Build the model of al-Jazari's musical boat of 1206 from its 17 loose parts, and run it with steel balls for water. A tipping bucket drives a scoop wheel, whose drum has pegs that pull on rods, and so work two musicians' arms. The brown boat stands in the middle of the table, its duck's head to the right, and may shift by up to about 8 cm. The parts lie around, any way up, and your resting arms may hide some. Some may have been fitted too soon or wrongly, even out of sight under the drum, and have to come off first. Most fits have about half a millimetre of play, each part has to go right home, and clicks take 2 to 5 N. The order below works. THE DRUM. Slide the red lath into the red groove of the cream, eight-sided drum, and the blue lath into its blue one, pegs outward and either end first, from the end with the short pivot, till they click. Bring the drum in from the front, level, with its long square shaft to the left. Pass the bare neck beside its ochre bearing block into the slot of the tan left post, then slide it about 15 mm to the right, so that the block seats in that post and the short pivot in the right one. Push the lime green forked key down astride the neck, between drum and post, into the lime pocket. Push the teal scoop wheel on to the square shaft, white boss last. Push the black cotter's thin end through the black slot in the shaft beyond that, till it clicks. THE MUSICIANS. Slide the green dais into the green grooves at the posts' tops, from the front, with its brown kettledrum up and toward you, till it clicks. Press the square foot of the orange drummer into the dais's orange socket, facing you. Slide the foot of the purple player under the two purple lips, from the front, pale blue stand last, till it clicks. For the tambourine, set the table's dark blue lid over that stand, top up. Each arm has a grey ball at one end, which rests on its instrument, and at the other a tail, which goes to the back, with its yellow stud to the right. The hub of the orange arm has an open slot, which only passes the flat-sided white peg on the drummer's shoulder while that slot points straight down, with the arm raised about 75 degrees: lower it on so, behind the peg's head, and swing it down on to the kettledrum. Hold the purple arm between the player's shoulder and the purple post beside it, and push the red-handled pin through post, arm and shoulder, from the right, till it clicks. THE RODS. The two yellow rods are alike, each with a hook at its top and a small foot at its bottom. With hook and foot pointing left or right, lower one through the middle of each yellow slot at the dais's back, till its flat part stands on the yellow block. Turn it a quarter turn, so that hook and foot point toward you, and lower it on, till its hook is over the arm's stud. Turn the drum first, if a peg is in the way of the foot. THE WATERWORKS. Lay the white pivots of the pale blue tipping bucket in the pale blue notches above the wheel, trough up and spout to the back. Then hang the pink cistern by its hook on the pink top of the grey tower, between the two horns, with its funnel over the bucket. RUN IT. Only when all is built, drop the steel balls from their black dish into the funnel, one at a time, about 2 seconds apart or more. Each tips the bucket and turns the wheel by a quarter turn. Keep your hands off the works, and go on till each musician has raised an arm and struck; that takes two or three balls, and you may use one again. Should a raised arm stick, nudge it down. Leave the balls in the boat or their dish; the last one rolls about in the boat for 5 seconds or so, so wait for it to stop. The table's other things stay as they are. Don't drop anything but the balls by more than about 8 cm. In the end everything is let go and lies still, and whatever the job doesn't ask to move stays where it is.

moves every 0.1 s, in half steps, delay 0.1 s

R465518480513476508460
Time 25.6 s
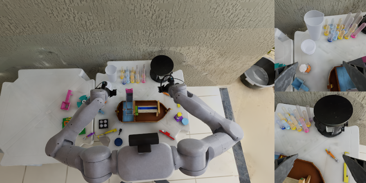C567 R544771372487582555598502520082e611725283 L447770366504583556600501491083e397732269

R430534457527452519460
R430554435520446516470
R440556436515448509489
R441548445513448508500
R442548449511444506500
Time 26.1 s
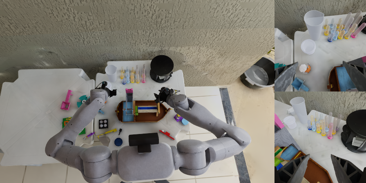C567 R527778363452566558579505561038e615722275 L447770366504583556600501491083e397732269

R445544454508442499500
R443540457507440497500
R438530462505440495500
R437530464501442492500
R437528468500444490500
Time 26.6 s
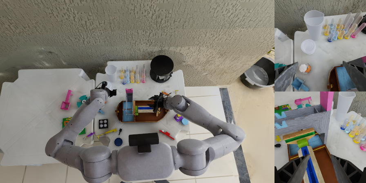C567 R512789349429565527535500594038e612726281 L447770366504583556600501491083e397732269

R436530470498446487500
R438528483499462492500
R444528494501480496500
R469518494500490500500
R487504496
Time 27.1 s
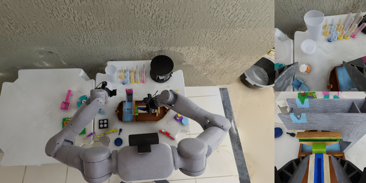C567 R499797344429571502502499600038e601732293 L447770366504583556600501491083e397732269

hold
hold
hold
R494508501
R488518500
R482520497
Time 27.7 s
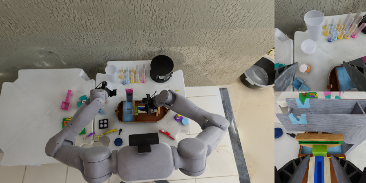C567 R497799344429571501500499600038e599733294 L447770366504583556600501491083e397732269

R482520499
R484518499
R486516499
R490512500
R492510501
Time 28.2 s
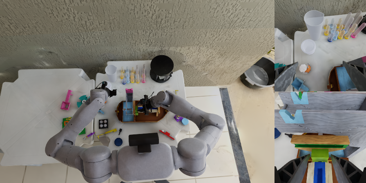C567 R494802344429571500500499600038e597735295 L447770366504583556600501491083e397732269

R496506501500500498462
R498504500500500498462
R500502500500500500471
R500502500500500500471
R500502500500502500471
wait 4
R500496500
R500492500
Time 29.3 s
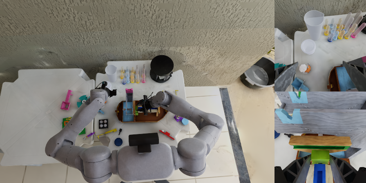C567 R493803344430571500500499600030e596735296 L447770366504583556600501491083e397732269

R500488500
R500486500
R500486500
R500486500
R500484502
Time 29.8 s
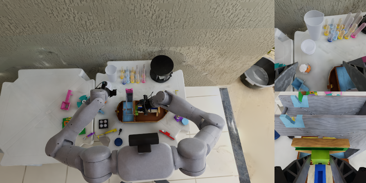C567 R493801343430571501500499600030e596735296 L447770366504583556600501491083e397732269

R500484502
R500484500
R500486498
R500492500
R500496500
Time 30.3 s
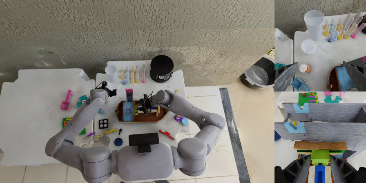C567 R493798344430571501501499600030e597733296 L447770366504583556600501491083e397732270

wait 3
R500472500
R500448500
R502434502 Le485474505
R506432501 Le482466507
R525442496513488498490 L494498501
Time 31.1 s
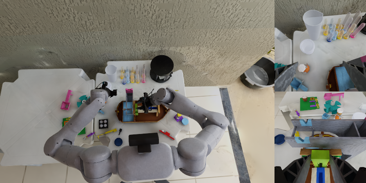C567 R493788343429571500501500600030e600730296 L448771365504583556600501491083e396729270

R543454489525480494490
R560478482540470491490 L507462497493530507478
R568494472549460488490 L511424494485560514478e456354539
R568504470547460486490 L518416501489562516488e454284553
R562504471545460488490 L519430487486566522500e479262551
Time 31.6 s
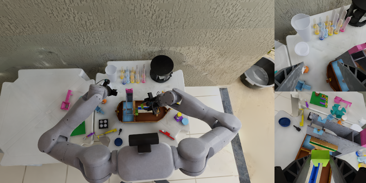C567 R505780339433574506474469591030e609720291 L453764364515586549594504466062e393718275

R554506469545458486490 L548450470482572523500e510270559
R548510470545458486490 L567462455479578527500e535288567
R536512470543456485490 L591472443478582531500e563306580
R530516471544456483490 L604480439480582533500e588332589
R518518467543454485490 L592498451487566528500e593378580
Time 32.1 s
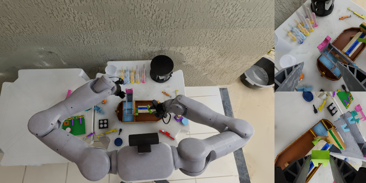C567 R518783331441580514433443547030e617712281 L477757354524594523555506417062e399686292

R513524462539454485490 L574516473493544517500
R505532458539454485490 L563556475490534510500
R500536457539454487490 L565580475490534508500
R491544450539454487490 L560618470488536510500e598506564
R487548449539452489490 L558640472488536510500e613522563
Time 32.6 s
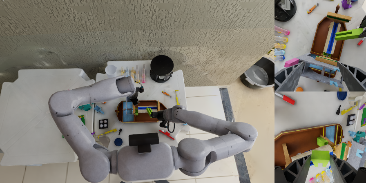C567 R520790325446581522416446495030e619711278 L496769348520597511523506403062e419676308

R474556442536452490490 L538636478490530512500
R469562444539452489490 L532622481492524511500
R456570441536452490490 L516594491495514507500
R451574443536452492490 L505574493495508503500
R441580443536450494490 L491538503
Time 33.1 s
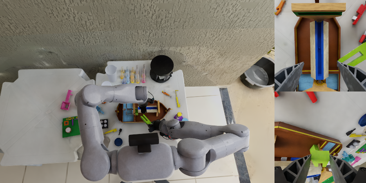C567 R514805315445578531425470441030e615719279 L508798343515599500500500400062e441686320

R437586442536452492490 L485512503
R438582448532458493490 L482500509
R445578454527464497490 L482500509
R465570471517476497490 L482500509e504482499
R482566478507488497490 L482500509e504482499
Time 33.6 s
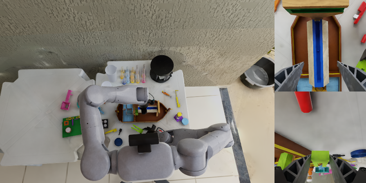C567 R501825305438571533452498412030e605734284 L509801342515599499499499400062e443689320

R488536488502494500490 L488498510
R494514487 L493500503
R496500491 L496500501
R497500491 L496500501
R497500493
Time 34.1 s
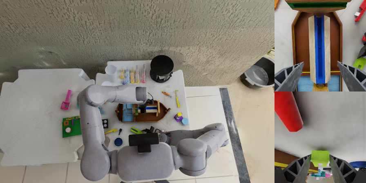C567 R500832304438571532455501411030e601738285 L507801343514599500499500400062e443687320

R497500493
R497500493
R499500496
hold
hold
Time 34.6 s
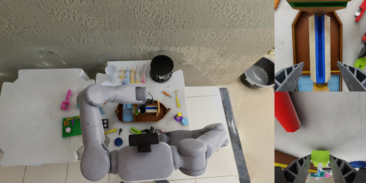C567 R499832303437571531455500410030e601738285 L507801343514599500499500400062e444688320

hold
R500502500 L504512501
R500506500 L506524501
R500508500 L507534497
R500508500 L505538497
R500506500 L505532497
R500504500 L502524498
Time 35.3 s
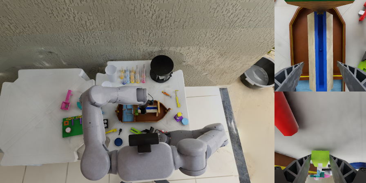C567 R499833303437571531455500410030e601739285 L508807343514599500500500400062e445691321

L502514498
L502510498
R500502500500500500514 L502506498500500500460
R500502500500500500513 L502504500500500500460
R500500500500500500510 L500502498500500500460
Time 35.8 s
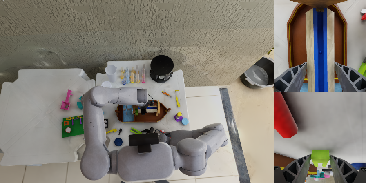C567 R499833303437571531455500410036e601739285 L508810343514599500500500400047e446693321

L500502498500500500460
L500502500500500500460
L500502500500500500460
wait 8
L498500500
L494498501
L490500500
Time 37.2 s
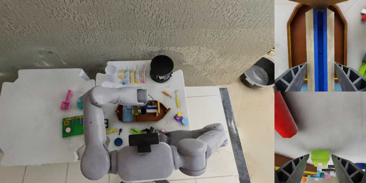C567 R499833303437571531455500410041e601739285 L508810343514599500500500400046e446693321

L486500501
L486500501
L486500501
L486498501
L490498500
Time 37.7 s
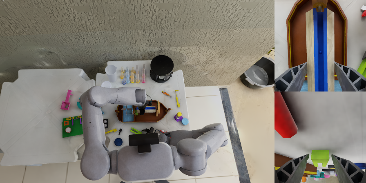C567 R499833303437571531455500410041e601739285 L505810343514599500500500400046e445693321

L496498497
L499498496
L499498494
L499498492
L502498490
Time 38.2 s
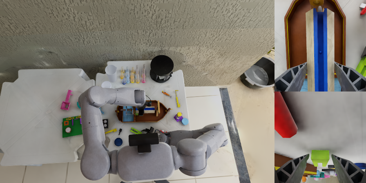C567 R499833303437571531455500410041e601739285 L504810342514599500499500400046e443693321

L502496490
L502498486
L502498486
L502498488
L502498490
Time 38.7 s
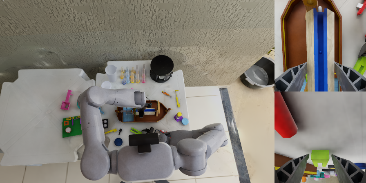C567 R499833303437571531455500410041e601739285 L504810339514599500499500400046e442692320

L501498492
L501498496
hold
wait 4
L501498472
L502498443498500498490
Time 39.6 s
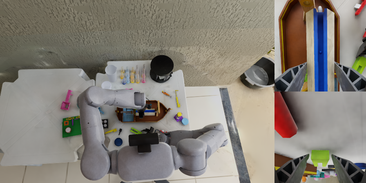C567 R499833303437571531455500410041e601738284 L504810337514599500500500400046e441692320

R520478491 L506482430496498489490
R538454482 L509468439495496483490
R546426502492494509479 L509436451490492466490
R542408526484490520479 L509412463488488453490
R545392555486488524489 L488402474487482449490
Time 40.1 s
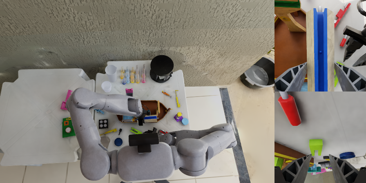C567 R504822299431569524460491409027e609729282 L507801322533594495503494400046e426690315

R544384561487484526500 L479400470487480447490
R543380565491480527500 L470412476488480451490
R544382563493478527500 L471424481490482455490
R544384563495476528500 L465434492487480449490e414532391
R542384562499474526500 L460438497483480438490e428544392
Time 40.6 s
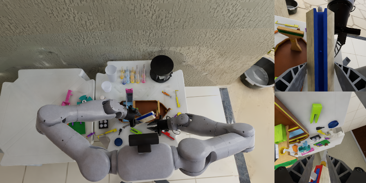C567 R513788310411546495489468406021e619710278 L502775315577564494511477403046e398689292

R534392559502472523500 L469472505488484463490
R527398554504472521500 L485500505495492493490
R496438534505482515500
R469476517504490509500
R474492499499494504500
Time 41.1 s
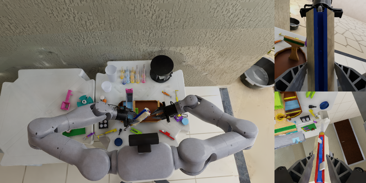C567 R516769319408532477513470406021e618707281 L498771316586551497514470406046e390693281

R489496502
R497498504
R499498504
R499498504
R499498504
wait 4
R488502498
R476506498500498502500
R471508493
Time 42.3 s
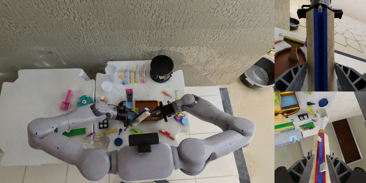C567 R513768319408531476514470406021e617709283 L498771316586550497514470406046e390693281

R471512493
R475510490
R479510490
R487508492
R493506493
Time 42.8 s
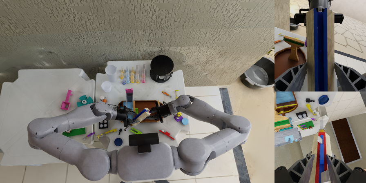C567 R507770318408530475515470406021e615711286 L498771316586550497514470406046e390693281

R497504495500500498479
R498504498500500498479
R498502500500500500492
R500502500500500500494
R500502498500500500494
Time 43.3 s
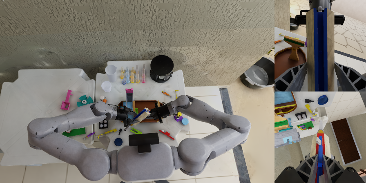C567 R506770318408531475515470406006e615711286 L498771316586550497514470406046e390693281

R500502498500500500494
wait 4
R502498502
R506494503
R507490505
R509488506
R509488508
R509488508 L498504500
R509488508 L498504500
R511486508
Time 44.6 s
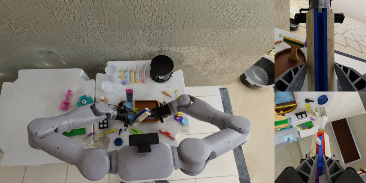C567 R508769318408531475515470406006e616710286 L498771316587550497514470406046e390693281

R511486508
R507490507
R503494505
R501496504
R502494502
R502494502
R502496502
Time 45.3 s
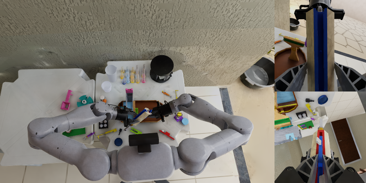C567 R509767319408531475515470406006e616709285 L498771316586550497514470406046e390693281

hold
hold
R511486506
R520474512
R529466517
R535460520
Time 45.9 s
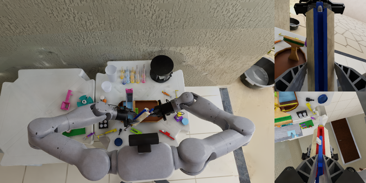C567 R512764320408531475516469406007e617708284 L498771315586550497514470406046e390693281

R537456523
R537456523
R539458521
R539458521
R537462519
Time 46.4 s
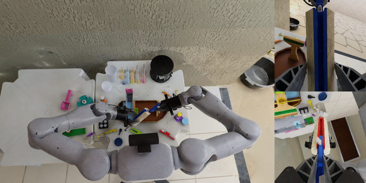C567 R521752326408530475516470406007e619703280 L498771315586550497514470406046e390693281

R535464519
R533466518
R532468516
R526484503491514496494 L501506496502500502490
R522500490479526492494 L502514490501500504490
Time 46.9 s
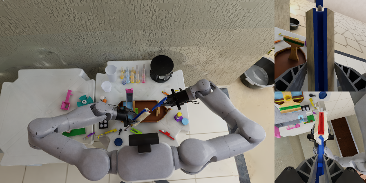C567 R530743330408530476514469406007e621700276 L498772315586551497514470406046e390693281

R522522469462540487494 L505524483501498508490
R520538459450552483494 L508530477500498510490
R517542452445556480494 L509530473501498508490
R515538452445554480494 L506532477501498508490
R512536455445552480494 L506532477500498510490
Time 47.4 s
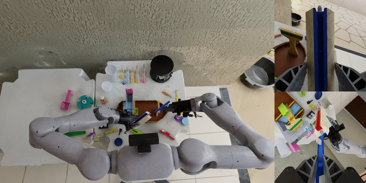C567 R534748324408538503471436429007e624693257 L499778311582557499518472406046e391694283

R511536459443552480494 L508532479500498510490
R509534463443548480494 L510530479500500510490
R506532469442548482494 L507532481500500510490
R502532476442546482494 L507530485501498508490
R500532478441544479494 L507532485500498510490
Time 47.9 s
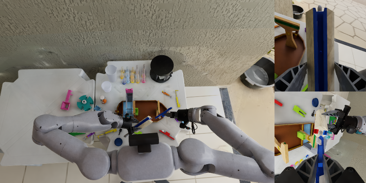C567 R536756317424562519437422500006e622686246 L501787306576565502523475406046e393697287

R499532486441542479494 L506532487500500510490
R496532489440540481494 L508532489501500508490
R494534497440540481494 L507534495500498510490e511522516
R495534503438538481494 L505534497500498510490e514522515
R494536509438536483494 L508530499503498509490
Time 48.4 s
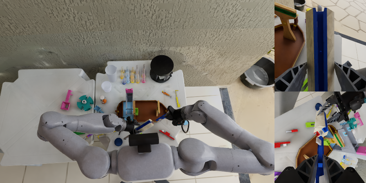C567 R537764316442581509438450560006e623689256 L502795304570571503526478406046e396700291

R491536515438536483494 L506532501502498511490
R489542516436536482494 L508530501500498510490
R487544518436536484494 L508530503500498510490
R479542513449526489494 L506524503503498507490
R475538506463518491494 L506518503503498505490
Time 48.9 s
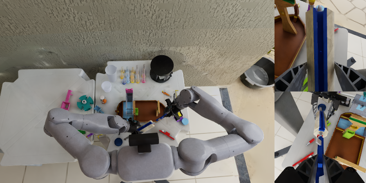C567 R537774321454586478463504593006e619705278 L503803304563577505530481406046e401704296

R473528491479508494494 L504510503
R472520485494500499494 L502502502
R484512487 L499500504
R496508491 L499500504
R499506496 L499500504
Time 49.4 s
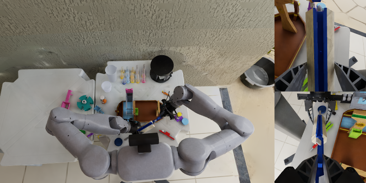C567 R532778320455584471469516594007e616710286 L504805304562578506531483406046e402706297

R499506496 L499500504
R499504496 L499500504
hold
hold
hold
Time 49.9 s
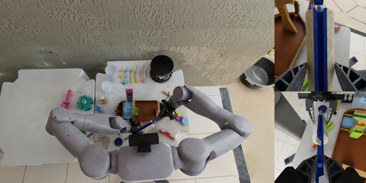C567 R532779319455584470469516594007e615711286 L504805305562578506531483406046e402706297

hold
R496500499498498498494
R494498497
R491498494
R493502495
R491504494
R491504496
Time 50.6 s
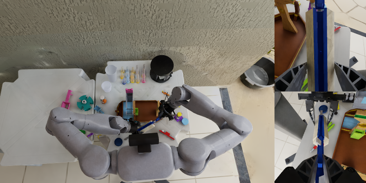C567 R530779319456584469468517593007e615711287 L504805305562578506531483406046e402706297

R491504494
R491506494
R489506494
R489506496
R489504496e496494509
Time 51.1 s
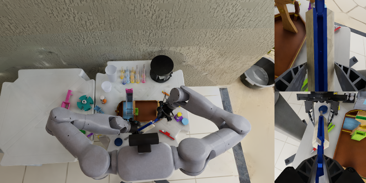C567 R528781318456585469468517593007e614712288 L504805305562578506531483406046e402706297

R494502497e499492508
hold
hold
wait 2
R485506493
R470516486
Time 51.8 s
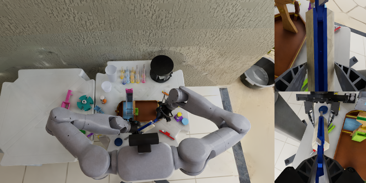C567 R526782317456585470468517593007e613712289 L504805305562578506531483406046e402706297

R463522481
R463522481
R463522481
R463522479
R463522479
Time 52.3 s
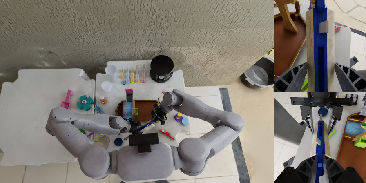C567 R518786314456585470469517593007e610716292 L504805305562578506531483406046e402706297

R463522481
R463522481
R465520481
R476514486
R482512489
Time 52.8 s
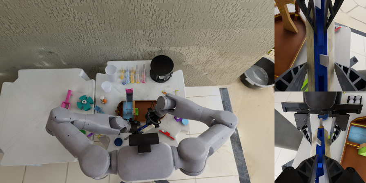C567 R509791309456584469468517593007e606721296 L504805305562578506531483406046e402706297

R481512491
R481512491
R485510491
R489508494
R491506494
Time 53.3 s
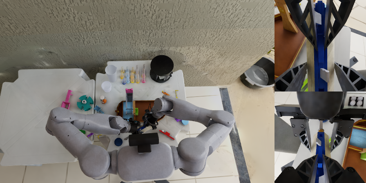C567 R506794308456584469468517593007e604724297 L504805305562578506531483406046e402706297

R489506494
R489508494
R489508494
R493506495
R494504497
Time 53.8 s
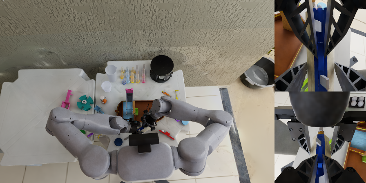C567 R504795307456584469468517593007e602725297 L503805305562579506531483406046e402706297

R496502497
R496502497 L504498503
L504498503
L502498502
L502498502
L504498501
hold
R498500500 L502498502
R500498502 L502498500
R500498502500500500514
R500500500500500500509
hold
L496504497
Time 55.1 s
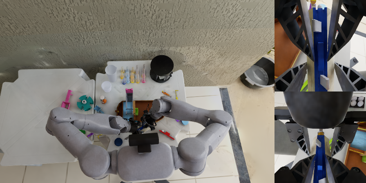C567 R504795307456585470468517593015e602725297 L504804305562578507531483406046e402706297

L496504497
L498502498
R511476508 L498502500
R523454516
R547448519502492498500
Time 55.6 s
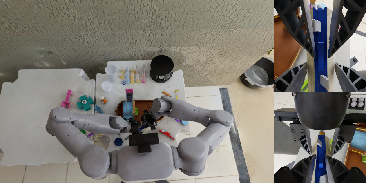C567 R505792307456584469468518593015e604723297 L504805305562578506531483406046e402706297

R567454514503486496500
R593472513508476499526
R610486512512464502526
R610520508514464502514 L490450498500488480490
R600546510517466507500 L480402496501476460490
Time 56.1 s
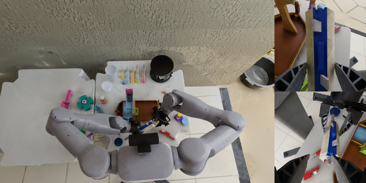C567 R525785310462586465446511583040e612713291 L504803305564576507531482407046e401706296

R589570492511472504500 L478426500505470450490
R580584484508478499500 L490468500510472447490
R572596484502476502500 L506492499508474446490
R569604490495476505500 L525492507508474445490
R558608492491478506500 L520500502504486468490
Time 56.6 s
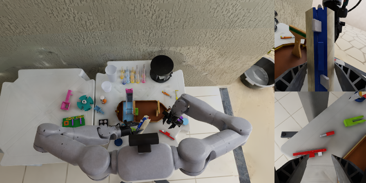C567 R548807309468587462423500564041e614714285 L505787307589530533542470414046e391709279

R548606492490478508500 L508508491499498494490e503522494
R524588488493486505500 Le498506489
R505568481496494501500
R495536485
R497512491
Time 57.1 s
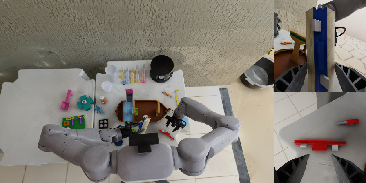C567 R554825306470584454416500555041e610722289 L506788306590528533542468415046e393714280

hold
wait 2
R497510495
R494520491
R490524486
R491524484
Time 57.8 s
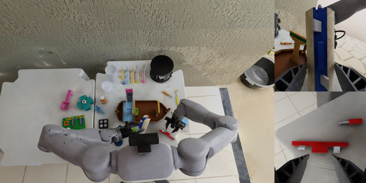C567 R553828305470584454416499555041e609724289 L506788306590528534542468415046e392714279

R492522486
R494518487
R496512491
R497508493
R498504498500502500460
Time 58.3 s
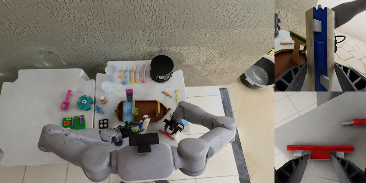C567 R551832302470583454416500554041e608726289 L506788306590528534542468415046e392714279

R500502500500502500460
R500502500500500500467
R500502500500500500467
R500502500500500500467
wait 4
R498470502502502502490
R495438505503504507490
R486408520511512520490
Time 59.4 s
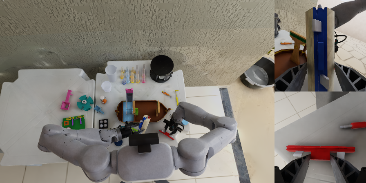C567 R550829302467583454417498555034e609723288 L506788306590528534542468415046e392714279

R481394529517520531490
R476382534521526540490
R473374536524530545490
R474378534524532545490
R472384530522532545490
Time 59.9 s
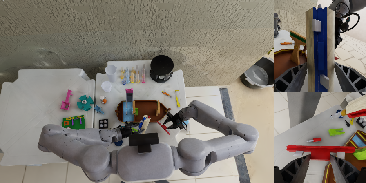C567 R541800310432571479437460567034e620708274 L506788306590528534542468415046e392714279

R468386533524534547490
R465388536528534548490
R463394536528534548490
R459400533528532550490
R455414535530530550490
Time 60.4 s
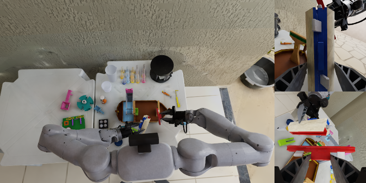C567 R530769321407532519487423563034e623697263 L506788306590528534542468415046e392714279

R451424536530530550490
R456462517520520536490
R464496496510508522490
R481506495504504511490
R492504497
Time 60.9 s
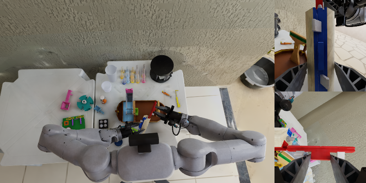C567 R521756327408495539524414545034e623703267 L506788306590528534542468415046e392714279

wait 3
R502498500
R502496498501500496490
R501500496
R499506496
R497510495
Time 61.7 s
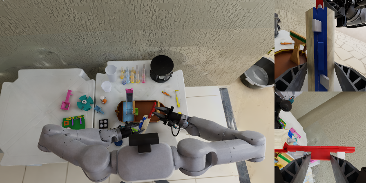C567 R521756326408496540524414545034e622703267 L506788306590528534542468415046e392714279

R497512493
R497510495
R497510495
R497510495
R497512493
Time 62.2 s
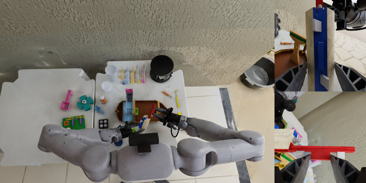C567 R520759325408496540523414545034e622704268 L506788306590528534542468415046e392714279

R497512493
R498508498
hold
hold
hold
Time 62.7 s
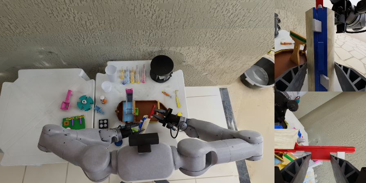C567 R519761324408496540523414545034e622706269 L506788306590528534542468415046e392714279

hold
R497514493
R493530484
R490540478
R488540477
R487540479
R487540479
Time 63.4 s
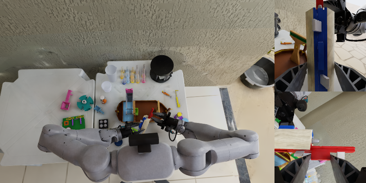C567 R517769320408496540523414544034e620711271 L506788306590528534542468415046e392714279

R490540478
R490540478
R488542477
R489540480
R492526486
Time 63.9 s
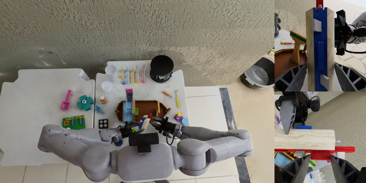C567 R515777316408495540524414544033e618718273 L506788306590528534542468415046e392714279

R494522489
R494522489
R494522487
R496518489
R497512493
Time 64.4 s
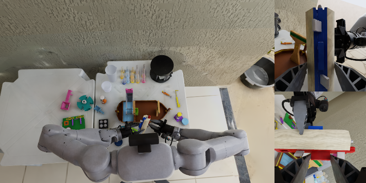C567 R513782313408496540524414545033e616722273 L506788306590528534542468415046e392714279

R497510493
R497512493
R497512493
R497512493
R497510495
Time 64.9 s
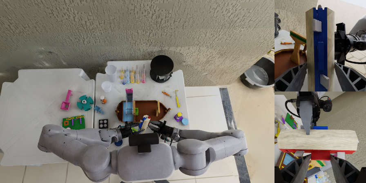C567 R513785312408496540524414545033e615723274 L506788306590528534542468415046e392714279

R498506498
R499504496
R501504496
R501504496
R499504496
R500504498
R500504498
R500504498
R500502500
R500500502
R500500502500500500514
R500500500500500500509
R500500500500500500506
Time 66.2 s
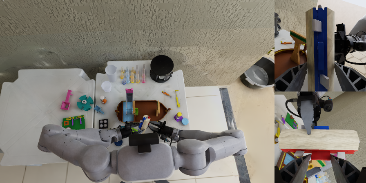C567 R513785312409495540524414545042e615724273 L506788306590527533541468415046e392714279

L498504502
L498504502
L498504502
R526502490 L498504502
R551502479 L498504500
R547506478512496488500 L518506515502514521490
R530506481524490480500 L539506533507528542490
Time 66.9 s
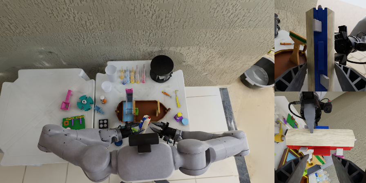C567 R519786308408497538520411542042e617721272 L507791306589535529540470413046e393712282

R508504489538484470500 L531474530515524553490
R491506494547480462500 L511464508520518560490
R486504499549478462500 L504476511510526557490
R486508498547478462500 L505492529501534551490
R486516498547480462500 L500516557497538552490e576460589
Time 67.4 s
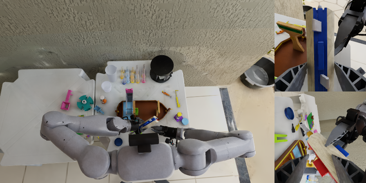C567 R518789304404514523487401508042e619715271 L509789310567572515529493404046e400702294

R486520498549480464500 L494538566492538554490e599466593
R484524497549478464500 L491562572498530555490
R482528497549478462500 L486582569506524558490
R482532497547478462500 L485574558504516545490
R481536495547478464500 L490558555504510533490
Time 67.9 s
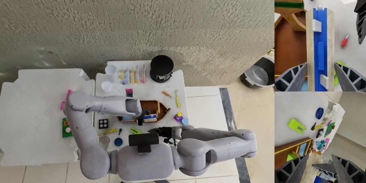C567 R514798302410541516456420460042e620713272 L506803324526597499503498400046e425696315

R479542494547478466500 L490536557504504521490
R477546492547478464500 L496518558502502511490
R477552492547478464500 L495508540e533484508
R476558488545476465500 L495502517e521482506
R472568487543476465500 L495500505
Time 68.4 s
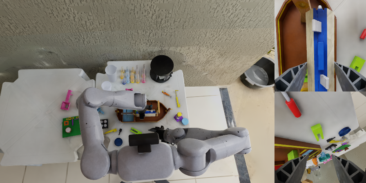C567 R511813301427564524448472419042e615721276 L505810336513599499500499400046e439696320

R470572488543478465500 L495500505
R463560493528486479500 L495500503
R460550497512492490500 L495500503
R475528504505496495500 L497500504
R488506500 Le508492501
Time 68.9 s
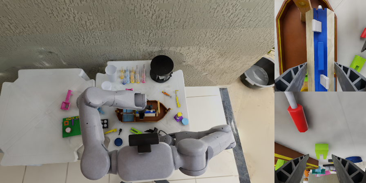C567 R504827301437571532455500411042e607733281 L505810336513599500500500400046e440694320

Le508492501
hold
hold
hold
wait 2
L500500502500500498490
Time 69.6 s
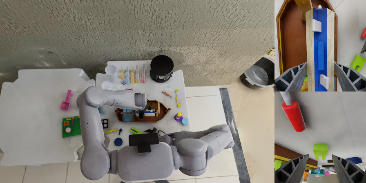C567 R504828301437571532455500411042e606734282 L504810336513599500500500400046e441694320

L501500506
L498500510
L498500512
L500500510
L502500511
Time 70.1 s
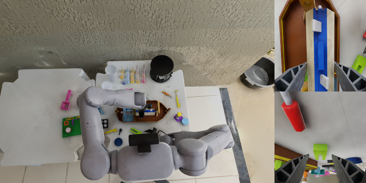C567 R504827301437571532455500411042e606734282 L504810338513599500500500400046e441693320

L500500512
L500500512
L500500510
L500500510
L500500510
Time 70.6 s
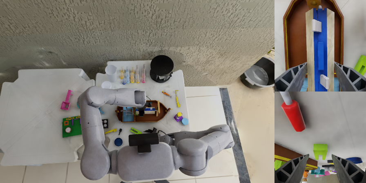C567 R504827301437571532455500411042e606734282 L504810341513599500500500400046e442693320

L500500512
L502500511
L501500508
L506500503
L508500499
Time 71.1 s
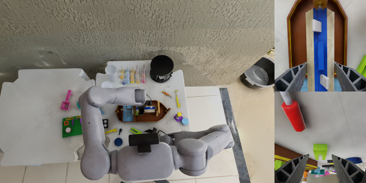C567 R504827301437571532455500411042e606734282 L505810343513599500500500400046e443693321

L513500498
L514500499
L514500499
L516500499
L518498499
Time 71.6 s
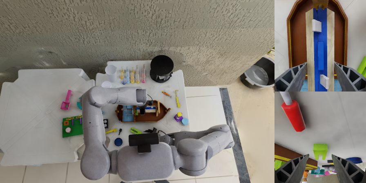C567 R504827301437571532455500411042e606734282 L506810343512599500500500400046e445694321

L500500500500500500490
hold
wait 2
L498500500
L494500499501502494490
L496500499
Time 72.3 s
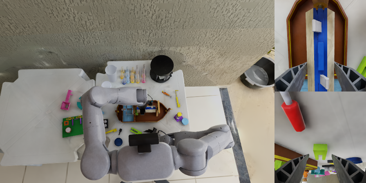C567 R504827301437571532455500411042e606734282 L506810343513599500500500400046e445694321

L496500501
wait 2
L498498500
L500498500
L504498499
L508500499
L514500499
L516500499
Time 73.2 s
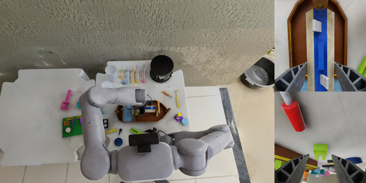C567 R504827300437571532455500411042e606734282 L506810343514599500500500400046e444694321

L518498499
L516500499
L516500499
L516500501
L512500500
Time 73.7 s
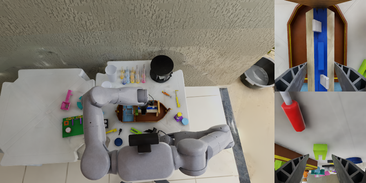C567 R504827300437571532455500411042e606735282 L508810343513599500500500400046e446694321

L500500500500500500490
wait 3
R493508505
R486516508
R482520509
R482518509
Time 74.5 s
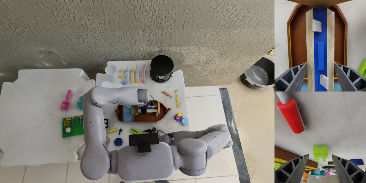C567 R502830302437571532455500411042e604736283 L508810343513599500500500400046e446694321

R482516507
R485514505
R489510502
R492506501
R494502499500500502460
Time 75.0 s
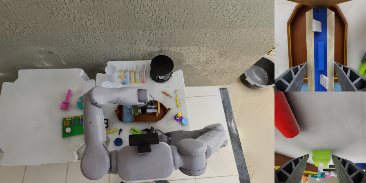C567 R499833303438571532455501411042e601739284 L508810343513599500500500400046e446694321

R496500499500500502460
R498500500500500500471
R498500500500498500471
R498500500500498500471
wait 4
L502500500500500500514
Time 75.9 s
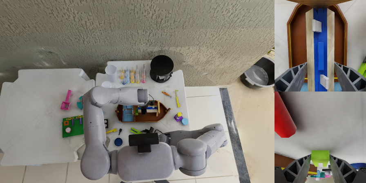C567 R499833303437571532455500411030e600739284 L508810343513599500500500400046e446694321

L502500500500500500509
L500500500500500500507
L496502497
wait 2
L494470499
L490440498
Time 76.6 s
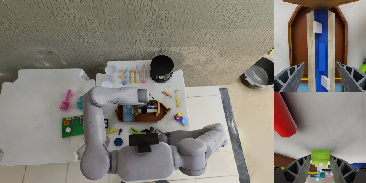C567 R499833303437571532455500411030e601739284 L508809343513599500500500400055e445693321

L486408510511508498500
L483396515519516495500
R502472502496504501490 L472390517526524492488
R502444502492508501490 L464390520530528493488
R504426513476522500490 L438416515527524499493
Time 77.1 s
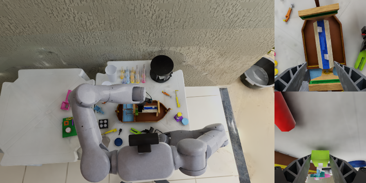C567 R499830302437572530454498411030e602738284 L504786345517598512486514402047e435676316

R508422522462534499490 L417444511524524502500
R507412532455540500490 L395478506517520507500
R509412530451542499490 L386496504512516512500
R508402534447546499490 L377506504509514516500
R511394539443550498490 L375506508507510516500
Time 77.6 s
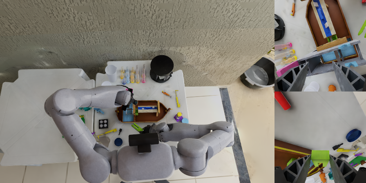C567 R500810305447583516428465440030e607730286 L480777348516595525464530411043e420663304

R510390545445548498490 L364504512505508519500
R512388547447548499490 L353500514504506523500
R513396551458542498490 L359504517502504525500e470490466
R517406554466536498490 L369508519502502523500e478498478
R518420558476528498490 L379522519502502523500
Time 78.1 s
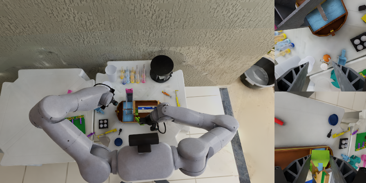C567 R503785313450586495414449493030e608723291 L446779352499596528451524416043e412659295

R518430556482524499490 L383534518502502525500
R513434551475528502490 L390554515500502524500
R510438545469534505490 L396566512497502526500
R502446537459540511490 L394588512497504530500
R495452528450544517490 L394604514498504532500
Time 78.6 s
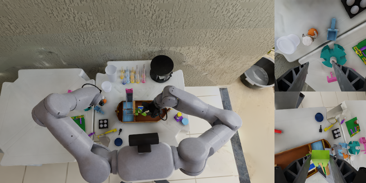C567 R505767324444581485419450531030e608718295 L417790357479593530445514418043e413665300

R493470525446548517490 L403608509497502528500
R490484521447550515490 L415602509496502524500
R488504522454550510490 L439580509497502516500
R489520528459550505490 L460562509498502510500
R486544532462550497490 L481532507
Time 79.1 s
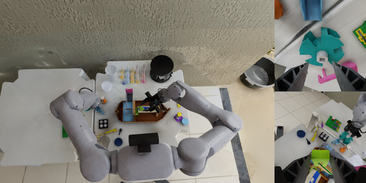C567 R501762330425564482452467581030e608719294 L396813361461587530441501419043e418684310

R483560538465548492490 L496512501
R477578539466550486490
R474592544467552482490
R471580525478534488490
R470562511487518494490
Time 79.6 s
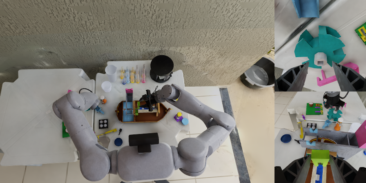C567 R496781343428570499496497600030e603726295 L394816362460587529441500419043e418688311

R480532500492508499490
R491510496
hold
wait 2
R501500496
hold
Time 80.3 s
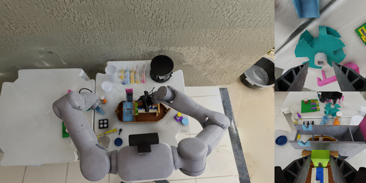C567 R494785344429571500499500600030e600730296 L394816362460587529441500419043e419688311

R498504498
R498508500
R498512500
R496512497
R496512497
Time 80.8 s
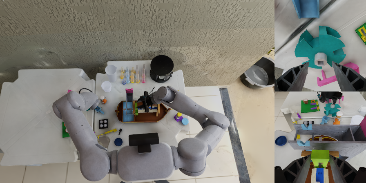C567 R493787344429570500500500600030e599731296 L394816362460587529441500419043e419688311

R496510497
R498512498
R498512498
R498514498
R498514498
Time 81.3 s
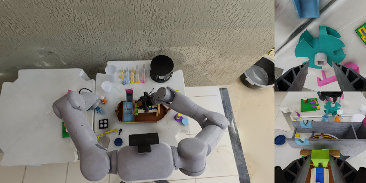C567 R493789344429570500500500600030e599731296 L394816362460587529441500419043e419688311

R499514496
R499514496
R498514498
R498514498
R498512498
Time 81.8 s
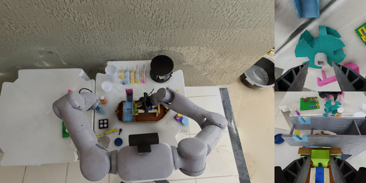C567 R493792344429570500500500600030e598732296 L394816362460587529441500419043e419688311

R499512496
R499512496
R498514498
R498514498
R499514496
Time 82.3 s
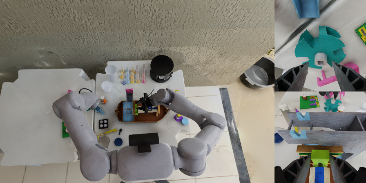C567 R493795344429570500500500600030e598733296 L394816362460587529441500419043e419688311

R499514496
R501514496
R500512498
R500512498
R500512498
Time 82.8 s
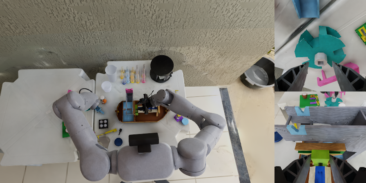C567 R493797344429570500500500600030e597734296 L394816362460587529441500419043e419688311

R500514498
R500514498
R500514498
R500514498
R500514498
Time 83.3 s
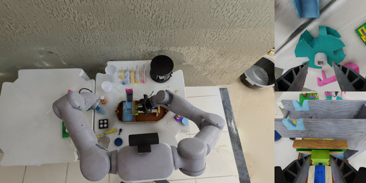C567 R493800343429570500500500600030e596735296 L394816362460587529441500419043e419688311

R500514498
R500514498
R500514498
R500514498
R500514498
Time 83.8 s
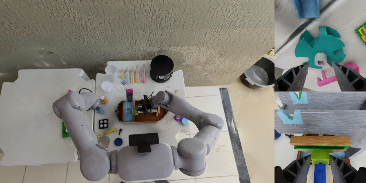C567 R493803343429570500500500600030e596736296 L394816362460587529441500419043e419688311

R500500500
hold
hold
hold
hold
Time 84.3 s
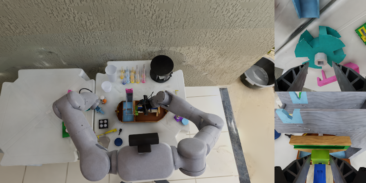C567 R493803343429570500500500600030e596736296 L394816362460587530441500419043e419689311

L495510503
L491518506
L489522506
L489522506
L491520504
L493518505
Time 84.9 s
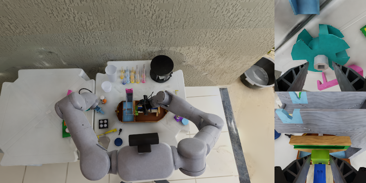C567 R493803343429570500500500600030e596736296 L392820363460587530441500419043e419693312

L495514503
L496508501
L498504500500498500460
L500500500500498500460
L500500500500500500473
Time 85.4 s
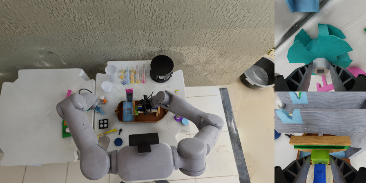C567 R493803344429570500500500600030e596736296 L391823364460587529441500419028e419696312

L500500500500500500473
L500500500500500500473
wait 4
R500502500500500502514
R500502500500500502509
R500502500500500500506
hold
hold
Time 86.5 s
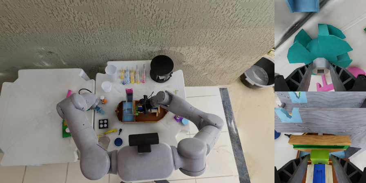C567 R493803344429570500500500600038e596735295 L391822364460587529441500419028e418694312

hold
R520480500 L503476494499498494490
R539462499 L504452491498498489490
R567458500497500493500 L502442478495494471490
R582462498494500489500 L507448461488492453490
R602466498489500482500 L522446455481484450490
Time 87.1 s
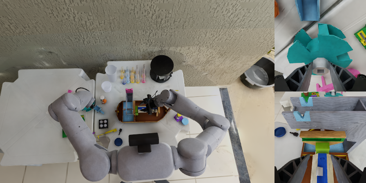C567 R503796342431572497499503600038e603729292 L394814358479595522444507418028e413686307

R617470495484500475500 L544442459477480449490
R621470493488504476500 L574440471472480452490
R619472491494508479500 L589440477467478458490
R621478483499516484500 L600452487474482451490
R620480479502522486500 L595464491481484446490
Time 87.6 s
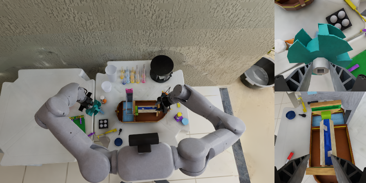C567 R529790340444583493504512599038e613717286 L413802348519598496461504408028e406680300

R631484471506532489500 L590484484486480441490
R638482466508538489500 L592496486491480435490
R628484466498538489500 L592512484489476439490
R607480470491538494500 L594524484486474443490
R602478486496534499500 L595536482483476450490e499596494
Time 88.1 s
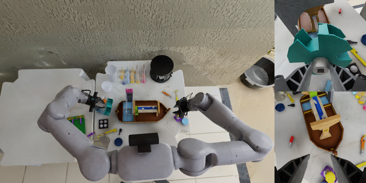C567 R558785333450586510534509594038e623696265 L440798346570572495484509402028e402693299

R611478493502532500500 L589548481481476458490e505600493
R631478505516534501500 L565550487489482472490
R643480509526532503500 L541556487492492486490
R595492501514520499500 L519530497497496495490
R539500497503508496500 L507510497
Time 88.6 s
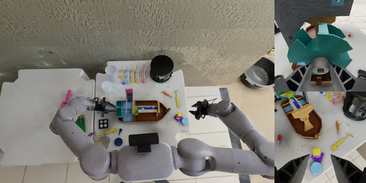C567 R585779334452582532557501582038e622681252 L457809343587550501500501400028e405712299

hold
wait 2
L496498501
L493498503
L500498502
L506500501
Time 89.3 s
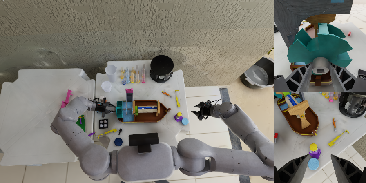C567 R588779333453582534559500581038e622679250 L457810343587550501500501400028e406713299

L511500498e494510491
L512500500e492510488
L512498502
L510498500
L510498500
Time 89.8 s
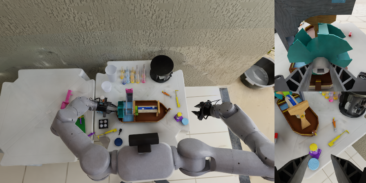C567 R588779333453582534559500581038e622679250 L459810343587550500500501400028e405714298

L514498501
L518498501
L514498501e497508493
L512498500e496510491
L510498500
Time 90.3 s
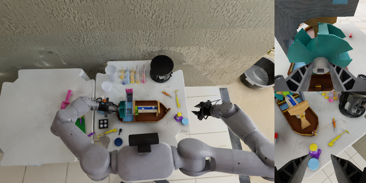C567 R588779333453582534559500581038e622679250 L462810343586550500500501400028e405714297

L510498500
L510500500
L512498500
L512498500
L514498501
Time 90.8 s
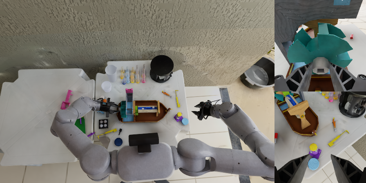C567 R588779333453582534559500581038e622679250 L465810343587550501501501400028e404714297

L510498502
L510498502e499508496
L510498500e499510494
L510498500
L510500500
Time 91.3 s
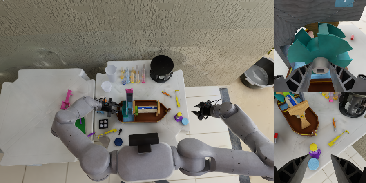C567 R588779333453582534559500581038e622679250 L467810343586550500500501400028e404715296

L512498500
L514498501
L514498501
L514498501
L512498500
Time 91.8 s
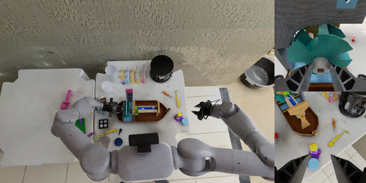C567 R588779334453582534559500581038e622679250 L470810343587550501501501400028e404715297

L512498500
L514498501
L514498501
L514498501
L512498500
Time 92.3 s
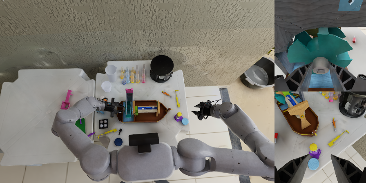C567 R588779334453582534559500581038e622679250 L472810343587550501501501400028e405715297

L514498501
L514498501
L514498501
L510498502
L508498501
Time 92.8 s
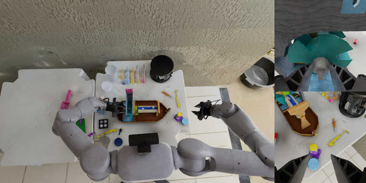C567 R588779334453582534559500581038e622679250 L475810343587550501501501400028e405715298

L506498501
L508498501
L508498501
L508498501
L510498500
L512498500
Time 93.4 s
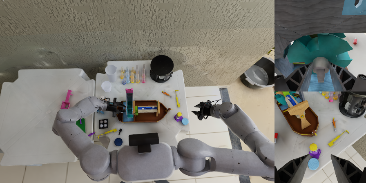C567 R588779334453582534559500581038e622679250 L476810343586551501500501400028e406715298

L500500500
hold
hold
hold
hold
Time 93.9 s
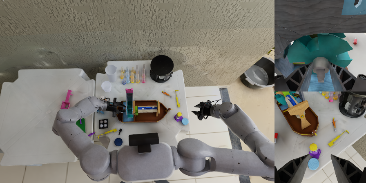C567 R588779334453582534559500581038e622679250 L476810343587550501500501400028e406715298

L502500500500500502514
L502500500500500502509
L502500500500500500507
hold
hold
hold
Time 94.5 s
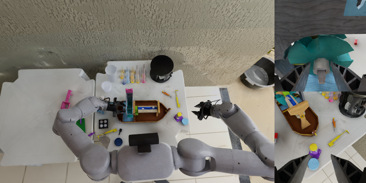C567 R588779334453582534559500581038e622679250 L476810344586550501501501400037e405713298

L474486497
L450472497
L448468495511512508500
L462472483520524514500
L482472474529536519495
L490478466536544525495
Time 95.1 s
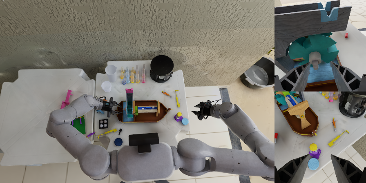C567 R588779334453582534559500581038e622679250 L467805339582557494486510402036e401708295

L498478465537546523500
L497484463537546523500
L497492463536548525500
L498496463537548523500
L500502464537546523500e485484479
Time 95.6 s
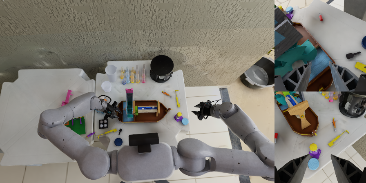C567 R588779334453582534559500581038e622679250 L465803330559579485440531426033e397697292

L499506459536546525500
L502510458535548522500
L502514458535548522500
L500522457534548524500
L500526453534548524500
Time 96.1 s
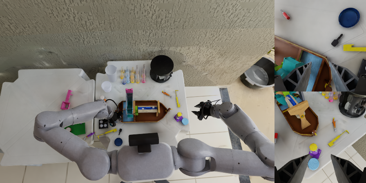C567 R588779334453582534559500581038e622679250 L463807320533594495409530473033e395694290

L502534454534548524500
L503542448532548524500
L501552447530548524500
L501558447528546525500
L503560462517532517500
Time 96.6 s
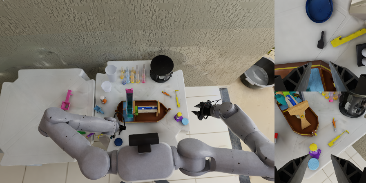C567 R588779334453582534559500581038e622679250 L462819312510597523404504526033e400699296

L507558475505518507500
L499534494503506505500
L499512494
L501502496
hold
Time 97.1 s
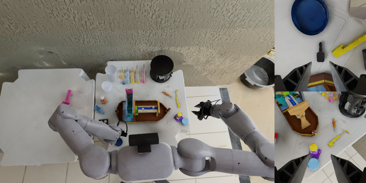C567 R588779334453582534559500581038e622679250 L463826309508596525406500533033e406706301

hold
L500512502
L500524502
L501528504
L503526505
L503522507
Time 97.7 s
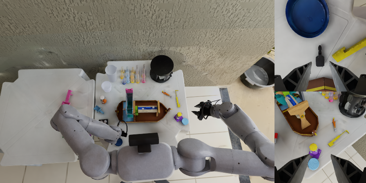C567 R588779334453582534559500581038e622679250 L463830309508597525406499533033e408709302

L503518505
L503512505
L504508503
L502504500498500498468
L502502500498500498468
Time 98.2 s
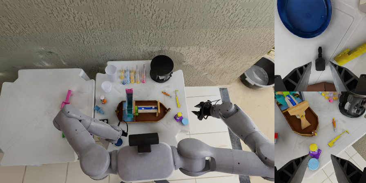C567 R588779334453582534559500581038e622679250 L463833310509596525406500534026e409711303

L498500502500500500482
L498500502500500502484
L498500502500500500484
L498500502500500500484
hold
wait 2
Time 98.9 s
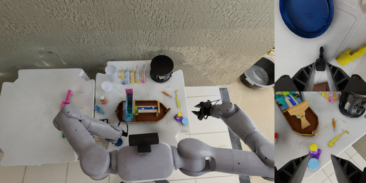C567 R588779334453582534559500581038e622680251 L464834310509597524406500534017e409711303

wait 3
R473508483482508519482 L506476499499500496490
R445518466466514541482 L512452500495498493490
R432526459463514548490 L538448503488496476490
R432528459461514546500 L562454505483494458490
R421532451454516555500 L571454511479490449490
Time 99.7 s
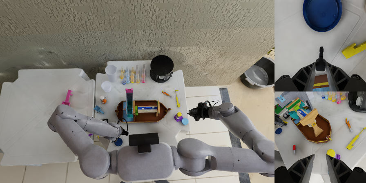C567 R578781328435572523562534571020e623685255 L469826309521596517406515532017e405705300

R408534445448518566500 L577454512478488443490
R405538440446518565500 L576456516482484444490
R405538442446518563500 L577458510482484444490
R412534446451516558500 L581458504484484442490
R418532449456514551500 L580458506486482443490
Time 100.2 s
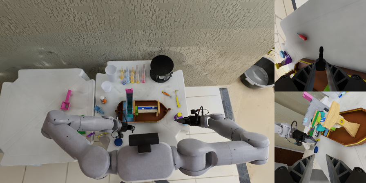C567 R554789315405529514531591528020e622703266 L493812311571571506429570512017e399707293

R428526459464512542500 L581460502489480445490
R435522464469510537500 L581462502493480446490
R446516472476508530500 L588460497496480444490
R451512477482504523500 L592458498498478445490
R460506487487502514500 L598454495500476441490
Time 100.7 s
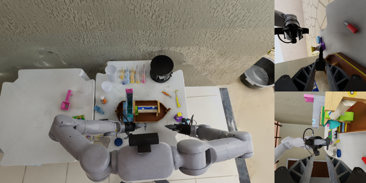C567 R540793308402505519506600504020e618718271 L512801314593532518468595499017e403720292

R462502495494502509500 L602450496503474438490
R478502498 L565474489500486464490
R491502496 L524498488497498491490
R496502497
hold
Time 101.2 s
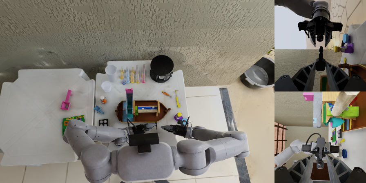C567 R535793307402500520500600500020e616722272 L527794313595501531500600498017e412735290

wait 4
R488500500498500500500
R475500502496502499500
R469498503
R469498505
R473498505
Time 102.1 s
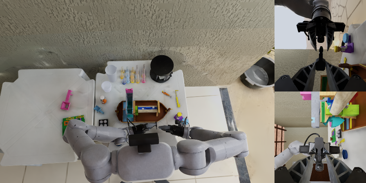C567 R530794307402501521501600498020e616723272 L527793313595501531500600498017e412735290

R477498506
R485498505
R491496504
R497496504500500500480
R499498504500500500480
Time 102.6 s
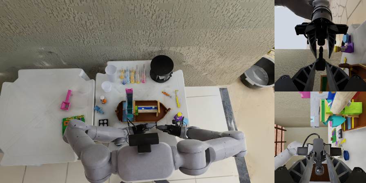C567 R526794308402501521500600498013e615724272 L527794313595501531500600498017e412735290

R500498502500498500493
R500498502500498500494
R502500502502500500494
R502500502502500500494
hold
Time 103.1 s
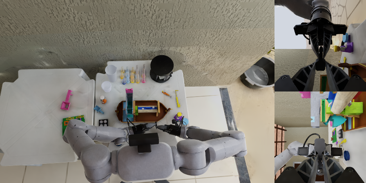C567 R526794308402500521500600498006e615724272 L527794314595501531499600498017e412735290

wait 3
L502498498500500498514
L502498498500500498510
L500500498500500500506
L498504502
L498504502
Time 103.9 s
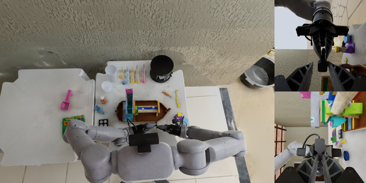C567 R526794308402501521500600498006e615725273 L528793313595500531501600498027e412735290

L497504504
L472502495
L448502487
L434490484493500505500
L433476486488500510500
R491484470526482505494 L428446491476502520500
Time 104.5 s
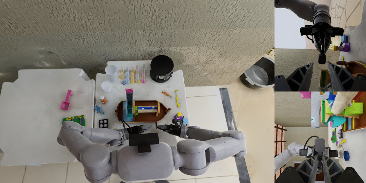C567 R526794308402500520500600498006e615725273 L518792310595503531498600495026e404729286

R484470442553466510494 L422424494464502528500
R481472446559462509494 L414428503460500531500
R480476454558462506494 L408450502457502535500
R481482468556464504495 L414488503461502534500
R482486478553466501495 L424516507464500530500
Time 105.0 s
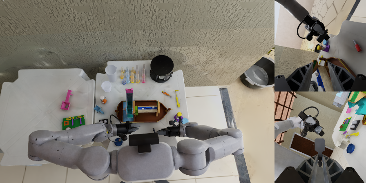C567 R522788294401494484487588546006e613726277 L495781306589544516467584456026e387704270

R477492490553464499495 L468534507476500520500
R474498499557462498495 L510536514492500509500
R469504513557460500495 L518524501495502503500
R467506523555458502495 L507508497
R464508530551458501495
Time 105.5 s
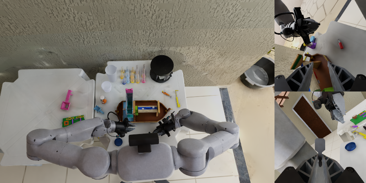C567 R517789293412510454468561573006e609727285 L493787307584553510459574447026e387701271

R461510536548460503495
R455514545553456501495
R450518552557454500495
R444516563561454501495
R441520567561454499495
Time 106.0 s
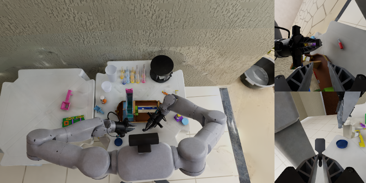C567 R506795305438543434435519574006e596729301 L493788307584553510459574447026e387701271

R460508542535472500495e450482552
R481496513508492501495e481484525
R502504502
hold
hold
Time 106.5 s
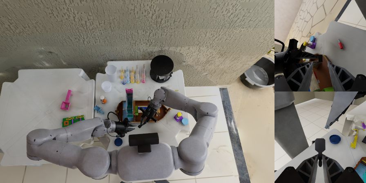C567 R501796310446553434426509567006e589727309 L493788307584553510459574447026e387702271

hold
L512506502
L522510502
L527510499
L526512501
L522512502
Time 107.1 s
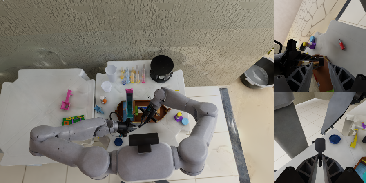C567 R501796310446553435427509567006e589727309 L497790308584554511459574446026e389703276

L518510499
L512506500
L508504499
L504502501500498500474
L502500500500498500474
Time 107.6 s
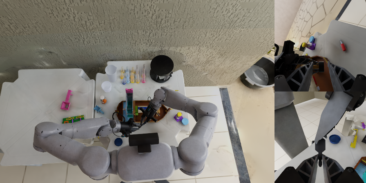C567 R501796310446553435427509567006e589727309 L500792308584554511459574446019e390705280

L500498500500500500488
L502496500500500500493
L502496498500500500493
L502496498500500498493
hold
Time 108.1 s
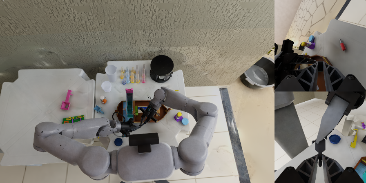C567 R501796310446553435427509567006e589727309 L500792308583555511459574446008e391705280

hold
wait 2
R500500500500500500514
R500500500500500500509
R500500500500500500505
L495506503
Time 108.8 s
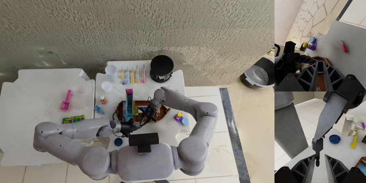C567 R501796310446553435427509567015e589727309 L501791307584553511460574446009e390705280

L495506503
L496504501
R517486519 L498504502
R532470538
R557464547502512498500
R573468544503524496500
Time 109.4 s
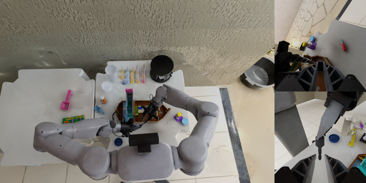C567 R505793314445553435428509568015e592724307 L500792308584554511460574446009e390705279

R603474535501544494500e598442438 L482506487521482498493
R621476530503558492500e612432406 L462510475542466493493
R640482525502562486500 L446528464541466489493
R636482522503562484500 L440544483543470489493
R637484518502562480500 L430556506542470491493
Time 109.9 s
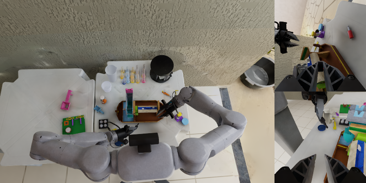C567 R531786323427559465464510593015e613710289 L492794307581539544475591466009e388710271

R637484518500562478500 L428556514543472489493
R631486519500558478500 L439540532531464485493
R626488521500554480500 L452526542517460483493
R620484522502554480500 L469532561519462483493
R618480521504556478500 L474548579524462488493
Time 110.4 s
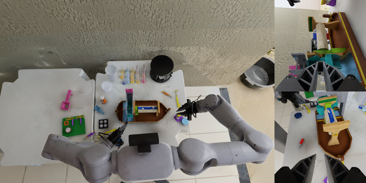C567 R567783330433574508523511597015e623695261 L474803320559508580496600492009e396729271

R619472517506562477500 L489538571518476493493
R621468516509566473500 L498524559509488496493
R572478505505538483500 L498508534505494497493
R521488498501510496500 L503500509e501506492
R498496500 Le496502489
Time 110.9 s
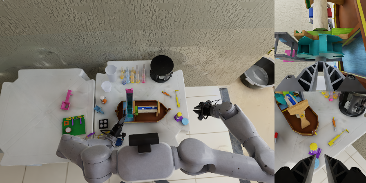C567 R588779333454582534559500580015e622686245 L473809332549499587500600501009e404740272

hold
hold
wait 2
L496500499
L496500497500500502493
L497500504
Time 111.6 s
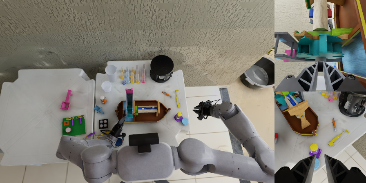C567 R588778333454582534560500580015e622686245 L472809332549499587501600501009e404740271

L501502508
L500500512
L499500514
L501498516
L501498516e499502494
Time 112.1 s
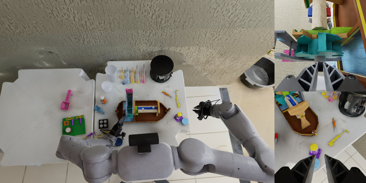C567 R588778333454582534560500580015e622686245 L472809333549500587500600500009e404740271

L499498516e497502491
L498500512
L498500514
L498498512
L498498510
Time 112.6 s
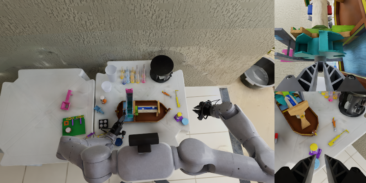C567 R588778333454582534560500580015e622686245 L472809336549500587500600501009e404740271

L498498510
L498498510
L498500510
L500500510
L500500510
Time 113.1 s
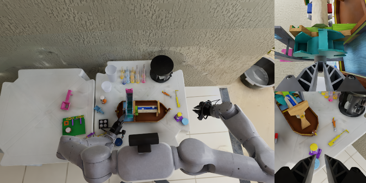C567 R588778333454582534560500580015e622686245 L472809337549499587500600501009e404740271

L500498510
L500498512
L500500500
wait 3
L500500502500500500514
L500500502500500500510
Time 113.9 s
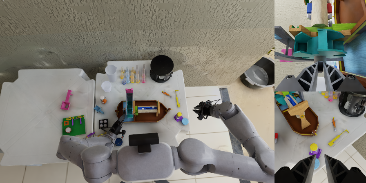C567 R588778333454582534560500580015e622686245 L472809337549499587500600501011e404740271

L500500502500500500506
hold
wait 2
L486500475
L473500448
L441506445484500507500
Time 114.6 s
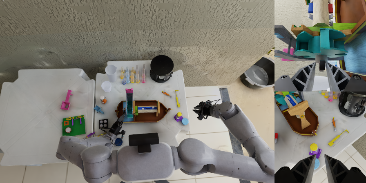C567 R588778333454582534560500580015e622686245 L471809334549498587500600502018e402738270

L419508455469498515500
L389500472457496523537
L378498478448496527537
L367492484450496530523
L369490485452496528505
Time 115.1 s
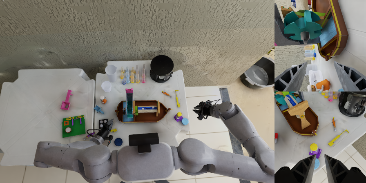C567 R588778333454582534560500580015e622686245 L447812324545539580483592465051e388717260

L368490487455496526500
L370488489457498527500
L368488490459500527500
L370490491461502527500
L367492492461502527500
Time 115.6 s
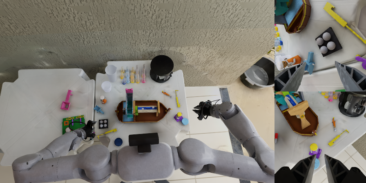C567 R588778333454582534560500580015e622686245 L415813317531580551463560429054e383696244

L370492491461504527500
L370494491462506530500
L372496491464508530500
L381502493464510528500
L384506491466510529500
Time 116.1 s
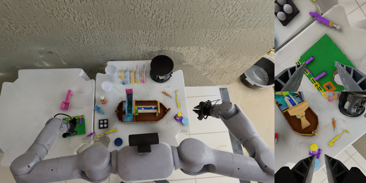C567 R588778333454582534560500580015e622686245 L381813311509599514447517417054e383696245

L421522496478508518500
L455536500488504510500
L485528495493502505500
L497512495
L498502498
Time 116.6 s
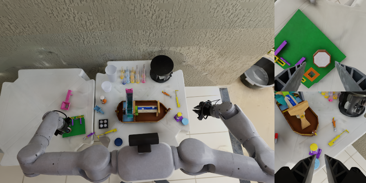C567 R588778333454582534560500580015e622686245 L367818310497600500442498418054e384701255

L500502498
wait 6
L499512496
L499522494
L499528494
L498526498
L498522500
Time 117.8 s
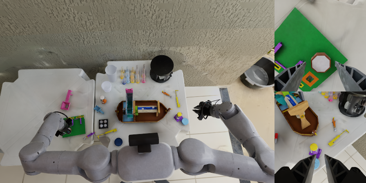C567 R588778333454582534560500580015e622686245 L367823310497600499442498418054e384703256

L498520500
L500514500
L500508498
L498504500500498500460
L498502500500498500460
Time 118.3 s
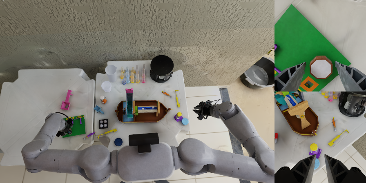C567 R588778333454582534560500580015e622686245 L366826309496600499443497418040e384705259

L500500500500500500461
L500500500500500500461
L500500500500500500461
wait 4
L506472499501498496490
L512442500501498494490
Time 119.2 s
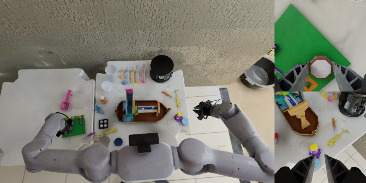C567 R588778333454582534560500580015e622686245 L367826309497600499443497418040e384704258

L533420506507492483490
L562416507511486472490
L573410503512484466490
L579406502513484464490
L581404502513482462490
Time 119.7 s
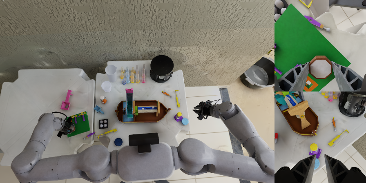C567 R588778333454582534560500580015e622686245 L384804308523597506455516412040e384695244

L583402503513482462490
L586408499513486464490
L590412498511488463490
L594424495511492463490
L594432495512494466490
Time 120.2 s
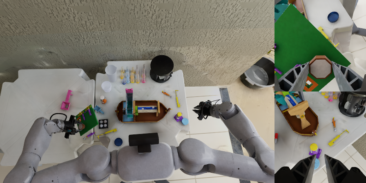C567 R588778333454582534560500580015e622686245 L406784308552584518474535410040e386688232

L599446491510498467490
L602456488508502469490
L606466486507506471490
L606474485509508473490
L621484481509514475490
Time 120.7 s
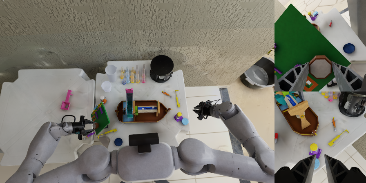C567 R588778333454582534560500580015e622686245 L433772306573564524486549414040e388686227

L636492480509520475490
L642492479504524478490
L640490478499524484490
L631486483497526491490
L621486483494530497490
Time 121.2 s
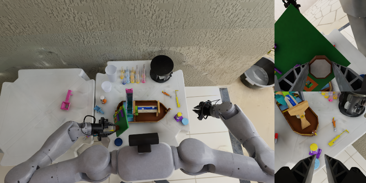C567 R588778333454582534560500580015e622686245 L469771301586550509478553418040e385692240

L608484489490530508490
L599484493489530518490
L590486498491528527490
L583494501496526534490
L570504504504522543490
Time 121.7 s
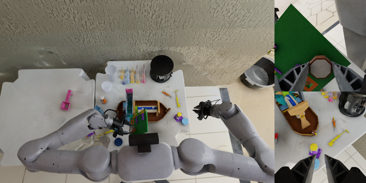C567 R588778333454582534560500580015e622686245 L490771299575565486453537420040e386702262

L562514507509518552490e561544645
L549524509516512558490e586536654
L543530510522508561490
L531536508522508557490
L528538511519506550490
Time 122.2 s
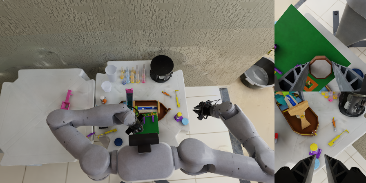C567 R588778333454582534560500580015e622686245 L501780302524597492432511427040e408709300

L519540509513504539490
L516540511511504528490
L506542511507502518490
L504542511503502509490e534502514
L501526506e515500505
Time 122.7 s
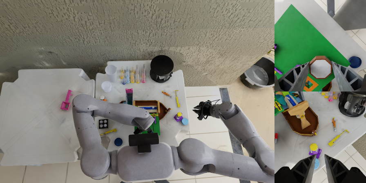C567 R588778333454582534560500580015e622686245 L504790304501600500430501429040e429708315

L500506502
L502498502
L501498504
L501498504
L501498504
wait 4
L502498500
L502496498502502500490
L501498506
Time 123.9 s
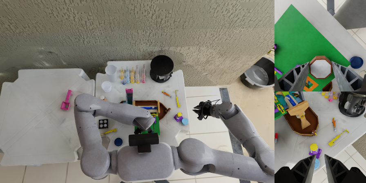C567 R588778333454582534560500580015e622686245 L504792304500600500430500429040e430707316

L499500514
L498500520
L496500520
L498500520
L498500520
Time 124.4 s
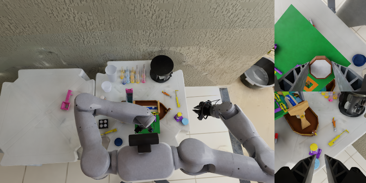C567 R588778333454582534560500580015e622686245 L504792308500600500429500430040e431706316

L497500516
L498500514
L499498518
L498498522
L498500522
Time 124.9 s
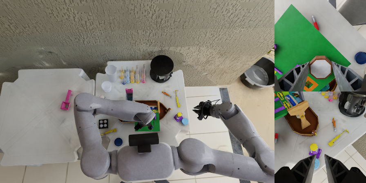C567 R588778333454582534560500580015e622686245 L504791312500600500429500430040e431706316

L498500522
L498500522
L498498514
L498498514
L498500520
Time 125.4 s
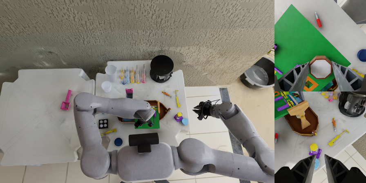C567 R588778333454582534560500580015e622686245 L504791316500600500429500430040e431705317

L499500526
L501500527e502486502
L500500500500500500490
L500500500500500500490
hold
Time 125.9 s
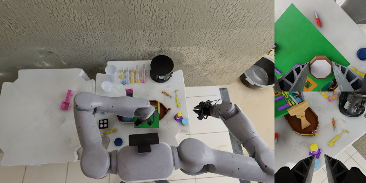C567 R588778333454582534560500580015e622686245 L503792317499600498429498430040e431704317

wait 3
L502500498500496500490
L505500497502494500490
L503500505
L502500513
L501500518
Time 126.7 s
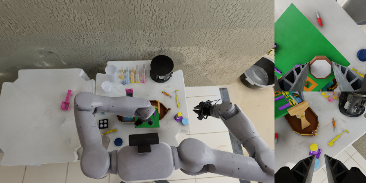C567 R588778333454582534560500580015e622686245 L504792318499600498430498428040e431704317

L502500523
L501500529
L500500500500500500490
L500500500
hold
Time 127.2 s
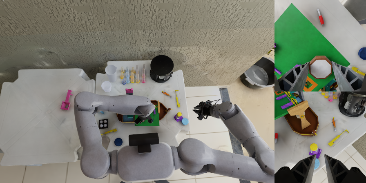C567 R588778333454582534560500580015e622686245 L504791320499600497430497429040e432703317

hold
hold
hold
L500502500504498501490
L500504498506496501490
L499504504
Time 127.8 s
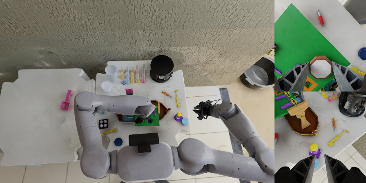C567 R588778333454582534560500580015e622686245 L504791320499600498430498428040e432703317

L498502512
L499502518
L498500522
L499502528
L498502532
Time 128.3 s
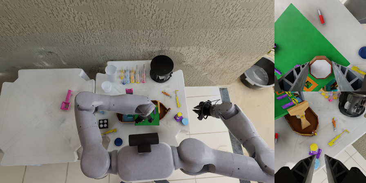C567 R588778333454582534560500580015e622686245 L504792322499600498430497429040e432703317

L498500522
L498500522
L498500520e506486503
L500500512e506486503
L499500516
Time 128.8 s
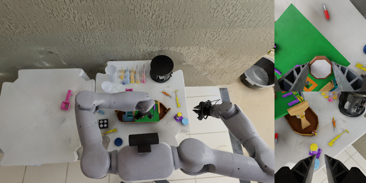C567 R588778333454582534560500580015e622686245 L504792328499600499430498428040e433702318

L499500518
L498500524
L498500524
L498500524
L499500528
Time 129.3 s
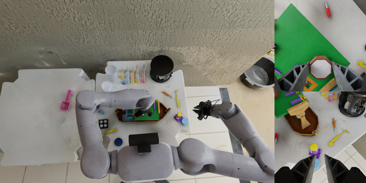C567 R588778333454582534560500580015e622686245 L504792331498600497430497429040e434701318

L498500532506496499490
L500500536506496499490
L500500522
L500500524
L499500526506496499490
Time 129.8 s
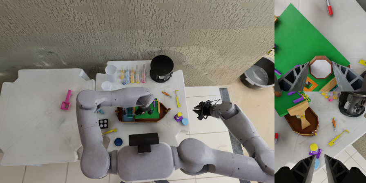C567 R588778333454582534560500580015e622686245 L504792334498600496430496429041e435701318

L500500500500500500490
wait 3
L499500504500500500514
L499500504500500500509
L499500504502498500506
hold
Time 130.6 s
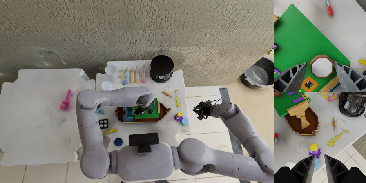C567 R588778333454582534560500580015e622686245 L504792335499600496430496429049e435700319

hold
hold
L498470500
L498440500
L471440517496484487500
L438456528492470476500
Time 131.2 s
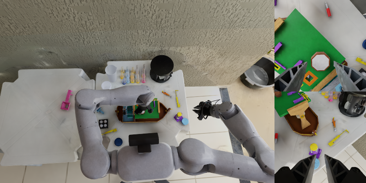C567 R588778333454582534560500580015e622686245 L503783334502600494432497427049e428698315

L402474539488452467500e366498431
L387486541485444461500e364510411
L370500548488440465500
L372510544487438469500
L375520543490436474500
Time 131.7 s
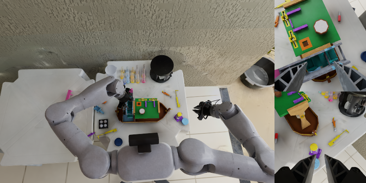C567 R588778333454582534560500580015e622686245 L479779344534594491468503405049e403699299

L374526544492434478500
L375536539493436482500
L377542541496436487500
L380550537497438493500
L380558535498440498500
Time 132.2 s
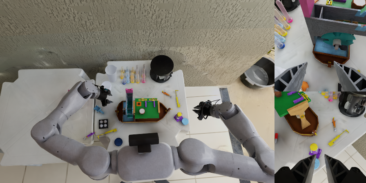C567 R588778333454582534560500580015e622686245 L449787356550586513525500403049e391704281

L388566535498442502500
L392574534499444504500
L434568527500462502500
L471564517498480502500
L498536512500492502500
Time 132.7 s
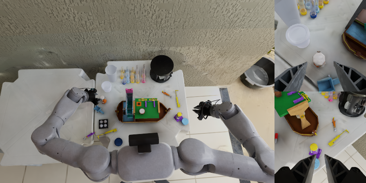C567 R588778333454582534560500580015e622686245 L425804366538586534565501424049e390708277

L502514500
hold
hold
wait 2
L504510503498500498500
L507520505
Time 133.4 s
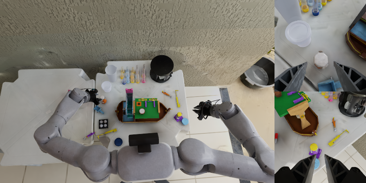C567 R588778333454582534560500580015e622686245 L425806366537586534566501425049e391710279

L511526508
L511526508
L509522506
L508520503
L506514503
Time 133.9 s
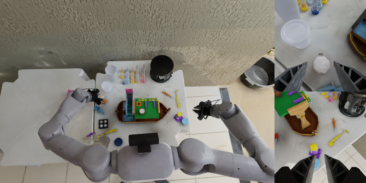C567 R588778333454582534560500580015e622686245 L428811368538586534566500425049e393713282

L504510501
L502506500498502500460
L500504500498502500460
L500502500500500502466
L500500500500500502469
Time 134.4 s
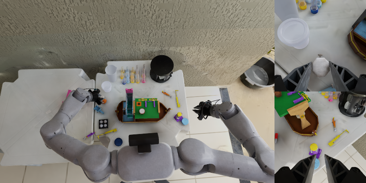C567 R588778333454582534560500580015e622686245 L428813369538586533566499425032e394714283

L500500500500500500469
L498500500500500500469
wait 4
L502470498
L507440497500502498490
L520408500503506496490
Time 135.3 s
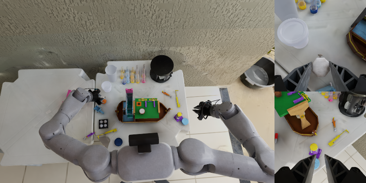C567 R588778333454582534560500580015e622686245 L429808367539587531565498424032e393712282

L533394498503508496490
L545382496503510496490
L548378494505510497490
L556370494505512495490
L561366491505514495490
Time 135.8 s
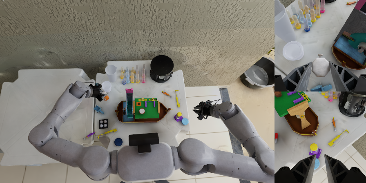C567 R588778333454582534560500580015e622686245 L439783365543586528559497420032e389704277

L567378492505516495490
L571396488505516495490
L576424485505516497490
L582444482505516497490
L600468477503520496490
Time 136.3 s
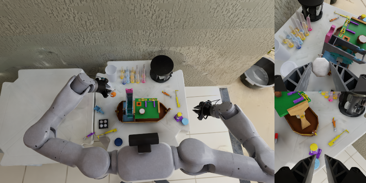C567 R588778333454582534560500580015e622686245 L456759361549584524549497413032e389698278

L612484473502522498490
L624492467502526498490
L624496465502528498490
L622504465502530500490
L620510467502532502490
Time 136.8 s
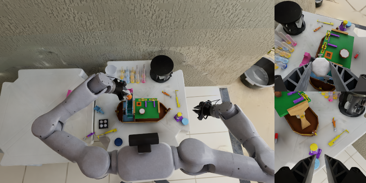C567 R588778333454582534560500580015e622686245 L484756354554583515530498404032e395699289

L582542476501536506490
L545570486500538510490e547492553
L515578497499524508490e534498535
L504572499501516506490
L500542500499506504490
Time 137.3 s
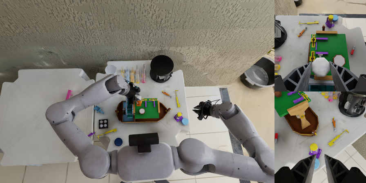C567 R588778333454582534560500580015e622686245 L499769350551586501502500400032e406699302

L503514494
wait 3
L504498499
L506500499
L504504499
L502510500
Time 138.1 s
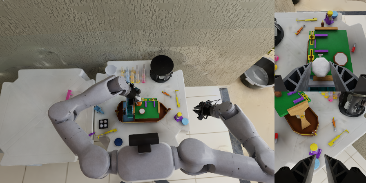C567 R588778333454582534560500580015e622686245 L499773349550586500501499400032e407701303

L502512500
L500512500
L500512500
L500514500
L500514500
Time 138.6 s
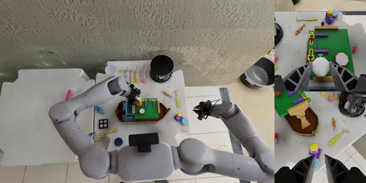C567 R588778333454582534560500580015e622686245 L499775349551586500501499400032e407702303

L500514500
L498512500
L498508500
L498510500
L500510500
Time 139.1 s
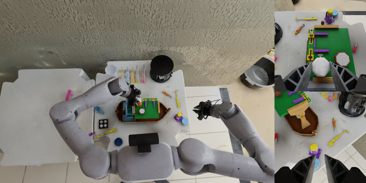C567 R588778333454582534560500580015e622686245 L499777349551586500501499400032e408703303

L500508500
L500508500
L500500500
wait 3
L500502500500500500514
L500502500500500500509
L500500500500500500507
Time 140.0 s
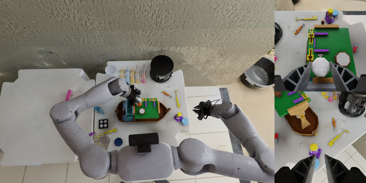C567 R588778333454582534560500580015e622686245 L499777349551586500501499400037e407703303

hold
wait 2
R494506513514476488509 L484474501
R485510528529452475510 L469448501
R478512535534444471506 L437454499509498497500
R475514536536442472500 L414474491517500497500
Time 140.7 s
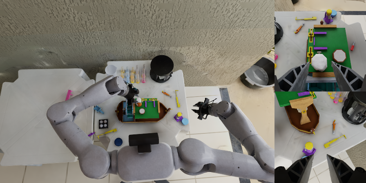C567 R587780337457583535539482590023e623688247 L495772349551586500500500400041e404700299

R475516536533446473500 L386502478521500498500
R476518534531448473500 L375514472523500496500
R478520533529450475500 L372526467521500494500
R478520531528454479500 L376532464518502491500
R481522529528454479500 L378530458516496493500
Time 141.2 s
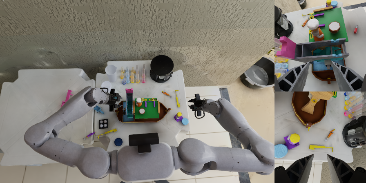C567 R582784346460583540484451586024e624691255 L467773343555582516497521402041e388698274

R479528527527454476500 L376526455515492495500
R479532529529452477500 L379516452514488499500
R477534528529450477500 L379510452511484504500
R479540529529450475500 L381506450511484508500
R474540530529448475500 L377504450510486512500
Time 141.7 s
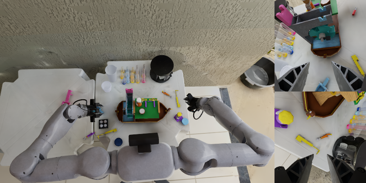C567 R578792355461580546434441547024e623697264 L434778331553578533504536407041e384695242

R475544526529448475500 L371504446507486518500
R477544528529450475500 L365504447504486521500
R477550526529450475500 L418500469504492511500e513476462
R474550530529448477500 L473500489e504482491
R475556526529448477500 L497502493
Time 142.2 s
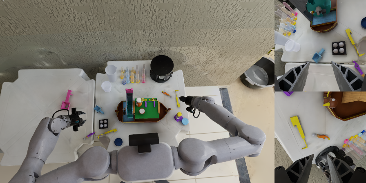C567 R574801362459577549411454498024e621703273 L411778322542581540507541409041e387691227

R477558528529450475500
R475566528529448473500
R472570532532444471500
R470572529529448475500
R470570529524454478500e457558545
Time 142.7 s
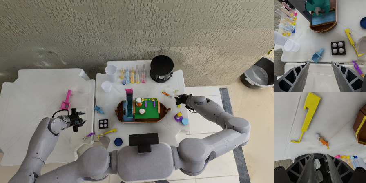C567 R569816371454573550418486445024e615713285 L411778322542581540507541409041e387690227

R471560525515470484500e459552537
R470550521507486493500
R478530508502492498500
R488512500
R496504497
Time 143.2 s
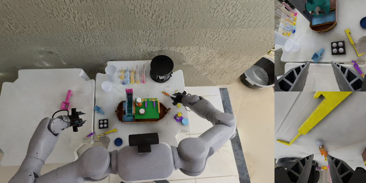C567 R564827377452573549429501430024e607723293 L411778322542581540507541409041e387690227

R496502497
R497502495
R497502495
R498502498
hold
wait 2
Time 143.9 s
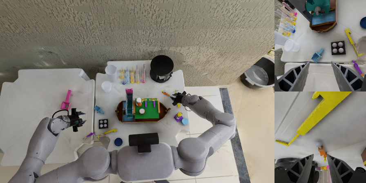C567 R564828376452573549429500429024e606723294 L411778322542581540507541409041e387690227

hold
R495510503
R490518508
R484522511
R483520513
R486516512
R488514510
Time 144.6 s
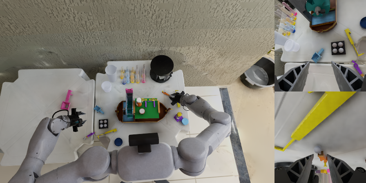C567 R562832379452573549429501429024e603726296 L411778322542581540507541409041e387690227

R491510506
R493504505
R497500504500500500475
R497500504500500500475
R499500504500500500489
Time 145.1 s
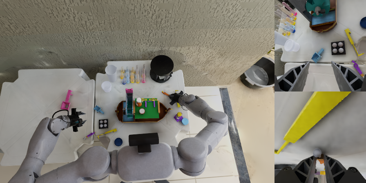C567 R560834380452573548430501429011e601728297 L411778322542581540507541409041e387690227

R500498502500500500490
R500498502500500500490
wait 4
R496472497498504502490
R493444495493506503490
R481422493484520511490
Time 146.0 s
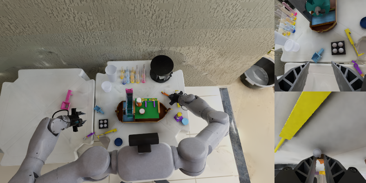C567 R558830378452575546429497430010e603725296 L411778322542581540507541409041e387690227

R472414489472534517490
R457410478466538520490
R455406478464540522490
R453408477463542524490
R456414476464542522490
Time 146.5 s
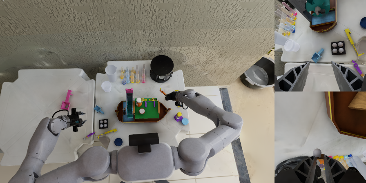C567 R548809371452580537413463467010e611716291 L411778322542581540507541409041e387690227

R454422473462540522490
R454426473461542524490
R454430475462542522490
R454436473462542522490
R454438475462540522490
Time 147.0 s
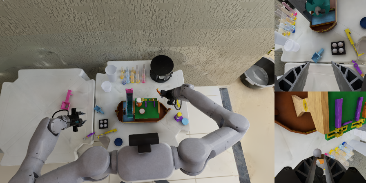C567 R535791363447581526422442521010e613712289 L411778322542581540507541409041e387690227

R456442474462540522490
R454446473462542522490
R454450471460542521490
R455454470460540521490
R455458470460540521490
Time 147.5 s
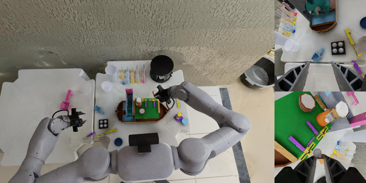C567 R524778356439577518449445566010e614710289 L411778322542581540507541409041e387690227

R453466467458542521490
R451472465457542523490
R449478466462538522490
R451486469466534518490
R453500477477522512490
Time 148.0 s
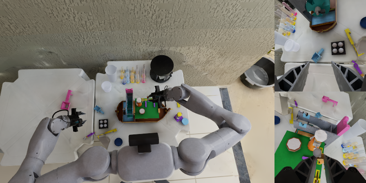C567 R510770348430570516494472596010e613712289 L411778322542581540507541409041e387690227

R458512482488510508490
R475508490495504503490
R491504492
hold
hold
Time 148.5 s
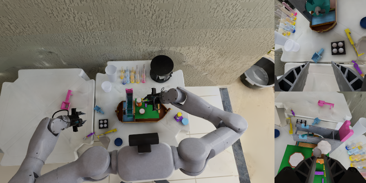C567 R505771346429568516499477597010e612715290 L411778322542581540507541409041e387690227

hold
R498500500
R498498502498500500490
R494500501
R490502500
R490502498
R492502499
R496504499
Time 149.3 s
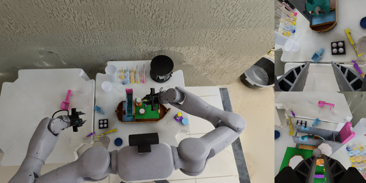C567 R503771346429568515500478597010e611715291 L411778322542581540507541409041e387690227

R498504498
R500506498
R500506498
R500504498
R500504498
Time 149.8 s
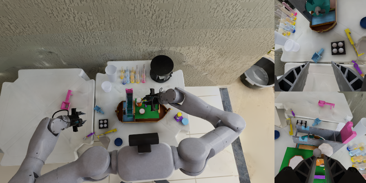C567 R502772346429569515500478597010e611716291 L411778322542581540507541409041e387690227

R500504498
R500504498
R500504500
R500506500
R500508500
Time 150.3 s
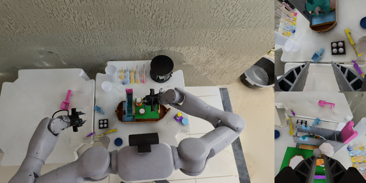C567 R502773345429569515499478597010e611716291 L411778322542581540507541409041e387690227

R500510500
R500512500
R500514500
R500510500
R500506500
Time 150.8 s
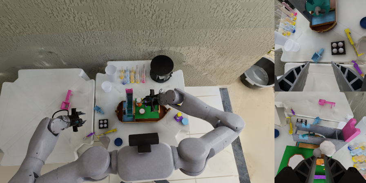C567 R502775345429569515499477597010e611717291 L411778322542581540507541409041e387690227

R500500500
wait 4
R500500500500500498490
R500502500
R500504500
R500504500
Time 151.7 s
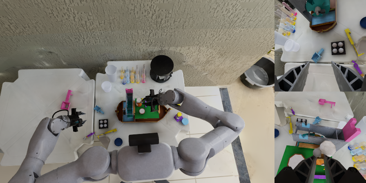C567 R502775345429569516499477597010e611717291 L411778322542581540507541409041e387690227

R500500500
hold
R500498500
R502500500
hold
hold
R502502500
R502504500
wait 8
R500504498508500499490
R500506498516500499490
R501510492524500500490
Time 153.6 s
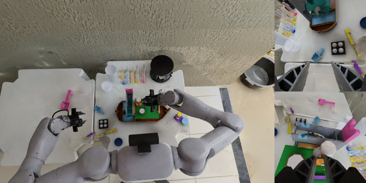C567 R502775346429568520499471596010e611717290 L411778322542581540507541409041e387690227

R502514490530500501490
R504516489531500499490
R506518489533502500490
R506518489531502499490
R506518489529502499490
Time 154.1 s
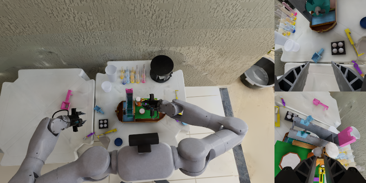C567 R501777344428559537499445584010e614717285 L411778322542581540507541409041e387690227

R506518491529502499490
R508518491527502499490
R508518491527502499490
R508518491527502499490
R505514493516500499490
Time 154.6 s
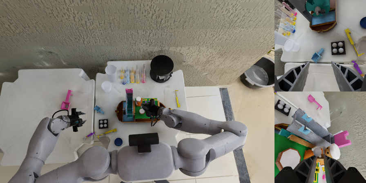C567 R502779342428546553499424565010e615719281 L411778322542581540507541409041e387690227

R503512494516500499490
R501512492524500500490
R501510494514502501490
R501510494508502499490
R501506496514500499490
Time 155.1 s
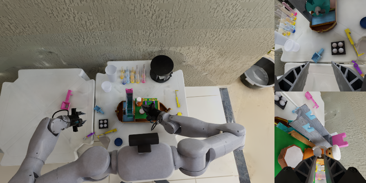C567 R502781341429536560499413550010e614721280 L411778322542581540507541409041e387690227

R501506496508500499490
R500504498
hold
hold
R502502500500500500514
R502502500500500500509
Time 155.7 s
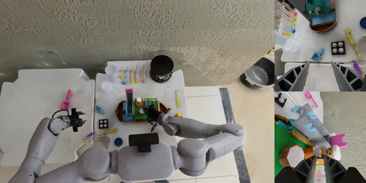C567 R502781341429534561499412547011e614722280 L411778322542581540507541409041e387690227

R502500500500500500505
hold
hold
hold
R519490483
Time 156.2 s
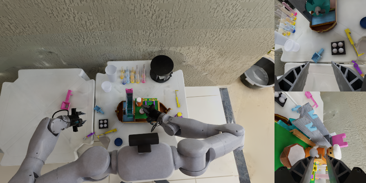C567 R502782341429534561498412547019e615721279 L411778322542581540507541409041e387690227

R539480466
R565488467489498492500
R580494474478494484500
R605500490468490472540
R620506499459488466540
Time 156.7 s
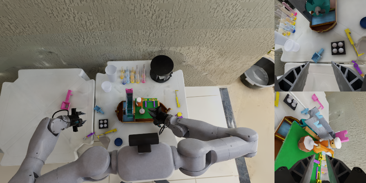C567 R515780332428546553491419558026e620709271 L411778322542581540507541409041e387690227

R628510509459488466534
R626518510461490469515
R624528512464490473505
R616532509465490478500
R614542508467492480500
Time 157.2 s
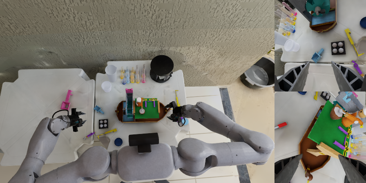C567 R546786330440578519464453581066e623697265 L411778322542581540507541409041e387690227

R609546505468490484500
R605554505470490486500
R599556505474492487500
R595564501476490488500
R596572499475490490500
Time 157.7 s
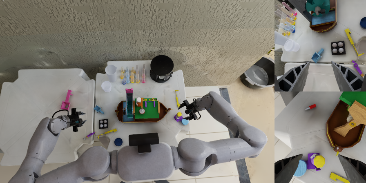C567 R576801330452587488451485586066e621705274 L411778322542581540507541409041e387690227

R586576497477490492500
R576580497481490493500
R542570491487494494500
R513560486492496497500
R498534489
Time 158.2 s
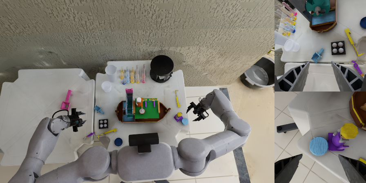C567 R591817329458587474445498584066e615715283 L411778322542581540507541409041e387690227

R499514496
hold
hold
hold
R493516495
R486532489498500498500
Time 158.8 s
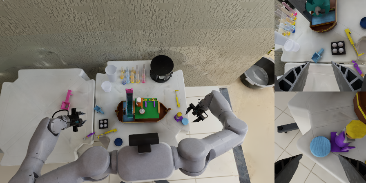C567 R591821328458587473444499583066e614718285 L411778322542581540507541409041e387690227

R479544482
R477548482
R482536485
R488524490
R495514495
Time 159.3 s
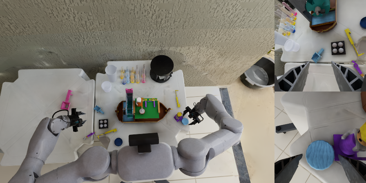C567 R586829325459587472444500583066e612721286 L411778322542581540507541409041e387690227

R497508495
R498504498500500500460
R500502498500500500460
R500502498500500500460
R500502498500498500460
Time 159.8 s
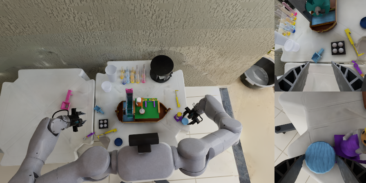C567 R586831324458587472444500583054e611722286 L411778322542581540507541409041e387690227

R500502498500500500460
hold
hold
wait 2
R498472500 L536540478489510482534
R494444499 L573578454476522461534
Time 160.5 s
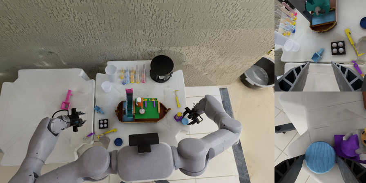C567 R585830324458586472444500583054e612721286 L412779321545581539507540409047e387691229

R477418502500506500490 L581594445472530463520
R461406503500512498490 L572588450475532469500
R445394500500514500490 L576588449476542475500
R437386499500516500490 L579592445477550480500
R433394498502516498490 L581590447477556490500
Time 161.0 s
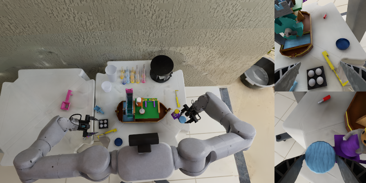C567 R575809323456586475453502588054e618710279 L432800308574568504486521403073e384699252

R431402498502516500490 L577592445478560498500
R421410496500520500490 L580586449481562507500
R413416497500522498490 L576586449483562515500
R401430495502522500490 L569570457490542510500e550562564
R397442496502522500490 L558558462493524507500e539554533
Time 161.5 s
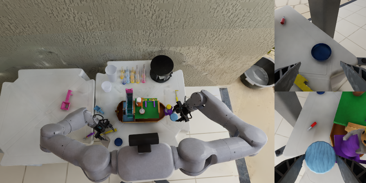C567 R554787322454587483472504596054e621702273 L450822296560567456439503421073e393715280

R392466493500524500490 L529532475495510503500
R383486493502526502490 L514508492
R396512491500520502490
R409532488498516502490
R438542493498510502490
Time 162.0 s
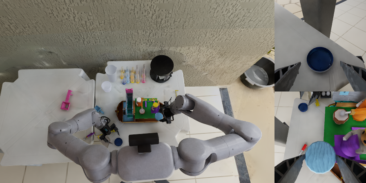C567 R529784322452588496497503600054e619707278 L455828291555567450433500426073e397721284

R465546494
R487530502
R494508499
hold
hold
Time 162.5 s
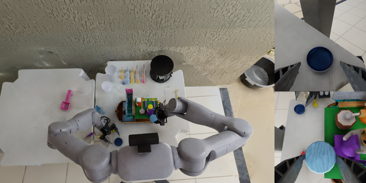C567 R522791321451587496499504600054e616713283 L455828291555567450433500426073e397721284

hold
R499498504502502500490
R499496504
R500500502
R501506506
R501508508
R501504508
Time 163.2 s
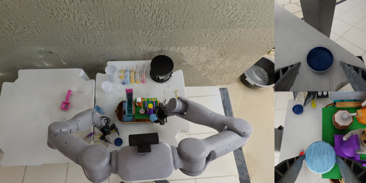C567 R522792323451587498500503600054e616713283 L455828291555567450433500426073e397721284

R500502510
R500500510
R500500512
R499500514
R500500510
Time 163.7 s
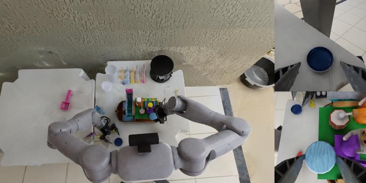C567 R522792325451587497500503600054e615713285 L455828291555567450433500426073e397721284

R503500509
R502500511
R501500514
R501502518
R500500500500500500490
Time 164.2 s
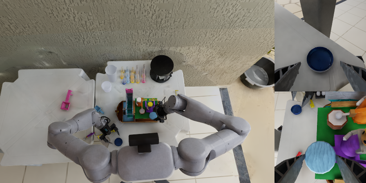C567 R522792326451587495499505600054e615714286 L455828291555567450433500426073e397721284

R500500500
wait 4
R502502502
R503500507
R502500511
R502500513
R502500513
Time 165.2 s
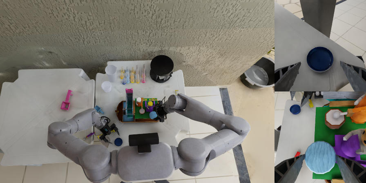C567 R522792328451587496500504600054e614714286 L455828291555567450433500426073e397721284

R502496513502500498490
R502496513
R500496512502498500490
R499498514
R499500516498498500490
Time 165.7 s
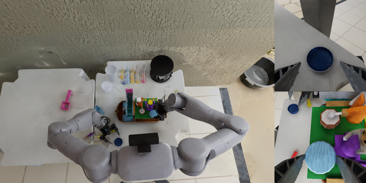C567 R522792330451587497499503600054e614714287 L455828291555567450433500426073e397721284

R499498516
R499492514502498500490
R500492510
R499494514
R497498518500500500490
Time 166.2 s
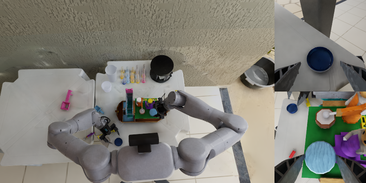C567 R522792332451587496498504600054e613715289 L455828291555567450433500426073e397721284

R498500520
R500500500
R500500500500500500490
hold
hold
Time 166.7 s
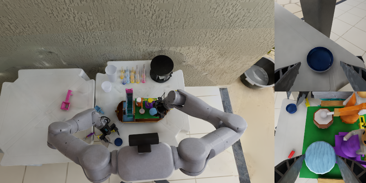C567 R522792333451587495498504600054e612715289 L455828291555567450433500426073e397721284

hold
hold
hold
R500498500498502500490
R499498506
R500500510
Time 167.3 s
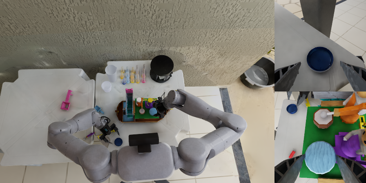C567 R522792333451587494498505600054e612715290 L455828291555567450433500426073e397721284

R499500514504500501490
R503496519512502502490
R510490522516506499490
R511492518509504497490
R507494518
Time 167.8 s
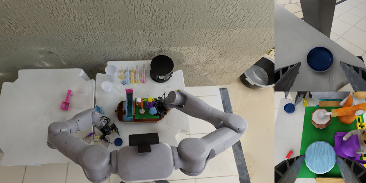C567 R522792334451587498499501600054e613715289 L455828291555567450433500426073e397721284

R500500500500500500490
hold
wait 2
L507508493
L517514487
L519518483
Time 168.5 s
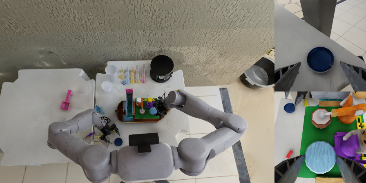C567 R523792334451587498498501600054e613715289 L457829291555568451433500425073e398722284

L517518483
L513516484
L508514487
L506510491
L503506492
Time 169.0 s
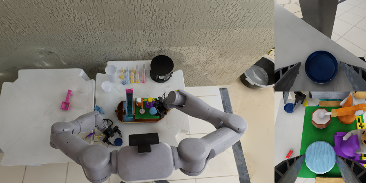C567 R523792334451587498498501600054e613715289 L460833288555567451433500426073e399724284

L501504496500500500460
L501502496500500500460
L500500498500500500460
L498500498500500500460
L498500498500500500460
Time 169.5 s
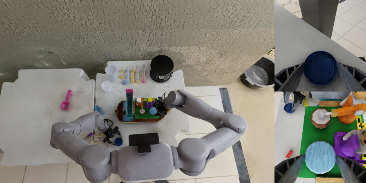C567 R523792334451587498498501600054e613715289 L461833287555567451433500426058e399725284

L498500498500500500460
hold
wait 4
R502500502500500500514
R502500502500500500508
R500500502500500500505
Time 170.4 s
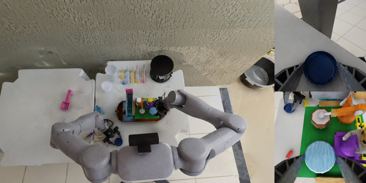C567 R523792335451587499499501600063e613715289 L460833287555567451433500426058e399724284

hold
hold
hold
R513476498 L504476503505502497490
R527448499 L505450505509502496490
R509432496507486507500 L515438521525508484490
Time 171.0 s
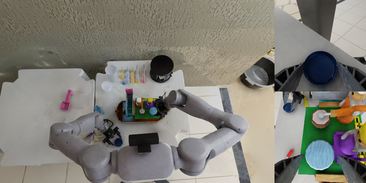C567 R524789334451587498498501600062e613714288 L461830286555567451432502426058e398723282

R484430487512472514500 L523438533541514475490
R456428476518456522512 L529436534550516470490
R438424473524448527512 L529436534555516467490
R425420466525440529506 L530434534555516465490
R417414463527434531500 L529436530553518467490
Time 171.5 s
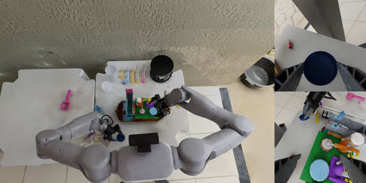C567 R513768328436576489460480589073e614710289 L468813295569568474430552451058e389713271

R422430468521446528500 L529438530553518467490
R432450474518456522500 L529438530553518467490
R447482478512472512500 L527440529553516467490
R455502482507484507500 L529440532555516467490
R474506487501494504500 L527440529554518469490
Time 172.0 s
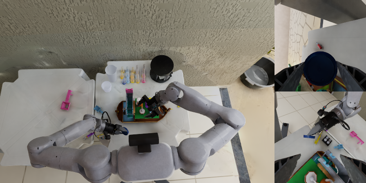C567 R497758322430568476438459567073e609712296 L476797303585552492448585499058e386710263

R489502494 L529438530554518469490
L529440532555518467490
L527442531553518467490
L529444532552518469490
L531442532554520469490
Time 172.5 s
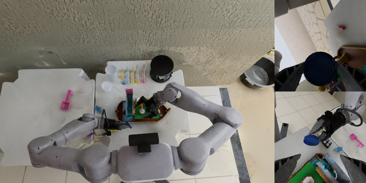C567 R496758321430567476437459566073e607714298 L483781310596527496479584550058e387711265

L531440532555520467490
L530440534555518467490
L530440534557518467490
L530440536557518467490
L520466524532510481490
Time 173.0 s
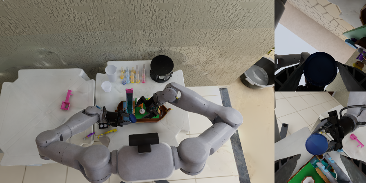C567 R496758321430567475438459567073e607714298 L490767316599503487510553584058e390716272

L508490512509502496490
L501498504
L501498504
L501498504
L501498504
L502498502
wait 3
R493510495502500498500
R485518491
R480522486
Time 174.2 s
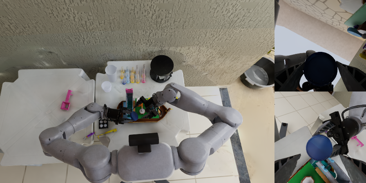C567 R495760321430568477438459567073e607714298 L492764318599499484515545588058e392718276

R478524488
R482520489
R485516491
R491510496
R494506497
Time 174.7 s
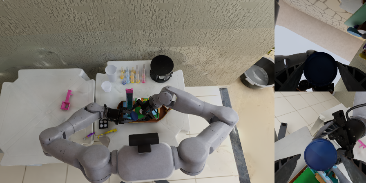C567 R490764319430568476438459567073e605717300 L492764318599499484515545588058e392718276

R498504500502498498460
R500504500502498498460
R500502500500500500460
R502500500500500500460
R502500500500500500460
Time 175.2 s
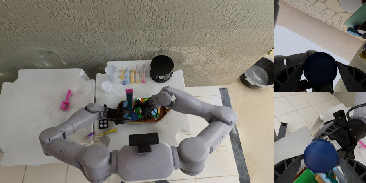C567 R490764318430568476437459566059e604717300 L492764318599499484515545588058e392718276

hold
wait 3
L500500500500500500514
L500500500500500500511
L500500500500500500508
hold
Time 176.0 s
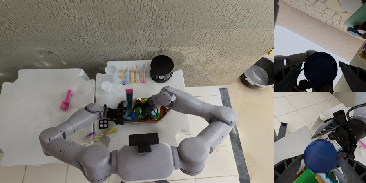C567 R490764319430568476437459566059e604717300 L492764318599499484515545588068e392718275

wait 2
L471500505
L441500512
L423508519490488508500
L424510515481480515500
R525516509515486482490 L419514508467468525500
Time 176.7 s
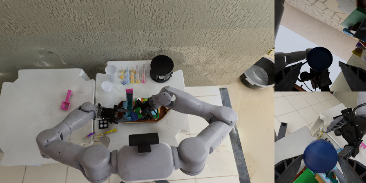C567 R490764319430568476437459566059e604717300 L481764320599501488510549587068e390715271

R551530519532474467490 L420516506458458531500
R558526527539470462490 L414516501454456528500
R559526525537468462490 L415516499455456524500
R557526524537468462490 L415520497456456521500
R557528524537470462490 L417518497456454519500
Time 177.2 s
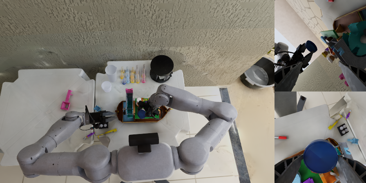C567 R504773324459590486414467538059e602712305 L460769323594526520467576556068e384700252

R559528523538468460490 L415522499456452521500
R561530523538466460490 L413522499456452521500
R553532520535470464490e488466520 L413518501458452521500
R547534519530474469490e486464520 L414516501460454521500
R531530520520482479490 L409512500460452519500
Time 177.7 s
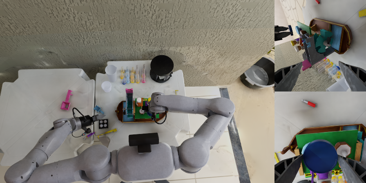C567 R520782331494599512400493505059e599707309 L438775323572555541439579500068e385689237

R514530513510492490490 L399512498458450519500
R505520507505496497490 L387510494456450519500
R498508500e494482509 L383508493456450519500e505472497
Re494478509 L427502497476472512500e503478505
R499494506 L478502496493494505500
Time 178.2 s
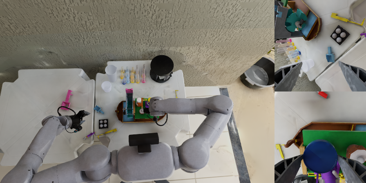C567 R523787332500598519400500498059e597705311 L412778323543581540440559446068e387683231

R497496504 L497504493
L497502495
L497502495
L496502497
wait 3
R500502500
R502504498500502498490
R502508498
R502510500e492486509
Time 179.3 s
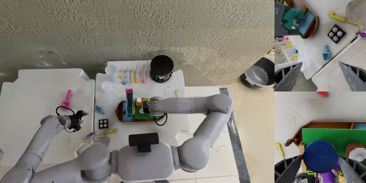C567 R523787333500598520400500499059e597703312 L411778322542582539441557443068e387682231

R504512499e492484509
R501504504
R501502508
R500500510
R500500512
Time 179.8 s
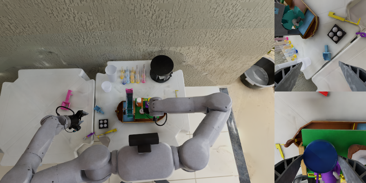C567 R523789333501598519400501499059e595702313 L411778322542582539441557443068e387682231

R500500512e493482507
R500500510e493480507
R500500510490500500490
R501502508478502500490
R500504510474502499490
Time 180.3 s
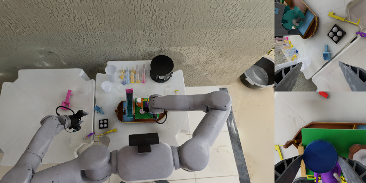C567 R523790334500599512400501499059e594699314 L411778322542582539441557443068e387682231

R500506510474500499490
R501508506488500500490
R501510504
R502508502e493490505
R501508504e493488505
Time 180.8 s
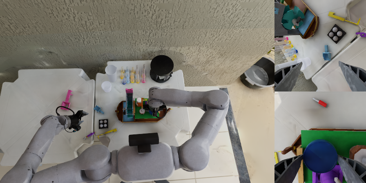C567 R523791334500600498400500499059e592699316 L411778322542582539441557443068e387682231

R501504504
R501504504
R500500500
hold
hold
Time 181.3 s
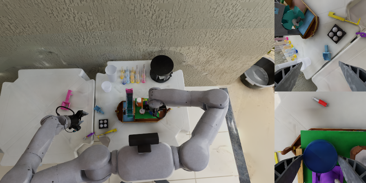C567 R523792334500600498400500499059e591698316 L411778322542582539441557443068e387682231

hold
R500500500500500500514
R500500500500500500509
R500500500500500500506
hold
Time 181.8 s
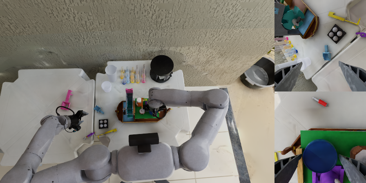C567 R523792334500600498400500499068e591698316 L411778322542582539441557443068e387682231

hold
hold
R500472502 L489528480514524511460
R500444502 L479558460529546521460
R504456480502494498500 L475572447530550524471
R508482453505488495500 L477570447530550524490
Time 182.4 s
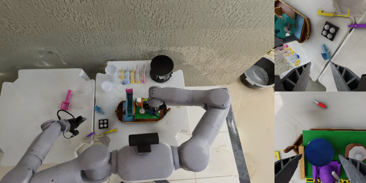C567 R522786333500600498400500498068e592696316 L407785318541581542424556468031e387682231

R517516416504478491460e502490498 L475588437535562531500
R519540396504470491460e495498503 L471606426542576536500
R519552406503458494475 L473606424539572533500
R518554424498450498494 L476600431535564531500
R508562430491446494500 L484584444530554526500
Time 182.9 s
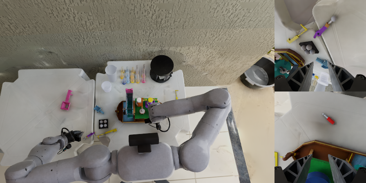C567 R526792315505600505404506471029e591696316 L399807303544577547412526540026e385688238

R496568430487440492500 L486576451523546520500
R481574436484438489500 L492562466518536515500
R470578442480438484500 L496554475514528513500
R465582469480440488500 L506542489509518508500
R467584490479442492500 L513534496503510505500
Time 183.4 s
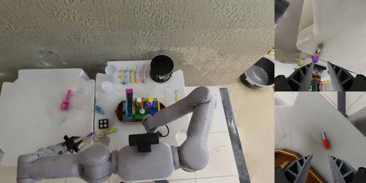C567 R523811300513599497434506425028e577705322 L396823295547575546429501571026e383700247

R486578501487462494500 L512518500
R494570497493480495500 L509506497
R501540494496492497500 L502502498
R501514494
Re491494503 L504502499
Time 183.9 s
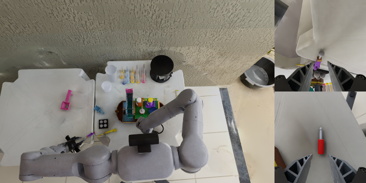C567 R520826300518598492455501411028e565714324 L396826295547575546431499573026e384703249

Re491494503 L506502499
L504500499
hold
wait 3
L507508505
L513518508498500500500
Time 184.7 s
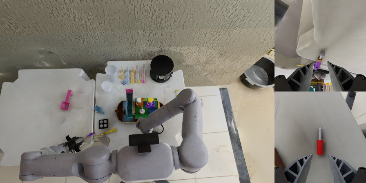C567 R520826300518598492455501411028e565713324 L397826295548575546432499573026e384704250

L516522511
L512520512
L508518512
L508516510
L505512505
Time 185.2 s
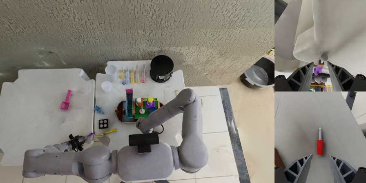C567 R520826300518598492455501411028e564713324 L401831298548575545432500573026e384707252

L504508503
L498504502500500500475
L498502502500500500475
L498502500500500500489
L500502500500500500490
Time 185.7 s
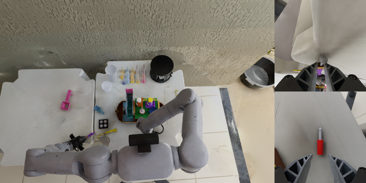C567 R520826300518598492455501411028e564714324 L401832298548575545432500573011e385708253

L500502500500500500490
L500502500500500500490
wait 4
R500510500
R500522498498498500500
R503528494
R505526493
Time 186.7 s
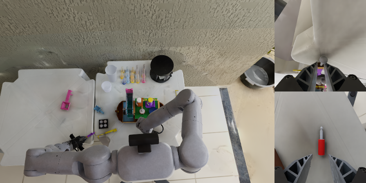C567 R520828301518598492456501410028e564715324 L401832298548575545432500573011e385709253

R503524492
R503520492e486508499
R501514492e486502501
R500508498
R498504500500498500471
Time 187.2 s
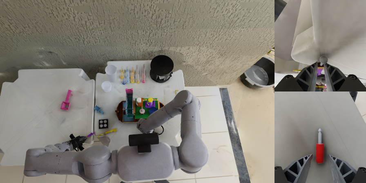C567 R521833299518598491456500410028e562717324 L401832298548575545432500573011e385708253

R500502498500498500471
R498502498500500500486
R500500498500500500487
R500500498500500500487
R500502498500500500487
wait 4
R501472496500504500490 L504470503501498496490
R503442494500508498490 L508438503501498492490
R510416490502526498490 L517406517509488475490
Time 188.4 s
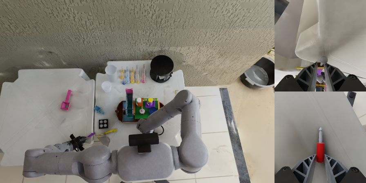C567 R521830298519598490454500411013e563715324 L403829297550574545432502573011e384706252

R518406479505544497490 L532392526513480460490
R524406480503554496490 L540386524514478454490
R523410486502556498490 L544380526517478450490
R525422507498560498490 L551384523515478450490
R525430521494564497490 L557390520513478450490
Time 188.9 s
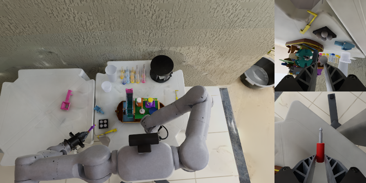C567 R526808292516597482421502439013e576703323 L413800304564544563424524561011e383697245

R522444547492568499490 L568402518511480449490
R522452559490568500490 L576414516507484450490
R523462567492568499490 L589430514504486454490
R521466567494566499490 L595440515502488456490
R523468567499566496490 L610456512500494455490
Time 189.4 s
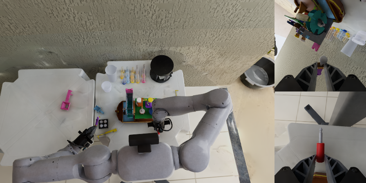C567 R531794303500594466400501501013e595694313 L435775310564507577433555550011e384697245

R526470568501566492490 L616468513499496459490
R525474563501564492490 L621478514493498460490
R525478563504562491490 L621482516489500461490
R525480565506562491490 L624486520486504465490
R523482567505562493490 L625488527482506464490
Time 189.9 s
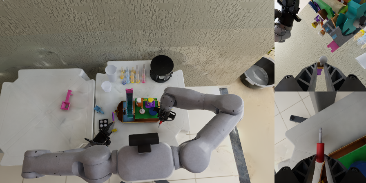C567 R536789317489595470415507552013e603692306 L461770313561492578453576545011e385708253

R520486573507564493490 L630488533480510464490
R516488580509568494490 L634490536478512466490e532576538
R516488582509568496490 L641492543471516466490e540578540
R515490584511568496490 L646498547466518465490
R510492579511564496490 L641494550465518467490
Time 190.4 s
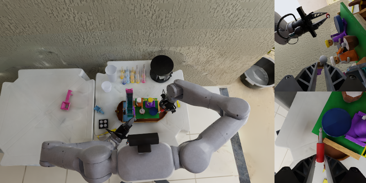C567 R541786337482597485461506592013e607691302 L496771322567492574483595525011e392726264

R505494572509560497490 L633492552463518469490
R490496547504540499490 L606492545462516475490
R477498524502520498490 L584490540462514483490
R480500509502508500490 L551490534463510493490
R491500503 L530486528462508497490
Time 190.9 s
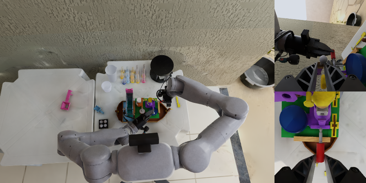C567 R540785350481598498498502600013e606693303 L523772332576505565505599487011e403737277

L510490524459506503490
L497496528458506507490
L488508530475504504490
L484520534492500501490
L486522520
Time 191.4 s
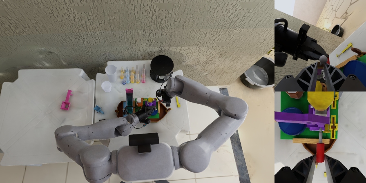C567 R539785350481598498499501600013e606693303 L526774338579526555502590455011e403732281

L494506511
L497498504
L499498504
L499498504
L497498504
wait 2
L500500502502500502490
hold
L500500502
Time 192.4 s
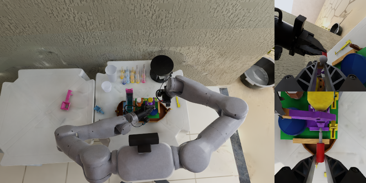C567 R539785350481598499499501600013e606693303 L524776340579527555501589455011e403732282

L500502502
L498506502
L495508505
L495510505
L495512503
L498514500
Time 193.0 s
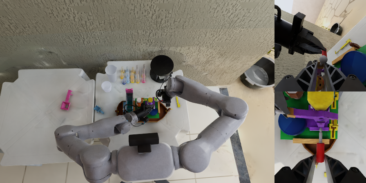C567 R539785350481598499499501600013e606693303 L523777341579527555501589455011e403732282

L500514498
L503514496
L501514496
L501516496
L500516498
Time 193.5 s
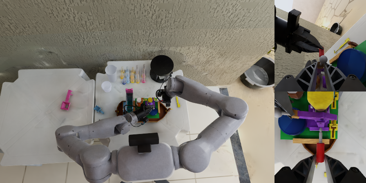C567 R539785350481598499499501600013e606693303 L523779341579527556501590455011e403733281

L500516498
L500510498
L500506498
L500504498
L500504498
hold
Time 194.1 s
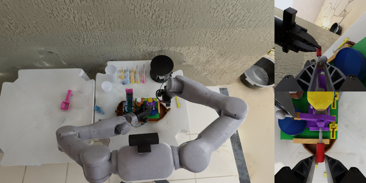C567 R539785350481598499499501600013e606693303 L523781341579527555501589455011e404734281

hold
hold
hold
hold
L500500498
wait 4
R502500500
R502498500
R496498501
R492498501
R488498500
R488500500
R486500499
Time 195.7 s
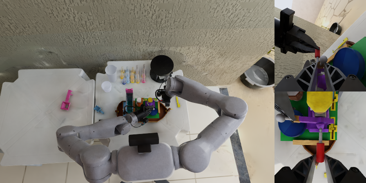C567 R538785350481598499499501600013e606693304 L523781341579527555500589455011e404734281

R486500499
R486500499
R488502500
R488502500
R486500499502498500490
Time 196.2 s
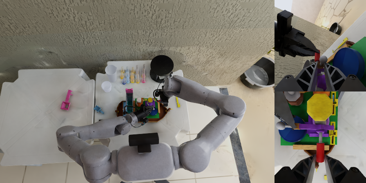C567 R535785350481598499499501600013e604694305 L523782340578528556500589455011e404734281

R486498499
R500500500500500500490
hold
hold
hold
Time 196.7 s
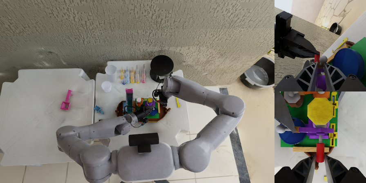C567 R534785350481598499499501600013e604694306 L523782340579527555500589455011e404734281

hold
R506500501
R508500499502500500490
R506500499
hold
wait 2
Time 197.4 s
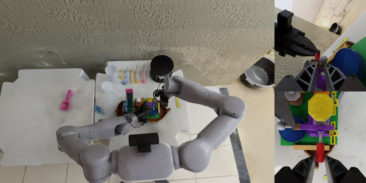C567 R535785350481598500499500600013e605694305 L523782340579527555500589455011e404734281

R500500502
R500500502500498500490
R496500501
R492500501
R490498500
R488500500
R486500499
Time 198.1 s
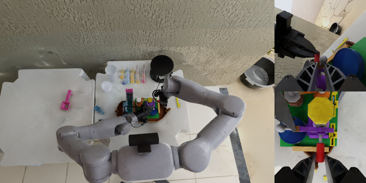C567 R534785350481598500499500600013e604694306 L523782340579528555500589455011e404734281

R486500499
R486500499
R486500499
R486500499e488490510
R486500499e488488512
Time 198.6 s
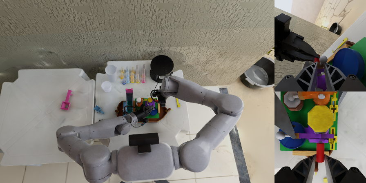C567 R531785350481598500499500600013e603694307 L523782340579528555500589455011e404734281

R487498502
R484498501
R500500500500500500490
hold
hold
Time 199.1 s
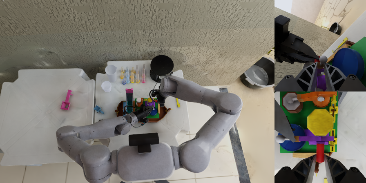C567 R530785350482598499500501600013e601692308 L523782340579528555500589455011e404734281

hold
hold
R498500500500500500514 L500500500502500502514
R498500500500500500509 L500500500502500502509
R498500500500500500506 L500500500500500500506
hold
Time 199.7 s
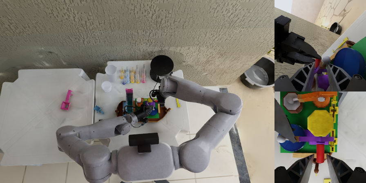C567 R530785350481598499499501600022e601692308 L523781340578527556500590456020e403734281

hold
hold
R506472501 L478494486
R510444500 L456486472
R527462509503484496500 L455484466493510507500
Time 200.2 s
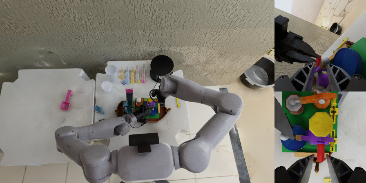C567 R530782349481598499499501600022e602691308 L521780339579527555500590456020e402732280

R540494517507468493500 L466486465488522512500
R557534520510454488500 L478478476484536520500
R565556524513442486500 L484480477479546527500
R567566520511440484500 L488468486481548525500
R567566520511440484500 L490472488481548525500
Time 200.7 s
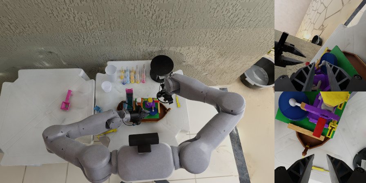C567 R544787356490599504454492588022e602688307 L514777326585551517466576445020e396719282

R569572521513436484500 L492474488481550525500
R575576526515432484500 L494474487481550525500
R583586527515424482500 L496474487481550527500
R588594530516418480500 L497476483479550527500
R582590521513430482500 L503486496489528514500
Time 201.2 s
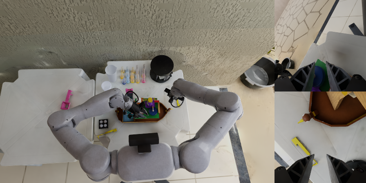C567 R561805364497599516410490543022e601691309 L512772320568567471429553455020e403712296

R572582517511440484500 L505496507499506504500
R554568514508452487500
R543558512506464489500
R527548509503478492500
R517542505501488496500
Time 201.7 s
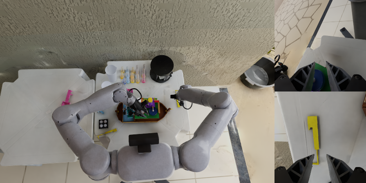C567 R574822370498597525400499497022e598697312 L512771320563569464423549459020e408710302

R508524503500494498500
R506510499
R504502499
R504502499
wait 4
R502512502
R505522505
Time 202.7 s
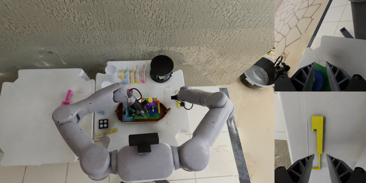C567 R576826371499597526400500493022e595701313 L512771320563569464423549459020e408710302

R501528504
R499528506
R495524505
R495520503
R495514503
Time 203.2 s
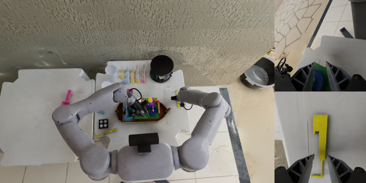C567 R577833372499597526400501492022e592705315 L512771320563569464423549459020e408710302

R497510504
R498504502500500500478
R496500499500500500478
R496500499500502500489
R498500500500502500489
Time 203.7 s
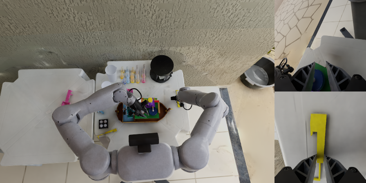C567 R577834372499597526400501493011e592706315 L512771320563569464423549459020e408711302

R498500500500500500489
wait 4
R499472496498504500490 L525526486
R497446491498508502490 L548552472
R487426479491526506490 L551558462
R480422462482540509490 L546550468
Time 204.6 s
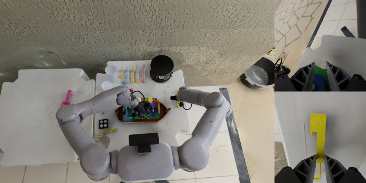C567 R576828369500597522400500499011e594702314 L518777317563569465423549459020e411713303

R469416456479548515490 L526526482
R468412452475554516490 L508508489
R467420456472550517490
R466428461474546522490
R467440458471544523490
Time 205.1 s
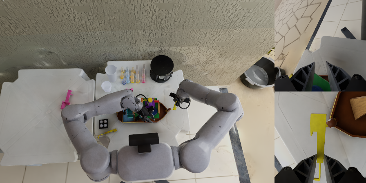C567 R567809355492600499410493544011e602692308 L523782314563569464423549459020e414717305

R466448453469542523490
R458458440466542518490
R450466428463542516490
R445480421463538514490
R447490419466534510490
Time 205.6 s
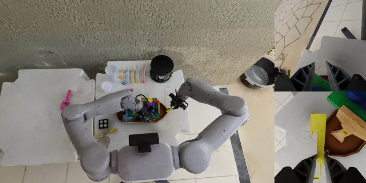C567 R553797337467591473439501579011e607691303 L523782314563569464423549459020e414717305

R443502411461536511490
R438510406457540515490
R438520402453542514490
R436528401453546514490
R464520443474526510490
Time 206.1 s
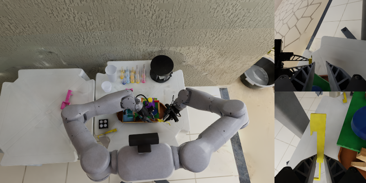C567 R538798315446573458466526590011e608696301 L523782314563569464423549459020e414717305

R494510479491506503490
R501502504
hold
hold
hold
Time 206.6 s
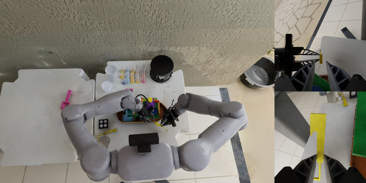C567 R536800310441569457472533590011e609699300 L523782314563569464423549459020e414717305

hold
L507508495
L516518491
L521522485
L521524483
L519520487
L514516488
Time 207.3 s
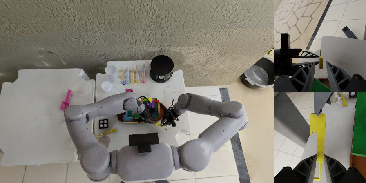C567 R536800310441569457472533590011e609699300 L526786312564569465424549459020e417720305

L509510494
L507508495
L505504497500500500481
L503502496500500500481
L501502496500500500494
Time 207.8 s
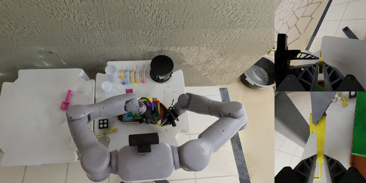C567 R536800310441569457472533590011e609699300 L528788312564569465424549458007e418721306

L501500496500500500495
L501500496500502498495
L500500498500502498495
hold
hold
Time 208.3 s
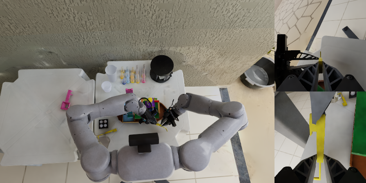C567 R536800310441569457472533590011e609699300 L528788311564569465424550459006e418721305

hold
hold
R498500500500500500514
R498500500500500500509
R500500500500500500505
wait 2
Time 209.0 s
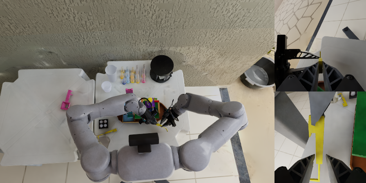C567 R535800310441568457472533590020e609699300 L528788311564568465424550459006e418721305

hold
R518482513
R534464524
R531448544506508499500
R519438552508512499500
R496422570512520502500 L494450513499492506495
R476414587518528503500 L487402526496484509495
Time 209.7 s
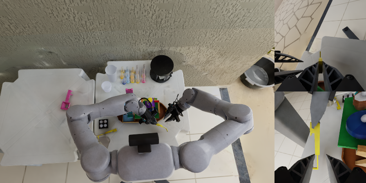C567 R540789319439570462478531592019e613695295 L528787311563569465424549458006e418720306

R468422598524534502500 L484358546500478510495
R468434602524536502500 L479344551502474513495
R466454602522534504500 L480350555502474513495
R465470603524536502500 L478368557502476513495
R464498607524538500500 L478396557500476512495
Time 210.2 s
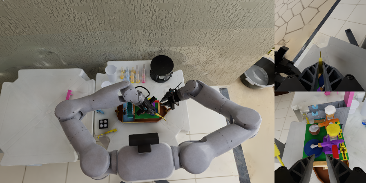C567 R531773348431573501512510599019e615691291 L522750322560576476430536438006e413703307

R460516611524538502500 L478416557500474512495
R475518561512522500500 L476448557499474514495
R490510508 L475468561499474514495
L465486581493462519495
L455496602489450527495
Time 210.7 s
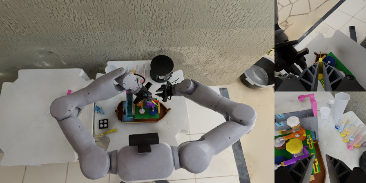C567 R526775361432571520528500596019e613692295 L516739337554583488443526422006e414693308

L456508596488446530495e532454516
L465516583488444530495e539454519
L476556553487444528495
L489590527485444528495
L498596502486462520495
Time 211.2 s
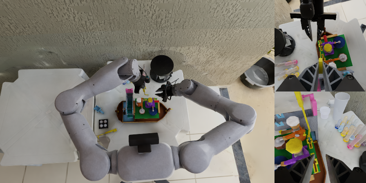C567 R526775361433571520529499596019e613692295 L506749357530595501492504400006e421687313

L505582497492480511495
L503546496495492505495e511508506
L503516494e506492501
L499498504
hold
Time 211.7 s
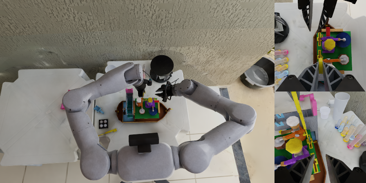C567 R526775361433571521529499596019e613692295 L506759356526597500500500400006e425691315

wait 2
L500500502
L498502502500498498495
L498506502
L498508498
L498510498e498488498
L498512498e500484498
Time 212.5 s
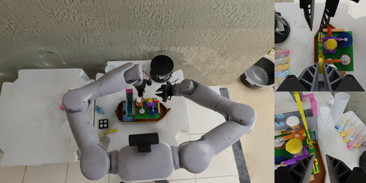C567 R526775361433571521529499596019e613692295 L506760357527596500501500400006e425691315

L496512501
L498512500
L500512500
L500514500
L500514500e502486500
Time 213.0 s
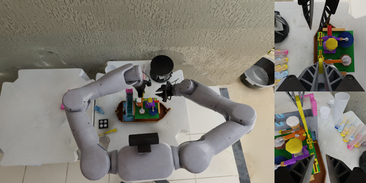C567 R526775361433571521529499596019e613692295 L506763357526596500501500400006e425690315

L498514500e504482501
L496510501
L500510500
L500512500
L500514500
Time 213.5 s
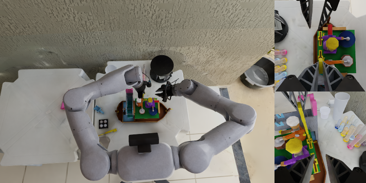C567 R526775361433571521529499596019e613692295 L506766357526596500501500400006e426688315

L498514500e504488501
L500510498e506482501
L496508501
L500510500
L500512500
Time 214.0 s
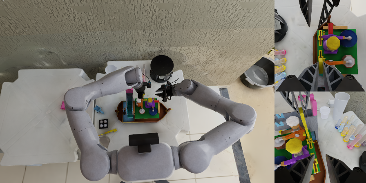C567 R526775361433571521529499596019e613692295 L506768357526596501501500400006e427687315

L500514498
L500514498e506488501
L500514498e508484501
L495510503
L498510502
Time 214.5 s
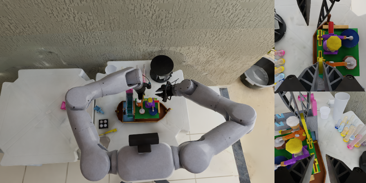C567 R526775361433571521529499596019e613692295 L506771357526596500501500400006e428686316

L500512500
L500514498
L500516498
L500514498e508490501
L500514498e510488502
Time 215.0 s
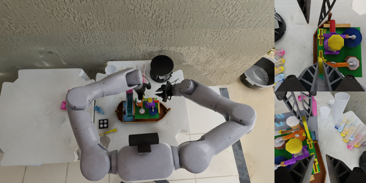C567 R526775361433571521529499596019e613692295 L506774357527596500501500400006e429687316

L498510502
L500508500
L500506498
L500506498
L500506498
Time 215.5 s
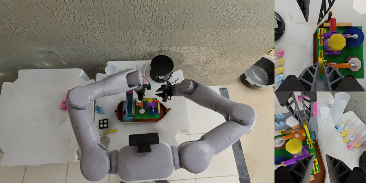C567 R526775361433571521529499596019e613692295 L506776357526596501501500400006e430685316

L500506498e506490501
L500506498e506488501
L498504502
L498504500
L500500500
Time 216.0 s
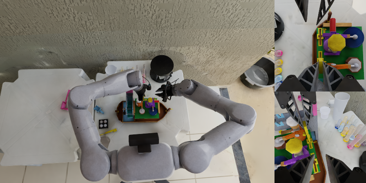C567 R526775361433571521529499596019e613692295 L507776357527596500501500400006e431684317

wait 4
L498500500500508500495
L496500499500516500495
L496498499500524500495
L498498500500530502495
L500498502500532502495
L500500500500532500495
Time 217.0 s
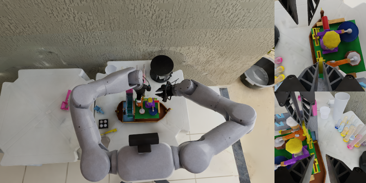C567 R526775361433571521529499596019e613692295 L506776356526596495480500402006e434682317

L498500500500530500495
L498500500500530500495
L500500502500532500495
L498500502500532500495
L500500500500532500495
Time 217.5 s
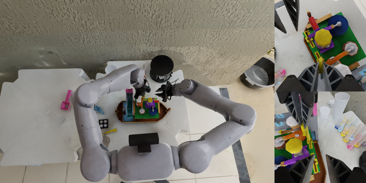C567 R526775361433571521529499596019e613692295 L506776356523596487449500414006e439681318

L500500498500530502495
L500502498500530502495
L498504498500532500495
L498504498500532500495
L498502498500532500495
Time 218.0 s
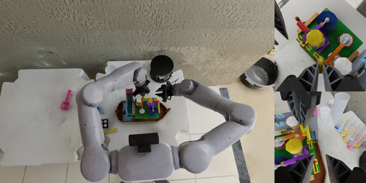C567 R526775361433571521529499596019e613692295 L506776356519597482428501430006e443682319

L500502498500532500495
L498502498498530502495
L498502498498532502495
L500502500500532500495
L500502498500532500495
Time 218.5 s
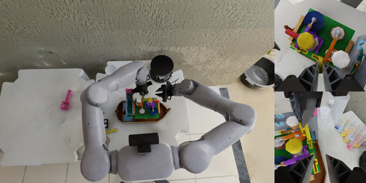C567 R526775361433571521529499596019e613692295 L506776356511597476409500458006e449683320

L501502496500532500495
L502502498500530500495
L502502498500532500495
L500502498500532500495
L500502498498532500495e524494500
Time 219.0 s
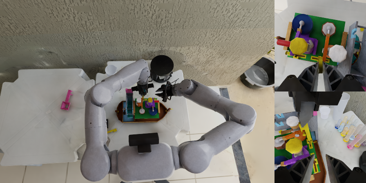C567 R526775361433571521529499596019e613692295 L505776356505597475401500484006e452684321

L500500498498524500495e522492500
L498500502502516502495
L500500502502508502495
hold
hold
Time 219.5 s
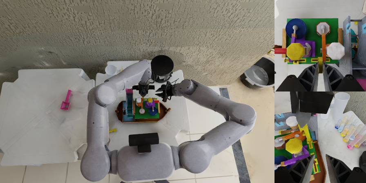C567 R526775361433571521529499596019e613692295 L506776356500597474400500500006e456684321

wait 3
L498500500
hold
L498502500
L498504500
L498504500
L500504500
L500504500
L500508500
L500512500
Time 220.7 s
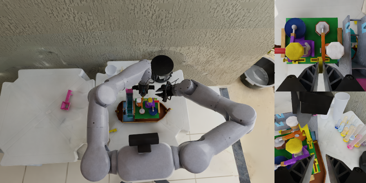C567 R526775361433571521529499596019e613692295 L505777356500597474400500500006e456684321

L500500500
L500500500
hold
hold
hold
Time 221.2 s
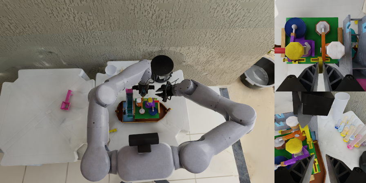C567 R526775361433571521529499596019e613692295 L505777356500597474400500500006e456684321

L500496498
L500492498
L500494498
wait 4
L502498502502500498495
hold
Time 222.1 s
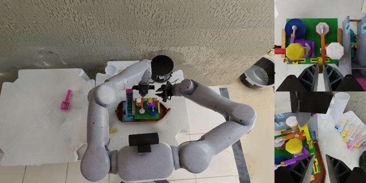C567 R526775361433571521529499596019e613692295 L505776356500597474400500500006e456683321

L500500500
L500504500
L500504500
L500504500
L500506500
L500506500
L500508500
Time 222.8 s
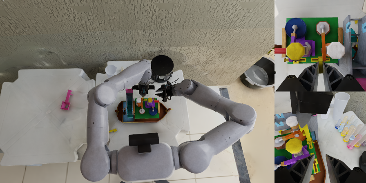C567 R526775361433571521529499596019e613692295 L506777356500597475400500500006e456683321

L500510502
L500514500
L500500500
L500500500
hold
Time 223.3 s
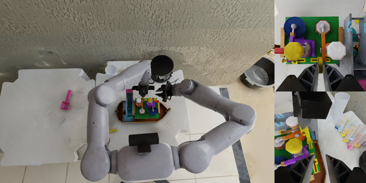C567 R526775361433571521529499596019e613692295 L505778356500597475400500500006e456684321

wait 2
L500498500
L500494498
L500494500
L500496500
hold
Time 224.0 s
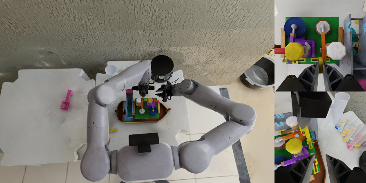C567 R526775361433571521529499596019e613692295 L506777356500597475400500500006e456684321

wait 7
L500500500
L500506502
L500510502
L500514500
L500514500
L500510500
L500506500
L500504500
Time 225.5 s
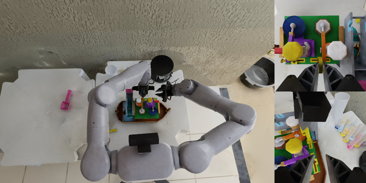C567 R526775361433571521529499596019e613692295 L505779356500597475400500500006e456685321

L500504500
hold
hold
hold
hold
L500498500
hold
L500500500
L500502500
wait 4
L500500500500500500514
L500500500500500500509
L500500500500500500506
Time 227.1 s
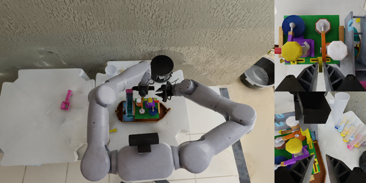C567 R526775361433571521529499596019e613692295 L505780356500597475400500500015e456685321

hold
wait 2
L499472506
L500444512
L482442501501484496500
L461458481501468494500
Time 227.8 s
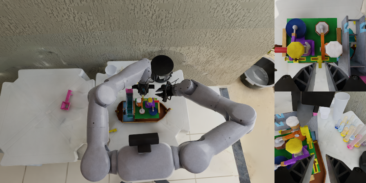C567 R526775361433571521529499596019e613692294 L505772356502597474400501495015e451681319

R485480469517472507500 L429480453499450494511
R469458437534446512500 L416494436497438493511
R469460425534442512500 L405508430497434495506
R472468432532446512500 L404514434500434498500
R472482432533446510500 L406524434502438500500
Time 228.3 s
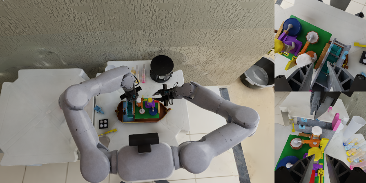C567 R520767348421560507489474596019e614692292 L484773342519596481418505443025e424672309

R472492432535444510500 L409532439502438500500
R470504430532444512500 L412544435502440498500
R470512432530446512500 L415550432503442496500
R468524431530446512500 L422560427501444492500
R468532431532446512500 L426566428502446490500
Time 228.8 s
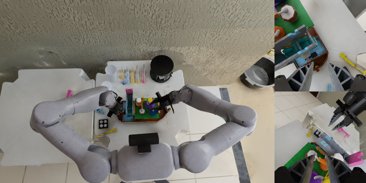C567 R512768330417553483450444566019e612695295 L462785327527596498460509409025e399676289

R466546427534442512500 L428574428497448493500
R463554422536438513500 L433578433495446495500
R474534451517464507500 L434588437490444498500
R489508482500490502500 L432598435488444500500
L435604444487446502500
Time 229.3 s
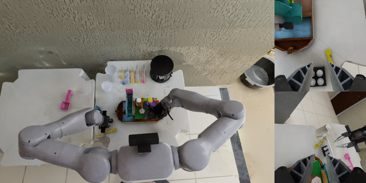C567 R506777317423553465437428530019e608699301 L444806313527596509508507401025e387689272

L441606445486448501500
L464588463489468502500
L485570479494484501500
L499536492
L499512494
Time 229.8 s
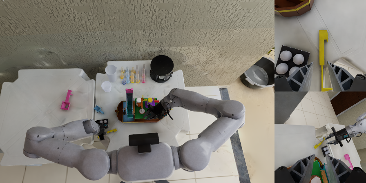C567 R506777317423553464437428530019e607699302 L436826305524597509535500406025e387697273

hold
hold
hold
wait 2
L504510501
L506522503
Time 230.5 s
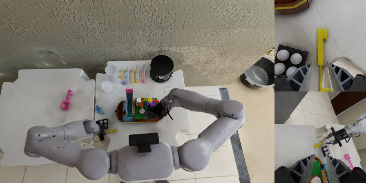C567 R506777317423553464437428530019e607699302 L436826305524597509535500406025e387698274

L506526501
L506526501
L506522499
L504520499
L504514501
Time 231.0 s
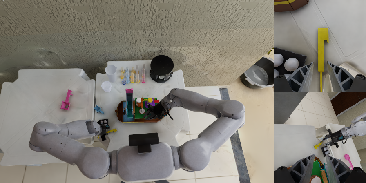C567 R506777317423553464437428530019e607699302 L438833306525597509535500406025e390701280

L502508500
L500504500500502500475
L500502500500502500475
L500500500500500502488
L498500500500500502490
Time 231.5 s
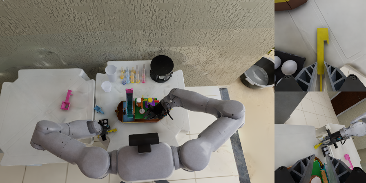C567 R506777317423553464437428530019e607699302 L438834306524597509534500406011e391702281

L498500500500500500490
L500500500500500500490
hold
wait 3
R470520486 L504474501498502498490
R442540473 L510448502499502494490
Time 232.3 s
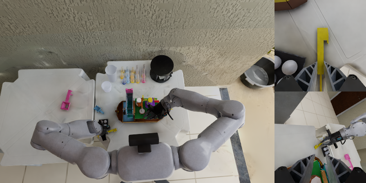C567 R505777317423554465437429530019e607700302 L438833306524597508534500406011e391702281

R436542462 L539436511494506475490
R441536465 L563436509487510461490
R465518480 L574434515488514453490
R488504490 L585430515487518447490
L585432513488520451490
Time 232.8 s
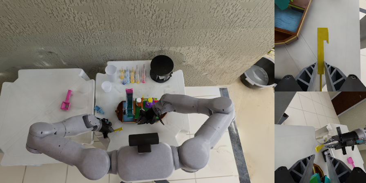C567 R494785311424554464436429529019e600705308 L453816305554584494521480404012e389697279

L585436513492522454490
L590432506494524454490
L594430507494526454490e527528541
L556460504497516473490e516522523
L517494505501504494490
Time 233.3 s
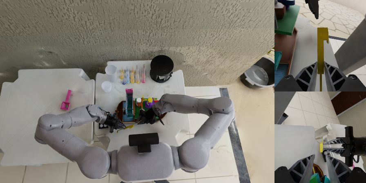C567 R494785311423553464436429529019e600705308 L477798307581553474489470405012e394701288

hold
hold
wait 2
R491506494
R481512491502502502500
R476516486
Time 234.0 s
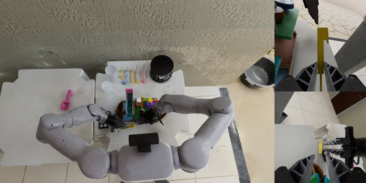C567 R492786311423553465437428530019e600706309 L477798307581553474489470405012e395701289

R477518484
R480514488
R483510491
R489508496
R492506497
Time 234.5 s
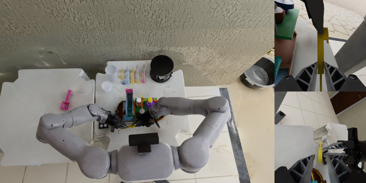C567 R487789308422553465438428530019e597709310 L477798307581553474489470405012e395701289

R498502500500500498480
R500500500500500500480
R500500500500500500494
R500500500500500500495
R500500500500498500495
R500500500500500500495
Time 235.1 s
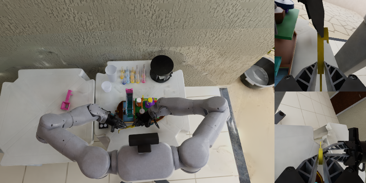C567 R487790308422553465438428530006e596710311 L477798307581553474489470405012e395701289

hold
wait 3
L500500500500498500514
L500500500500498500509
L498498498500500500506
L498500500
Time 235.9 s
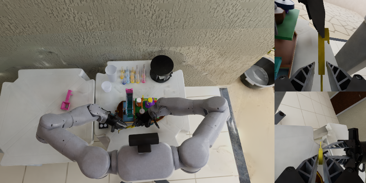C567 R487790308422553465438428530006e596710311 L477798308581553475490471405021e394701288

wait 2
L477486506
L457472515
L458458531504496501500
L471452537506494503500
L503432553507486505500
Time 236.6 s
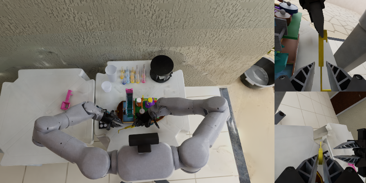C567 R487790308422553465438428530006e597709311 L470792311580554475490471405021e392698284

L528414570511480508500
R509452518503510496495 L541412578517480509500
R518404538507520493495 L543418579517480509500
R525362555511526494495 L546428581515480509500
R531348563514532492495 L549434588517478509500
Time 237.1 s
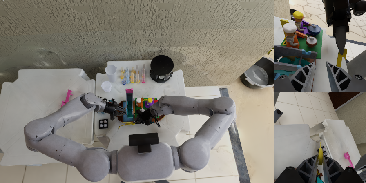C567 R489774314421557477439430536006e604701305 L478772331577563498514481403021e390690281

R535358563514534492495 L552450586516478511500e514490525
R538372560510532492495 L552460586516478513500e518494536
R541400556506530491495 L559480592516474513500
R541420554504530491495 L564494597518474513500
R548452549498530489495 L541502552511488508500
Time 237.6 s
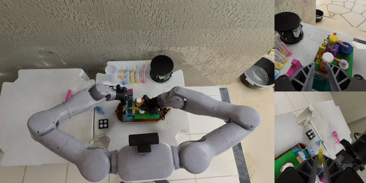C567 R498747327423564501445432549006e614690292 L489764354567570525537497407021e394687288

R550472548496528489495 L516500511
R564490562484538485495
R575498579475548481495
R569498581467548478495
R555496577464546475495
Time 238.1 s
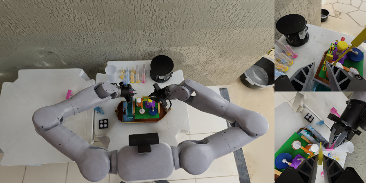C567 R516743345439578516462454580006e615687289 L493764358565570529540501408021e398687293

R537510564462542473495
R526526549461542471495e451484570
R515554531461542467495e444490573
R504574513461540467495
R500572500472526475495
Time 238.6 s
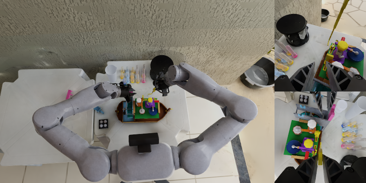C567 R524752357468595505494492600006e606683302 L493764358565570529540501408021e398687293

R496560499482514485495
R498536500491506492495
R498514498
hold
hold
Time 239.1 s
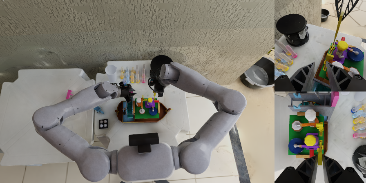C567 R524760357475597500500500600006e599683309 L493764358565571529540501408021e398687293

hold
R498504500
R498506500
R498508500
R500508500
R500510500
R500512500
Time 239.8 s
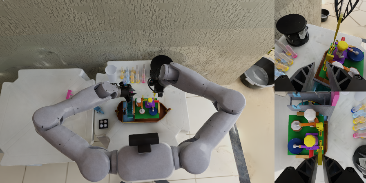C567 R524761357475597500500500600006e599684309 L493764358565570529540501408021e398687293

R500514498
R500514498e498492502
R500512498e496490501
R500508500
R498510500
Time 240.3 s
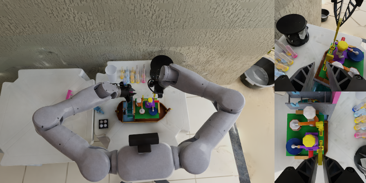C567 R524765357475597500500500600006e599684310 L493764358565570529540501408021e398687293

R498512500
R500514500
R500512500
R500512500
R500514500
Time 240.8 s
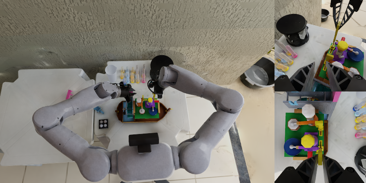C567 R524767357475597500500500600006e598685310 L493764358565570529540501408021e398687293

R500514498
R500512498e496492501
R498512500e496490501
R500510502
R500510502
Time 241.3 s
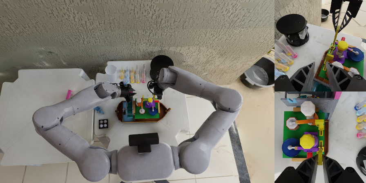C567 R523770357475597500500500600006e597685311 L493764358565570529540501408021e398687293

R500512500
R500512498
R498512498
R498512500
R498514500
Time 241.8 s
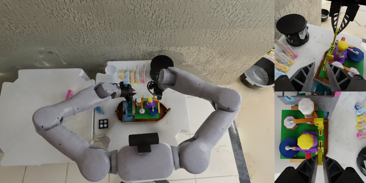C567 R523773357475597500500500600006e597685311 L493764358565570529540501408021e398687293

R500514500
R500514498
R500512498
R498512498
R498512500
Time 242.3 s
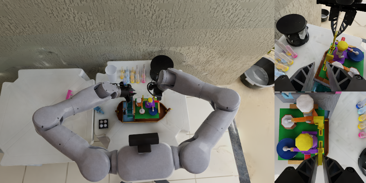C567 R523776357475597500500500600006e597687312 L493764358565570529540501408021e398687293

R500510500e495492503
R500506500e496490501
R502502502
hold
R500500500
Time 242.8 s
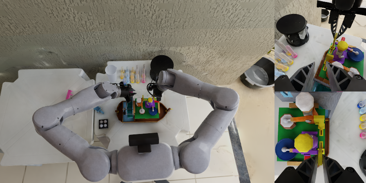C567 R523777357475597499500501600006e596686312 L493764358565570529540501408021e398687293

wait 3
R500500500500492500495
R502498500500484500495
R502498498500474500495
R502498498498468500495
R502498498498466500495
R500498498500464500495
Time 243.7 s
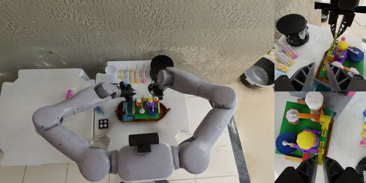C567 R523777357474597494479500598006e593684314 L493764358565570529540501408021e398687293

R500498498500464498495
R500498498498466498495
R500498498498466500495
R502498498498466500495
R503500496498466498495
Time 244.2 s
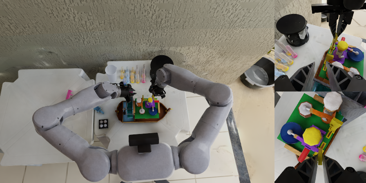C567 R523777357478596486446500584006e588683317 L493764358565570529540501408021e398687293

R503500496500466498495
R501500496498464498495
R503500496498464498495
R501502496498466500495
R503502496498466500495
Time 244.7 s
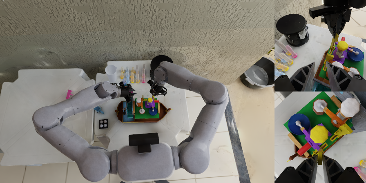C567 R523777357483597481424499565006e584683319 L493764358565570529540501408021e398687293

R503502496498466498495
R501500496500466498495
R500500498500464498495
R502498498498464498495
R502500498498464498494
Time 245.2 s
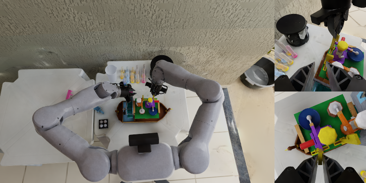C567 R524777356490597476407500537006e579683322 L493764358565570529540501408021e398687293

R502500498500464498494
R502500498500466500494
R502500498500466500494
R502500498500472498495e481492505
R500500498500480498495e483490505
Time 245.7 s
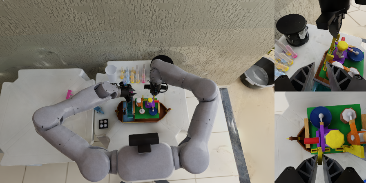C567 R524777356499597474400500504006e575684323 L493764358565570529540501408021e398687293

R500498502500490498495
hold
hold
hold
hold
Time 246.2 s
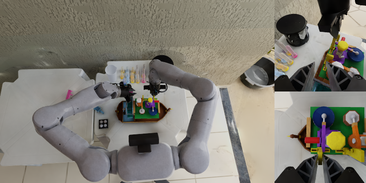C567 R524777356500597474400500500006e574683324 L493764358565570529540501408021e398687293

R502498498
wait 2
R502502498
hold
R500504500
R500504500
R500504500
R500508500
R500514500
R500500500
R500500500
hold
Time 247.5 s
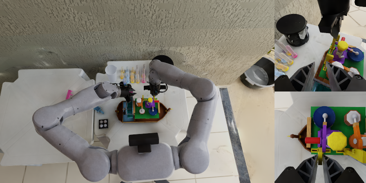C567 R525778356501597474400500499006e574683324 L493764358565570529540501408021e398687293

hold
R500496500
R498492500
R498492500
hold
hold
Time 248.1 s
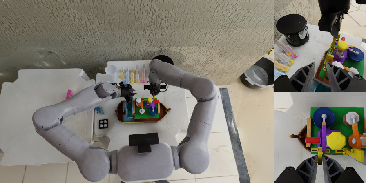C567 R524777356500597474400500500006e574682323 L493764358565570529540501408021e398687293

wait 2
R500500500502500500495
R500500498
R500502500
hold
R500504502
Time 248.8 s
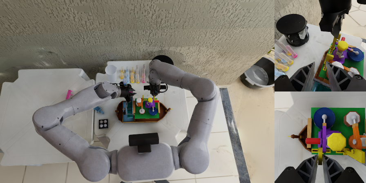C567 R525777356501597475400501499006e574682323 L493764358565570529540501408021e398687293

R500504500
R500506498
R500506498
R500508498
R500512498
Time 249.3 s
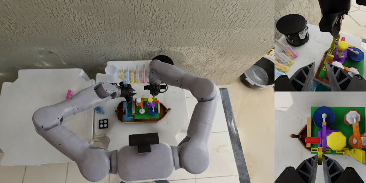C567 R525778356501597475400500499006e574683323 L493764358565570529540501408021e398687293

R500514498
R500516500
R500514500
R500510498
R500506498
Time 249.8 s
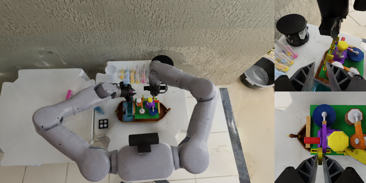C567 R525780356500597475400500499006e574684324 L493764358565570529540501408021e398687293

R500504500
hold
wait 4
R498500500502500500514
R500500500502500500509
R500498498500500500505
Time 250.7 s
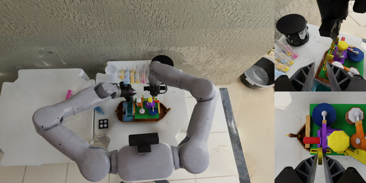C567 R524781356500597476400500499015e574684324 L493764358565570529540501408021e398687293

hold
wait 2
R501472506
R499446514
R518448511501512504500
R536464500503524507500
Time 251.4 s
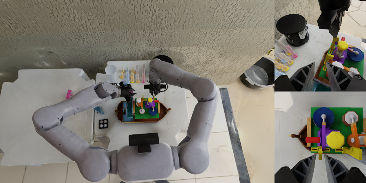C567 R525774357499597475400499501015e576682322 L493764358565571529540501408021e398686292

R571488480506542513500 L451518489500520520508
R589502467507556519500 L402538478503540539508
R605510460504562521500 L384544487507540542505
R601510459506562523500 L393546487505538540500
R601510459506562523500 L401554486503534537500
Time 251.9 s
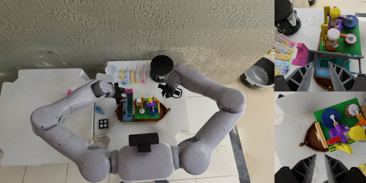C567 R546773350474596487413483547015e604683301 L472774353548587513508511401028e398682292

R601510459506564521500 L409560488503534537500
R598510461506564521500 L409572484502534537500
R595508460506564523500 L410576482502536535500e508510514
R596510462508564524500 L412580480502534535500e507518516
R596510460508564524500 L421584478501530531500
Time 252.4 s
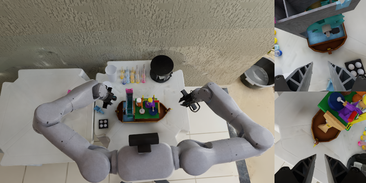C567 R571776340457589513455467583015e622696264 L448792350519598506471512405028e401682296

R599510459506564523500 L423590478501530531500
R601512457506564521500 L420596480500530533500
R562510471502540513500e480518419 L427600479499528528500
R519506487499514504500e494494477 L431600479499526526500
R501504496 L450586483499516518500
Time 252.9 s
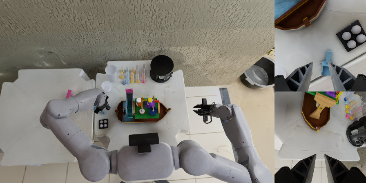C567 R588778333454582534495459591015e619709236 L430813347496600507447504415028e406688301

R498502500 L472572489498508510500
L487540496499504506500
L495514493
hold
hold
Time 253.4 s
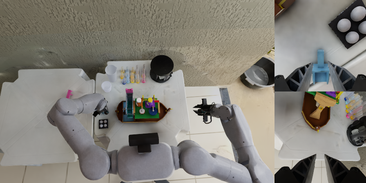C567 R588778333454582534495460591015e620708236 L425825345490599507442499419028e410695306

hold
L498510502
L496522501
L498528500
L500528500
L500524500
L500522500
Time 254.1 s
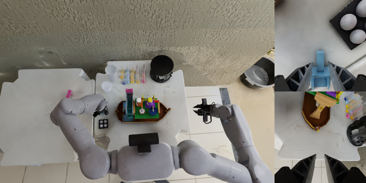C567 R588778333454582534495460591015e620708236 L424830346489599507442499419028e411699307

L502514500
L502510500
L502504500500500498472
L502502498500500498472
L502500500500500498486
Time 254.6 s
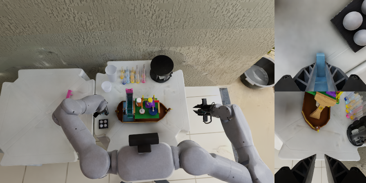C567 R588778333454582534495460591015e620708236 L424832346489599507442499419014e412700307

L500500500500500500487
L500500498500500500487
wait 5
L504470499500502500490
L509440497500504500490
L531414499500516500490
L552404491498526498490
L572396486497532495490
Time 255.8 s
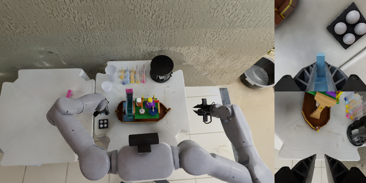C567 R588778333454582534495460591015e620708236 L431818344491599506433499426014e410690305

L576394485496534497490
L582398486498536498490
L586402485498540498490
L592408484498542498490
L597412483498544498490
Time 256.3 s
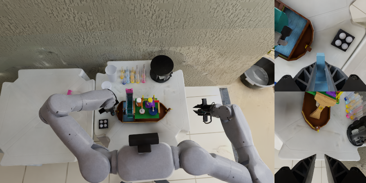C567 R588778333454582534495460591015e620708236 L452793338496600504412498452014e413673303

L603420480496548497490
L605428478496550497490
L601448480498546498490
L597466479498544498490
L566500485498530500490
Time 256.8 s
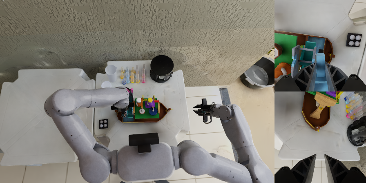C567 R588778333454582534495460591015e620708236 L478778331500600501400500493014e422664306

L536526494498516500490
L513524496
L502508498
hold
hold
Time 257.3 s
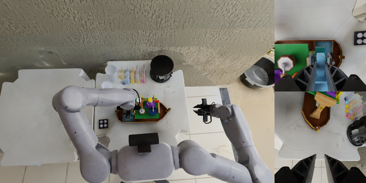C567 R588778333454582534495460591015e620708236 L482781330500600500400500500014e427665309

L501502504
L501502504502500500490
L500506502
L500510500
L500512498
L500512500
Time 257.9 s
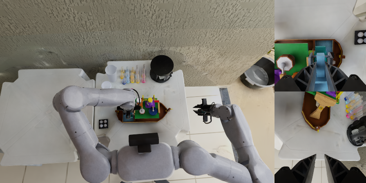C567 R588778333454582534495460591015e620708236 L482782330500600501400500500014e428666310

L500512502
L500512502
L500512502
L500512502
L500514500
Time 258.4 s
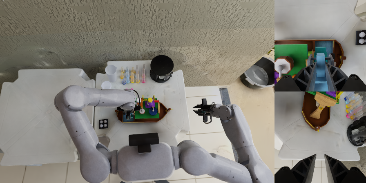C567 R588778333454582534495460591015e620708236 L482785331500600501400500500014e428667311

L500512500
L498506500
L500500500
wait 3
L500500500500500500514
L500500500500500500509
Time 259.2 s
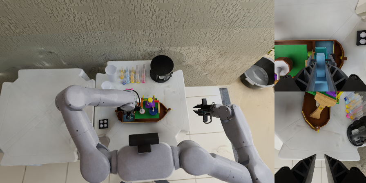C567 R588778333454582534495460591014e620708236 L482786331500600501400500500015e429668311

L500500500500500500506
hold
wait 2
L500472500
L500444500
L479444513498488489500
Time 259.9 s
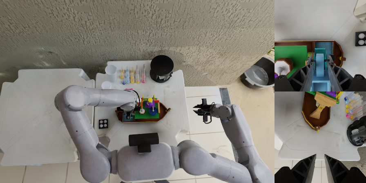C567 R588778333454582534495460591014e620708236 L482781330500600500400500500023e424667308

L458460517494476479500
L429484520489458470513
L415496521486450463513
L404502525485446461507
L406502528485444461500
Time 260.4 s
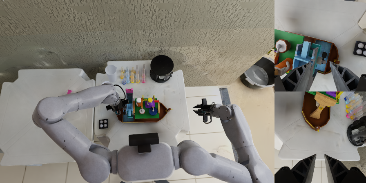C567 R588778333454582534495460591014e620708236 L468777333525597494407522470034e406669295

L406506528484442463500
L404510525486442465500
L402516525485442469500
L404518523485440471500
L402520523487440473500
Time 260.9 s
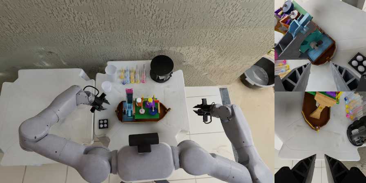C567 R588778333454582534495460591014e620708236 L443779341558581505450540423035e390682276

L400524523486440475500
L400528523486438477500
L401530521487438479500e488536467
L399532518487438483500e489532470
L399534518486436485500
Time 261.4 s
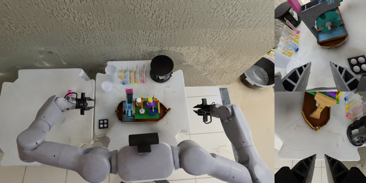C567 R588778333454582534495460591014e620708236 L418784348564570531508534406035e386689268

L401536519486436487500
L399538518486436489500
L400542517485438493500
L400544517485438495500
L400546517486438498500
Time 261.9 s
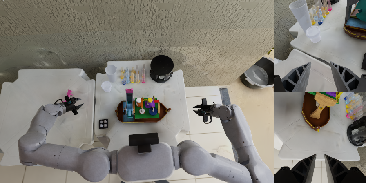C567 R588778333454582534495460591014e620708236 L393794354544570556564520426035e385694267

L401548519486438499500
L399554520484436501500
L396560522483434503500
L404562523485440505500e516538546
L415562523485448505500e523548551
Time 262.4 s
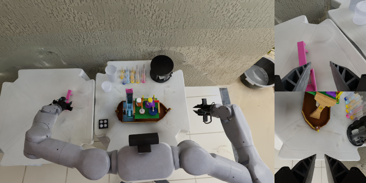C567 R588778333454582534495460591014e620708236 L367806360509578562594514469035e387698273

L445554525491466503500
L471548525496484501500
L488530512498494502500
L498512502
hold
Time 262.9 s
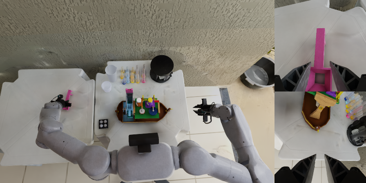C567 R588778333454582534495460591014e620708236 L357816365494581558598514490035e393708283

hold
hold
L496510509500498500500
L495522519
L500534524
L500538524
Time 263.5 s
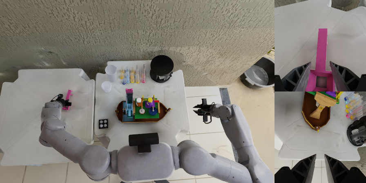C567 R588778333454582534495460591014e620708236 L356819367494581558599514491035e395712286

L501530516
L500522510
L499514506
L499510504
L500504502500500498466
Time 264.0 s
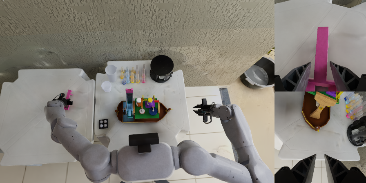C567 R588778333454582534495460591014e620708236 L356825371494581558599514491035e403723290

L502502500500500498466
L500502500500500500477
L502500500500500500477
L502500500498500500477
hold
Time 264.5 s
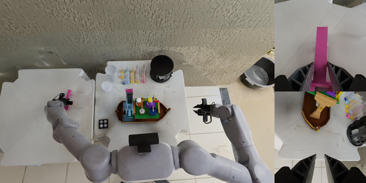C567 R588778333454582534495460591014e620708236 L356825371494581558599514491024e404725290

hold
hold
hold
L504472499
L508444499
L533414498499494496490
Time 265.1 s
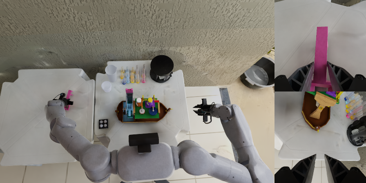C567 R588778333454582534495460591014e620708236 L357821370494582557598514490024e399716288

L556408494496490497490
L584402495499492496490
L591398494497492495490
L595400491497494493490
L599402491499494496490e475476426
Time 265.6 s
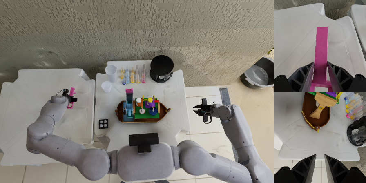C567 R588778333454582534495460591014e620708236 L373801366490586550599514497024e388695276

L600414487e481492436
L605420490503498496490
L606432485500496498490
L611436483
L615440482502500498490
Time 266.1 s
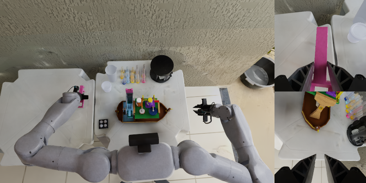C567 R588778333454582534495460591014e620708236 L401782360488587548599513502024e385691265

L615440482500500498490
L616442486500500498490
L618442491500500498490
L618446491500500498490e515488551
L617450493500500498490e522488561
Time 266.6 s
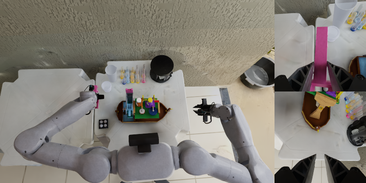C567 R588778333454582534495460591014e620708236 L427770355487588546599511506024e387687271

L622466487
L624472490500502502490
L628482490497502504490
L632488491
L631496493499504504490
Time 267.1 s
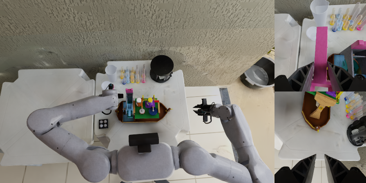C567 R588778333454582534495460591014e620708236 L458762352486589544599511508024e398682292

L631500493497502506490
L597512501
L563520511
L527514509e535488519
L509504504e519482507
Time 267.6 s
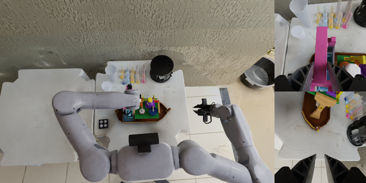C567 R588778333454582534495460591014e620708236 L481765351485589542599514507024e418681310

L499494508
L499496506
L501496504
L501496504
hold
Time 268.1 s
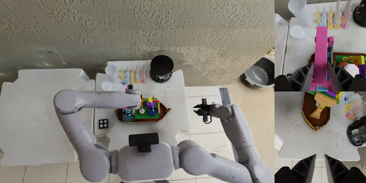C567 R588778333454582534495460591014e620708236 L482765352484589542599514507024e420679310

hold
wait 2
L500502498497500504490
L503502496497500506490
L502504500
L501508504e512484502
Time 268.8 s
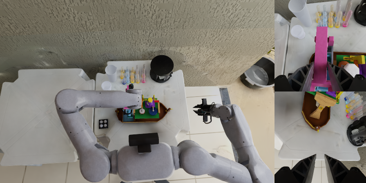C567 R588778333454582534495460591014e620708236 L482765352482589542598516506024e421678311

L499512506e512482502
L497506506
L498506502
L498510502
L498512500
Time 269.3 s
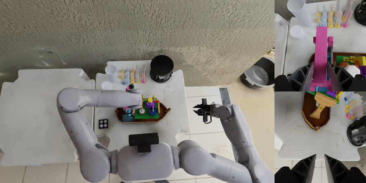C567 R588778333454582534495460591014e620708236 L482767353482589542598516506024e423677312

L498514500
L500514500
L500514500e508496503
L500514500e508494501
L496512501
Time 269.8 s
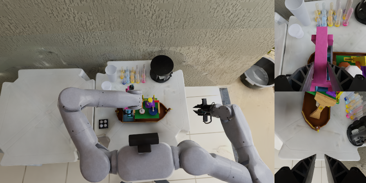C567 R588778333454582534495460591014e620708236 L482770353483589541598516506024e424677312

L498512500
L498512500
L498510500
L498508500
L500506500
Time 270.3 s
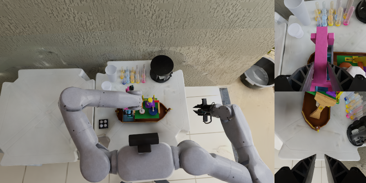C567 R588778333454582534495460591014e620708236 L482772353482589541598517506024e425678313

L500506500
L500506500
L498506500
L498506500
L498506500
L500500500
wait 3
L500502500500500500514
L500500500500500500514
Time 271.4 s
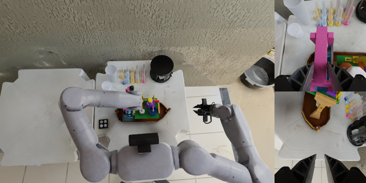C567 R588778333454582534495460591014e620708236 L482773353482589541598517507024e425678313

L500500500500500500511
hold
hold
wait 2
L504474487
L510448475
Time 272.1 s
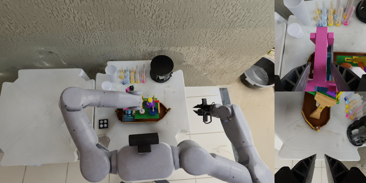C567 R588778333454582534495460591014e620708236 L482772352482589541598517507036e424677312

L485442469498516502500
L453450465493530505500
L422486460489538502500
L408516455488546498500
L406552449485538495500
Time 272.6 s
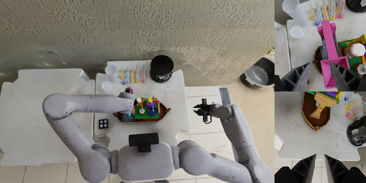C567 R588778333454582534495460591014e620708236 L473764343491591539596519479036e411673301

L414570456485528491500
L418590457485522493500
L420598459485518495500
L424602462485514495500e461560436
L427602467487512496500e471552446
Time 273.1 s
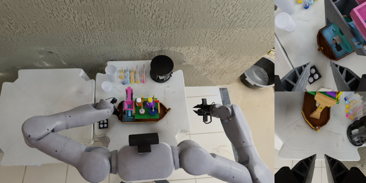C567 R588778333454582534495460591014e620708236 L453784334506595530586510451036e391685280

L426610460489514496500
L422618460491516494500
L428618461491514494500
L431614465492512497500
L457592478494508497500
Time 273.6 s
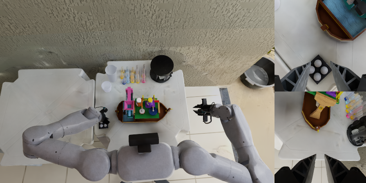C567 R588778333454582534495460591014e620708236 L436812327515596522578502437036e387694273

L478574488496504499500
L494538497
L497512495
hold
hold
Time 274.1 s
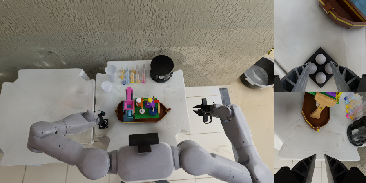C567 R588778333454582534495460591014e620708236 L432823325517597520576500435036e390698279

L502510502
L503522505
L506526503
L506526503
L503522505
L501518504
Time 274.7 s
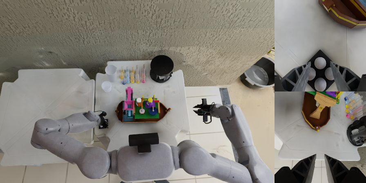C567 R588778333454582534495460591014e620708236 L433829326517596520576500435036e391700283

L502512502
L502508502
L502504502500500500464
L500502502500500500464
L500500500500500500477
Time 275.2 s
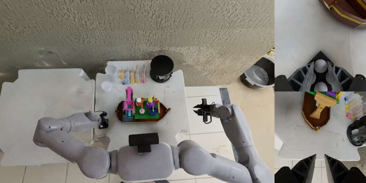C567 R588778333454582534495460591014e620708236 L433831326517597520576500435024e392701284

L500500500500500500477
L500500500500500500477
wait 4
L504470501500504500490
L508438501500506502490
L524410512502518502490
L540398517501532504490
L553382524501542504490
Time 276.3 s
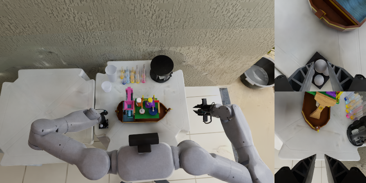C567 R588778333454582534495460591014e620708236 L438816326517597516565501424024e391694281

L559372525501548506490
L561376525501550504490e509446506
L564382526502552500490e516444515
L568390526502556498490
L570394527502560498490
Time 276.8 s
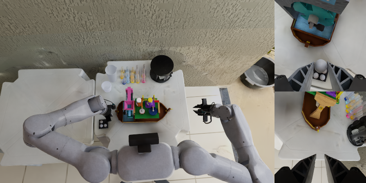C567 R588778333454582534495460591014e620708236 L452789329519598506529500404024e393681283

L572404527500562498490
L574410531500564498490
L571426533498566500490
L569440533498566500490
L562462527502564498490
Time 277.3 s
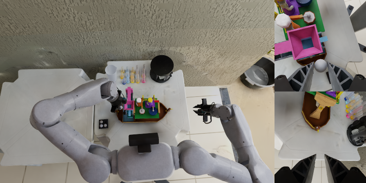C567 R588778333454582534495460591014e620708236 L472765335521597489464497407024e409666296

L555482520503562496490
L541506511501548496490
L529524509502534498490
L516544503500518498490
L510556502500508498490e508536524
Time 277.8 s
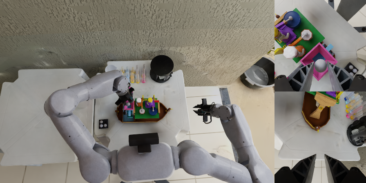C567 R588778333454582534495460591014e620708236 L482766339518597483431500427024e419665305

L500538498
L503512496
hold
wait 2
L502500502500500500514
L502500502500500500511
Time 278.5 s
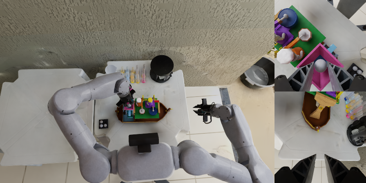C567 R588778333454582534495460591014e620708236 L482772339518597483430500429024e420669307

L500500500500500500508
hold
hold
hold
L491472503
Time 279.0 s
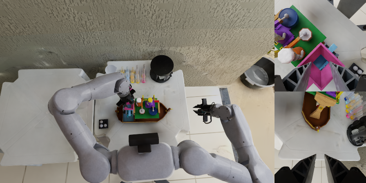C567 R588778333454582534495460591014e620708236 L482772339518597483430501429033e420669307

L484444507
L458466498502486500505
L430506481502476500505
L407544463498470500500
L402562460498468498500
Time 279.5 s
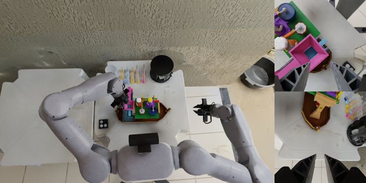C567 R588778333454582534495460591014e620708236 L472769337519597485438500422037e412668300

L406576457498468498500
L414580458498470500500
L420588459498474500500
L424594462498474500500e457556458
L428600461496474499500e464558465
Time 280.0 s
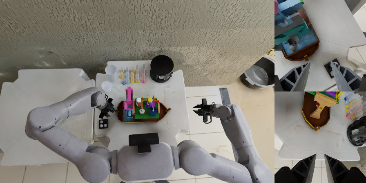C567 R588778333454582534495460591014e620708236 L449789328523597491460501409038e397677288

L429606463496474497500
L433610464496476499500
L435614464498478502500
L460598473498486502500
L480580476496492499500
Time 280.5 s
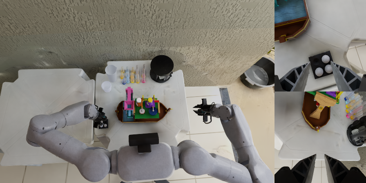C567 R588778333454582534495460591014e620708236 L432818320525597496481501402038e392691284

L498542489
L497514493
hold
hold
hold
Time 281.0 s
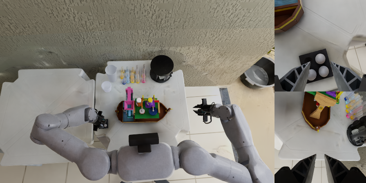C567 R588778333454582534495460591014e620708236 L432823319526597495481500402038e393695287

hold
hold
hold
hold
hold
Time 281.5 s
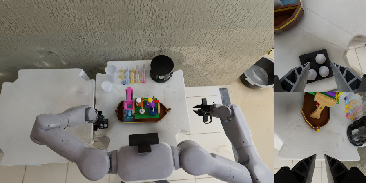C567 R588778333454582534495460591014e620708236 L432823319526596495481500402038e393695287

L504510501
L506522499
L507526497
L507526497
L507522497
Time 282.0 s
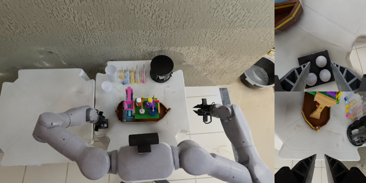C567 R588778333454582534495460591014e620708236 L433827319526596496482501402038e395697289

L505520497
L505514497
L502508498
L500504500500500500463
L500502500500500500463
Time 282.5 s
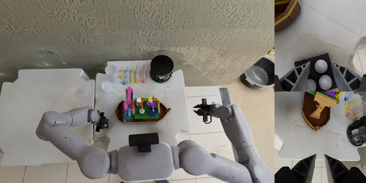C567 R588778333454582534495460591014e620708236 L434831319526596495481500402031e396699291

L500500500500500500477
L500500500500500500478
L500500498500500500478
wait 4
L504468503
L507438505
L523410516501502504490
L537398519501504506490
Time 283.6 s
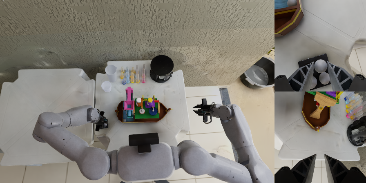C567 R588778333454582534495460591014e620708236 L435823319525597495481499402024e395695289

L554382526503506505490
L558374529503506505490
L565376532504508503490
L563384532504508503490
L568392530504508499490
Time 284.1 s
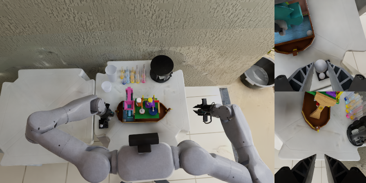C567 R588778333454582534495460591014e620708236 L450791324519598493476498403024e395680287

L572396531503508496490e515466509
L575402534
L580408539501502496490
L587422546503500496490
L594432553502496498490
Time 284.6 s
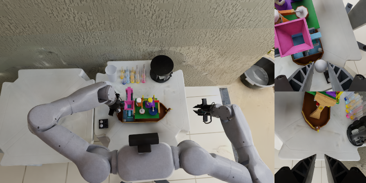C567 R588778333454582534495460591014e620708236 L468769331522597492474498403024e401673292

L576470540503500496490
L552506526505502495490
L525544509
L511562504
L502544498
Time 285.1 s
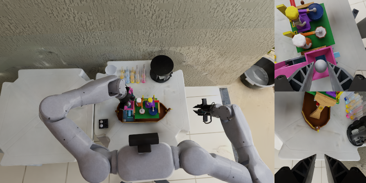C567 R588778333454582534495460591014e620708236 L483770339525597495475502403024e410672301

L501514496
hold
hold
L500500502500502500514
L500500502500502500511
L498500500500500500508
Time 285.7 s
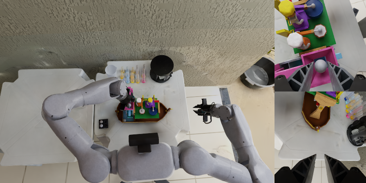C567 R588778333454582534495460591014e620708236 L483772339525597494475501403033e411674303

hold
hold
hold
hold
hold
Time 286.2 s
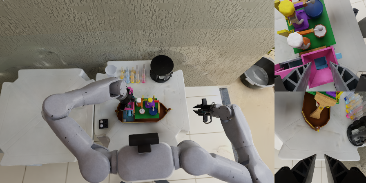C567 R588778333454582534495460591014e620708236 L483772339525597494475501403033e411674303

hold
hold
hold
hold
hold
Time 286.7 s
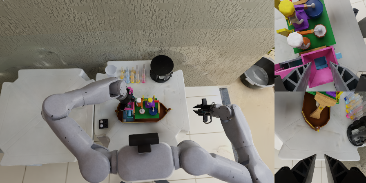C567 R588778333454582534495460591014e620708236 L483772339525597494475501403033e411674303

hold
hold
hold
hold
hold
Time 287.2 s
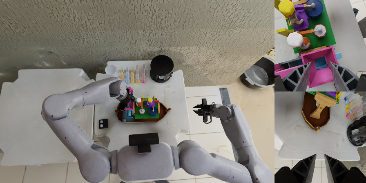C567 R588778333454582534495460591014e620708236 L483772339525597494475501403033e411674303

hold
hold
hold
hold
hold
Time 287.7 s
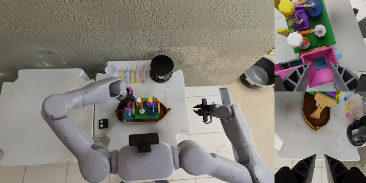C567 R588778333454582534495460591014e620708236 L483772339525597494475501403033e411674303

hold
hold
hold
hold
hold
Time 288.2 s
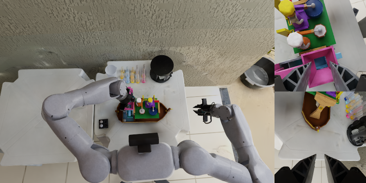C567 R588778333454582534495460591014e620708236 L483772339525597494475501403033e411674303

hold
hold
hold
hold
hold
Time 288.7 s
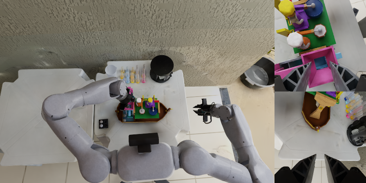C567 R588778333454582534495460591014e620708236 L483772339525597494475501403033e410674302

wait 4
L492472501
L483444503
L454460498503482494500
L425490489504468489500
L397514473503458484500
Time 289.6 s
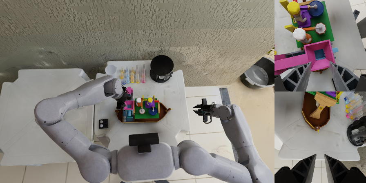C567 R588778333454582534495460591014e620708236 L473766338529596498485503401033e402675290

L387520472503454482500
L384524467501452482500
L386522469503450482500
L388522468504450480500
L388522470504450480500
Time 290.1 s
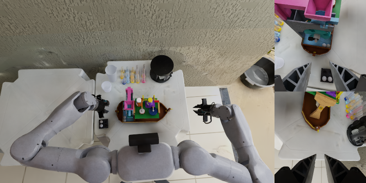C567 R588778333454582534495460591014e620708236 L446771331538591514523506403033e385689259

L387522472504450480500
L385522473506450479500
L383524473505450481500e537542395
L379526470503448482500e533514417
L425518476499470492500
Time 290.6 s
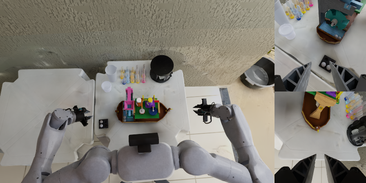C567 R588778333454582534495460591014e620708236 L414777324542582538565502424033e389710226

L473508489498490498500
hold
hold
hold
hold
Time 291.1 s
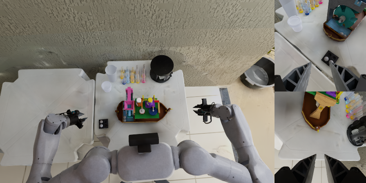C567 R588778333454582534495460591014e620708236 L411778322541582540569501428033e391711221

hold
hold
hold
hold
hold
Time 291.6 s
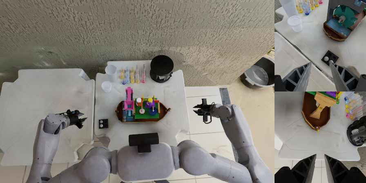C567 R588778333454582534495460591014e620708236 L411778322541582540569500428033e391710221

hold
hold
hold
hold
hold
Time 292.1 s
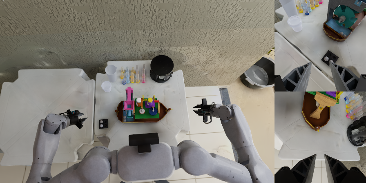C567 R588778333454582534495460591014e620708236 L411778322541582540569500428033e391710221

hold
hold
hold
hold
hold
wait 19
done
